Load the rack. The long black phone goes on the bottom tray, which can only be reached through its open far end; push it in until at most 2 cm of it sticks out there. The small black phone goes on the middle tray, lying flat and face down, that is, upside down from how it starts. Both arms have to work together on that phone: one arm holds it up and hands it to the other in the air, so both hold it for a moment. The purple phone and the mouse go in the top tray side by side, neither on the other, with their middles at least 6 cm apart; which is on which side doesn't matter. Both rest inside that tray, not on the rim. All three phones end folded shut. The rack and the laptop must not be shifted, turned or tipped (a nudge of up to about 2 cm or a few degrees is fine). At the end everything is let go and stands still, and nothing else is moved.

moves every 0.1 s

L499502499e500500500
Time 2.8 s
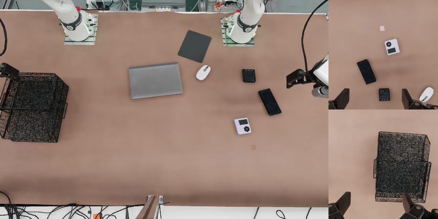C571 R357660334497600505400497501088e363593450 L623658324506600506401505512088e624596439

L497509497499501502500e500500500
L493519494499502504500e501500500
L488532491498503507500e501500500
L483544489497503511500e502500499
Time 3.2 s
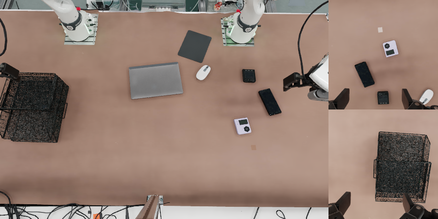C571 R357660334497600505400497501088e363593450 L621664322503600505401502514088e624596439

L482554488496503513500e502500500
L483562489494502515500e503500501
L485567492493501516500e504499502
L489570496492499516500e504499502
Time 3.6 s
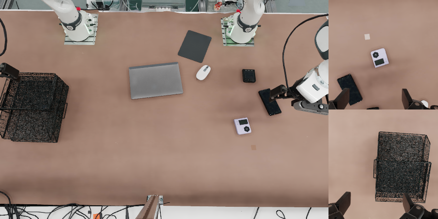C571 R357660334497600505400497501088e363593450 L616683318489599500402489515088e625596438

L495572501492496515500e504499503
L501574506491493513500e504499503
L509574512491491511500e504499503
L518574519491489508500e504499504
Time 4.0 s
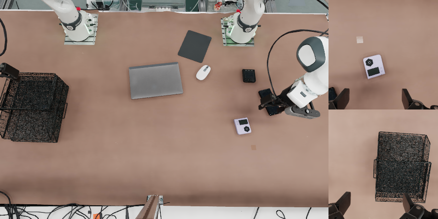C571 R357660334497600505400497501088e363593450 L616706318477597490403478510088e626597437

L527572527491487505500e504498504
L536569534492485501500e504498504
L542565543493484498500e504498505
L547560550494484495500e503498505
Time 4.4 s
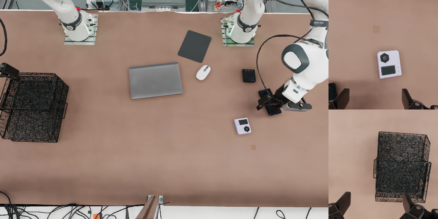C571 R357660334497600505400497501088e363593450 L627729327478595479403477496088e627597436

L549553556495484493500e503498505
L549546560497486491500e503498505
L548538561498487490500e503498504
L543530558499489490500e502498504
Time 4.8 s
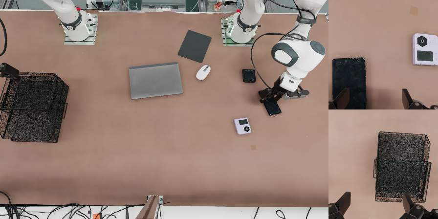C571 R357660334497600505400497501088e363593450 L642744345491596474403486481088e628597436

L536522552500491491500e502499504
L528515542500494493500e501499504
L518508529500496495500e501499504
L510503516500498497500e500499504
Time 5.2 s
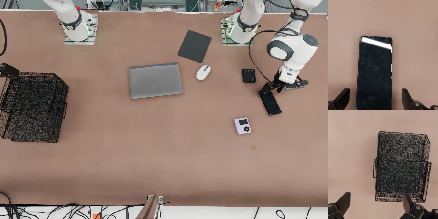C571 R357660334497600505400497501088e363593450 L651750357500597475404493474088e629597436

L505499507
L502497502
L502497502
L502497502
L502497502
L502497502
L502497502
L501497502
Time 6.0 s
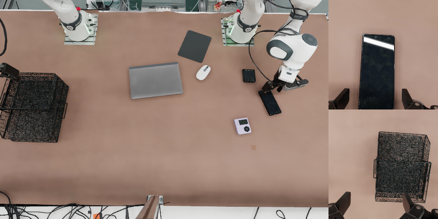C571 R357660334497600505400497501088e363593450 L651750358500597475404494474088e629597436

L501497502
L500497502
L500497501
L500497501
L500497501
L500498501
L500500500
L500504498
L500507497
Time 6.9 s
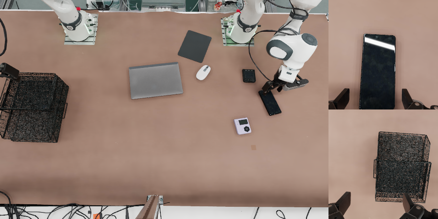C571 R357660334497600505400497501088e363593450 L652750358501597474404494473088e629597436

L499513494499501500500
L500517492
L500518490
L500518488
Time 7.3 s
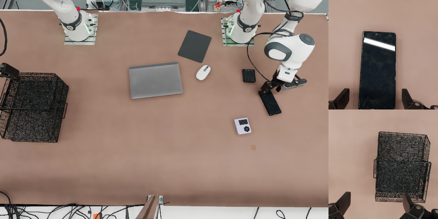C571 R357660334497600505400497501088e363593450 L651752358501596474404494474088e629598434

L501518486
L500517486
L500515487
L499514488
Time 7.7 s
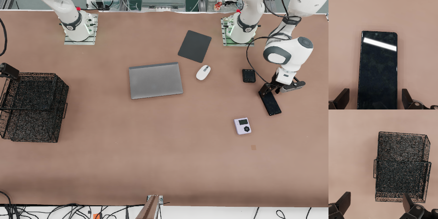C571 R357660334497600505400497501088e363593450 L652755357501597474404494474088e631600430

L499514489
L499513489
L499512490
L499510490
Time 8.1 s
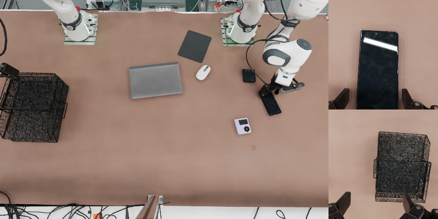C571 R357660334497600505400497501088e363593450 L652757357501597474404494474088e632601427

L499508491
L498506491
L498505492
L498505492
L498505492
L498505492
L498505492
L498505492
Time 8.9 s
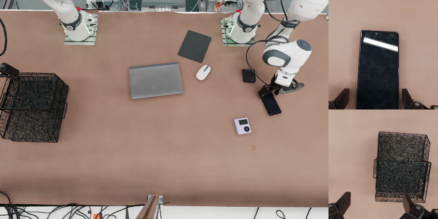C571 R357660334497600505400497501088e363593450 L652758356501597474404494474088e633602427

L498505492
L498505493
L499505495
L500504497
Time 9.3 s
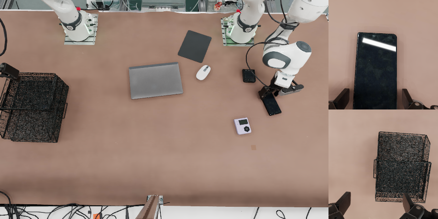C571 R357660334497600505400497501088e363593450 L651759355501596474404494474088e634603425

L501502499
hold
hold
hold
hold
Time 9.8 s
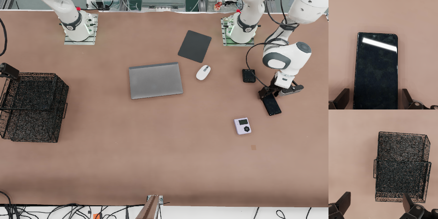C571 R357660334497600505400497501088e363593450 L651759354501596474404494474088e634603424

L500499500500501500460
L500499500500500500460
L500499500500500500460
L500499500500500500460
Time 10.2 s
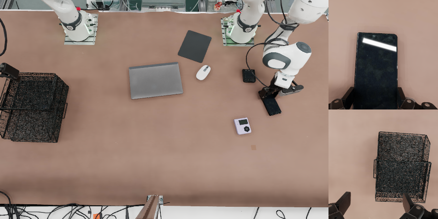C571 R357660334497600505400497501088e363593450 L651759354501596474404494474073e634603424

L500499500500500500460
L500499500500500500460
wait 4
L500496500
L500492500
L499481500
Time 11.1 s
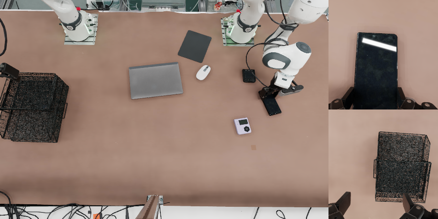C571 R357660334497600505400497501088e363593450 L652759354501597474403494475073e633603425

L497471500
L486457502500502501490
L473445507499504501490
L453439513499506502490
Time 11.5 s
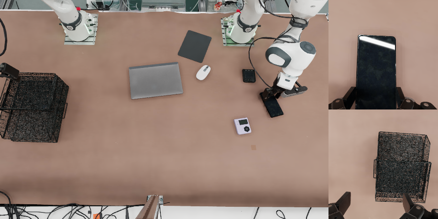C571 R357660334497600505400497501088e363593450 L650751350502597474403496477066e628600431

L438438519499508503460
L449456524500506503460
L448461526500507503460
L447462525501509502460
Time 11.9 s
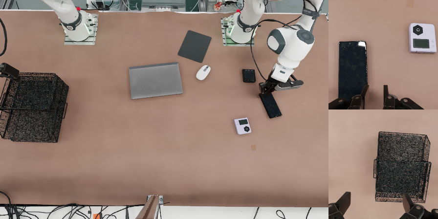C571 R357660334497600505400497501088e363593450 L635737352498596473401494485020e627593449

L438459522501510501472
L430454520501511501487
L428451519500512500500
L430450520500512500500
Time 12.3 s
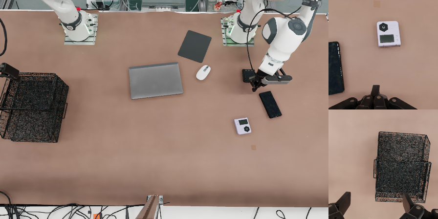C571 R357660334497600505400497501088e363593450 L614725354494596474400492497000e627591462

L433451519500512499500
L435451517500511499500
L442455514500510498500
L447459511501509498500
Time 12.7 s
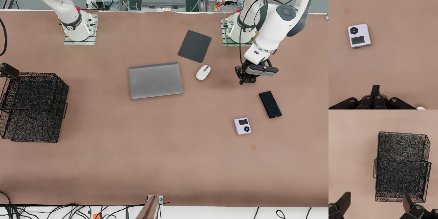C571 R357660334497600505400497501088e363593450 L594712357490596475401492510000e627591473

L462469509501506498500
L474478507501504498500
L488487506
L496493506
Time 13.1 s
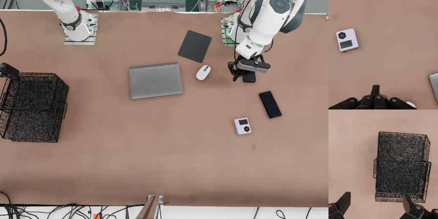C571 R357660334497600505400497501088e363593450 L585706358489596475401493515000e627591476

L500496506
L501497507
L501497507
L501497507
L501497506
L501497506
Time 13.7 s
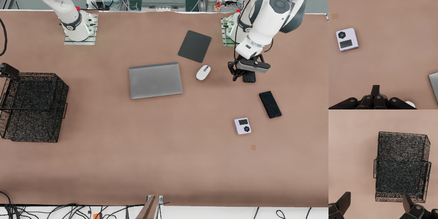C571 R357660334497600505400497501088e363593450 L585706358489596476401493515000e627591476

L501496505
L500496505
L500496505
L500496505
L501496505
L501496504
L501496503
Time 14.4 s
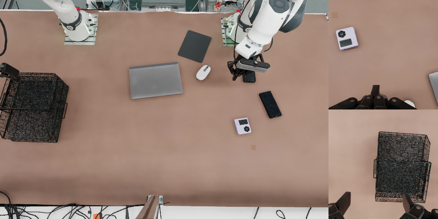C571 R357660334497600505400497501088e363593450 L585706359489597476401493515000e627591476

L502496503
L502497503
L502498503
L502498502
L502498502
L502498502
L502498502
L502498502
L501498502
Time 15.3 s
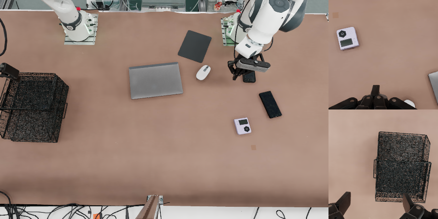C571 R357660334497600505400497501088e363593450 L585705359490597476401493514000e627591477

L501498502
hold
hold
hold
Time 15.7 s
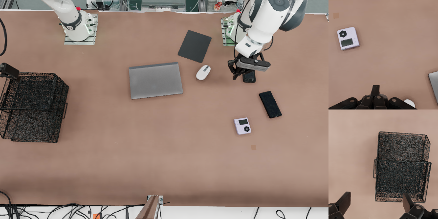C571 R357660334497600505400497501088e363593450 L585705359490597476401494514000e627592477

hold
hold
L504503500500499500540
L507505500500499500540
L517511499500497500540
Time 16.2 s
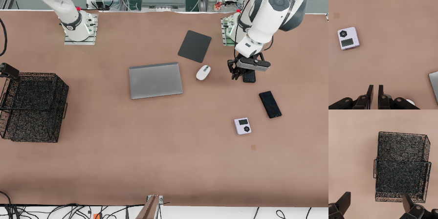C571 R357660334497600505400497501088e363593450 L585705359490597476401494514018e627592477

L527517498500495500540
L538524496500493500540
L545528494499492500540
L547532493499492500539
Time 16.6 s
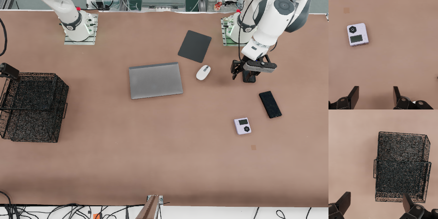C571 R357660334497600505400497501088e363593450 L594709359492597476400494507067e627592477

L547534493499492500527
L546535492499492500515
L546536491499493500500
L546536490499493500500
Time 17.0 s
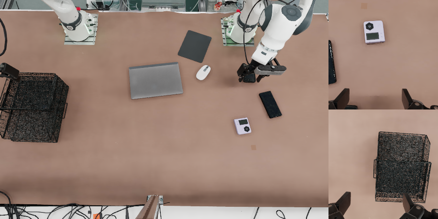C571 R357660334497600505400497501088e363593450 L607717359494597475400493497088e627591474

L547537490500494500500
L548537490500494500500
L548537491500494499500
L548537491500493499500
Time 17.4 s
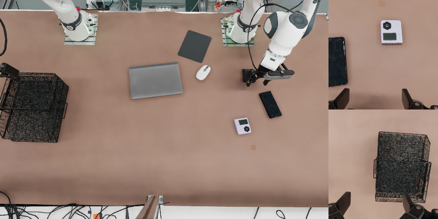C571 R357660334497600505400497501088e363593450 L618723357496597474401493490088e627591468

L548538492500493499500
L549538492500493499500
L549538492500493500500
L549537492500493500500
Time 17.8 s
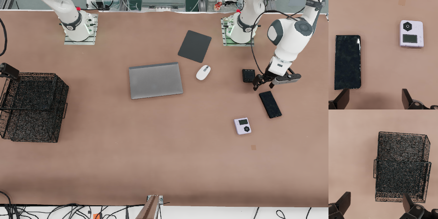C571 R357660334497600505400497501088e363593450 L631733356498597474402493481088e628591458

L547536492500493500500
L537528491500495499500
L533527490500497498500
L530526490
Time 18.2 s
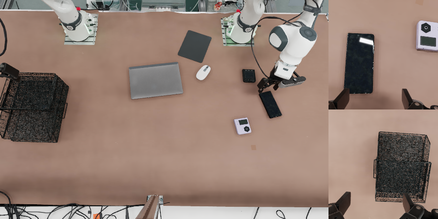C571 R357660334497600505400497501088e363593450 L640739355498597474403492476088e628593449

L530526491500498498500
L526522493
L524522494
L521520494
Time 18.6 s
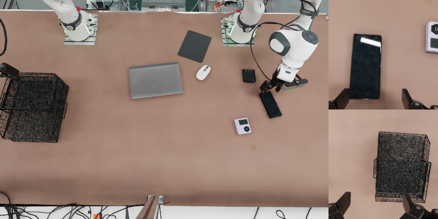C571 R357660334497600505400497501088e363593450 L644743354499597475403492475088e628594444

L520519495
L520519495
L520518496
L518517496
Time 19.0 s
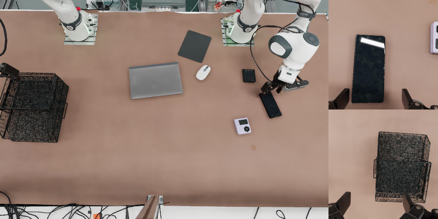C571 R357660334497600505400497501088e363593450 L647745354499597474403492475088e628595441

L517517497
L517517497
L516516498
L515514498
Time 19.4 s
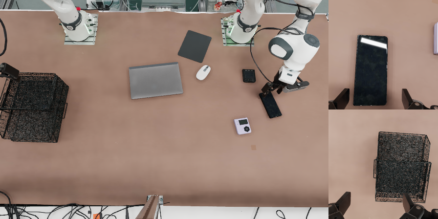C571 R357660334497600505400497501088e363593450 L648746353499597474403492475088e629596439

L514513498
L512512498
L512511499
L512511499
L512511499
L512511499
L512511499
L512511500
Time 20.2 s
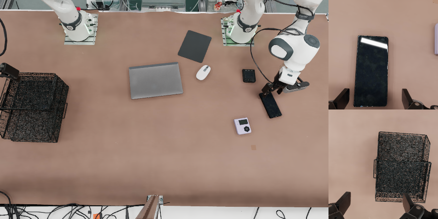C571 R357660334497600505400497501088e363593450 L649746353499597474403492475088e629596438

L512511500
L510511500
L509509499
L508508499
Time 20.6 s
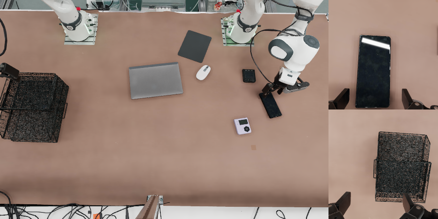C571 R357660334497600505400497501088e363593450 L649747353500597475403493475088e629597437

L508507499
L508507499
L507507500
L507507500
L507507500
L508507500
L508507500
L508507500
L508507500
L508507500
L506507500
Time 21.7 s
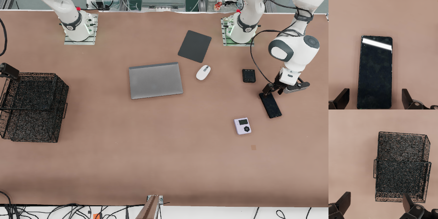C571 R357660334497600505400497501088e363593450 L651748353500597474403493475088e629597436

L504505499
L502503499
hold
hold
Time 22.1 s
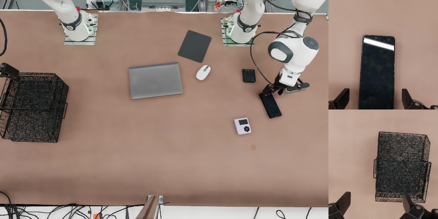C571 R357660334497600505400497501088e363593450 L651750353501597475403494475088e629598434

hold
hold
L500501500
L500503499
L500509497
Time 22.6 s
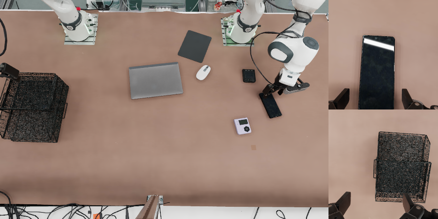C571 R357660334497600505400497501088e363593450 L651750353501597474403494475088e629598434

L500514496500501500500
L500518495
L501519495
L501517494
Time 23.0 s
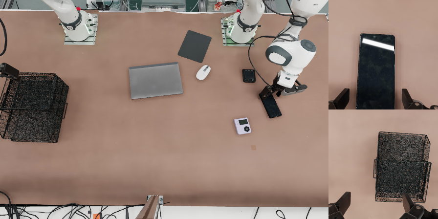C571 R357660334497600505400497501088e363593450 L651754352500597474403494476088e631600430

L502512495
L501509495
L501508496
L500508496
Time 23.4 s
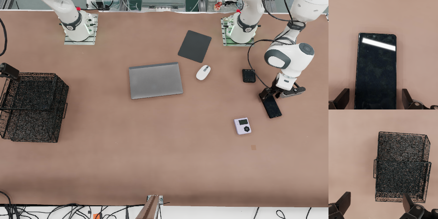C571 R357660334497600505400497501088e363593450 L651757351500597474403494476088e633602426

L500507497
L501507497
L501505498
L501503498
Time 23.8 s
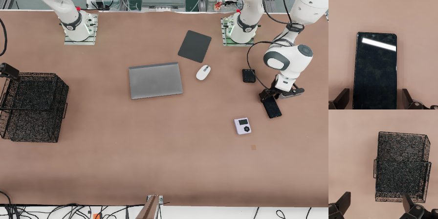C571 R357660334497600505400497501088e363593450 L651759351500597475403494476088e634603424

hold
hold
hold
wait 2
L500499500500501500460
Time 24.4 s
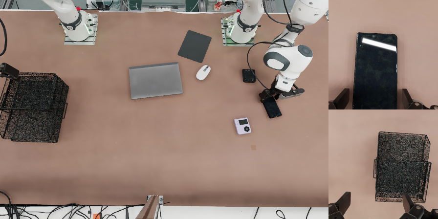C571 R357660334497600505400497501088e363593450 L651759350500597474403494476088e634604424

L500500500500501500460
L500500500500500500460
L500500501500500500460
L500500501500500500460
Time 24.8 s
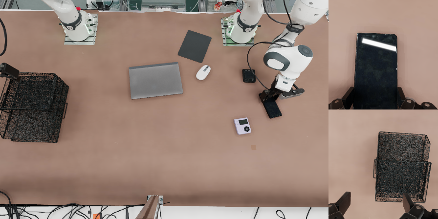C571 R357660334497600505400497501088e363593450 L651759350500597474403494476073e634604424

L500500501500500500460
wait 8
L500496501
L500492501
L499482501
L498471501
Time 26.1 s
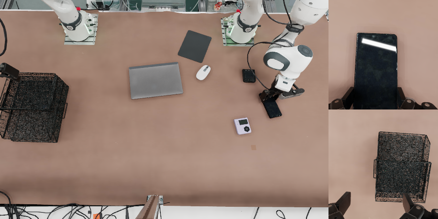C571 R357660334497600505400497501088e363593450 L652759350501597475403495476073e633603424

L487457502500502501490
L475444503499503501490
L455436508499506502490
L440434514499508502490
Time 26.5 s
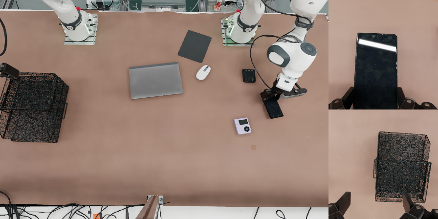C571 R357660334497600505400497501088e363593450 L647749347501597475402496481073e628599432

L451449518499506503490
L448452520499506503490
L446453521499508502490
L438449519500509501490
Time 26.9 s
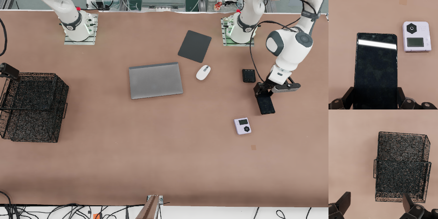C571 R357660334497600505400497501088e363593450 L631738350497597475401494489073e626593447

L431444518499510501490
L449454516499507501490
L450454516499507500490
L450454517499508499490
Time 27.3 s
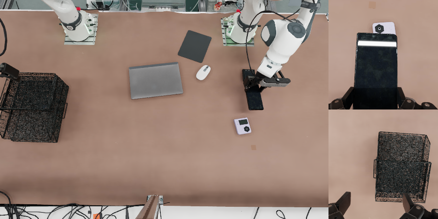C571 R357660334497600505400497501088e363593450 L613726352493597475400493499073e626591459

L442450517499509499490
L435445516499510499490
L439445513499510499490
L446447510499508499490
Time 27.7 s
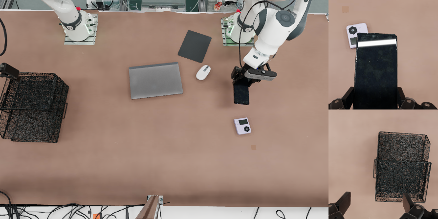C571 R357660334497600505400497501088e363593450 L596717355490597477401492510073e625591468

L462457507499505499490
L475466505499503499490
L488476504
L496483504
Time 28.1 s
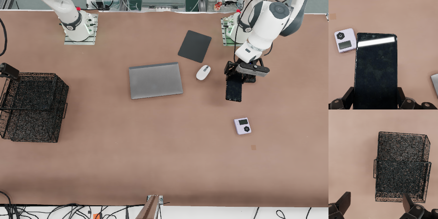C571 R357660334497600505400497501088e363593450 L585709356489597477402493517073e625591472

L500486504
L501486504
L501486504
L501486503
L501486503
L501486503
L501486503
L501486503
L501486503
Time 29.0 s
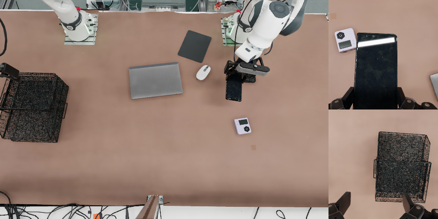C571 R357660334497600505400497501088e363593450 L585707356489597477402493516073e625591473

L501489503
L502493502
L503498501
L503500500
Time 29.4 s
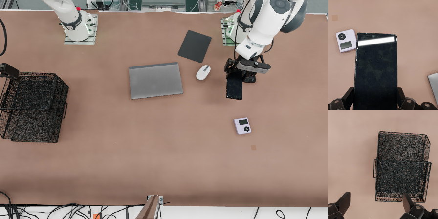C571 R357660334497600505400497501088e363593450 L584705357489597476401493515073e626591475

L503501500
L503501500
L503501500
L503501500
L503501500
L502501501
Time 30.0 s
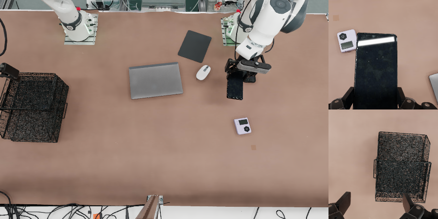C571 R357660334497600505400497501088e363593450 L585705357490597476401493515073e626591475

hold
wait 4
R503501501 L497501501
R507501501500502500500 L494501501500501500490
R517504503501504500500 L484500502500503500490
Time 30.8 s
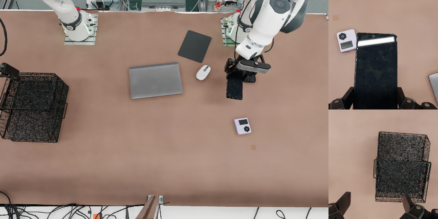C571 R358660334497600505400497501088e363593450 L584705357490597476401493516073e626591475

R528506504502507500500 L475499503500505500490
R540509506503510499500 L464498503500507500490
R547511508504511499500 L455497502500508500490
R550512509504512498500 L448496501500509500490
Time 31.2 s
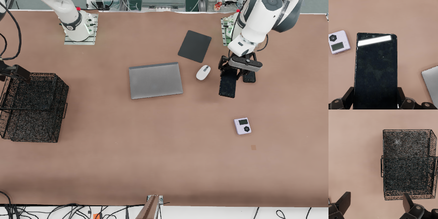C571 R368661335497600506401496509088e365594450 L576704359488596476403494522073e626591475

R551513510504513498500 L445497500501509500490
R551513510505513498500 L444499498501509500490
R551513510505514498500 L443501496502509500490
R551512510505514497500 L443503496502509501490
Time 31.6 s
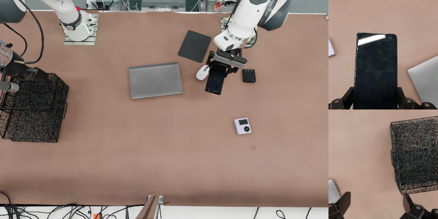C571 R382665337499600510402497522088e367594449 L562701362487596476405495532073e624591473

R551512509505514497500 L442504496503510501490
R550511509505513497500 L442504496503510501490
R551511509505513498500 L441504496503510501490
R551511508505513498500 L441504496502510501490
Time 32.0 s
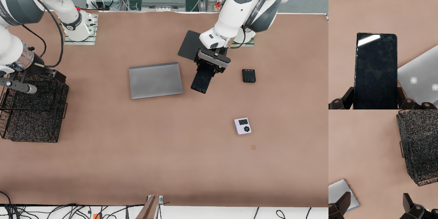C571 R397668340501599513406497533088e368595447 L547700363484596478409495541073e621591468

R552510508505513498500 L440504497502510500490
R552509506505514497500 L441504497502510500490
R552509505505514497500 L441504497503510500490
R552509505505514497500 L441504497503509500490
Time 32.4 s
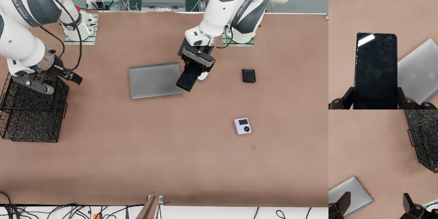C571 R411671343504599516411496545088e371596444 L532699364482596479413495550073e617592462

R553509504505513498500 L440504497503509500490
R553509504504513498500 L440504497502509500490
R554509504504513498500 L439505497502510501490
R554509504504514497500 L439505498503510501490
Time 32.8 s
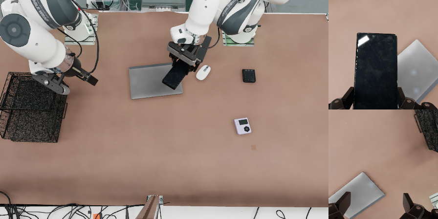C571 R425674345506598519417495555088e373597441 L518697366481596481418496558073e612593456

R554510503504514497500 L439505498503510501490
R554510503504514497500 L438505498503510501490
R554510503504514497500 L438505498503510501490
R553511503504513497500 L437505498503510501490
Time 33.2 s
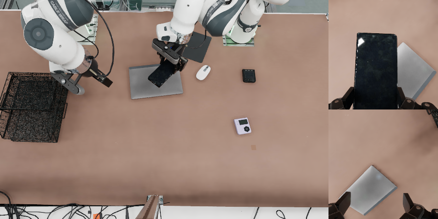C571 R440677347510597520425494566088e376599437 L504696367479596483425496565073e607595449

R550512504504512497500 L438506498503509501490
R537509502503508498500 L451507497503506501490
R530511502503506498500 L455507497503505501490
R525512502502505498500 L459507497503504501490
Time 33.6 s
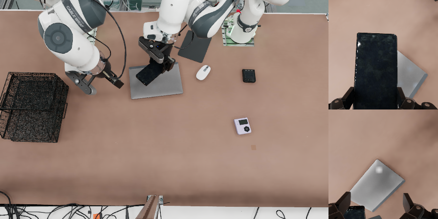C571 R449680348512597522429493570088e379601435 L493695368479596484429496570073e602598444

R523513502502504498500 L460506498503503501490
R520511502502504498500 L466507498503502501490
R517511503502503498500 L468507498503501501490
R515510503501502498500 L471508498503501501490
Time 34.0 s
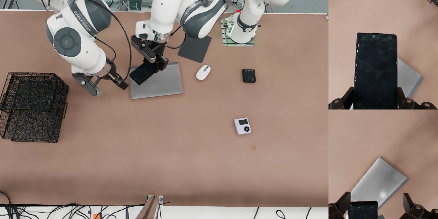C571 R453684349513597522431493572088e380602433 L485695368479596484430496572073e598600441

R514509504501502498500 L473508498503501501490
R513509505501502498500 L475508498503501501490
R512509505501502499500 L476509498503501501490
R510508505501502499500 L479509498503500501490
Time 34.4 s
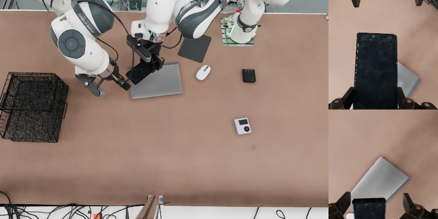C571 R455686349513597522430493571088e381602432 L482694368479596484431496572073e596602439

R510508505 L479509498503500502490
R510509504 L479509498503500502490
R509508504 L481509498503501501490
R508506504 L483509497503501501490
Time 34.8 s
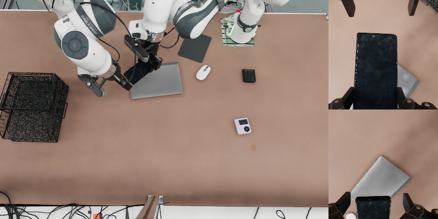C571 R456687349513597522430493572088e381603432 L479694369478596485431496572073e595603438

R506504503 L485509497503501501490
R506503503 L486509497503500501490
R505503503 L487510497503500501490
R505503503 L488510498503500501490
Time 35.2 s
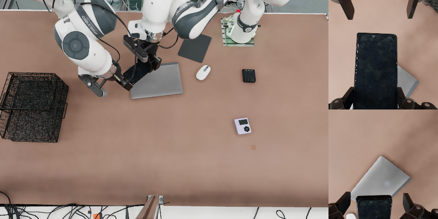C571 R457688350513597522430493572088e381603432 L479694368479597485430496572073e594603438

R505503503 L488510498503501501490
R505503503 L488510498
R505502503 L488509498
R505502503 L487509498
R504501502 L487509498
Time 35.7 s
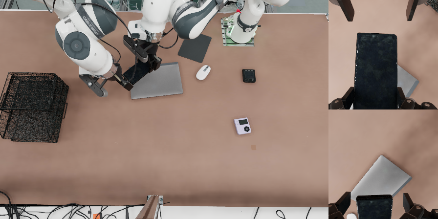C571 R457688350513597522431493572088e381603432 L479694368479597485430496572073e594603438

R503500502 L487510498
R503500501 L488510498
R503500501 L488510498
R503500501 L488510498
R503500501 L488510498
R503500501 L488510498
R502500501 L488509498
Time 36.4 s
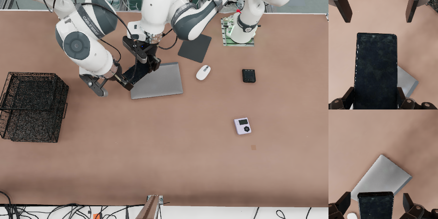C571 R458688350514596522431493573088e381603432 L478695368479597486431495572073e594604437

L491507499
L494503499
L498499499
L500497500
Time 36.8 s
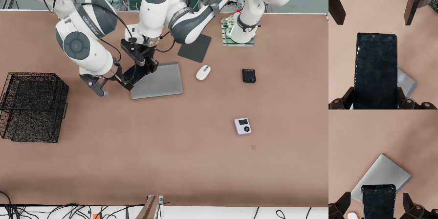C571 R458688350514596523432493573088e381603432 L475697368478597487431494572073e592606435

L501497500
L501498501
L502498501
L502498501
L502498501
L502498501
L502498501
L502498501
L502498501
L502499500
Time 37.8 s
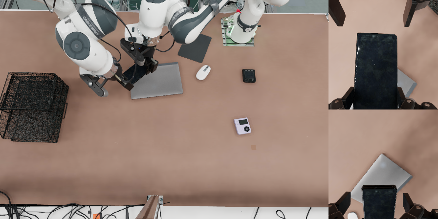C571 R458688350514596523432493573088e381603432 L475697368478597487431493572073e592606435

L502499500
hold
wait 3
R501502501
R502503502
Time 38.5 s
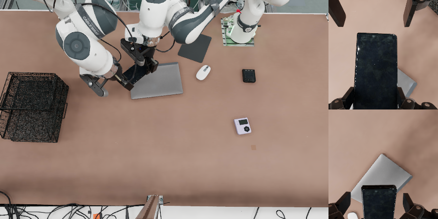C571 R458688350514596523432493573088e381603432 L475697368478597487431494572073e592606435

R504506505
R505509507
R506512509
R506514510
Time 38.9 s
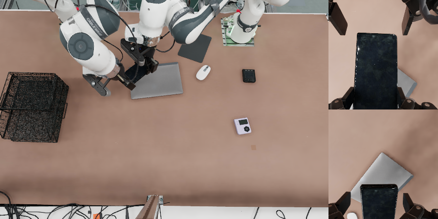C571 R460691352514596523432493573088e382603432 L475697368478597487431494572073e592606435

R504511508
R503510506
R502508505500500499500
R501508504
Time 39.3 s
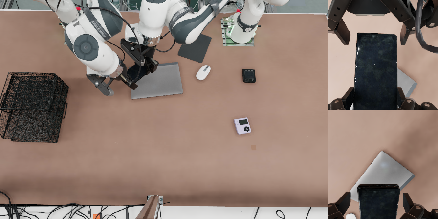C571 R461695354515596523432493573088e382603432 L475697368478597487431494572073e592606435

R500506504
R500506504
R500507504
R500505503
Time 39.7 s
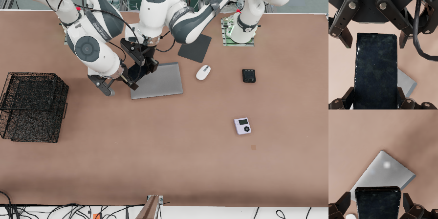C571 R462697355515596523432493573088e382603432 L476696368478597487431494572073e592605435

R499504502
R499503502
R499501501
hold
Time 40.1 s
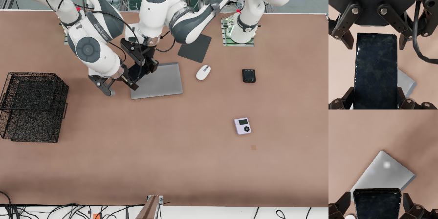C571 R462698355515596523432493573088e382603432 L476696368478597488431493572073e592605435

hold
hold
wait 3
R500500501500499500460
R500500501500499500460
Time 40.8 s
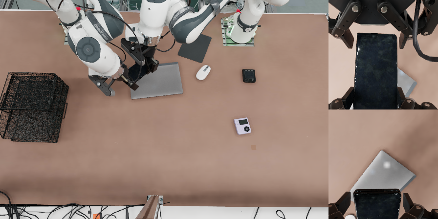C571 R462698355515596523432493573081e382603432 L476697368478597488431493572073e592605435

R499500501500499500460
R500499500500499500460
R499499500500499500460 L498499500
R499499500500499500460 L498499500
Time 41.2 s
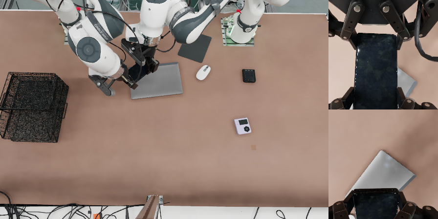C571 R462698355515596523432493573074e382603432 L476697368478597488431493572073e593605435

L498499500
L498499500
L498499500
L498499500
L498499500
L498499500
L498499500499500501515
L498499500499500501515
L498499500499500501515
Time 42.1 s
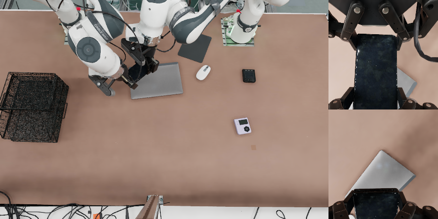C571 R462698355515596523432493573074e382603432 L475696368477596487431493572081e593605435

L499500500500500500513
L504505502
R500498499 L505509502
R500498499 L505511502502499497500
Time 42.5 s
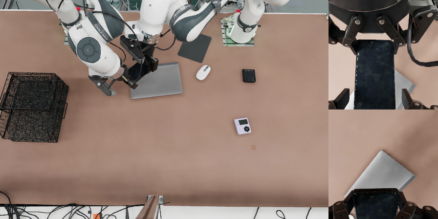C571 R462698355515596523431493572074e382603432 L475694368475596486432493573087e593605436

R500498499 L505511502502499497500
R500498499 L505511502502499497500
R500498499 L505511502502499497500
R500498499 L505511502502499497500
R499498498 L506509503
R498498497 L505507503
R494498493499500501490 L508501506
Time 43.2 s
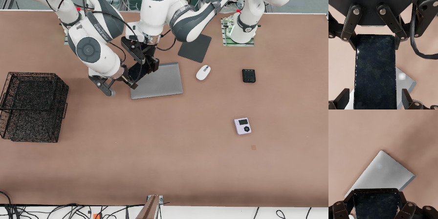C571 R461698355515596523431493572074e382603432 L476696369477597487431494573087e593604436

R490499490 L511497509
R484499484498499502490 L518492515500498499500
R478500480497498503490 L524488519500497499500
R472502474496497504490 L531490522500497498500
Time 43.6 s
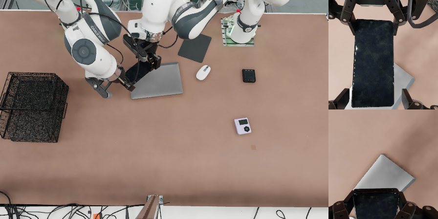C571 R458698352515597522431494572074e381603432 L479695372478597488431493572087e595602439

R467503470495496504490 L536493522500497498500
R464505466495495505490 L541503520500496498500
R463506464495495505490 L544511517500496498500
R463507462495495505490 L545518514499496499500
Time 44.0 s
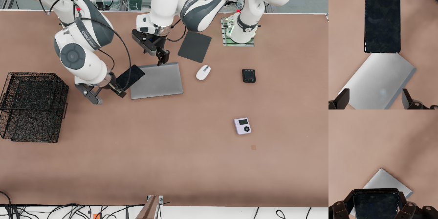C571 R448698343511598518429495570074e380603431 L489695378481597489429494570087e601598446

R464508462495495506490 L545523513499496499500
R463509461494495506490 L545525513499497499500
R464509460494495506490 L545525513499497499500
R464509460494495505490 L545524512499497499500
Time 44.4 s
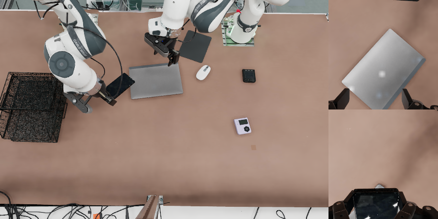C571 R437700334506599513427495568074e379605428 L500704383483598489426495567087e605595451

R464509459494495505490 L545522511
R464509458494495505490 L545522511498498500500
R464509457494495505490 L545521511498498500500
R464509457493495505490 L545521511
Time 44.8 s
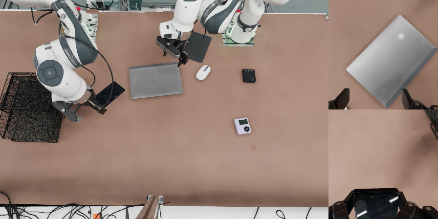C571 R426702324502600509425496566074e377607424 L512713387485598489424496565087e609593455

R464509457493495505490 L545521511498499499500
R464509457493495505490 L544521510498499499500
R464509458494495506490 L543520510498498499500
R464509457494495506490 L543520510
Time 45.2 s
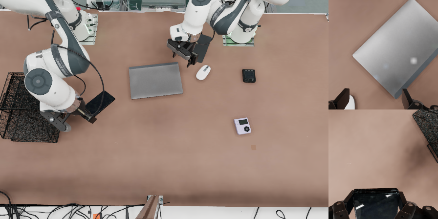C571 R415703314498600504423496563074e376609421 L525721391488599489422497563087e612592460

R464509457493495506490 L543520510498499500500
R464509456493495505490 L543520510498499499500
R463509457493495505490 L543520510
R463509457494495506490 L542519510498499499500
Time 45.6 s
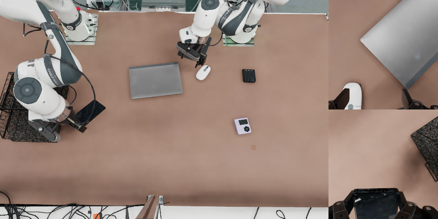C571 R404705303495600498421497561074e374612417 L537729395490599489421498561087e614592462

R462509457494494506490 L541519510498499500500
R463509456493494506490 L541520509498498500500
R463509456493494506490 L541520509
R463509456493495506490 L540520509498499499500
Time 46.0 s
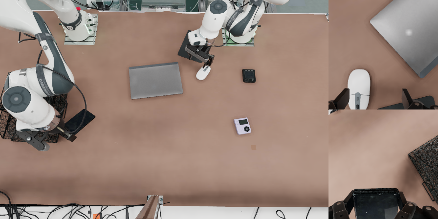C571 R394707293491599493418496558074e373616412 L549738399491599490419499558087e615592463

R463508456494495506490 L539520508
R463508456494495506490 L535519507
R462508456493495506490 L533519506
R462508455493494506490 L527518504
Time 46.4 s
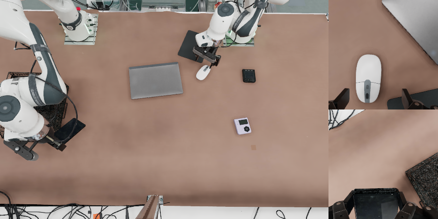C571 R383708283488598488417496555074e371621408 L559744402492599489418500557087e616592463

R464508457493495506490 L521516503
R473507466495496505490 L512511500
R477506469495496505490 L506509498
R480505473496496505490 L502507497
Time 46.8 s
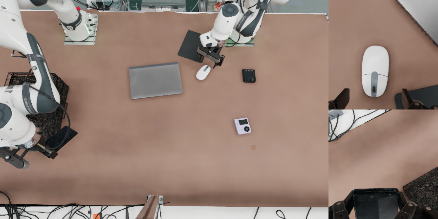C571 R375710275485598484415496553074e369626404 L564747404492599488418500557087e616592463

R481504474496496505490 L500507497
R483504477496497504490 L500506497
R484504479496497504490 L499506497
R485504481497497504490 L498505497
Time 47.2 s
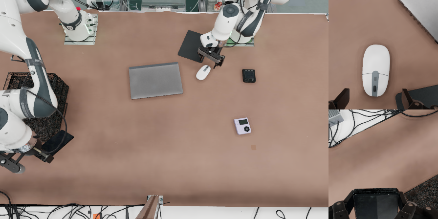C571 R372711271485597482415496552074e369629402 L565748404492599488417500556087e615592462

R486503483497497504490 L498504496
R487503484497497504490 L498504496
R488503485497498504490 L498504496
R488503485497498504490 L498504496
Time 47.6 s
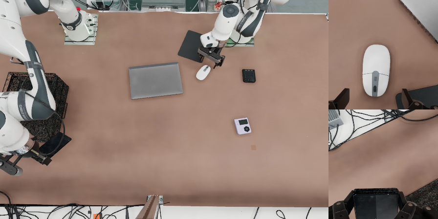C571 R369711269484597480414496551074e368631400 L565748404492599488417500556087e615592462

R488503485497498504490 L498504497
R490503487497497504490 L498504497
R491503489498498504490 L498504497
R493503491498498503490 L498503497
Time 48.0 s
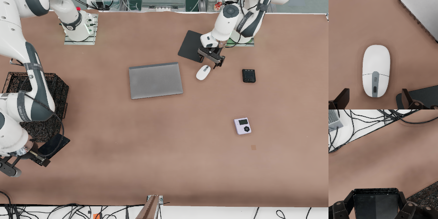C571 R368711267483596480414496551074e368632400 L565748403492599488418500557087e615592461

R494503491498498503490 L498502497
R494502492498498503490 L498502497
R494502492498498503490 L498502497
R494502492498498503490 L498502497
R494502492498498503490 L498502497
R494502492498498503490 L498502497
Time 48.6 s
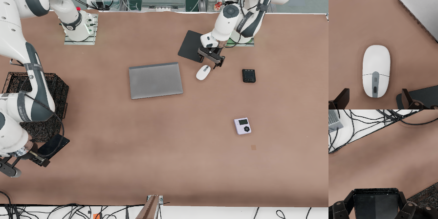C571 R367711267483596479414495550074e368633400 L565748403492599488418500557087e615592461

R495503493499499502490 L498502498
R497503495 L498501498
R499502497 L498501499
L498500498
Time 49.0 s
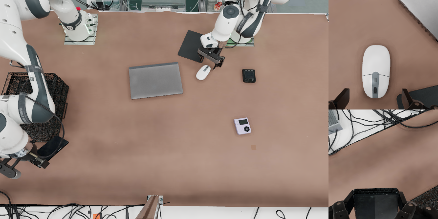C571 R366712265481596478414495550074e368634399 L565749403492599488419500558087e614592460

L498499498
L498499498
L498499498
L498499498
L498499498
L498499498
R499500501500499500490 L498499498
R497501500 L498499498
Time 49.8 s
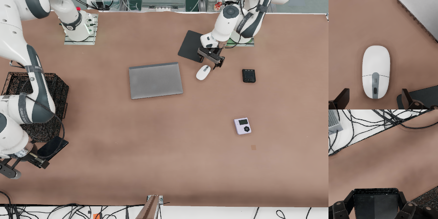C571 R366712265481596478413494549074e367634399 L565749403491599488419500558087e614592460

R491503499500496500490
R487505498500495500490
R480508496500492500490
R475510495499490500490
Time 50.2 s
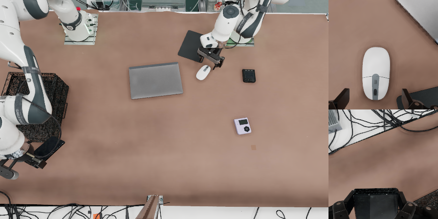C571 R362713264482596477411493544074e365635398 L565749402491599487419500559087e614592460

R469513494499488499490
R464515494500486499490
R461516494500484499490
R460517494500483498490
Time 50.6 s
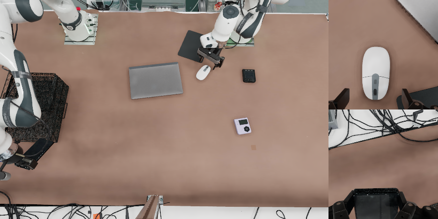C571 R349716262484595475405492530074e359637398 L565749403491599488419500559087e614592460

R464518493499484498490
R468518493499485497490
R476519493499488497490
R482520493500489496490
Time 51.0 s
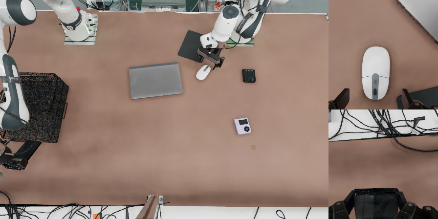C571 R336722261487595473402491516074e353640397 L565749403492599488419500559087e614592460

R489521493499492496490
R494523492499493496490
R500524494499496496490
R504525496499498496490
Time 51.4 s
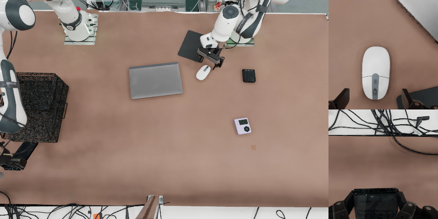C571 R332729260489596473401491509074e350644395 L565749403492599488419500559087e614592460

R508523499500499496490
R508522502501499496490
R508519506503500496490
R508517509503500496490
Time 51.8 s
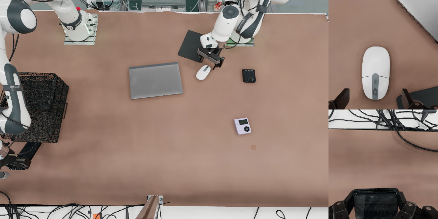C571 R332736261489596475401491508074e349647394 L565749403492599488419500559087e614592460

R508515513505500496490 L500501500
R508514518507500496490 L500501499
R508513523509501496490 L500503498
R508513525509501496490 L501505497500501500500
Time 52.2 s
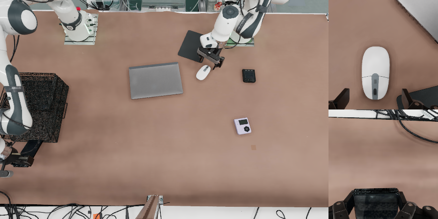C571 R332740265490598481401491507074e349648394 L565749403492599488420501560087e614592459

R509513526509501496490 L501509496
R509513527509500496490 L500512495500501500500
R509513529510500496490 L498515495
R509513529510501496490 L495517496
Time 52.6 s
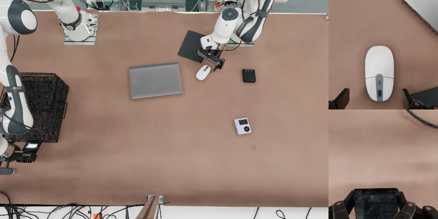C571 R332743270490599488401490506074e349648394 L566751401493599487422503562087e614593456

R509513530510501496490 L493519498500498503500
R509513529510501496490 L491520499501498503500
R509513530509501496490 L491519499501497503500
R509514530509501496490 L489517501502498503500
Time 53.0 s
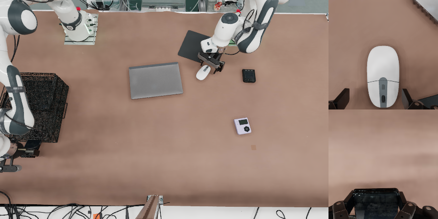C571 R333747277490599498401490506074e349648394 L567756400493599487421503562087e613595445

R509513529509501496490 L487512503501498502500
R508511528509501496490 L488508504
R507508523507501496490 L489504504
R507507520506501496490 L489501505501499503500
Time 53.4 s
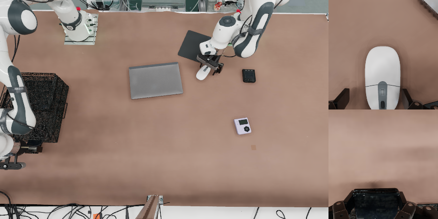C571 R333750282491599504401491505074e349648394 L567759399494599487421503561087e610597441

R506507518505501496490 L490500505501499503500
R506507518505501497490 L490499505501499503500
R506505516504501497490 L490499505501499503500
R507505516504501497490 L490499505501499503500
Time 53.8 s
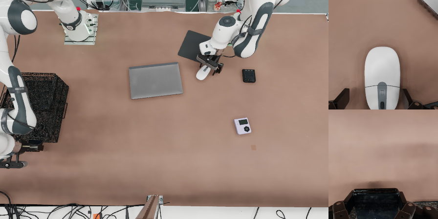C571 R333752285491599507401491505074e349648394 L567759399494599487421503561087e610597441

R506505516505501497490 L491499505501499503500
R506504516505501497490 L491499505501499503500
R506504514504501497490 L493500505501499503500
R506503511503501497490 L494500504501498503500
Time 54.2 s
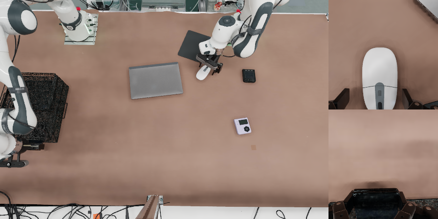C571 R333753287491599509401491504074e349648394 L566759400493599487421503562087e609597441

R506502510502502497490 L494500504501498503500
R506502510502502497490 L495500504
R506502510502502497490 L496500504
R506501510502502497490 L496500504
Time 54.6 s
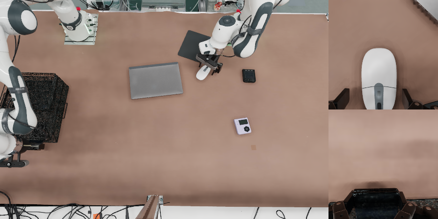C571 R334753287491599510401491504074e349648394 L565759400493599487421502562087e609597441

R506501509502502497490 L496501504
R505500509502501498490 L496501504
R505500508 L496501504
R505500508 L496500504
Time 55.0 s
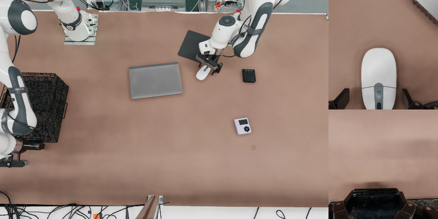C571 R334753287492599510400492505074e349648394 L565759400493599487421502562087e609597441

R505500508 L496500504
R505500508 L497500503
R505500508 L498500503
R504500507 L498500503
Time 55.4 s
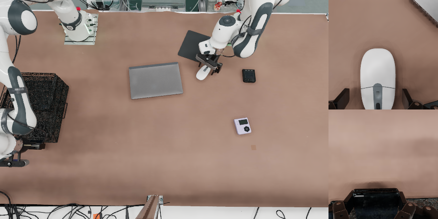C571 R334754288494599511400493506074e349648394 L565759400492599487421502562087e609597441

R502499505 L498500503
R502498504 L498500503
R501497504 L499501503
R501497503 L499501504
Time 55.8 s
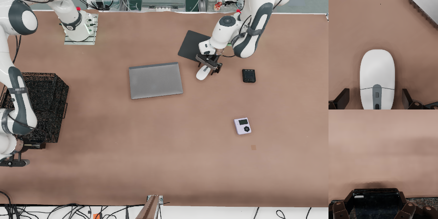C571 R335754288494599511400493506074e349648394 L564759400491599488421501561087e609597441

R501497503 L500500504
R501497503 L500500503
R501497503 L500500503
R501497503 L500499503
R501497503 L500499503
R501497503 L500499503
R501497503 L500499503
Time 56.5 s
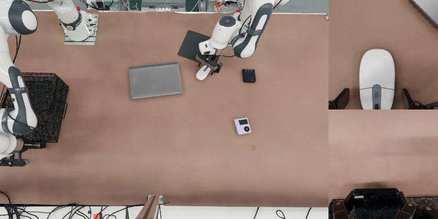C571 R335754289494599512400493506074e349648394 L564759400491599488420500560087e609597440

R500497501 L500500503
R499497500 L500500503
R499498499 L500500503
R499498499 L501500503
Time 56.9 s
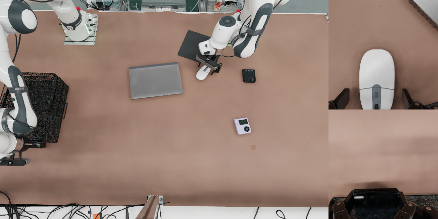C571 R335754290494599512400493506074e350647394 L564759400491599488420500560087e609597440

R499498498 L501500503
R500498498 L501500503
R500498498 L500499502
R500498498
R499498498
R499498498
R499498498
R499499498
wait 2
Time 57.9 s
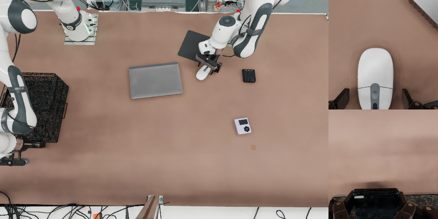C571 R335753289494599512400493506074e350647395 L564759401491599488420500560087e609597441

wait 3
R500501499
R500502499
R500504499502500500490
R500506499
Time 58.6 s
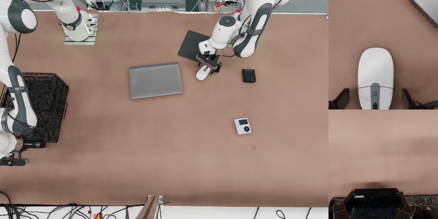C571 R335753289494599512400493506074e350647394 L564759401491599488420500560087e609597441

R500508499504500500490
R500510497504500500490
R500510495504500499490
R500511493503500499490
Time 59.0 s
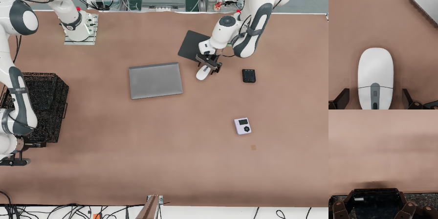C571 R335754291494599515400493505074e350648394 L564759401491599488420500560087e609597441

R500509493
R499508493
R499506494501500500515 L501499500499501500460
R499505495501500500515 L501499500499501500460
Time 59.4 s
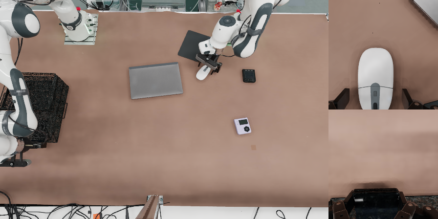C571 R335755290494599516400493505075e350651393 L564759401491599488420500560080e609597441

R499505496501501500515 L501499500499501500460
R499505496501501500512 L500499500500501500460
R499507497 L500499501500501500460
R500509498 L499500501500501499460
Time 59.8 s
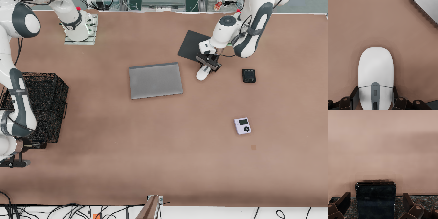C571 R335754289494599516400493505088e350651393 L564759401491599488421500561056e609597441

R500510498 L500500500500500499460
R500510498 L500500499500500500460
R500510498
R500510498
R500510498
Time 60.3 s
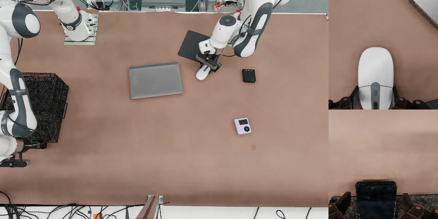C571 R335754290494598516400493505088e350651393 L564759401491599488421500561056e609597441

R499509497
R499507493499500499500 L500497499
R499503491497500499500 L500494499
R499500485494500499500 L499486500
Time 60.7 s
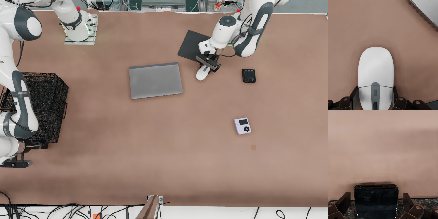C571 R335757289494598517400493505088e350654392 L563758400490599488420499560056e610597442

R499499480491500498500 L500479500
R498499474487499497500 L496468499
R498501472485499496500 L492459497
R497502481489499496500 L491464499e513488552
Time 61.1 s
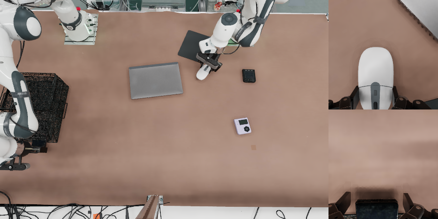C571 R335757282495600506400495505088e350654392 L563752398491599488420500560056e612594451

R498501487491499496500 L478461499499503499490e513491546
R500498489492499496500 L469462498499503500490
R503497488492499496500 L465464495
R504496491493499496500 L459466490
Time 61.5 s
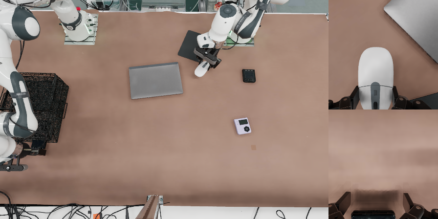C571 R334759278497600499400497505088e348654393 L558742397491599487421501561056e616592462

R504496494494499497500 L455467488501502500490
R504495496495499497500 L451468488502502500490
R503495498497499497500 L457475491
R504493499498499497500 L456475491502501500490
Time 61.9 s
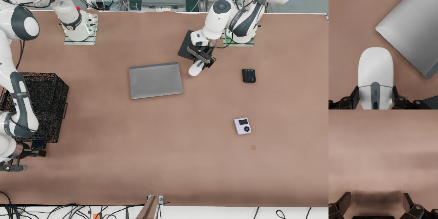C571 R334759277498600496400498505088e348654393 L549733393491599486423502564056e617591465

R503493500498499497500 L456475491
R503493500498499497500 L452473490502501500490
R503493500498499498500 L458478492
R503493500498499498500 L457478490
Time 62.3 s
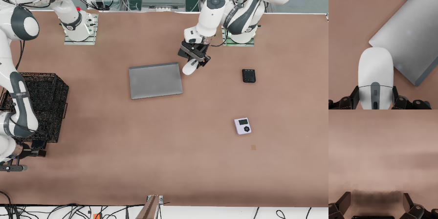C571 R334759277498600496400498505088e348654393 L540725390490599487424501565056e616591465

R504493500498499498500 L455478489
R504493500498499498500 L452477487502500499490
R503493500498499498500 L456483488
R503493500498499498460 L455484486502501499490
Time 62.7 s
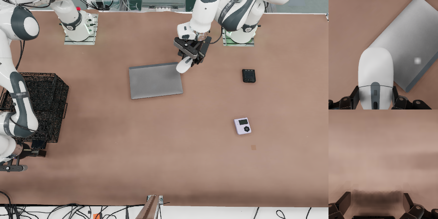C571 R334759277498600496400498505088e348654393 L531716388489599487425501566056e616592465

R503493500498499498460 L453484484
R503493500498499498460 L450482482502501498490
R503493500498499498467 L448481482
R502494502499500498482 L448481481502501498490
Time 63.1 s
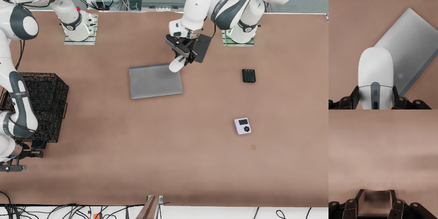C571 R335758276499600494400500505045e347653393 L521708384489599487426501567056e613592461

R500496503499500499492 L455487484
R500497503 L463493486
R500497502 L473501489
R501497502 L480505491
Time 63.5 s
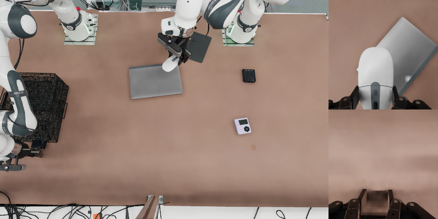C571 R334758276500600493400501505041e347652393 L514703382489599488427500568056e611593458

R501497503501500500500 L485507493
R501497505 L487507494
R501498510503500500500 L487507494
R501498514505500500500 L487507494
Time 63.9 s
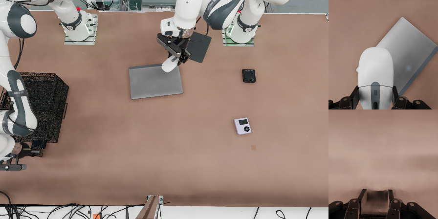C571 R335758277500600494400501505041e347652394 L514704382489599488427500568056e610593457

R501497519507500500500 L487507494
R501497524509500500500 L487507494
R501497519508500500500 L487507494
R500497519507500500500 L487506494
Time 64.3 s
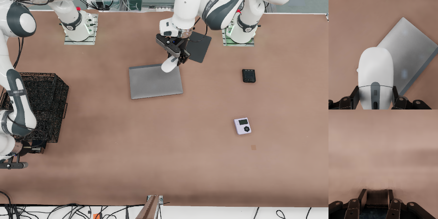C571 R335758281501600500400501505041e347651394 L513704381490599488427501568056e610593456

R500497517507500500500 L489506495
R500498518507500500500 L493505496
R500498516506500500500 L497503497
R500498516506500500500 L499501498
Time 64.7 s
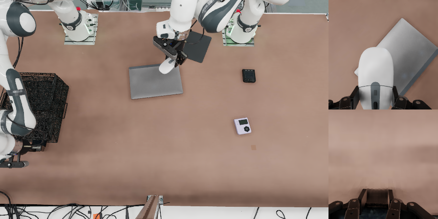C571 R335758284501600504400501505041e347650394 L511705381490599489426500568056e608594453

R500498516506500500500
R500498518507500500500
R500498516506500500500
R500498514505500500500
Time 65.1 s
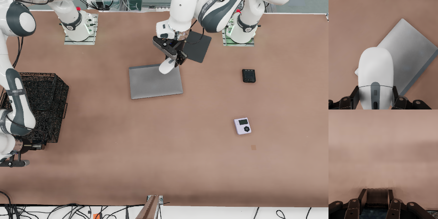C571 R335758286501600507400501504041e347650394 L511705381490599489426501568056e608594453

R500498513505500500500
R500498512504500500500
R500498511504500500500
R500498510503500500500
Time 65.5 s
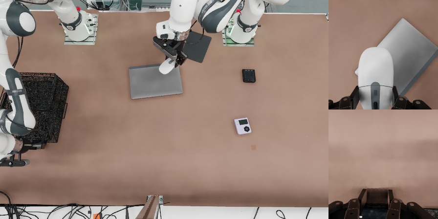C571 R335758287501600508400501504041e347650394 L511705380491599489426501567056e608594453

R500498510503500500500
R500498509503500500500
R500498509503501500500
R499498509503501500500
R499498509503501500500
R499498509503501500500
R499498509503501500500
R499498509503501500500
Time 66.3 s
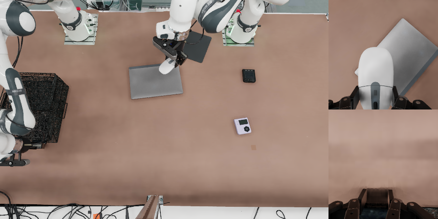C571 R335758288501600509400501504041e347650394 L511705380491599489426501567056e608594453

R500498507
R500498505
R500499502
hold
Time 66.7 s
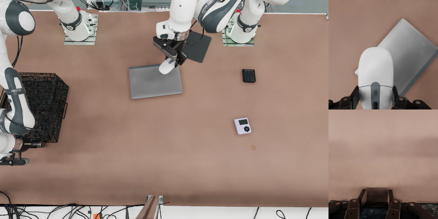C571 R335758290501599511400501504041e347649394 L511705380491599489426501567056e608594453

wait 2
R500498498 L498499499
R499496496 L496499498
R499489492 L488497496500501500490
R499481488501501501500 L481496493
R500468485501502500540 L473495491501502500490
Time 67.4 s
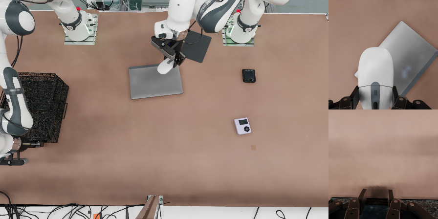C571 R335755290502599513400501505041e347649394 L508704379490599488427501568056e607595451

R501459482500503500540 L467495489
R502464481499502500540 L471496490501502500490
R505463485499503500536 L470497490
R509462489499503500524 L470496490501502500490
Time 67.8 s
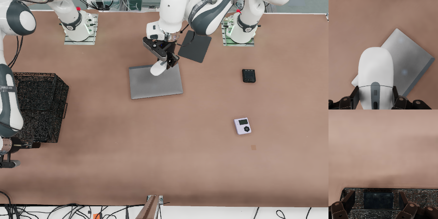C571 R335743288503599515400502507082e348648394 L500702376490599488428501570056e602597446

R512459492500503501512 L468494490
R518457496500504501500 L467493489501502500490
R523457499500505501500 L467493489
R527458501500505501500 L467494489
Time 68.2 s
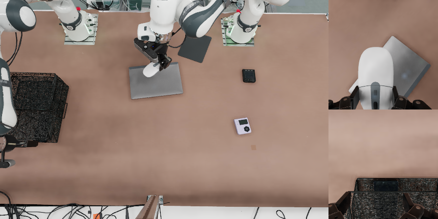C571 R340730289504599516400502508088e350644395 L491700373490599488430501571056e598600441

R521470501500505501500 L474496492
R523473503500505501500 L475496492502501500490
R525474505500505500500 L475495492
R530471508500505500500 L473493490
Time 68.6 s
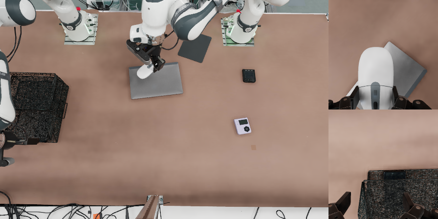C571 R347721291505598517401503511088e353639397 L485699370490599489430501572056e594604436

R524477506500504500500 L477494492
R527476508500504501500 L478495493
R529477510500505501500 L479495494
R529479510500505501500 L481495494
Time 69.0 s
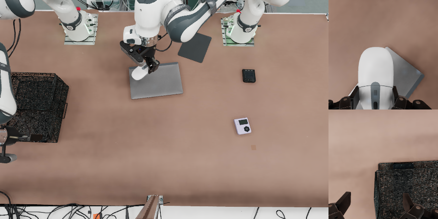C571 R354714293506598518401503513088e355634399 L480698368490599489430501572056e590607434

R533481513500505501500 L483495495
R536482516500505501500 L485495496
R527488512500504501500 L489496497
R529490514500504501500 L493497499
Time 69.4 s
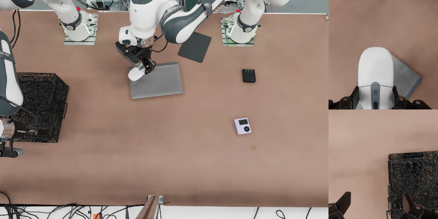C571 R365708299506598520401503515088e358626404 L476697367490599489430501572056e588610432

R532491515500505500500 L495497499
R537490517500507500500 L497497500
R540489517501507500500 L498497501
R542488517501509500500 L498497501
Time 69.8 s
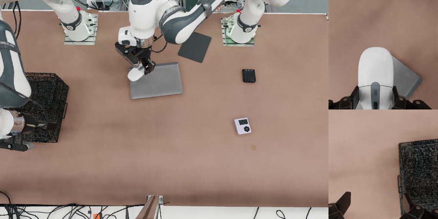C571 R376705306509597523402504519088e360621407 L476697367490599489430500572056e587610431

R542488517502510499500 L498497501
R541488518503511499500 L498497501
R540487519503511499500 L498497501
R540487518504511499500 L498497501
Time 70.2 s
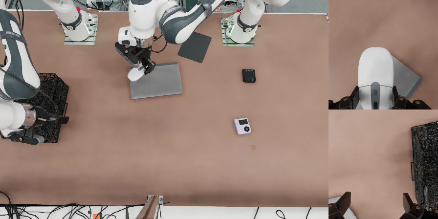C571 R389701313513595527404505527088e363617411 L476697367490599489430501572056e587610431

R541487518504512499500 L497498501
R542487517504512499500 L498498501
R542487517504512499500 L498500501
R541487517504512499500
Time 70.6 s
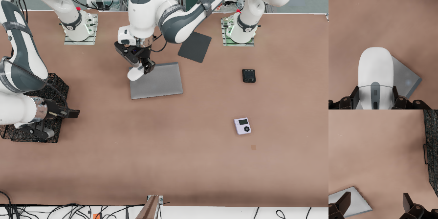C571 R402698321518593532407505537088e366614414 L475697367490599489430501572056e587610431

R541487517504512499500
R541487517504512499500
R541487517504512499500
R541487517504512499500
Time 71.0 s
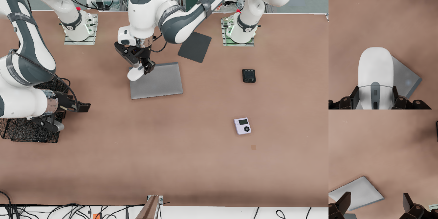C571 R414694328524590536411505546088e368612416 L475697367490599489430500572056e587610431

R541487517504512499500
R541487517504512499500
R542487516504512499500
R542487516504512499500
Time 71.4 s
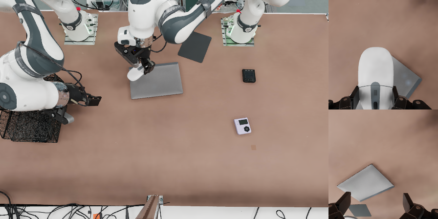C571 R427690336530587540416504555088e370609419 L475697367490599489430500572056e587610431

R542487515504512499500
R542487514503512499500
R543487514503512499500
R543488513503513499500
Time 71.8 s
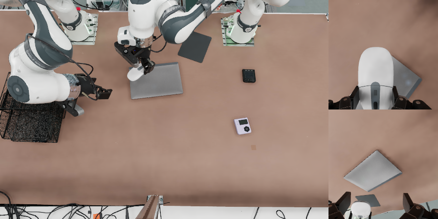C571 R439686343535583543422501562088e372607422 L475697367490599489430500572056e587610431

R543488513503513498500
R542491512502512499500
R539494511501511499500
R528497505500509500500
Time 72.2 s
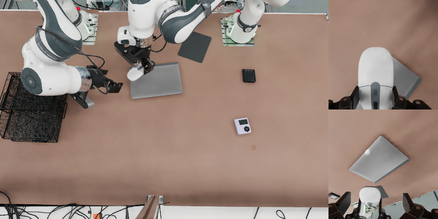C571 R451684350540580544427499568088e374605426 L475697367490599489431500572056e587610431

R524501503499507500500
R521503501498506500500
R521504500498506500500
R518503498498505500500
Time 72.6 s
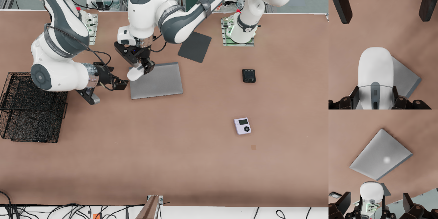C571 R456685354541580544429498570088e375604427 L475697367490599489431500572056e587610431

R516503497498505500500
R514502495498504500500
R513502494497504500500
R513502494497504500500
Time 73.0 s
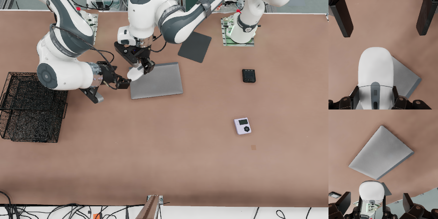C571 R458687356542579544429498570088e375604428 L475697367490599489430500572056e587610431

R513501494497504500500
R513500494497504500500
R512500494497504500500
R511499492497504500500
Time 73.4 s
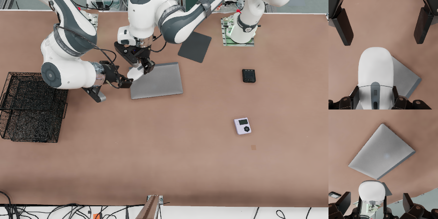C571 R460689357542579544429498571088e376604428 L475697367490599489430500572056e587610431

R509498491497504501500
R508497490497504501500
R507496489497504500500
R507496489497504500500
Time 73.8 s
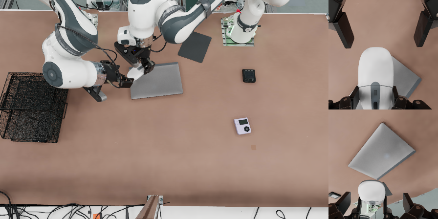C571 R461689358542579544429498571088e376604429 L475697367490599490430500572056e587610431

R506496489497504500500
R506497489497503500500
R507496488497503500500
R507496488497503500500
R507496488497503500500
R507496488497503500500
R507496488497503500500
R506496490498503500500
R505497493
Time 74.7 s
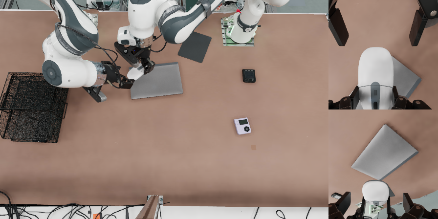C571 R462688356543580542431499572088e376604429 L475697367490599490430500572056e587610431

R503498495
R502499496
R501499497
R501499497
R501499497
R501499497
R501499497
R501500497
R501500497
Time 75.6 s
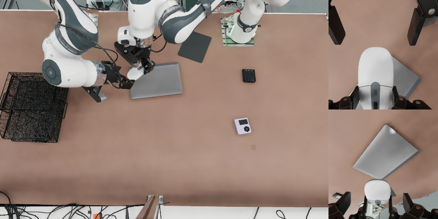C571 R462688355543580541431500573088e376604429 L475697367489599490430500572056e587610431

R501501498
R501501498
R501501499
R501501499
R501502499
R501502499
R501502499
R501502499
R501502499
R502502500
R503503501
R506506504
R509509507
R512513510
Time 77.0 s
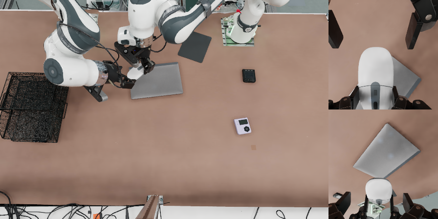C571 R464688356543581540431500573088e376604429 L475697367489599490430500572056e587610431

R513515512
R510513510
R508512509
R506511508
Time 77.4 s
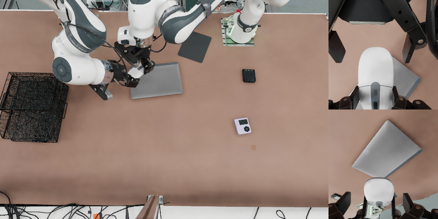C571 R467691359542581540431500573088e377604429 L475697367489599490430500572056e587610431

R505511507
R504510506
R504509506
R505510506
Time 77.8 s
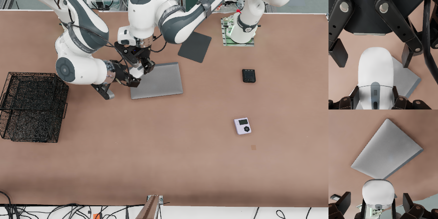C571 R468693360542581540431500573088e378604429 L475697367489599490430500572056e587610431

R505509505
R504508505
R503507504
R502506503
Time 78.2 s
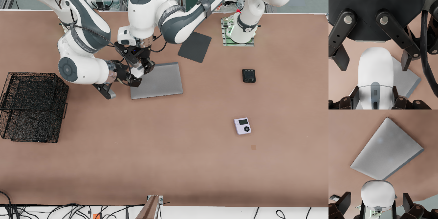C571 R469695361542581540431500573088e378604429 L475697367489599490430500572056e587610431

R502505502
R502504502
R502504502
R502504502
R502504502
R501503502
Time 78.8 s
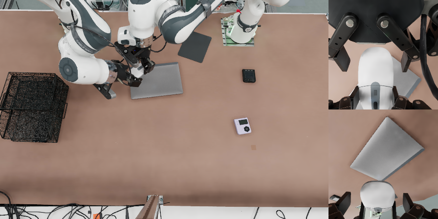C571 R469695361543581541432499573088e378603429 L475697367489599490430500572056e587610431

R501502501
hold
hold
hold
R500501499500499500460
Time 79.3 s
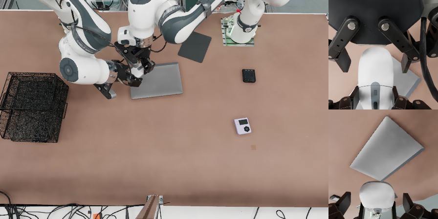C571 R469696362543581541432499573088e378604429 L475697367489599490430500572056e587610431

R500501499500499500460
R500501499500499500460
R500501499500499500460
R500500499500499500460
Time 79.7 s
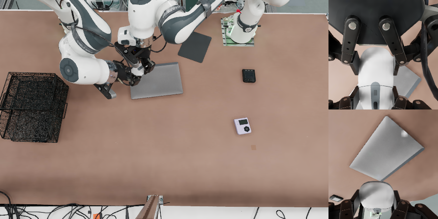C571 R469696362543581541432499573058e378604429 L475697367490599490430500572056e587610431

R500500499500499500460
R500500499500499500460
hold
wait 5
L499499500499501500533
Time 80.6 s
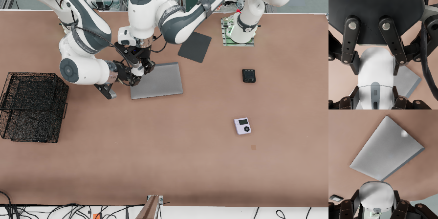C571 R469696362543580541432499573058e378604429 L475697367490599490430500572056e587610431

L499499501499501500533
L499499501499501500533
L499499501499501500526
L499499500499500500514
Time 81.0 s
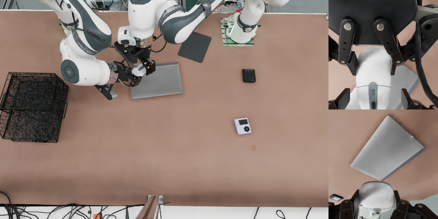C571 R470696361543580541431499573058e378604428 L475697367490599490431500572087e587610431

R498499501
R497499501
R497499500
R497499500
R497500500
R497500500
R497500501
R497500501
R496500499 L503499500
R494500498499499501490 L505498502
R489500493499498501490 L510495507500497500500
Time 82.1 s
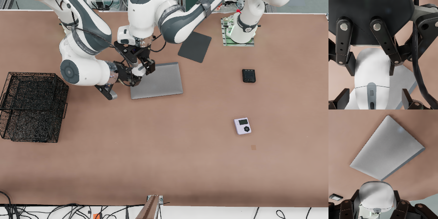C571 R470696361543580542431499572058e378604428 L475697367489599490431500572087e587610431

R485500489499497501490 L516492512500496500500
R477501485500496500490 L523489518500494500500
R470502482500496500490 L530488524500492500500
R463504483500495500490 L537492521501491500500
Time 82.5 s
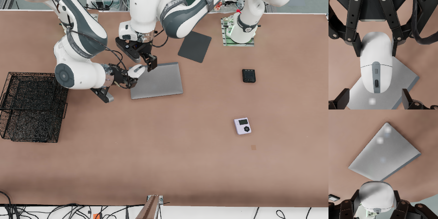C571 R464696358541580543428500569058e377605427 L477693370489599489428500570087e590607434

R458505486500494500490 L543496517501491501500
R454505491500493500490 L549505505501490501500
R451505495500493501490 L553512497501489501500
R450505497500493501490 L556518490501488501500
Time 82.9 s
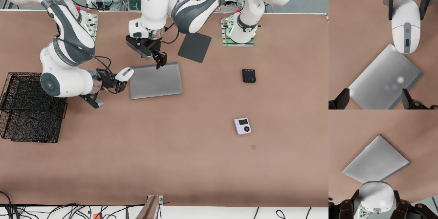C571 R451697355538580546423500564058e374606425 L487693371490599488423500564087e596602439

R449505498500493501490 L556521488501488501500
R448505500500493500490 L555521488501488501500
R448504501499493500490 L554520489501488502500
R447504502499493501490 L553519490501489502500
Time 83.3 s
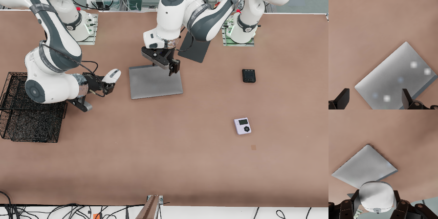C571 R436699353535580549418500558058e371606424 L501699365490599487417499556087e601599441

R447505503499493501490 L553518490501489502500
R447505504499493501490 L554518490501489501500
R446504505499493501490 L553517490501489501500
R446504506499493501490 L553517490501489502500
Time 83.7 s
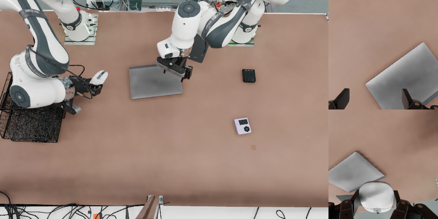C571 R422701352531580552414500551058e368606424 L514705359491599487412498548087e605598443

R446504506499493501490 L552517490501489502500
R447503506499493501490 L552518490501489502500
R447503507499493501490 L552518490501490502500
R447503507500493501490 L551517490501490502500
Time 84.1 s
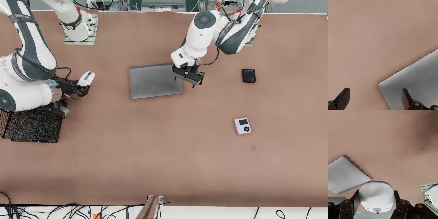C571 R406702352526580554410500544058e365606424 L527710353491599486408497538087e608597443

R447503507500493501490 L550517491501490502500
R448503506500493500490 L550517491500491501500
R448503505499493500490 L550517491500491501500
R448504504499493500490 L550517491501491502500
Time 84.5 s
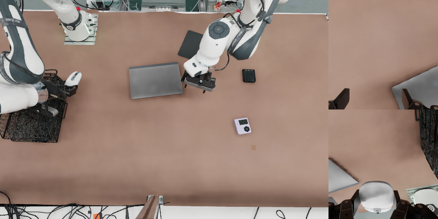C571 R391704352522580555407500538058e362606423 L540716348491599486404496529087e610596442

R449504504500492500490 L550516490501491502500
R449504504500492500490 L550516490501491502500
R450505503500492500490 L549517490500491502500
R450505501500493500490 L548518490501491502500
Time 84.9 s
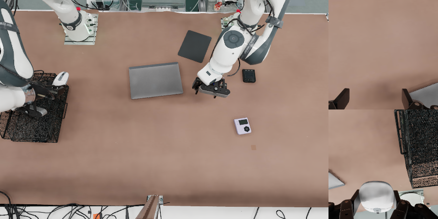C571 R376705352518581556405500530058e359606423 L553721342492599485402495519087e612596441

R450505500500493500490 L547519490501491502500
R450505499500492500490 L546520489501491502500
R450505499501492500490 L545521488501491502500
R450505499501492500490 L545524487501492502500
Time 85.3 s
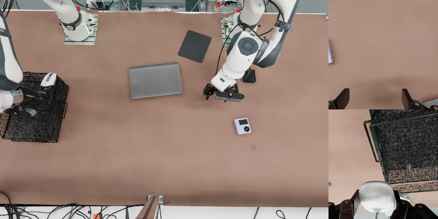C571 R361707352513581557403500523058e356607422 L567724337492598484401494510087e614597439

R450505499501493500490 L544525487501492502500
R449505499500493500490 L544526486501491502500
R449504499500492500490 L544526486501491502500
R449504499500492500490 L543526486501491502500
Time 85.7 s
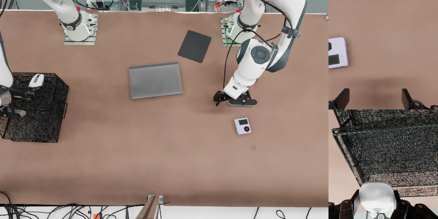C571 R346709351509581558401500515058e353609420 L580730332493598483400493501087e616598435

R450503499501492500490 L543526485502491502500
R451503499501493500490 L543525485502491502500
R451504499501493500490 L543525483501491502500
R452503499501494499490 L541525481501492502500
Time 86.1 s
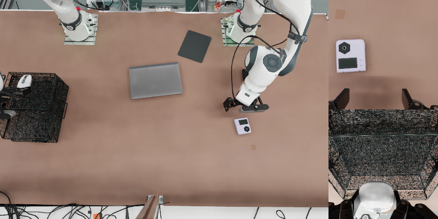C571 R331710351504581559400499508058e350611418 L593736328494598483401492491087e618600430

R454502499501495499490 L538525481501493502500
R467501500500497500490 L527520485501495502500
R474500500 L522521487501497502500
R479499500 L518520489
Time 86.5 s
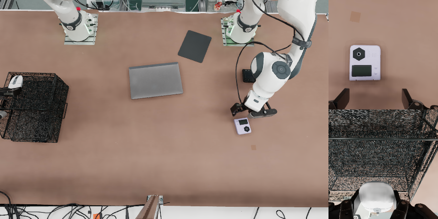C571 R321711350503581559400500506058e347613417 L601740324494598484401491486087e619602425

R481498500 L517520490500498501500
R485498500 L514517492
R488499501 L513516493
R490499502 L511515494
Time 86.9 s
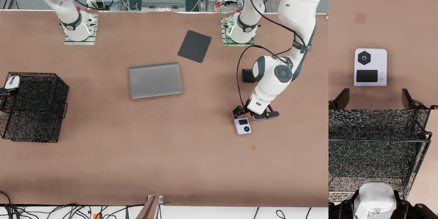C571 R318711350503581558400500505058e346614417 L605744322494598483402491484087e620604422

R491499502 L511514494
R492499502 L510514494
R492498503 L510514495
R493498503 L509513495
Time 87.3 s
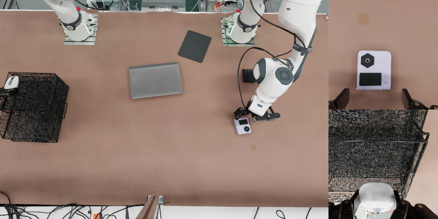C571 R317711350503581558400500505058e346614416 L607746321494598483402491484087e621606420

R494498503 L509513495
R494498503 L507511496
R495499503 L506509497
R495499502 L504508498
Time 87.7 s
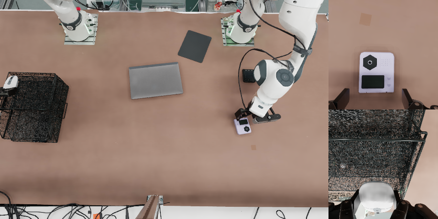C571 R316711350502581559400500505058e346614416 L608747320494598483402491484087e621606419

R497499501 L503507498
L503506499
L503506499
L503506499
L503507499
L503507499
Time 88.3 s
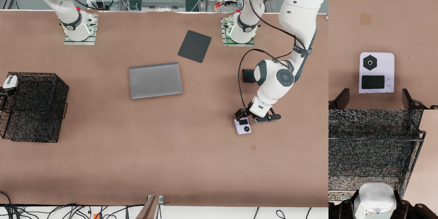C571 R316710350502581559400500505058e346614416 L609748320494598483402491484087e621607419

L503506499
L502505499
L501504499
L501504499
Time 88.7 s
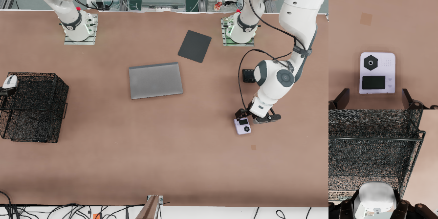C571 R315710350502581559400499505058e346614416 L609748320494598483402491484087e621607419

L501504499
L501504499
L501503499
hold
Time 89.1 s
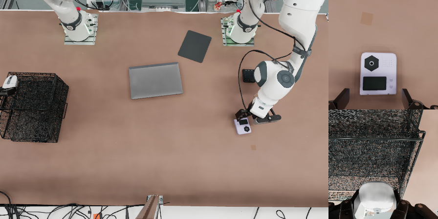C571 R315710350502581559400499505058e346614416 L609749320493598483402491484087e621607418

hold
hold
L498499500
hold
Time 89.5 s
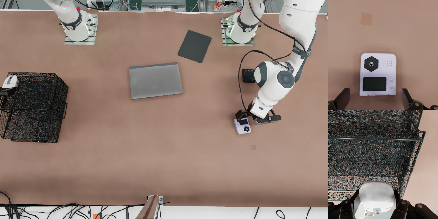C571 R315710350502581559400499505058e346614416 L609749320493598483402491484087e621608418

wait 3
R500502500 L500501501
R500505500 L500503500
R500511500 L499509499
R500517500 L498514498
R500523500 L498519497
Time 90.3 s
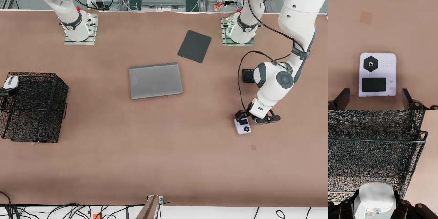C571 R316712351503580560400500504058e345615415 L609751320493598483402490484087e621608417

R500526499 L498520496
R500523500 L498517495
R500520501 L498513496
R500517501 L499510496
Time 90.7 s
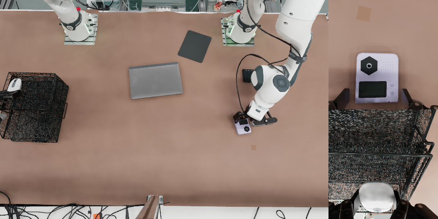C571 R315719350503580560400500504058e345617413 L609756319493598484402490484087e621611413

R501514501 L499507497
R501513502 L499506497
R501513502 L499505498
R501513502 L499505498
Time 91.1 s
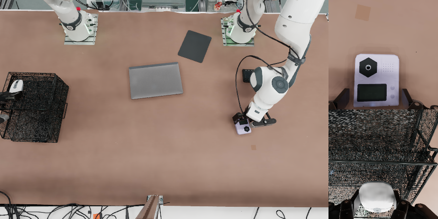C571 R315722350503580560400501504058e344618413 L608758318493598484402490484087e621612412

R501511502 L499504499
R501509502 L499502499
R501507501
R501506501
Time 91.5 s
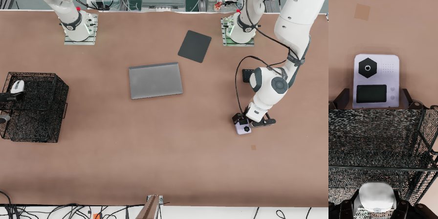C571 R315724350503580560400501504058e344619412 L608759318493598484402490484087e621613411

R501505501
R501504501
R501504501
R501504501
R501503502
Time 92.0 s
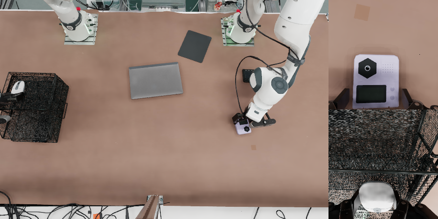C571 R315725350503580559400501503058e344619412 L608759318493598483402490484087e621613411

R501501503
R501500503
R501500503
R501500503
R501500503
R501500503
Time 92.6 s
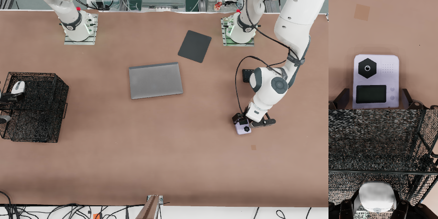C571 R315725350502581559400500504058e344619413 L608759318493598483402490484087e621613411

R501500503
R501500503
R501500503
R501500502
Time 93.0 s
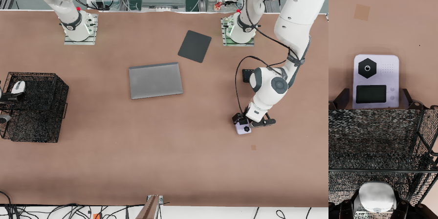C571 R315725350502581558400499505058e344618413 L608759318493598483402490484087e621613411

hold
hold
hold
R501500501501500499517 L500500500500500500460
R501500501501500499517 L500500500500500500460
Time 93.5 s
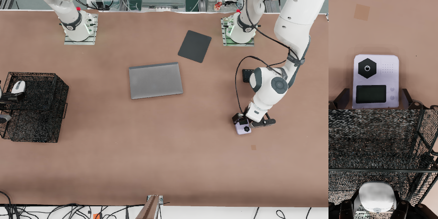C571 R315725350502581558400499505060e344618413 L608759318493598483402490484081e621613411

R501500501501500499517 L500500500500500500460
R501499501501500499513 L501501500501500500460
R500498498 L501500500501500500460
R499496496 L501500500501500500460
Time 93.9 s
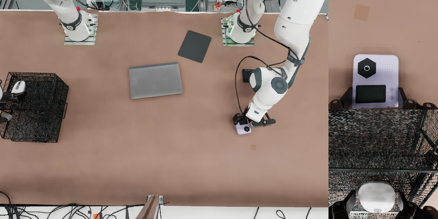C571 R316726352502580559400500505074e344618413 L608759318493598483402490484075e621613411

R499496496
R499496496
R500496496
R500496496
R500496496
R500496496
R500494496 L501497500
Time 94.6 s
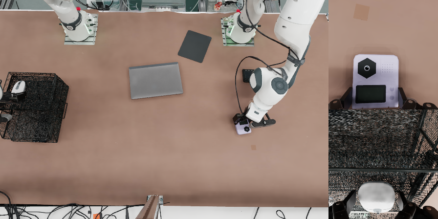C571 R316726352502580559400499505074e344618413 L608759318493598484402490484075e621613411

R500491496 L501494500
R500481496 L500483501
R501472496 L499473501499501500490
R508460496 L490459504499503500490
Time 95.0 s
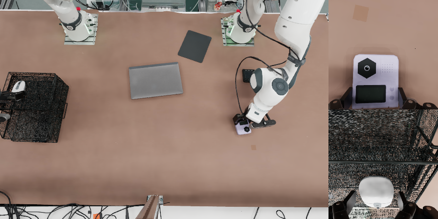C571 R315722351502580560400499505074e345617414 L608757317493599485402490485075e621612412

R516451497 L481447509499504500490
R532446497 L465439518499507500490
R546445498 L452436524499510500490
R560448498 L443437532499512499490
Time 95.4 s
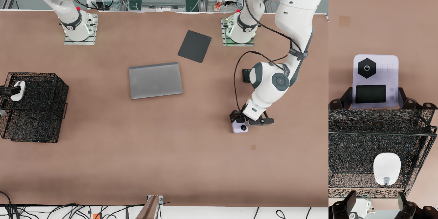C571 R322707351500580560400498503074e349612418 L597744318490598486401489492075e619607419

R570451499 L441440537499513499490
R561462499499501498500 L450448536498511498490
R550471500499502497500 L461455533498509497490
R540479501499502497500 L470461530498507497490
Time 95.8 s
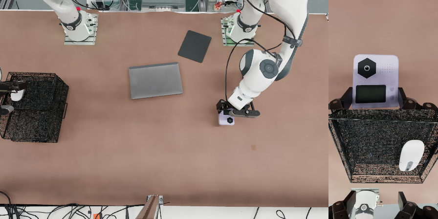C571 R339695351498580559400497502074e354608422 L578731325487598487401487505075e616602428

R528486501500503496500 L483470524498505497490
R522490501500503496500 L483470523498504497490
R519492500500503496500 L481469522498505496490
R519492499499503496500 L476466524498506496490
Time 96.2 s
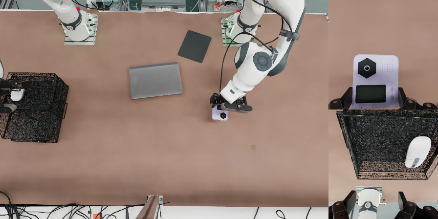C571 R343693352499580560400497503074e355607423 L569725329486598489402487512075e615599433

R517492499499502497500 L480469520498504496490
R515493499499502497500 L479466519497504497490
R513494499499502497500 L478465517497505497490
R511495499500502497500 L476464516497505497490
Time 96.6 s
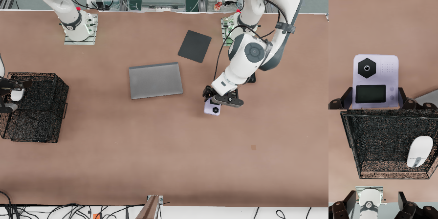C571 R344692352499580559400497502074e356607423 L559719335485598490403487519075e614598437

R511496499500502496500 L480468514497504497490
R511496499500502496500 L483470512497503496490
R511496498499502496500 L488473510497502496490
R511496498499502496500 L491476508497502496490
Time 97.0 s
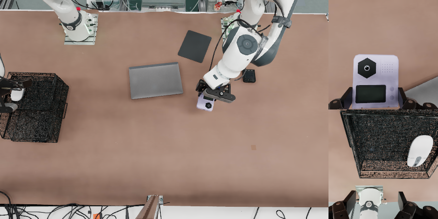C571 R344692352499580560400497502074e356607423 L551713338484598491404487525075e613597440

R511496498499502496500 L493477507497501496490
R511496498499502496500 L496479506497501496490
R510496498499502496500 L499481505497500496490
R508496498499502497500 L503483504497499497490
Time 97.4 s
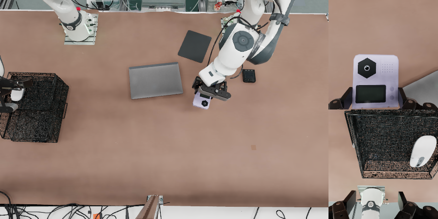C571 R346691352501580559400499503074e356606423 L547710339484598491405487528075e612597440

R505497499 L503484504497499497490
R503498499 L503484504497499497490
R503499499 L501483505497499497490
R503499499 L500482505497500497490
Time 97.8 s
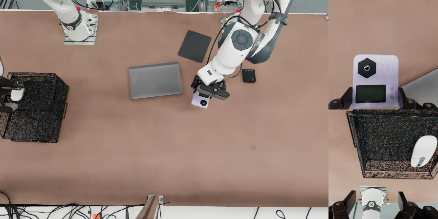C571 R346691352501581559400499503074e356606423 L545709340483598491405486529075e612596441

R503499499 L503484504497499496490
R502499499 L505485504497499496490
R502499499 L507487503497498496490
L509488502496498496490
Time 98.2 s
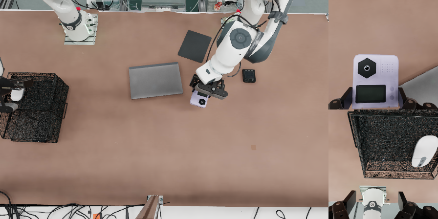C571 R347691351502581559400500504074e356606423 L544708340483598492406487530075e612596441

L509488501496498497490
L509488501496498497490
L509488501496498497490
L509488501496498497490
L509488501496498497490
L508489502497498497490
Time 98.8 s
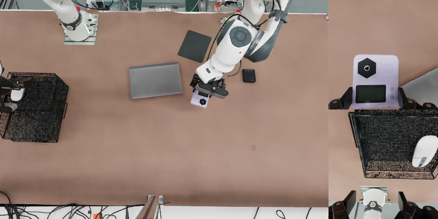C571 R347691351503581559400500504074e356606423 L545707340484598491405488530075e612596441

L507493504498498498490
L506498505
L505502505
L504504505
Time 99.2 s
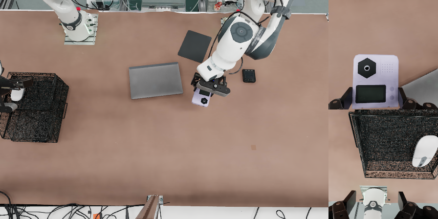C571 R347691351503581559400500505074e356606423 L545704340485598489405489529075e613595443

L504504504
L503503504
L503503503
L503503503
L503503503
L503503503
L503503503
L503502503
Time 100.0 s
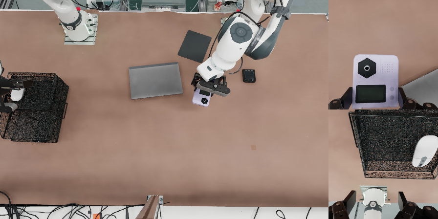C571 R347691351503581559400500505074e356606423 L546705340486598489405490529075e613595443

L502501502
hold
hold
hold
hold
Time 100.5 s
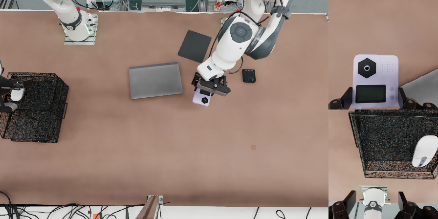C571 R347691351503581559400500505074e356606423 L546705341486598489405490528075e613595444

R502500500501500501514 L497499501
R505500500501501501514 L495499502500501500490
R513499499501502501514 L487499504500503500490
R520499498500504501500 L481498506500505500490
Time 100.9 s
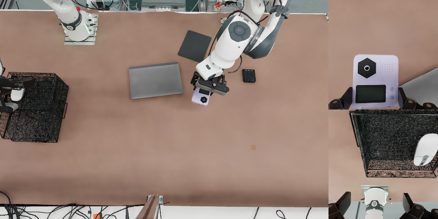C571 R349690352504580559400500506088e356606423 L545705342486598489405490530075e613595444

R530498498500506501500 L471497509500507500490
R537497498500507501500 L463495511500509500490
R543496499501508501500 L456494512500511500490
R546495500501508502500 L452493511500512500490
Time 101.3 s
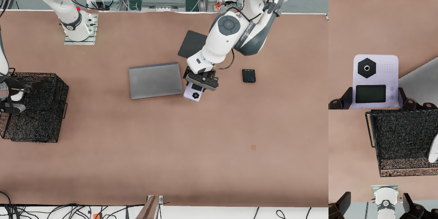C571 R360690351508580559401499515088e358606423 L535704347486598489408491537075e611595445

R547495500501509502500 L450493510501512500490
R547495500500509502500 L449495509502512500490
R547494500500510502500 L447497507502512500490
R546494500500510502500 L446500505502513500490
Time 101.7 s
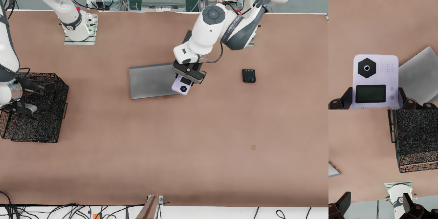C571 R375689351513579560403498525088e361606423 L523700353485598489412492547075e609596445

R546494500499510502500 L445502505503513500490
R546494499499510502500 L444502505503513500490
R547495499499510503500 L444502505503513500490
R547495499498510503500 L444501505503514500490
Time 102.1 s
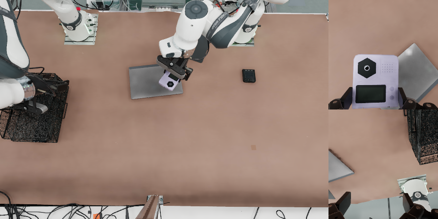C571 R390687351518578559406496535088e363606423 L509699358484598491418492557075e605598442

R547496499498510503500 L444501506503514500490
R547496499498510502500 L444501506503514500490
R546495499498510502500 L443501506503513500490
R546495499498510502500 L443501506503512500490
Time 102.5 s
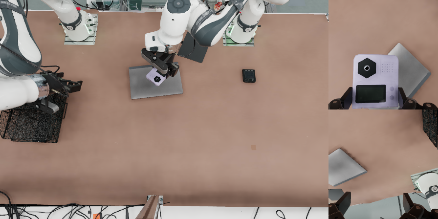C571 R405686351523578558410494544088e366606423 L495697363483598493425492565075e600601438

R546495499498510502500 L444502506503510501490
R547495499498510502500 L445502505503509501490
R547495498498510503500 L451504503503506500490
R547496498498511503500 L457504502502504500490
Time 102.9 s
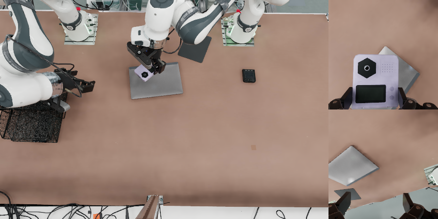C571 R420684351527579555416492553088e369606423 L483695367483598495430492571075e595604435

R547496498499511502500 L466506499502502500490
R547496498499511502500 L473506497
R547497497499510502500 L482507495
R547497496498510502500 L487507493
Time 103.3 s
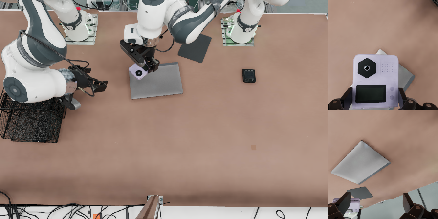C571 R435683352532579552422490562088e372606424 L477695369482598494431492572075e592606433

R548498496498510502500 L489507493
R548500496499510502500 L490508494
R546504497499509501500 L490508494
R542507498499508501500 L490508494
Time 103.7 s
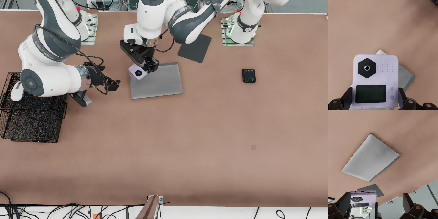C571 R449681352535580549428489569088e375606424 L477695369482598494431491572075e591607433

R531508497499505500500 L490508494
R525511498500504500500 L490508494
R520512499 L490508494
R519513499 L490508494
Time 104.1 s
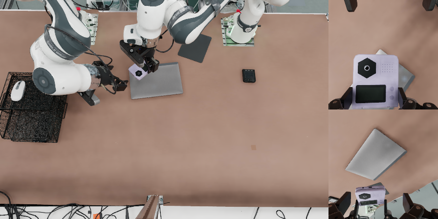C571 R456683353536580548431488571088e377607424 L477695369483598495431491572075e591607433

R516512499 L490507494
R514512500 L491505495
R512511500 L493501496
R511511500 L496497497
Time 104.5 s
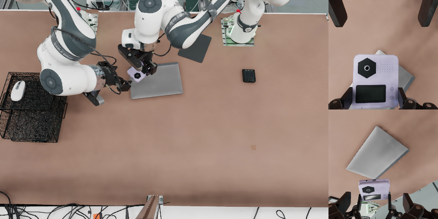C571 R459685354537579548431488571088e378608423 L475698368483598497431490572075e589609431

R511511501 L498495498
R509510500 L499494498
R508510501 L499495499
R508510501 L499495499
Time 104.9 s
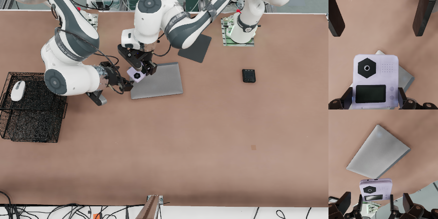C571 R461686354537579548431488571088e379608423 L475698367483598497431490572075e589610430

R506509500 L499495499
R505508499 L499495499
R504507499 L499495499
R504507498 L499496498
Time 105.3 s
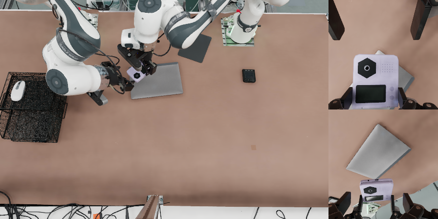C571 R462686355537579548431488571088e379608423 L475697367483598497431490572075e589610430

R504507499 L500496499
R503507499 L500497499
R503507499
R503506499
R503506498
R503506498
R503506498
R503506498
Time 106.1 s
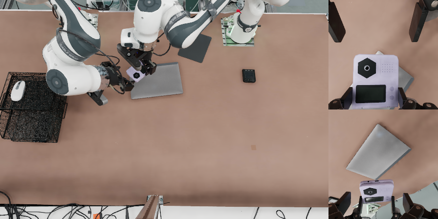C571 R462687355537579548431488572088e379608423 L475697367482598497431490572075e589610430

R503506498
R503506499
R502504500
R501502500
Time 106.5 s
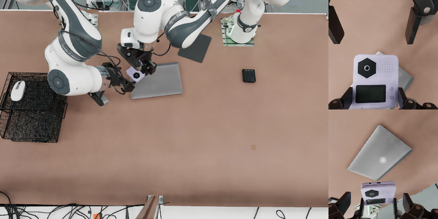C571 R462688354537580548432489572088e379608423 L475697367482598497431490572075e589610430

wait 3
R501501501
R502502502
R505505506
R507507509
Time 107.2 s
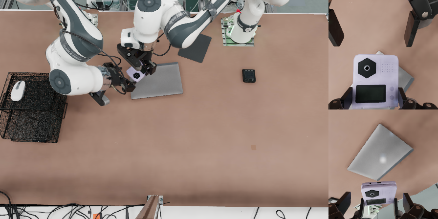C571 R463689355537580547432489572088e380608423 L475697367483598497431490572075e589610430

R509510512
R509510514
R506507512
R504506511
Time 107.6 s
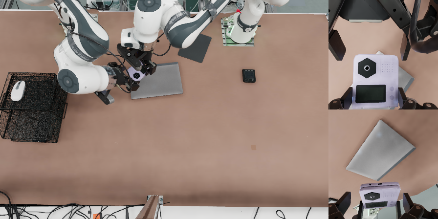C571 R467692358537580548431489572088e381608423 L475697367483598497431490572075e589610430

R503504510
R502504509
R501502508
R500502508
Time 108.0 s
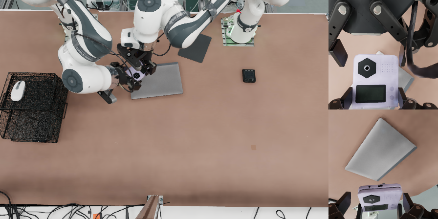C571 R468695359537579548431489572088e381608424 L475697367482598496431490572075e589610431

R500503508
R500502508
R499501507
R499500507
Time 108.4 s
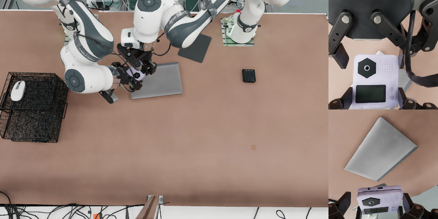C571 R469696360537579548432489572088e381608424 L475697367483598497431491572075e589610431

R498499506
R498499506
R497499506
R497499506
R497499506
R498499506
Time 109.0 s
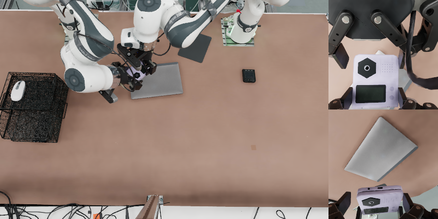C571 R469696360538580548432489572088e381608424 L475697367483599497431491572075e589610431

R498499505
R498499505
R498498503
R498497501 L501502501
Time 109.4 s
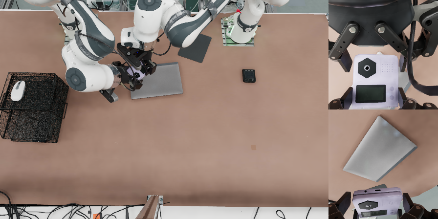C571 R469697362537580548432488572088e381607425 L475696367482598496431491572075e589609431

R498495500 L501503501
R498495500 L501503501
R498495500 L501503501
R498495500 L501503502
R498495500 L501503502
R498496500 L501503502
R498497501 L501503502
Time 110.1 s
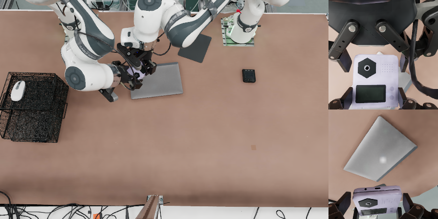C571 R469696362537580547432489572088e381607425 L475696367482598496431491572075e589609431

R498499501 L501503502
R498500501 L501503502
R498501500 L501503502
L500502501
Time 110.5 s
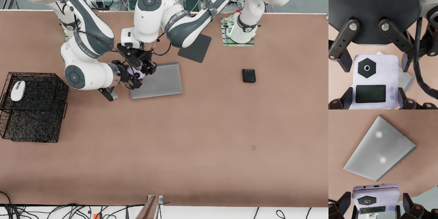C571 R469696362537580547432489572088e381607426 L475696367483598496431491572075e589609431

hold
hold
hold
hold
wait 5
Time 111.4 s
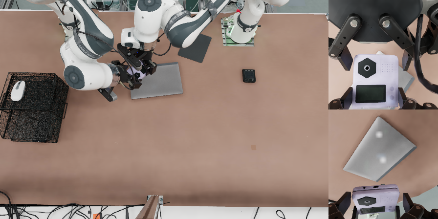C571 R468696362537580547432489572088e381607426 L475697367483598496431491572075e589609431

R500500500499500500460
R500500500499500500460
R500500500499500500460
R500500500500500500460
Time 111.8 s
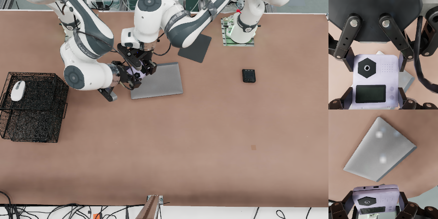C571 R468696362537580547432489572077e381607426 L475697367483598496431491572075e589609431

R500500500500500500460
R500500500500500500460
hold
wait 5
L499500500501500500514
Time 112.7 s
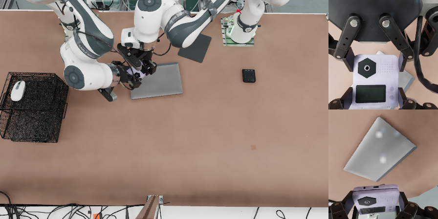C571 R468696362537580547432489572077e381607426 L475697367483598496431491572075e589609431

L499500500501500500513
L499500500501500500513
L499500500501500500510
R501498500 L501503501
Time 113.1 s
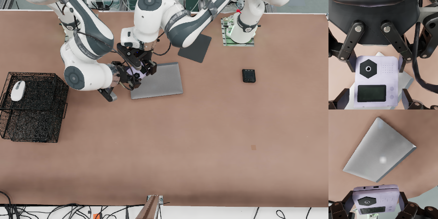C571 R468697362537580547432489573077e381607426 L475695367482598496431490572088e589609431

R502497500 L501504502
R502497499 L501505502
R502497499 L501505502
R502497500 L501505502
R502497500 L501505502
R502497500 L502505502
R500497498 L503503503
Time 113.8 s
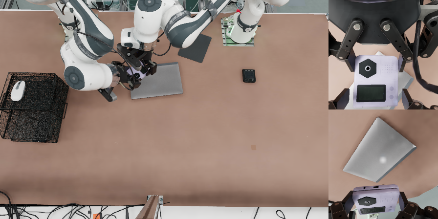C571 R468697362537580547432489573077e381607426 L475696367482598497431490572088e589610431

R498497496499498500490 L504500503
R492497491499497500490 L508497507500499499500
R486496486499496500490 L512494510500498499500
R477496482500494500490 L519491516501497499500
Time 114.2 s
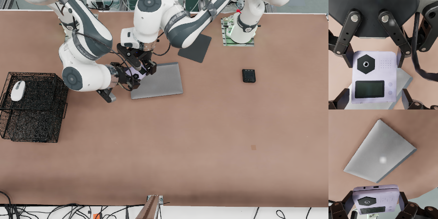C571 R466696360537580547431490572077e380607425 L474696368482598498431489571088e589609431

R469497481500492501490 L526488520501496499500
R461499484501490501490 L536488523500494498500
R456501486501489502490 L544489524500493497500
R452503490501489502490 L550495522500492497500
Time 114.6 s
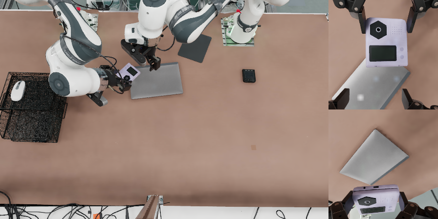C571 R455695357535580549426491567077e378607424 L480694373482598500428487569088e593605435

R450504492501489502490 L554500520500492498500
R449504493500488502490 L558507516500492498500
R447502495500488503490 L560511513499492498500
R446501496500488503490 L561514511499492499500
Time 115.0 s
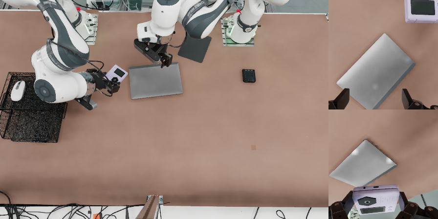C571 R441696356530580553420491559077e375607424 L492696376485599502424487563088e600600441

R446499497500488503490 L561515510499492499500
R445498498500489503490 L562515510498492499500
R444497498500489503490 L562514509498493499500
R444497499500489503490 L562513509498493499500
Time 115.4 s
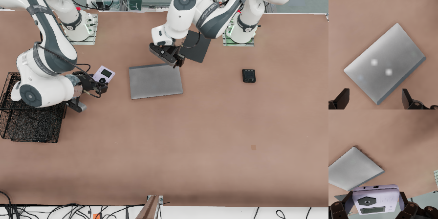C571 R427697355526579555415492552077e372607423 L506702379486599503419487557088e605596447

R443497500500488503490 L562512508498493499500
R443497500500488503490 L562512508498493499500
R443497501500488504490 L562512508498493500500
R443497501500488504490 L561512508498493500500
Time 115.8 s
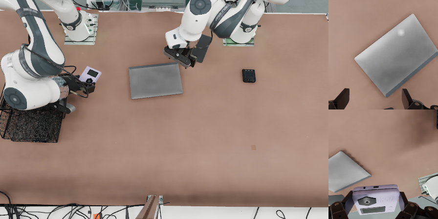C571 R412697354520580557410492543077e369606423 L520707380487599504415487551088e610594453

R443497501500488504490 L561512509498493500500
R443497501500489503490 L561512509498493500500
R443497501500489503490 L560512509499494500500
R442497501501489503490 L560512509499494500500
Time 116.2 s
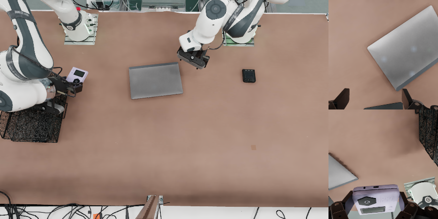C571 R397697353515580558406493534077e367606424 L534712382488599505412487545088e615592459

R442497502501488504490 L560511509498493500500
R442497502501488504490 L559511509498493500500
R443496502501488504490 L559511510498493500500
R443495501501489504490 L559511510498493500500
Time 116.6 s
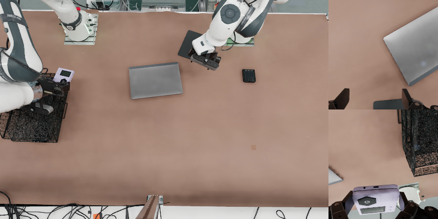C571 R382698353509580559403492525077e364606424 L549717384489599506409488539088e618591464

R443495501501489504490 L558512510498493500500
R442495501501489503490 L558512510498493500500
R442495501501488503490 L557512511499494500500
R442495501501488504490 L556512511499494500500
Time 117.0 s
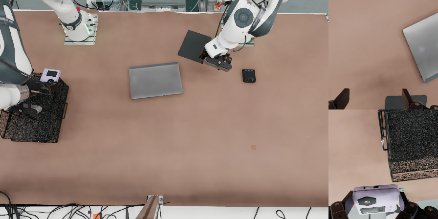C571 R367698353504581559402493516077e361606424 L563722385490599507406489532088e621591468

R442494501501489504490 L556511511499493501500
R444494501501490504490 L555511511498493501500
R445494501501491504490 L555512512498493501500
R448494500501493504490 L554512512498494501500
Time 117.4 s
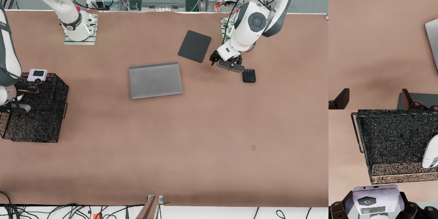C571 R352698353499581559401493508077e359606424 L578727387491599509404489525088e623591470

R452494499501495504490 L554512513498494500500
R462494498501497504490 L554512512498494500500
R470495497501497504490 L554512512498494500500
R479495497501497504490 L555513512498494499500
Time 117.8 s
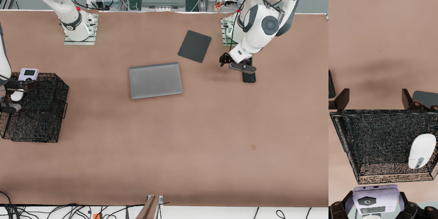C571 R344698354499581559401493507077e357606424 L591731389490599510402488518088e625591472

R485496497501497504490 L555513512498494499500
R488496496501497504490 L555513512498495498500
R489496496501497504490 L555513512498495498500
R489496496501497504490 L555514513498496498500
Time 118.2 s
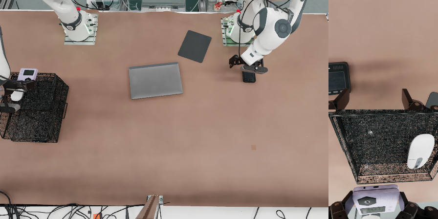C571 R343698354499581559400493507077e357606424 L605736390489599511401488510088e626591472

R489496497501497504490 L554515513499496498500
R489497497501497504490 L551517513499497498500e501500501
R491497497501497504490 L546518512499498498500e500500496
R492498498501498503490 L535516510499499497500
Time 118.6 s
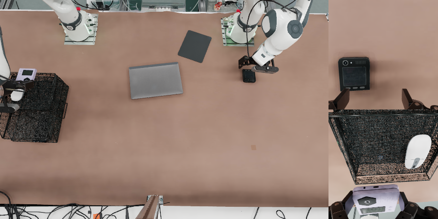C571 R342697354497581559401492506077e357606424 L619740392488599510401488504088e626591471

R493498498501498503490 L528518509
R494498498501498503490 L523518508500501497500
R494498498501498503490 L521518508500502498500
R494498498501498503490 L520516508
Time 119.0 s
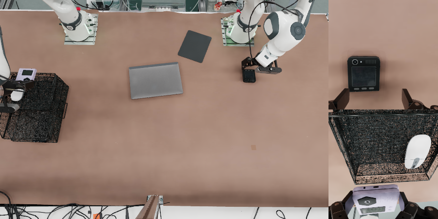C571 R342697354497581559401492506077e357606424 L624743393489599510401488503088e626591467

R494498498501498503490 L519515508
R494498498501498503490 L517513507
R495498498501498502490 L516512507499502498500
R498499498 L515512507499502498500
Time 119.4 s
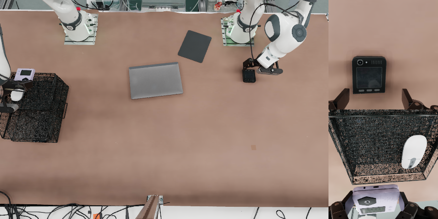C571 R340697353495581558401490505077e357606424 L627746393489599510401488503088e627591464

L513510507499502498500
L512509507499502498500
L512509507499502498500
L511507507499502498500
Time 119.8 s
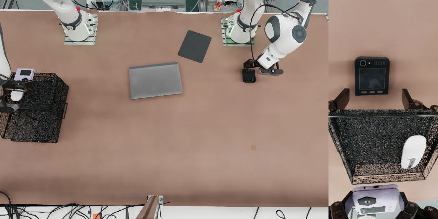C571 R340696353494581559401490504077e357606424 L628748393489599510401489503088e627591462

L510506508499502498500
L509505508499502498500
L508504507499502498500
L508504507499503498500
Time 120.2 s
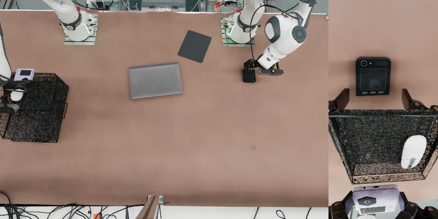C571 R340697353494580559401489504077e357606424 L628748393489599510401489502088e627591461

L508504507499503498500
L508504507499502498500
L508504507
L508504508
L508504508
L508504508
L508504508
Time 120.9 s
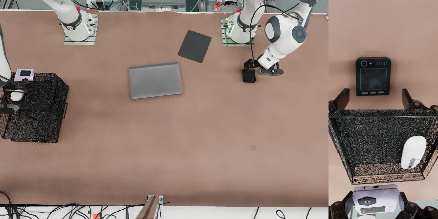C571 R340697353494580559401489504077e357606423 L629748393489599510401489503088e627591461

L508504508
L506503507
L503502505
L501500502
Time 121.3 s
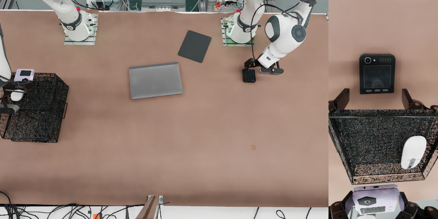C571 R340697353494580559401489504077e357606423 L630749395491599510401490504088e628591461

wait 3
R500502501 L500501500
R500505501 L499503500
R500513501 L498509500
R500521501 L498514501
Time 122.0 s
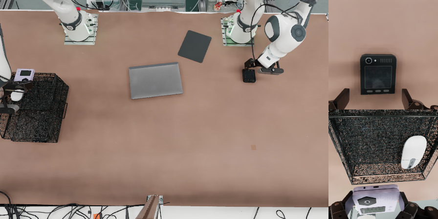C571 R340697353494580560401490504077e357607423 L631750395491599509400491504088e628591460

R500532500 L497520501
R500539499 L495523501
R500543499 L493523501
R500544499 L492521501
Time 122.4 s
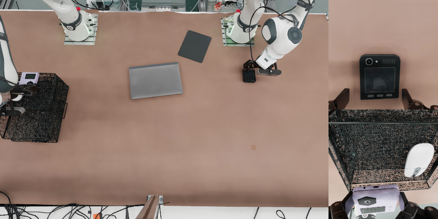C571 R340707353494580560401490503077e356608421 L631755396492599509400492505088e628592454

R500541499 L493516500
R499537500 L494511498
R499529500 L494507496
R499524500 L494503495
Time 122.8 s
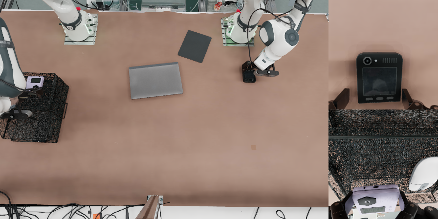C571 R340716353494580560400491502077e355610418 L631758397492599510400492505088e627593449

R500520499499502502490 L494502494
R500518499499502502490 L494501494
R500516499499502502490 L494501494
R500516500499502502490 L494501494
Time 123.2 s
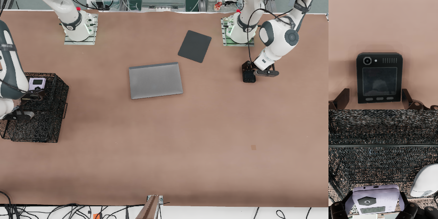C571 R340720353494580560400491502077e355611417 L631759397492599510400492505088e627593448

R500516500499503502490 L494501494
R500516500499503502490 L494501494
R500514500499503502490 L495501495
R500513500499503503490 L496502496
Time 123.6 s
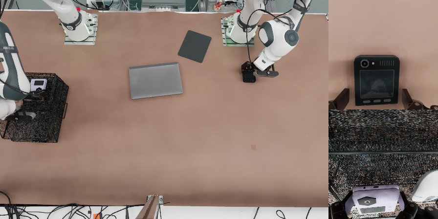C571 R340723353495579560400492502077e355612416 L630758396491599509401491505088e627593448

R500510500499503503490 L498502498
R500508500499503503490
R500507500498503503490
R500506499498503503490
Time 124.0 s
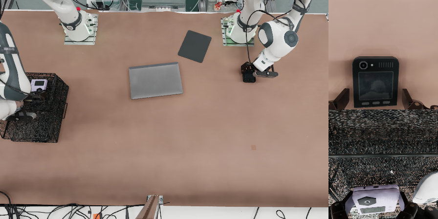C571 R340723353495579560400492502077e355613416 L629759396491599509401491504088e627593447

R500506500498503503490
R500506501499503503490
R500506501499503503490
R500506501499503503490
R500506501499502502490
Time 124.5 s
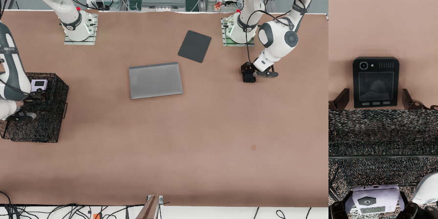C571 R340724353494580560400491502077e355613416 L629759396491599509401491504088e627593447

R500506501499502502490
R500505501499502502490
R500504500499502502490
R500504500499502502490
R500503500
R500503500
R500503500
R500503500
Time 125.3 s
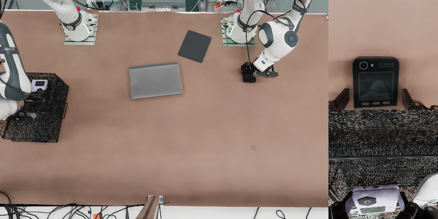C571 R340724353494580560400491503077e355613416 L629759396491599509401491504088e627593447

R500503500
R500503500
R500502501
hold
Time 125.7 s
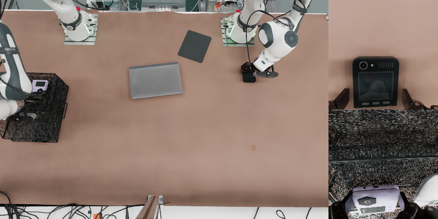C571 R340725353494580560401490504077e355613416 L629759396491599509401491504088e627593447

hold
hold
R500500501500500501514 L500500500500501500460
R500500501500500501511 L500499500500501500460
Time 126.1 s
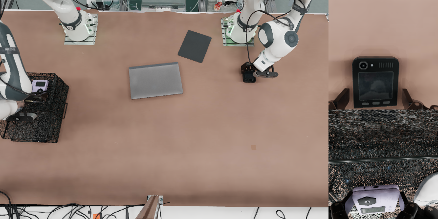C571 R340725353494580560401490505078e355613416 L629759396491599510401490504080e627593447

R500500501500500500511 L500500500500500500460
R500500501500500500510 L501500500500500500460
L501500500500500500460
L501500500500500500460
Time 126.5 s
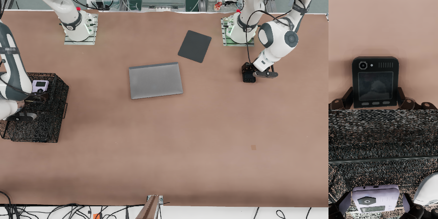C571 R340725353494580560401489505088e355613416 L629759396491599510401490505072e627593447

hold
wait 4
R501498500 L501496500
R501495500 L501492500
R501485500 L500482500
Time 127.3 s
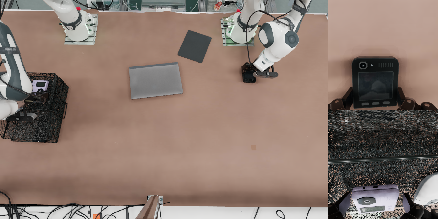C571 R340725353494580560401489505088e355612416 L629759396490599510401490505072e627593448

R501475500 L498471500
R508461501 L488458498499500503490
R515450501 L480446495498499505490
R531445501 L464439492497499510490
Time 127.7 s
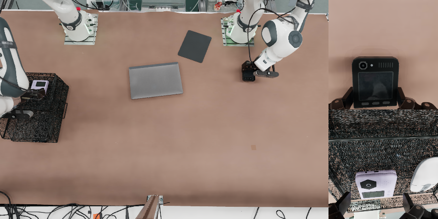C571 R341715354493580560401488504088e357610419 L625752395486598514401485505072e627592455

R545444501 L452437491496498513490
R560447502 L439439490496498516490
R570451503 L432442490497499518490
R561461503500502497500 L438450492497499516490
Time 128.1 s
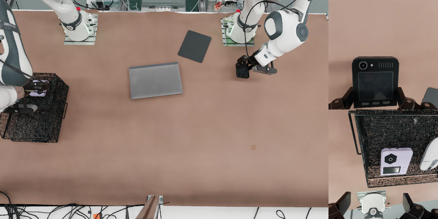C571 R357700354491580559401487503088e361605424 L608736392470595513405470504072e629591470

R550470502500502497500 L447456492498500515490
R539477501501502497500 L455461493498499513490
R528484501501503496500 L468469495498499510490
R522487500501503496500 L468469494498499510490
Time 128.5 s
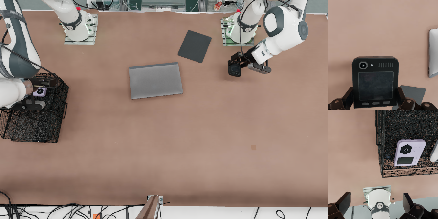C571 R366694355490580559401486502088e364604426 L595728390458590513409458503072e630591474

R518489499501503496500 L466468494498499510490
R518489500501503496500 L461465494498499512490
R517490500501503496500 L468468495498500509490
R515492500501502496500 L467467495498500510490e502502517
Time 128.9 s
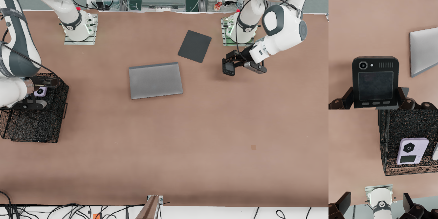C571 R369692355491580559401486503088e364604426 L584721388449585513414449503072e631591474

R512493500501502497500 L465466495498499510490e502502516
R511494500501502497500 L463465495498499511490
R510494499501502497500 L468469496498499509490
R510494499501502497500 L471472497498500508490
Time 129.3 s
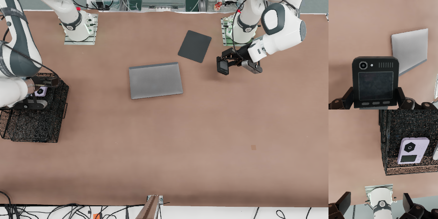C571 R369692355490580559401486502088e365604426 L574714386440579513420440502072e631591474

R510494499501502496500 L475474498498499506490
R510495499501502496500 L478476499498499506490
R510495499501502496500 L481479499498499505490
R510495499501502496500 L484481500498499504490
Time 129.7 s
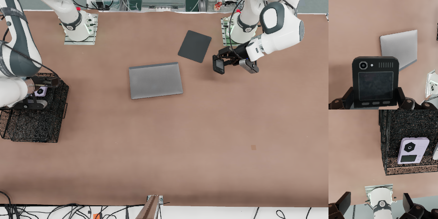C571 R369692355490580559401486502088e365604426 L568710385436576513424435502072e631591474

R510495499501502496500 L487483500499500503490
R510495499501502496500 L491485501
R508496499500502497500 L492486501499499502490
R504498499 L491486500499499502490
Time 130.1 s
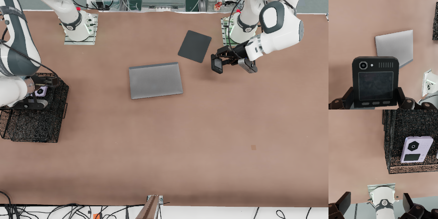C571 R371691355493580559401489503088e365604426 L566708385434574513426433503072e631591474

R502499499 L490486500499499503490
L490486500498499503490
L492488501
L495490501
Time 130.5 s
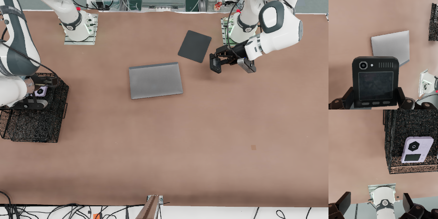C571 R371691355493580559401489504088e365604426 L563707385432572513427431503072e631591474

L497491501
L498491501
L498491501
L498491501
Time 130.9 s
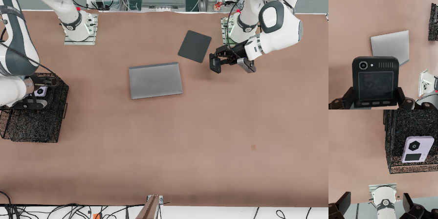C571 R372691355494580559401489504088e364604426 L563707385432572513427431503072e631591474

L498491501
L498491501
L498492501
L499493502
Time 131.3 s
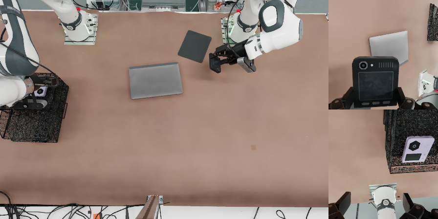C571 R372691355494580559401489505088e364604426 L563705384432572512428431503072e632591475

L500496502
L502498502
L502500503
L502501503
L502501503
L502501503
L502501503
L502501503
L502501503
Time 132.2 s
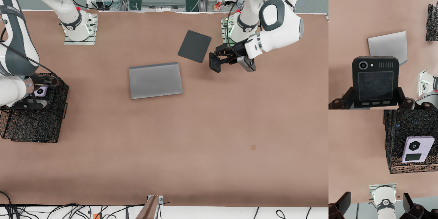C571 R372691355494580559401489505088e364604426 L562704384431572512428431504072e632592476

L502501503
L503500502
L503500501
L503500500
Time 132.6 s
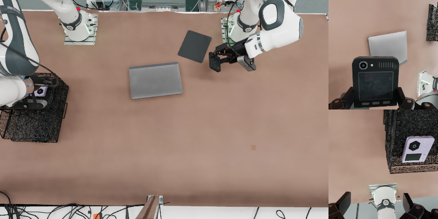C571 R372691355494580559401489505088e364604426 L562704385431572511428431503072e632592476

L502501500
L502501499
L502501499
L502501499
L502501499
R503501500500501498500 L499500499
R506501500499501497500 L496500498500500501490
R514501501497503491500 L487498496500500504490
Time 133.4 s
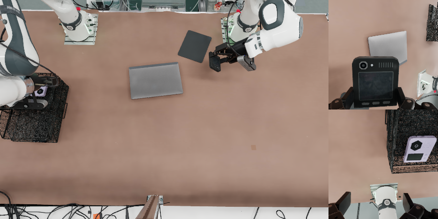C571 R373691355496580559401491505088e364604426 L562704385431571511428430502072e632592477

R521501501496504487500 L479496495500500506490
R528501501493505481500 L468495493500501510490
R532501504491505478500 L459496492500502512490
R535500508489505475500 L452497489500503514490
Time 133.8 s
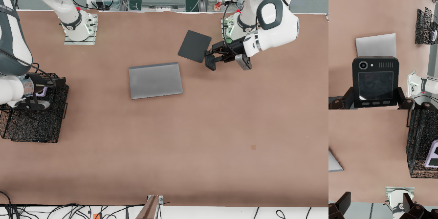C571 R383691353516581556401510513088e363603428 L554700385423564509436423500072e632592476

R536498511488506475500 L449499487500504514490
R536498513488506475500 L447501483501504515490
R536498514488506476500 L447502481501504515490
R536500515487506476500 L446503480500503515490
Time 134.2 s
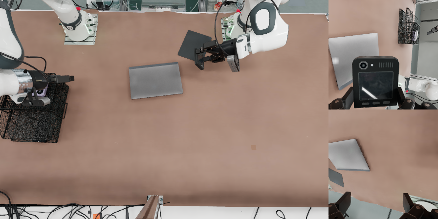C571 R396690354542578547409538519088e362600434 L540696384414550510450414500072e629591469

R536501514487506476500 L446503479500503515490
R535502514487506476500 L446503480500503514490
R535502514487507476500 L446503481500503514490
R535502513487507476500 L445504481500503515490
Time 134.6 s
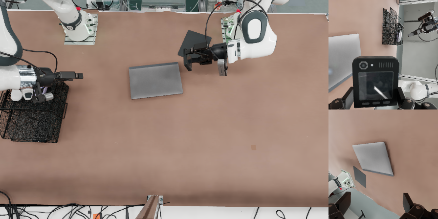C571 R410690355565567536425562521088e362597440 L525693381407535510465407499072e623591459

R534502513487508477500 L445505481499502515490
R534502513487508477500 L445506481499502515490
R534502513487508477500 L445507481499502514490
R534502513487509478500 L444507482499502514490
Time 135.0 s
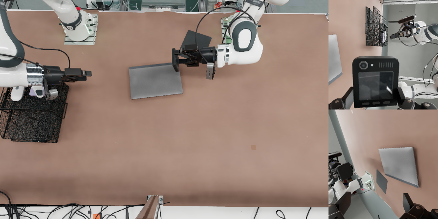C571 R423689355584548525447582520088e363596442 L511689379402519510480402499072e616593450

R533502513487509478500 L444507482499502515490
R533503513487509479500 L444508482499502515490
R533503513488509479500 L444509482499502515490
R534504512488509479500 L444511482499501514490
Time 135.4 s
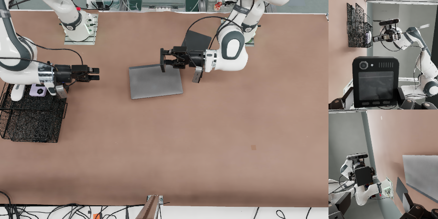C571 R435687357596526513472595515088e364596442 L497685376401503511497400498072e608597441

R535505511488509479500 L444511483499501513490
R536507511489508478500 L444512484499501510490
R537508510489508478500 L445512485498501508490
R537509509491507480500 L451512485498501505490
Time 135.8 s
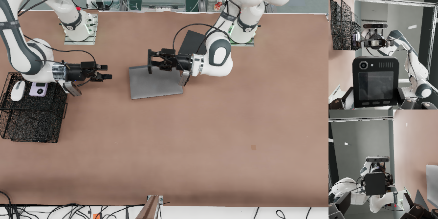C571 R447686358600503502497600507088e365597439 L483683373401492511508400498072e601602434

R537510508492506483500 L456513487498501503490
R525509507494504490500 L469516489
R523508506495503495500 L477519490
R521505505496502498500 L483521491
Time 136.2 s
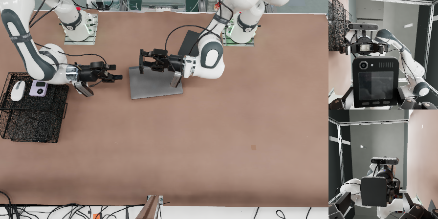C571 R456687359599489499511599504088e366600432 L475681372401489512511401499072e598605431

R521503504496501499500 L486521492
R517504505497501501500 L487521493
R515507504497501502500 L488522493
R513509503497501502500 L489522494
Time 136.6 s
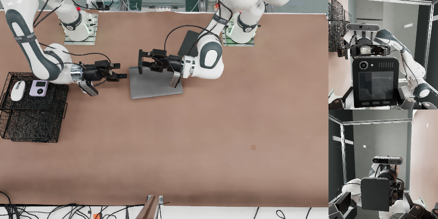C571 R461685359599487499513599503088e367601432 L474681372401489512511401499072e597605431

R512510503497501503500 L489523494
R512511502497502503500 L490523494
R512512502497502503500 L490523494
R512512503497502503500 L490522494
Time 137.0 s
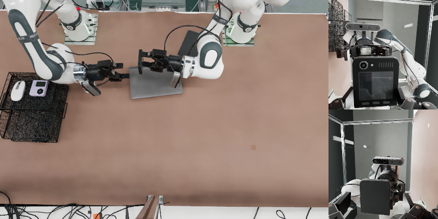C571 R464685359599487499513599503088e368601432 L474681372401489512511401499072e597605431

R512511503498501503500 L490522494
R509511503498501503500 L490522494
R506511502498501503500 L490522494
R503512502498501503500 L490522494
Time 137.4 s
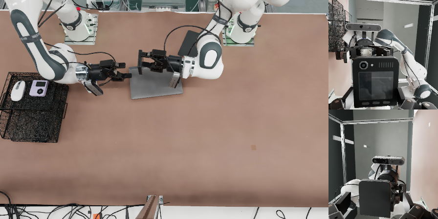C571 R466685360599486499514599503088e368601431 L474681371401489512511401499072e597606430

R502512502498502503500 L491521495
R501512502498502503500 L493518496
R501512502498501503500 L497512497
R501512503497501504500 L500505497
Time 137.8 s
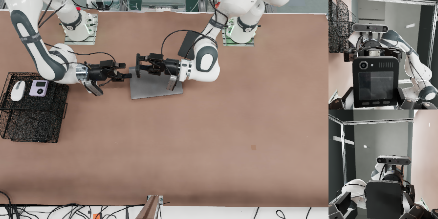C571 R466685359599486499514599503088e368601431 L471687370401490512509400499072e594608428

R501512503497501504500 L502499498
R501512503497501504500 L503497499
R501511504497501503500 L504497500
R501511504498501503500 L504498501
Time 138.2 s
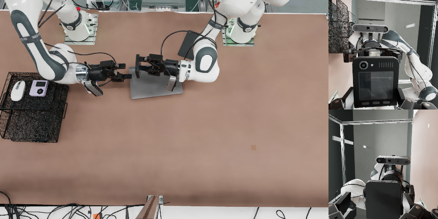C571 R466685359599487498513599502088e368601431 L471687370401490512510400499072e594609427

R501510504498501503500 L504498501
R501509504498501503500 L504498501
R501508504498501502500 L504498501
R501508505 L504498501
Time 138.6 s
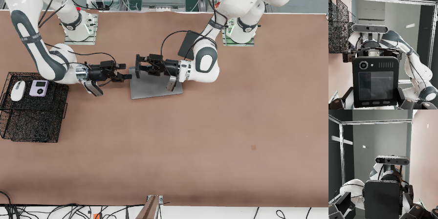C571 R466686359599488498512599502088e368601431 L471687370401490512510400499072e594609427

R501508505 L504498501
R501507505 L504498502
R501507504 L503497503
R501507504 L503497503
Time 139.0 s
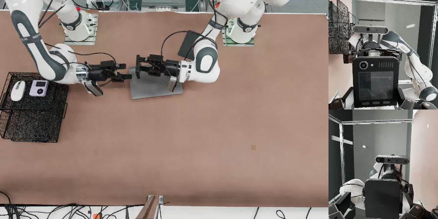C571 R466686359599488498512599502088e368601431 L471687369401491511509400499072e594609427

R501507504 L503497503
R501507504 L503497503
R501507504 L503497503
R501507504 L502497504
R500505504 L502497504
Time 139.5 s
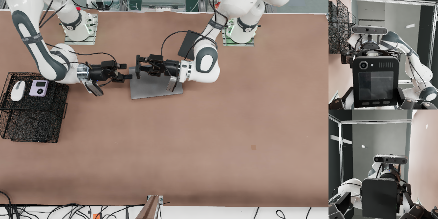C571 R466687360599489498511599500088e369601431 L471687369401491511509400500072e594609427

R499503503 L503498504
R499501501 L503498503
L503499503
L503499503
L503499503
L503499503
L503499503
L503499503
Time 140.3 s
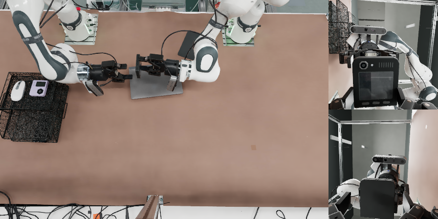C571 R466688360599489498511599500088e369601431 L471686370401491511509400500072e594608428

L502499502
hold
hold
hold
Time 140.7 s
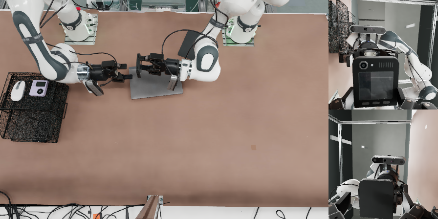C571 R466688360599489498511599500088e369601431 L472686370401491511509400499072e594608428

hold
R501499501
R502499501
R507498501
R511498501
R516498501
R519497501
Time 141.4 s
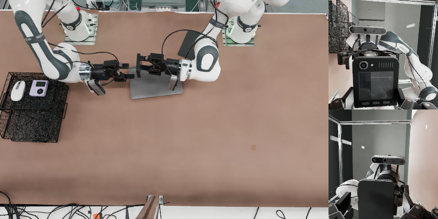C571 R469688361599489497511599501088e369601431 L472686370401491511509400499072e594608428

R516497499
R514497498
R512497496
R512497495
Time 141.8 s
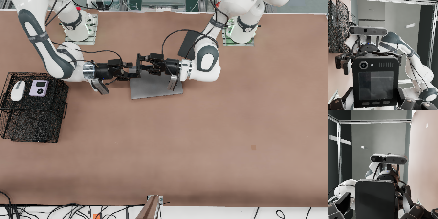C571 R473687361599489497511599500088e371601431 L472686370401491511509400499072e594608428

R511498495
R511498495
R511498495
R510499495
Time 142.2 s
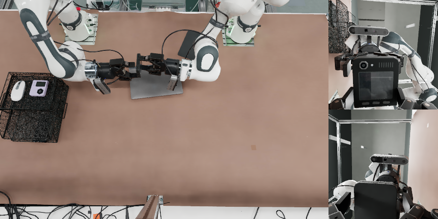C571 R475687361599489497511599500088e371601431 L472686370401491511509400499072e594608428

R508499495
R507500495
R506500495
R505500495
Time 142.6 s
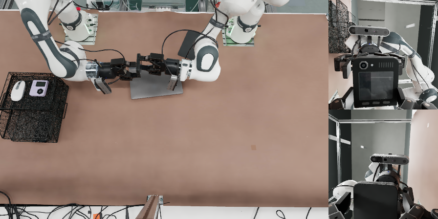C571 R476686361599490497510599500088e372601431 L472686370401491511509400499072e594608428

R505500495
R504500494
R504500494
R504500495
R503501496
R503502496
R503502496
R503502496
R503501496
R503501496
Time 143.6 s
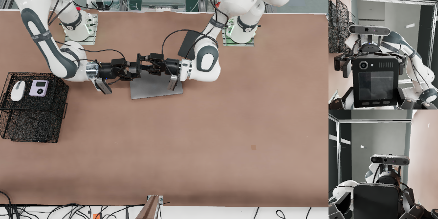C571 R477686361599489497511599500088e372602431 L472686370401491511509400499072e594608428

R502501497
R502501497
R502501498
R502501498
R502500498
R501500498
R501500497
R501501498
R501501498
R501501498
R501501498
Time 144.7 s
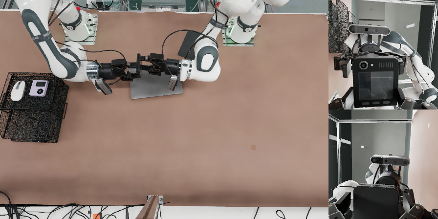C571 R477686361599489497511599500088e372602431 L472686370401491512509400499072e594608428

R501500498501499500460
R501500498501499500460
R501500498501499500460
R501501499501499500460
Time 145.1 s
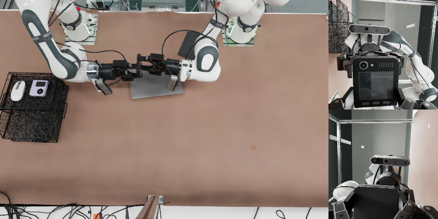C571 R477686360599489497511599500073e372602430 L472686370401491511509400499073e594608428

R501501500501499500460
R500500500501499500460
hold
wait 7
L499500500500500500515
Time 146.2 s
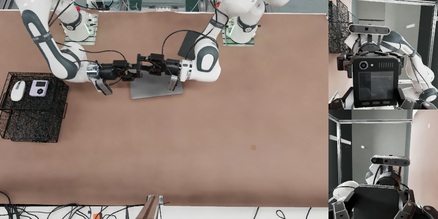C571 R477686360599489497511599500073e372602430 L472686370401491511509400499073e594608428

L499500500500500500515
L499500500500500500515
L499500500500500500513
L500505500
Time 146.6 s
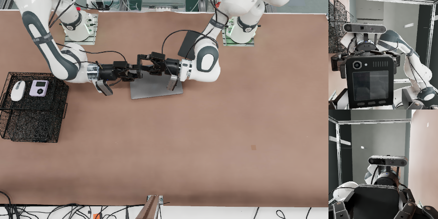C571 R477687360599489497511599502073e372603429 L472685370401489512511401500087e594608428

R500497502 L500505500
R499498502 L500505500
R499498501 L500505500
R499498501 L500506500
R499498501 L500506500
R499498501 L500506500
R497498501 L503506500
R495498501499500501490 L505505500
R490498501499500503490 L512505500
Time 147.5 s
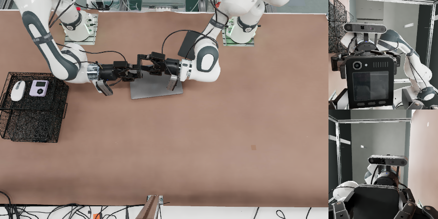C571 R478687360599489498511599501073e372603429 L472685370401489512511401500087e595608428

R484498501499500504490 L519505499
R470500498499500509490 L533505499
R457500495500501513490 L546504500
R448498493500502516490 L556502502
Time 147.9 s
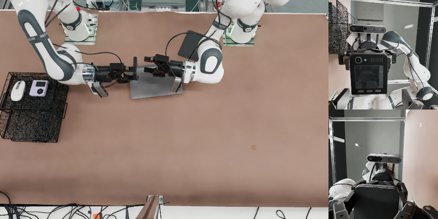C571 R471690358600497500503600501073e370602431 L477687368401489511511401499087e596608427

R457493496500502513490 L548500505
R459492498499502513490 L548498509
R459495498499502514490 L548497511
R455499496500501515490 L549497512
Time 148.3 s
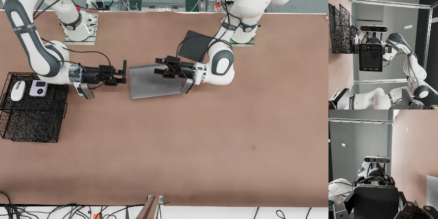C571 R461690354600508500492600501073e368599436 L488687367401489511511401499087e600606427

R451499492500502516490 L550498511
R449498490500502516490 L541498510
R450497487500502516490 L532498511
R452496486500502515490 L521498511
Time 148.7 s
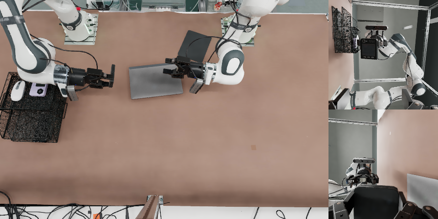C571 R446693350597525500475597502073e366597440 L498687366401489511511401499087e604604429

R453496486500502515490 L515499512
R454497486500502515490 L511499511
R454497486500502515490 L511499511
R454497486499502515490 L511499510
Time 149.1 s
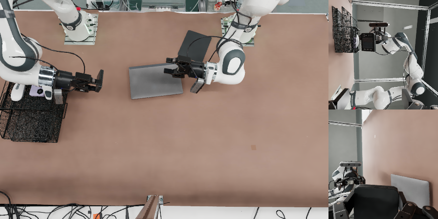C571 R430695344591542500458591503073e364596442 L499686367401489511511401499087e605603429

R454497485499502515490 L511499510
R454497486499501515490 L511499510
R455496486500501515490 L511499510
R455496485500501515490 L511499510
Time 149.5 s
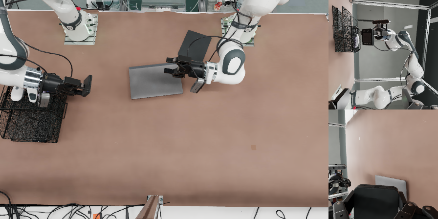C571 R416697339582557500444582502073e363596442 L500687367401489511511401499087e605603430

R455497484500502515490 L510498509
R455498484499502514490 L507498506
R456499483500501514490 L504498503
R456500483500501514490
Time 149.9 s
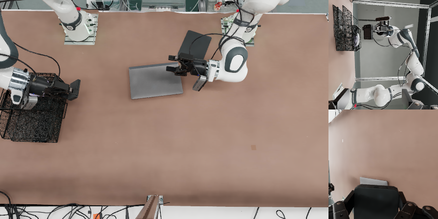C571 R402697335572569499431572503073e361596442 L502686369401490511510400499087e606602431

R456501482500501514490
R456503480500501514490
R456505479500501514490
R456506479500501514490
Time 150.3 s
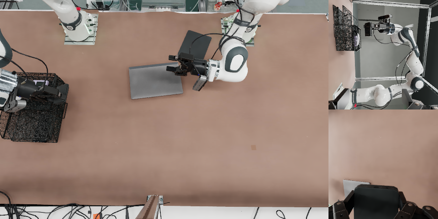C571 R389698330561579499421561503073e360597441 L502686369401490511510400499087e606602432

R457505478500500514490
R457505478501500514490
R457504478501500514490
R456504478501500514490
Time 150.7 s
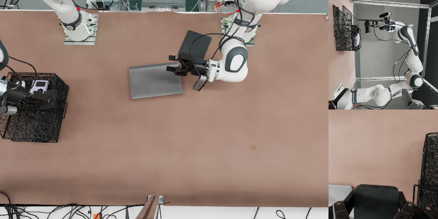C571 R373700324546589499411546504073e359599436 L502686369401490511510400499087e606602432

R456505478500500513490
R456505479500500513490
R456505479500500514490
R456505478500501514490
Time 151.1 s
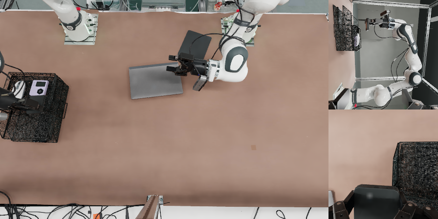C571 R359702319532595500405532504073e357601432 L502686369401490511510400499087e606602432

R457504478500500514490
R459506478500500514490
R461508479500500513490
R467514481500500511490
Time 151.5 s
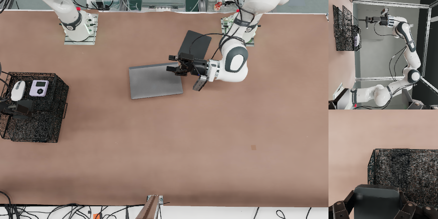C571 R347704314519598500402519505073e356603428 L502686369401490511510400499087e606602432

R471519482500500509490
R477527485500499506490
R481532487500499504490
R484536489
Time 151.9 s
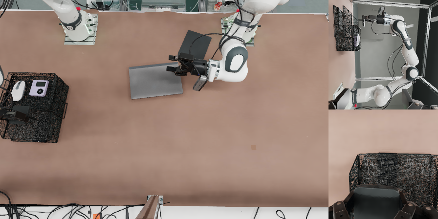C571 R338712310511599500401511506073e354608422 L502686369401490511510400499087e606602432

R486536491
R490526493
R491522494
R492518495
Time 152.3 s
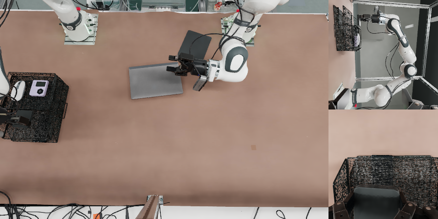C571 R335722309510599501401510507073e353612417 L502686369401490511510400499087e606602432

R492516495499497500490
R493513496499497500490
R494511496499497499490
R495509497499496499490
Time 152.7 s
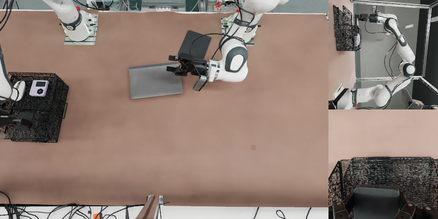C571 R333726308510600501401510508073e353613415 L502686369401490511510400499087e606602432

R495508497499496499490
R496508497499496499490
R497507497499497499490
R497507497499497499490
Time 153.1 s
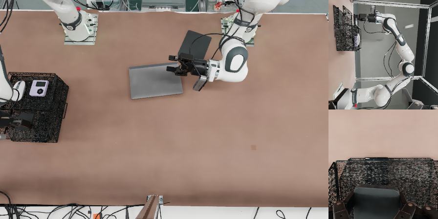C571 R332729307510600501401510508073e352615414 L502686369401490511510400499087e606602432

R497507497499497499490
R498504498499497499490
R498502498499496499490
R499500498499496499490
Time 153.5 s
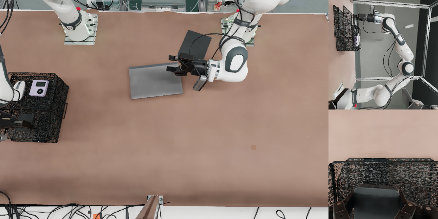C571 R331731307510600501401510508073e352616413 L502686369401490511510400499087e606602432

R499499498499496499490
R500499499499497499490
R500499499499497499490
R500499500499497499490
R500501500499497499490
R500504500499497499490
R500511500499497499490
R500517500499497499490
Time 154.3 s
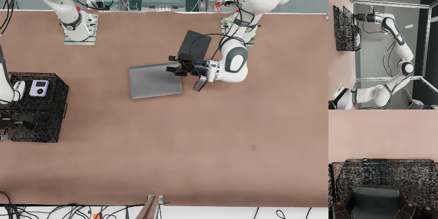C571 R331732307510600501401510508073e351617412 L502686369401490511510400499087e606602431

R500523500499497499490
R501526500499497499490
R501523501499497499490
R502518501499496498490
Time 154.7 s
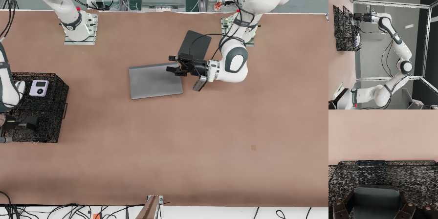C571 R330740307509600501401509508073e351619410 L502686369401490511510400499087e606602431

R502511501499496498490
R503505501498497498490
R503501501498497498490
R503499501498497498490
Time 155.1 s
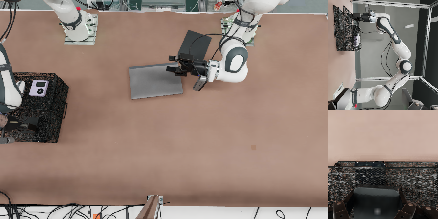C571 R330742306509600501401509507073e351620409 L502686369401490511510400499087e606602431

R503500502499497498490
R503500502499497498490
R503500502499497498490
R503500502499497498490
R503500502499497498490
R503500502499498498490
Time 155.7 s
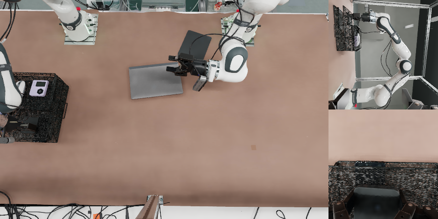C571 R330742306509600501401509505073e351620409 L502686369401490511510400499087e606602431

R504499502499499498515
R504499502499500498515
R504499502499500498515
R504499502499500498513
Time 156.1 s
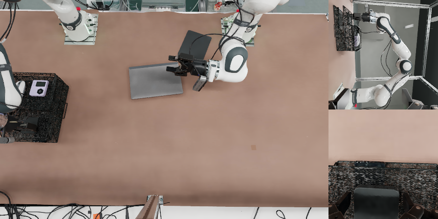C571 R330742306509600501400509505088e351620409 L502686369401490511510400499087e606602431

R505499503
R505500503
R505500503
R505500503
R505500503
R505500503
R504500504
R503497504
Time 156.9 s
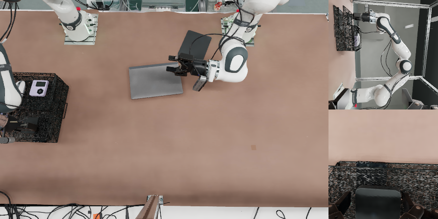C571 R331742306510599500401510504088e351620409 L502686369401490511510400499087e606602431

R502493503
R501482503
R502473503
R502456504
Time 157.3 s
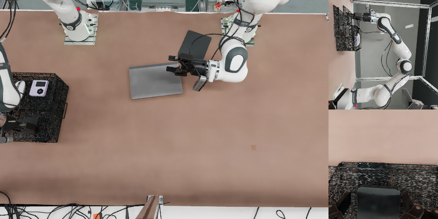C571 R331739305510599499401510504088e351619411 L502686369401490511510400499087e606602431

R502443506
R502429506
R501421505
R500425503
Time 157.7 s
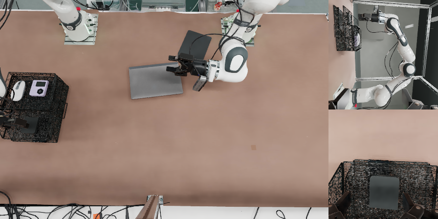C571 R332719306511599499401511503088e352613416 L502686369401490511510400499087e606602431

R499433502
R497452502502502501500
R496468501503502501500
R496485501503502502500
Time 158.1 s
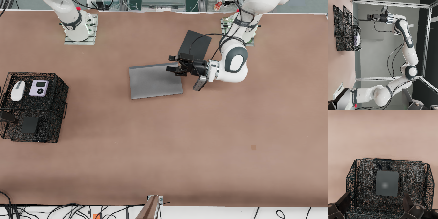C571 R332704306512599498401512502088e353609421 L502686369401490511510400499087e606602431

R496494501503503502500
R496499501503503502500
R496499501503503502500
R496499501503503502500
R496499501502503502500
R496499501502503502500
R496499501502503502500
R496499501502503502500
R496499501502503502500
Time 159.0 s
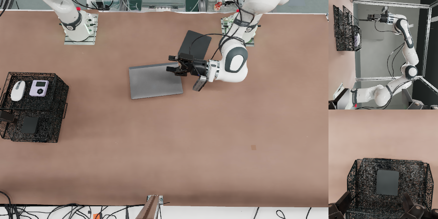C571 R332703306512599499401513503088e353609421 L502686369401490511510400499087e606602431

R496499501502502502500
R496499500502502502500
R496499500
R495500499
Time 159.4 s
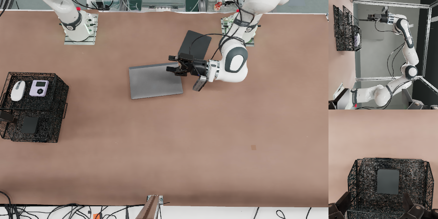C571 R332703306513599499401513505088e353609421 L502686369401490511510400499087e606602431

R495501499
R495501499
R495502500
R495502500
R496502499
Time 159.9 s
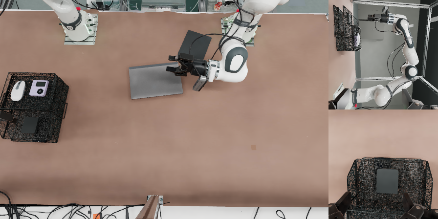C571 R332703306512599499401512505088e353609421 L502686369401490511510400499087e606602431

R497501499
R497501499
R497502499
R497502499
R497502499
R497502499
R497502499
R498502498
R499502498
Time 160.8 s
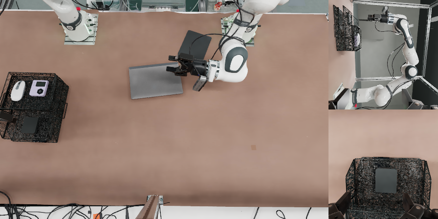C571 R331703307511599500401511505088e352609421 L502686369401490511510400499087e606602431

R500501498
R500501498
hold
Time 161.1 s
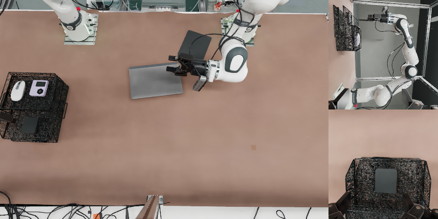C571 R331703306511599500401511505088e352609421 L502686369401490511510400499087e606602431

done
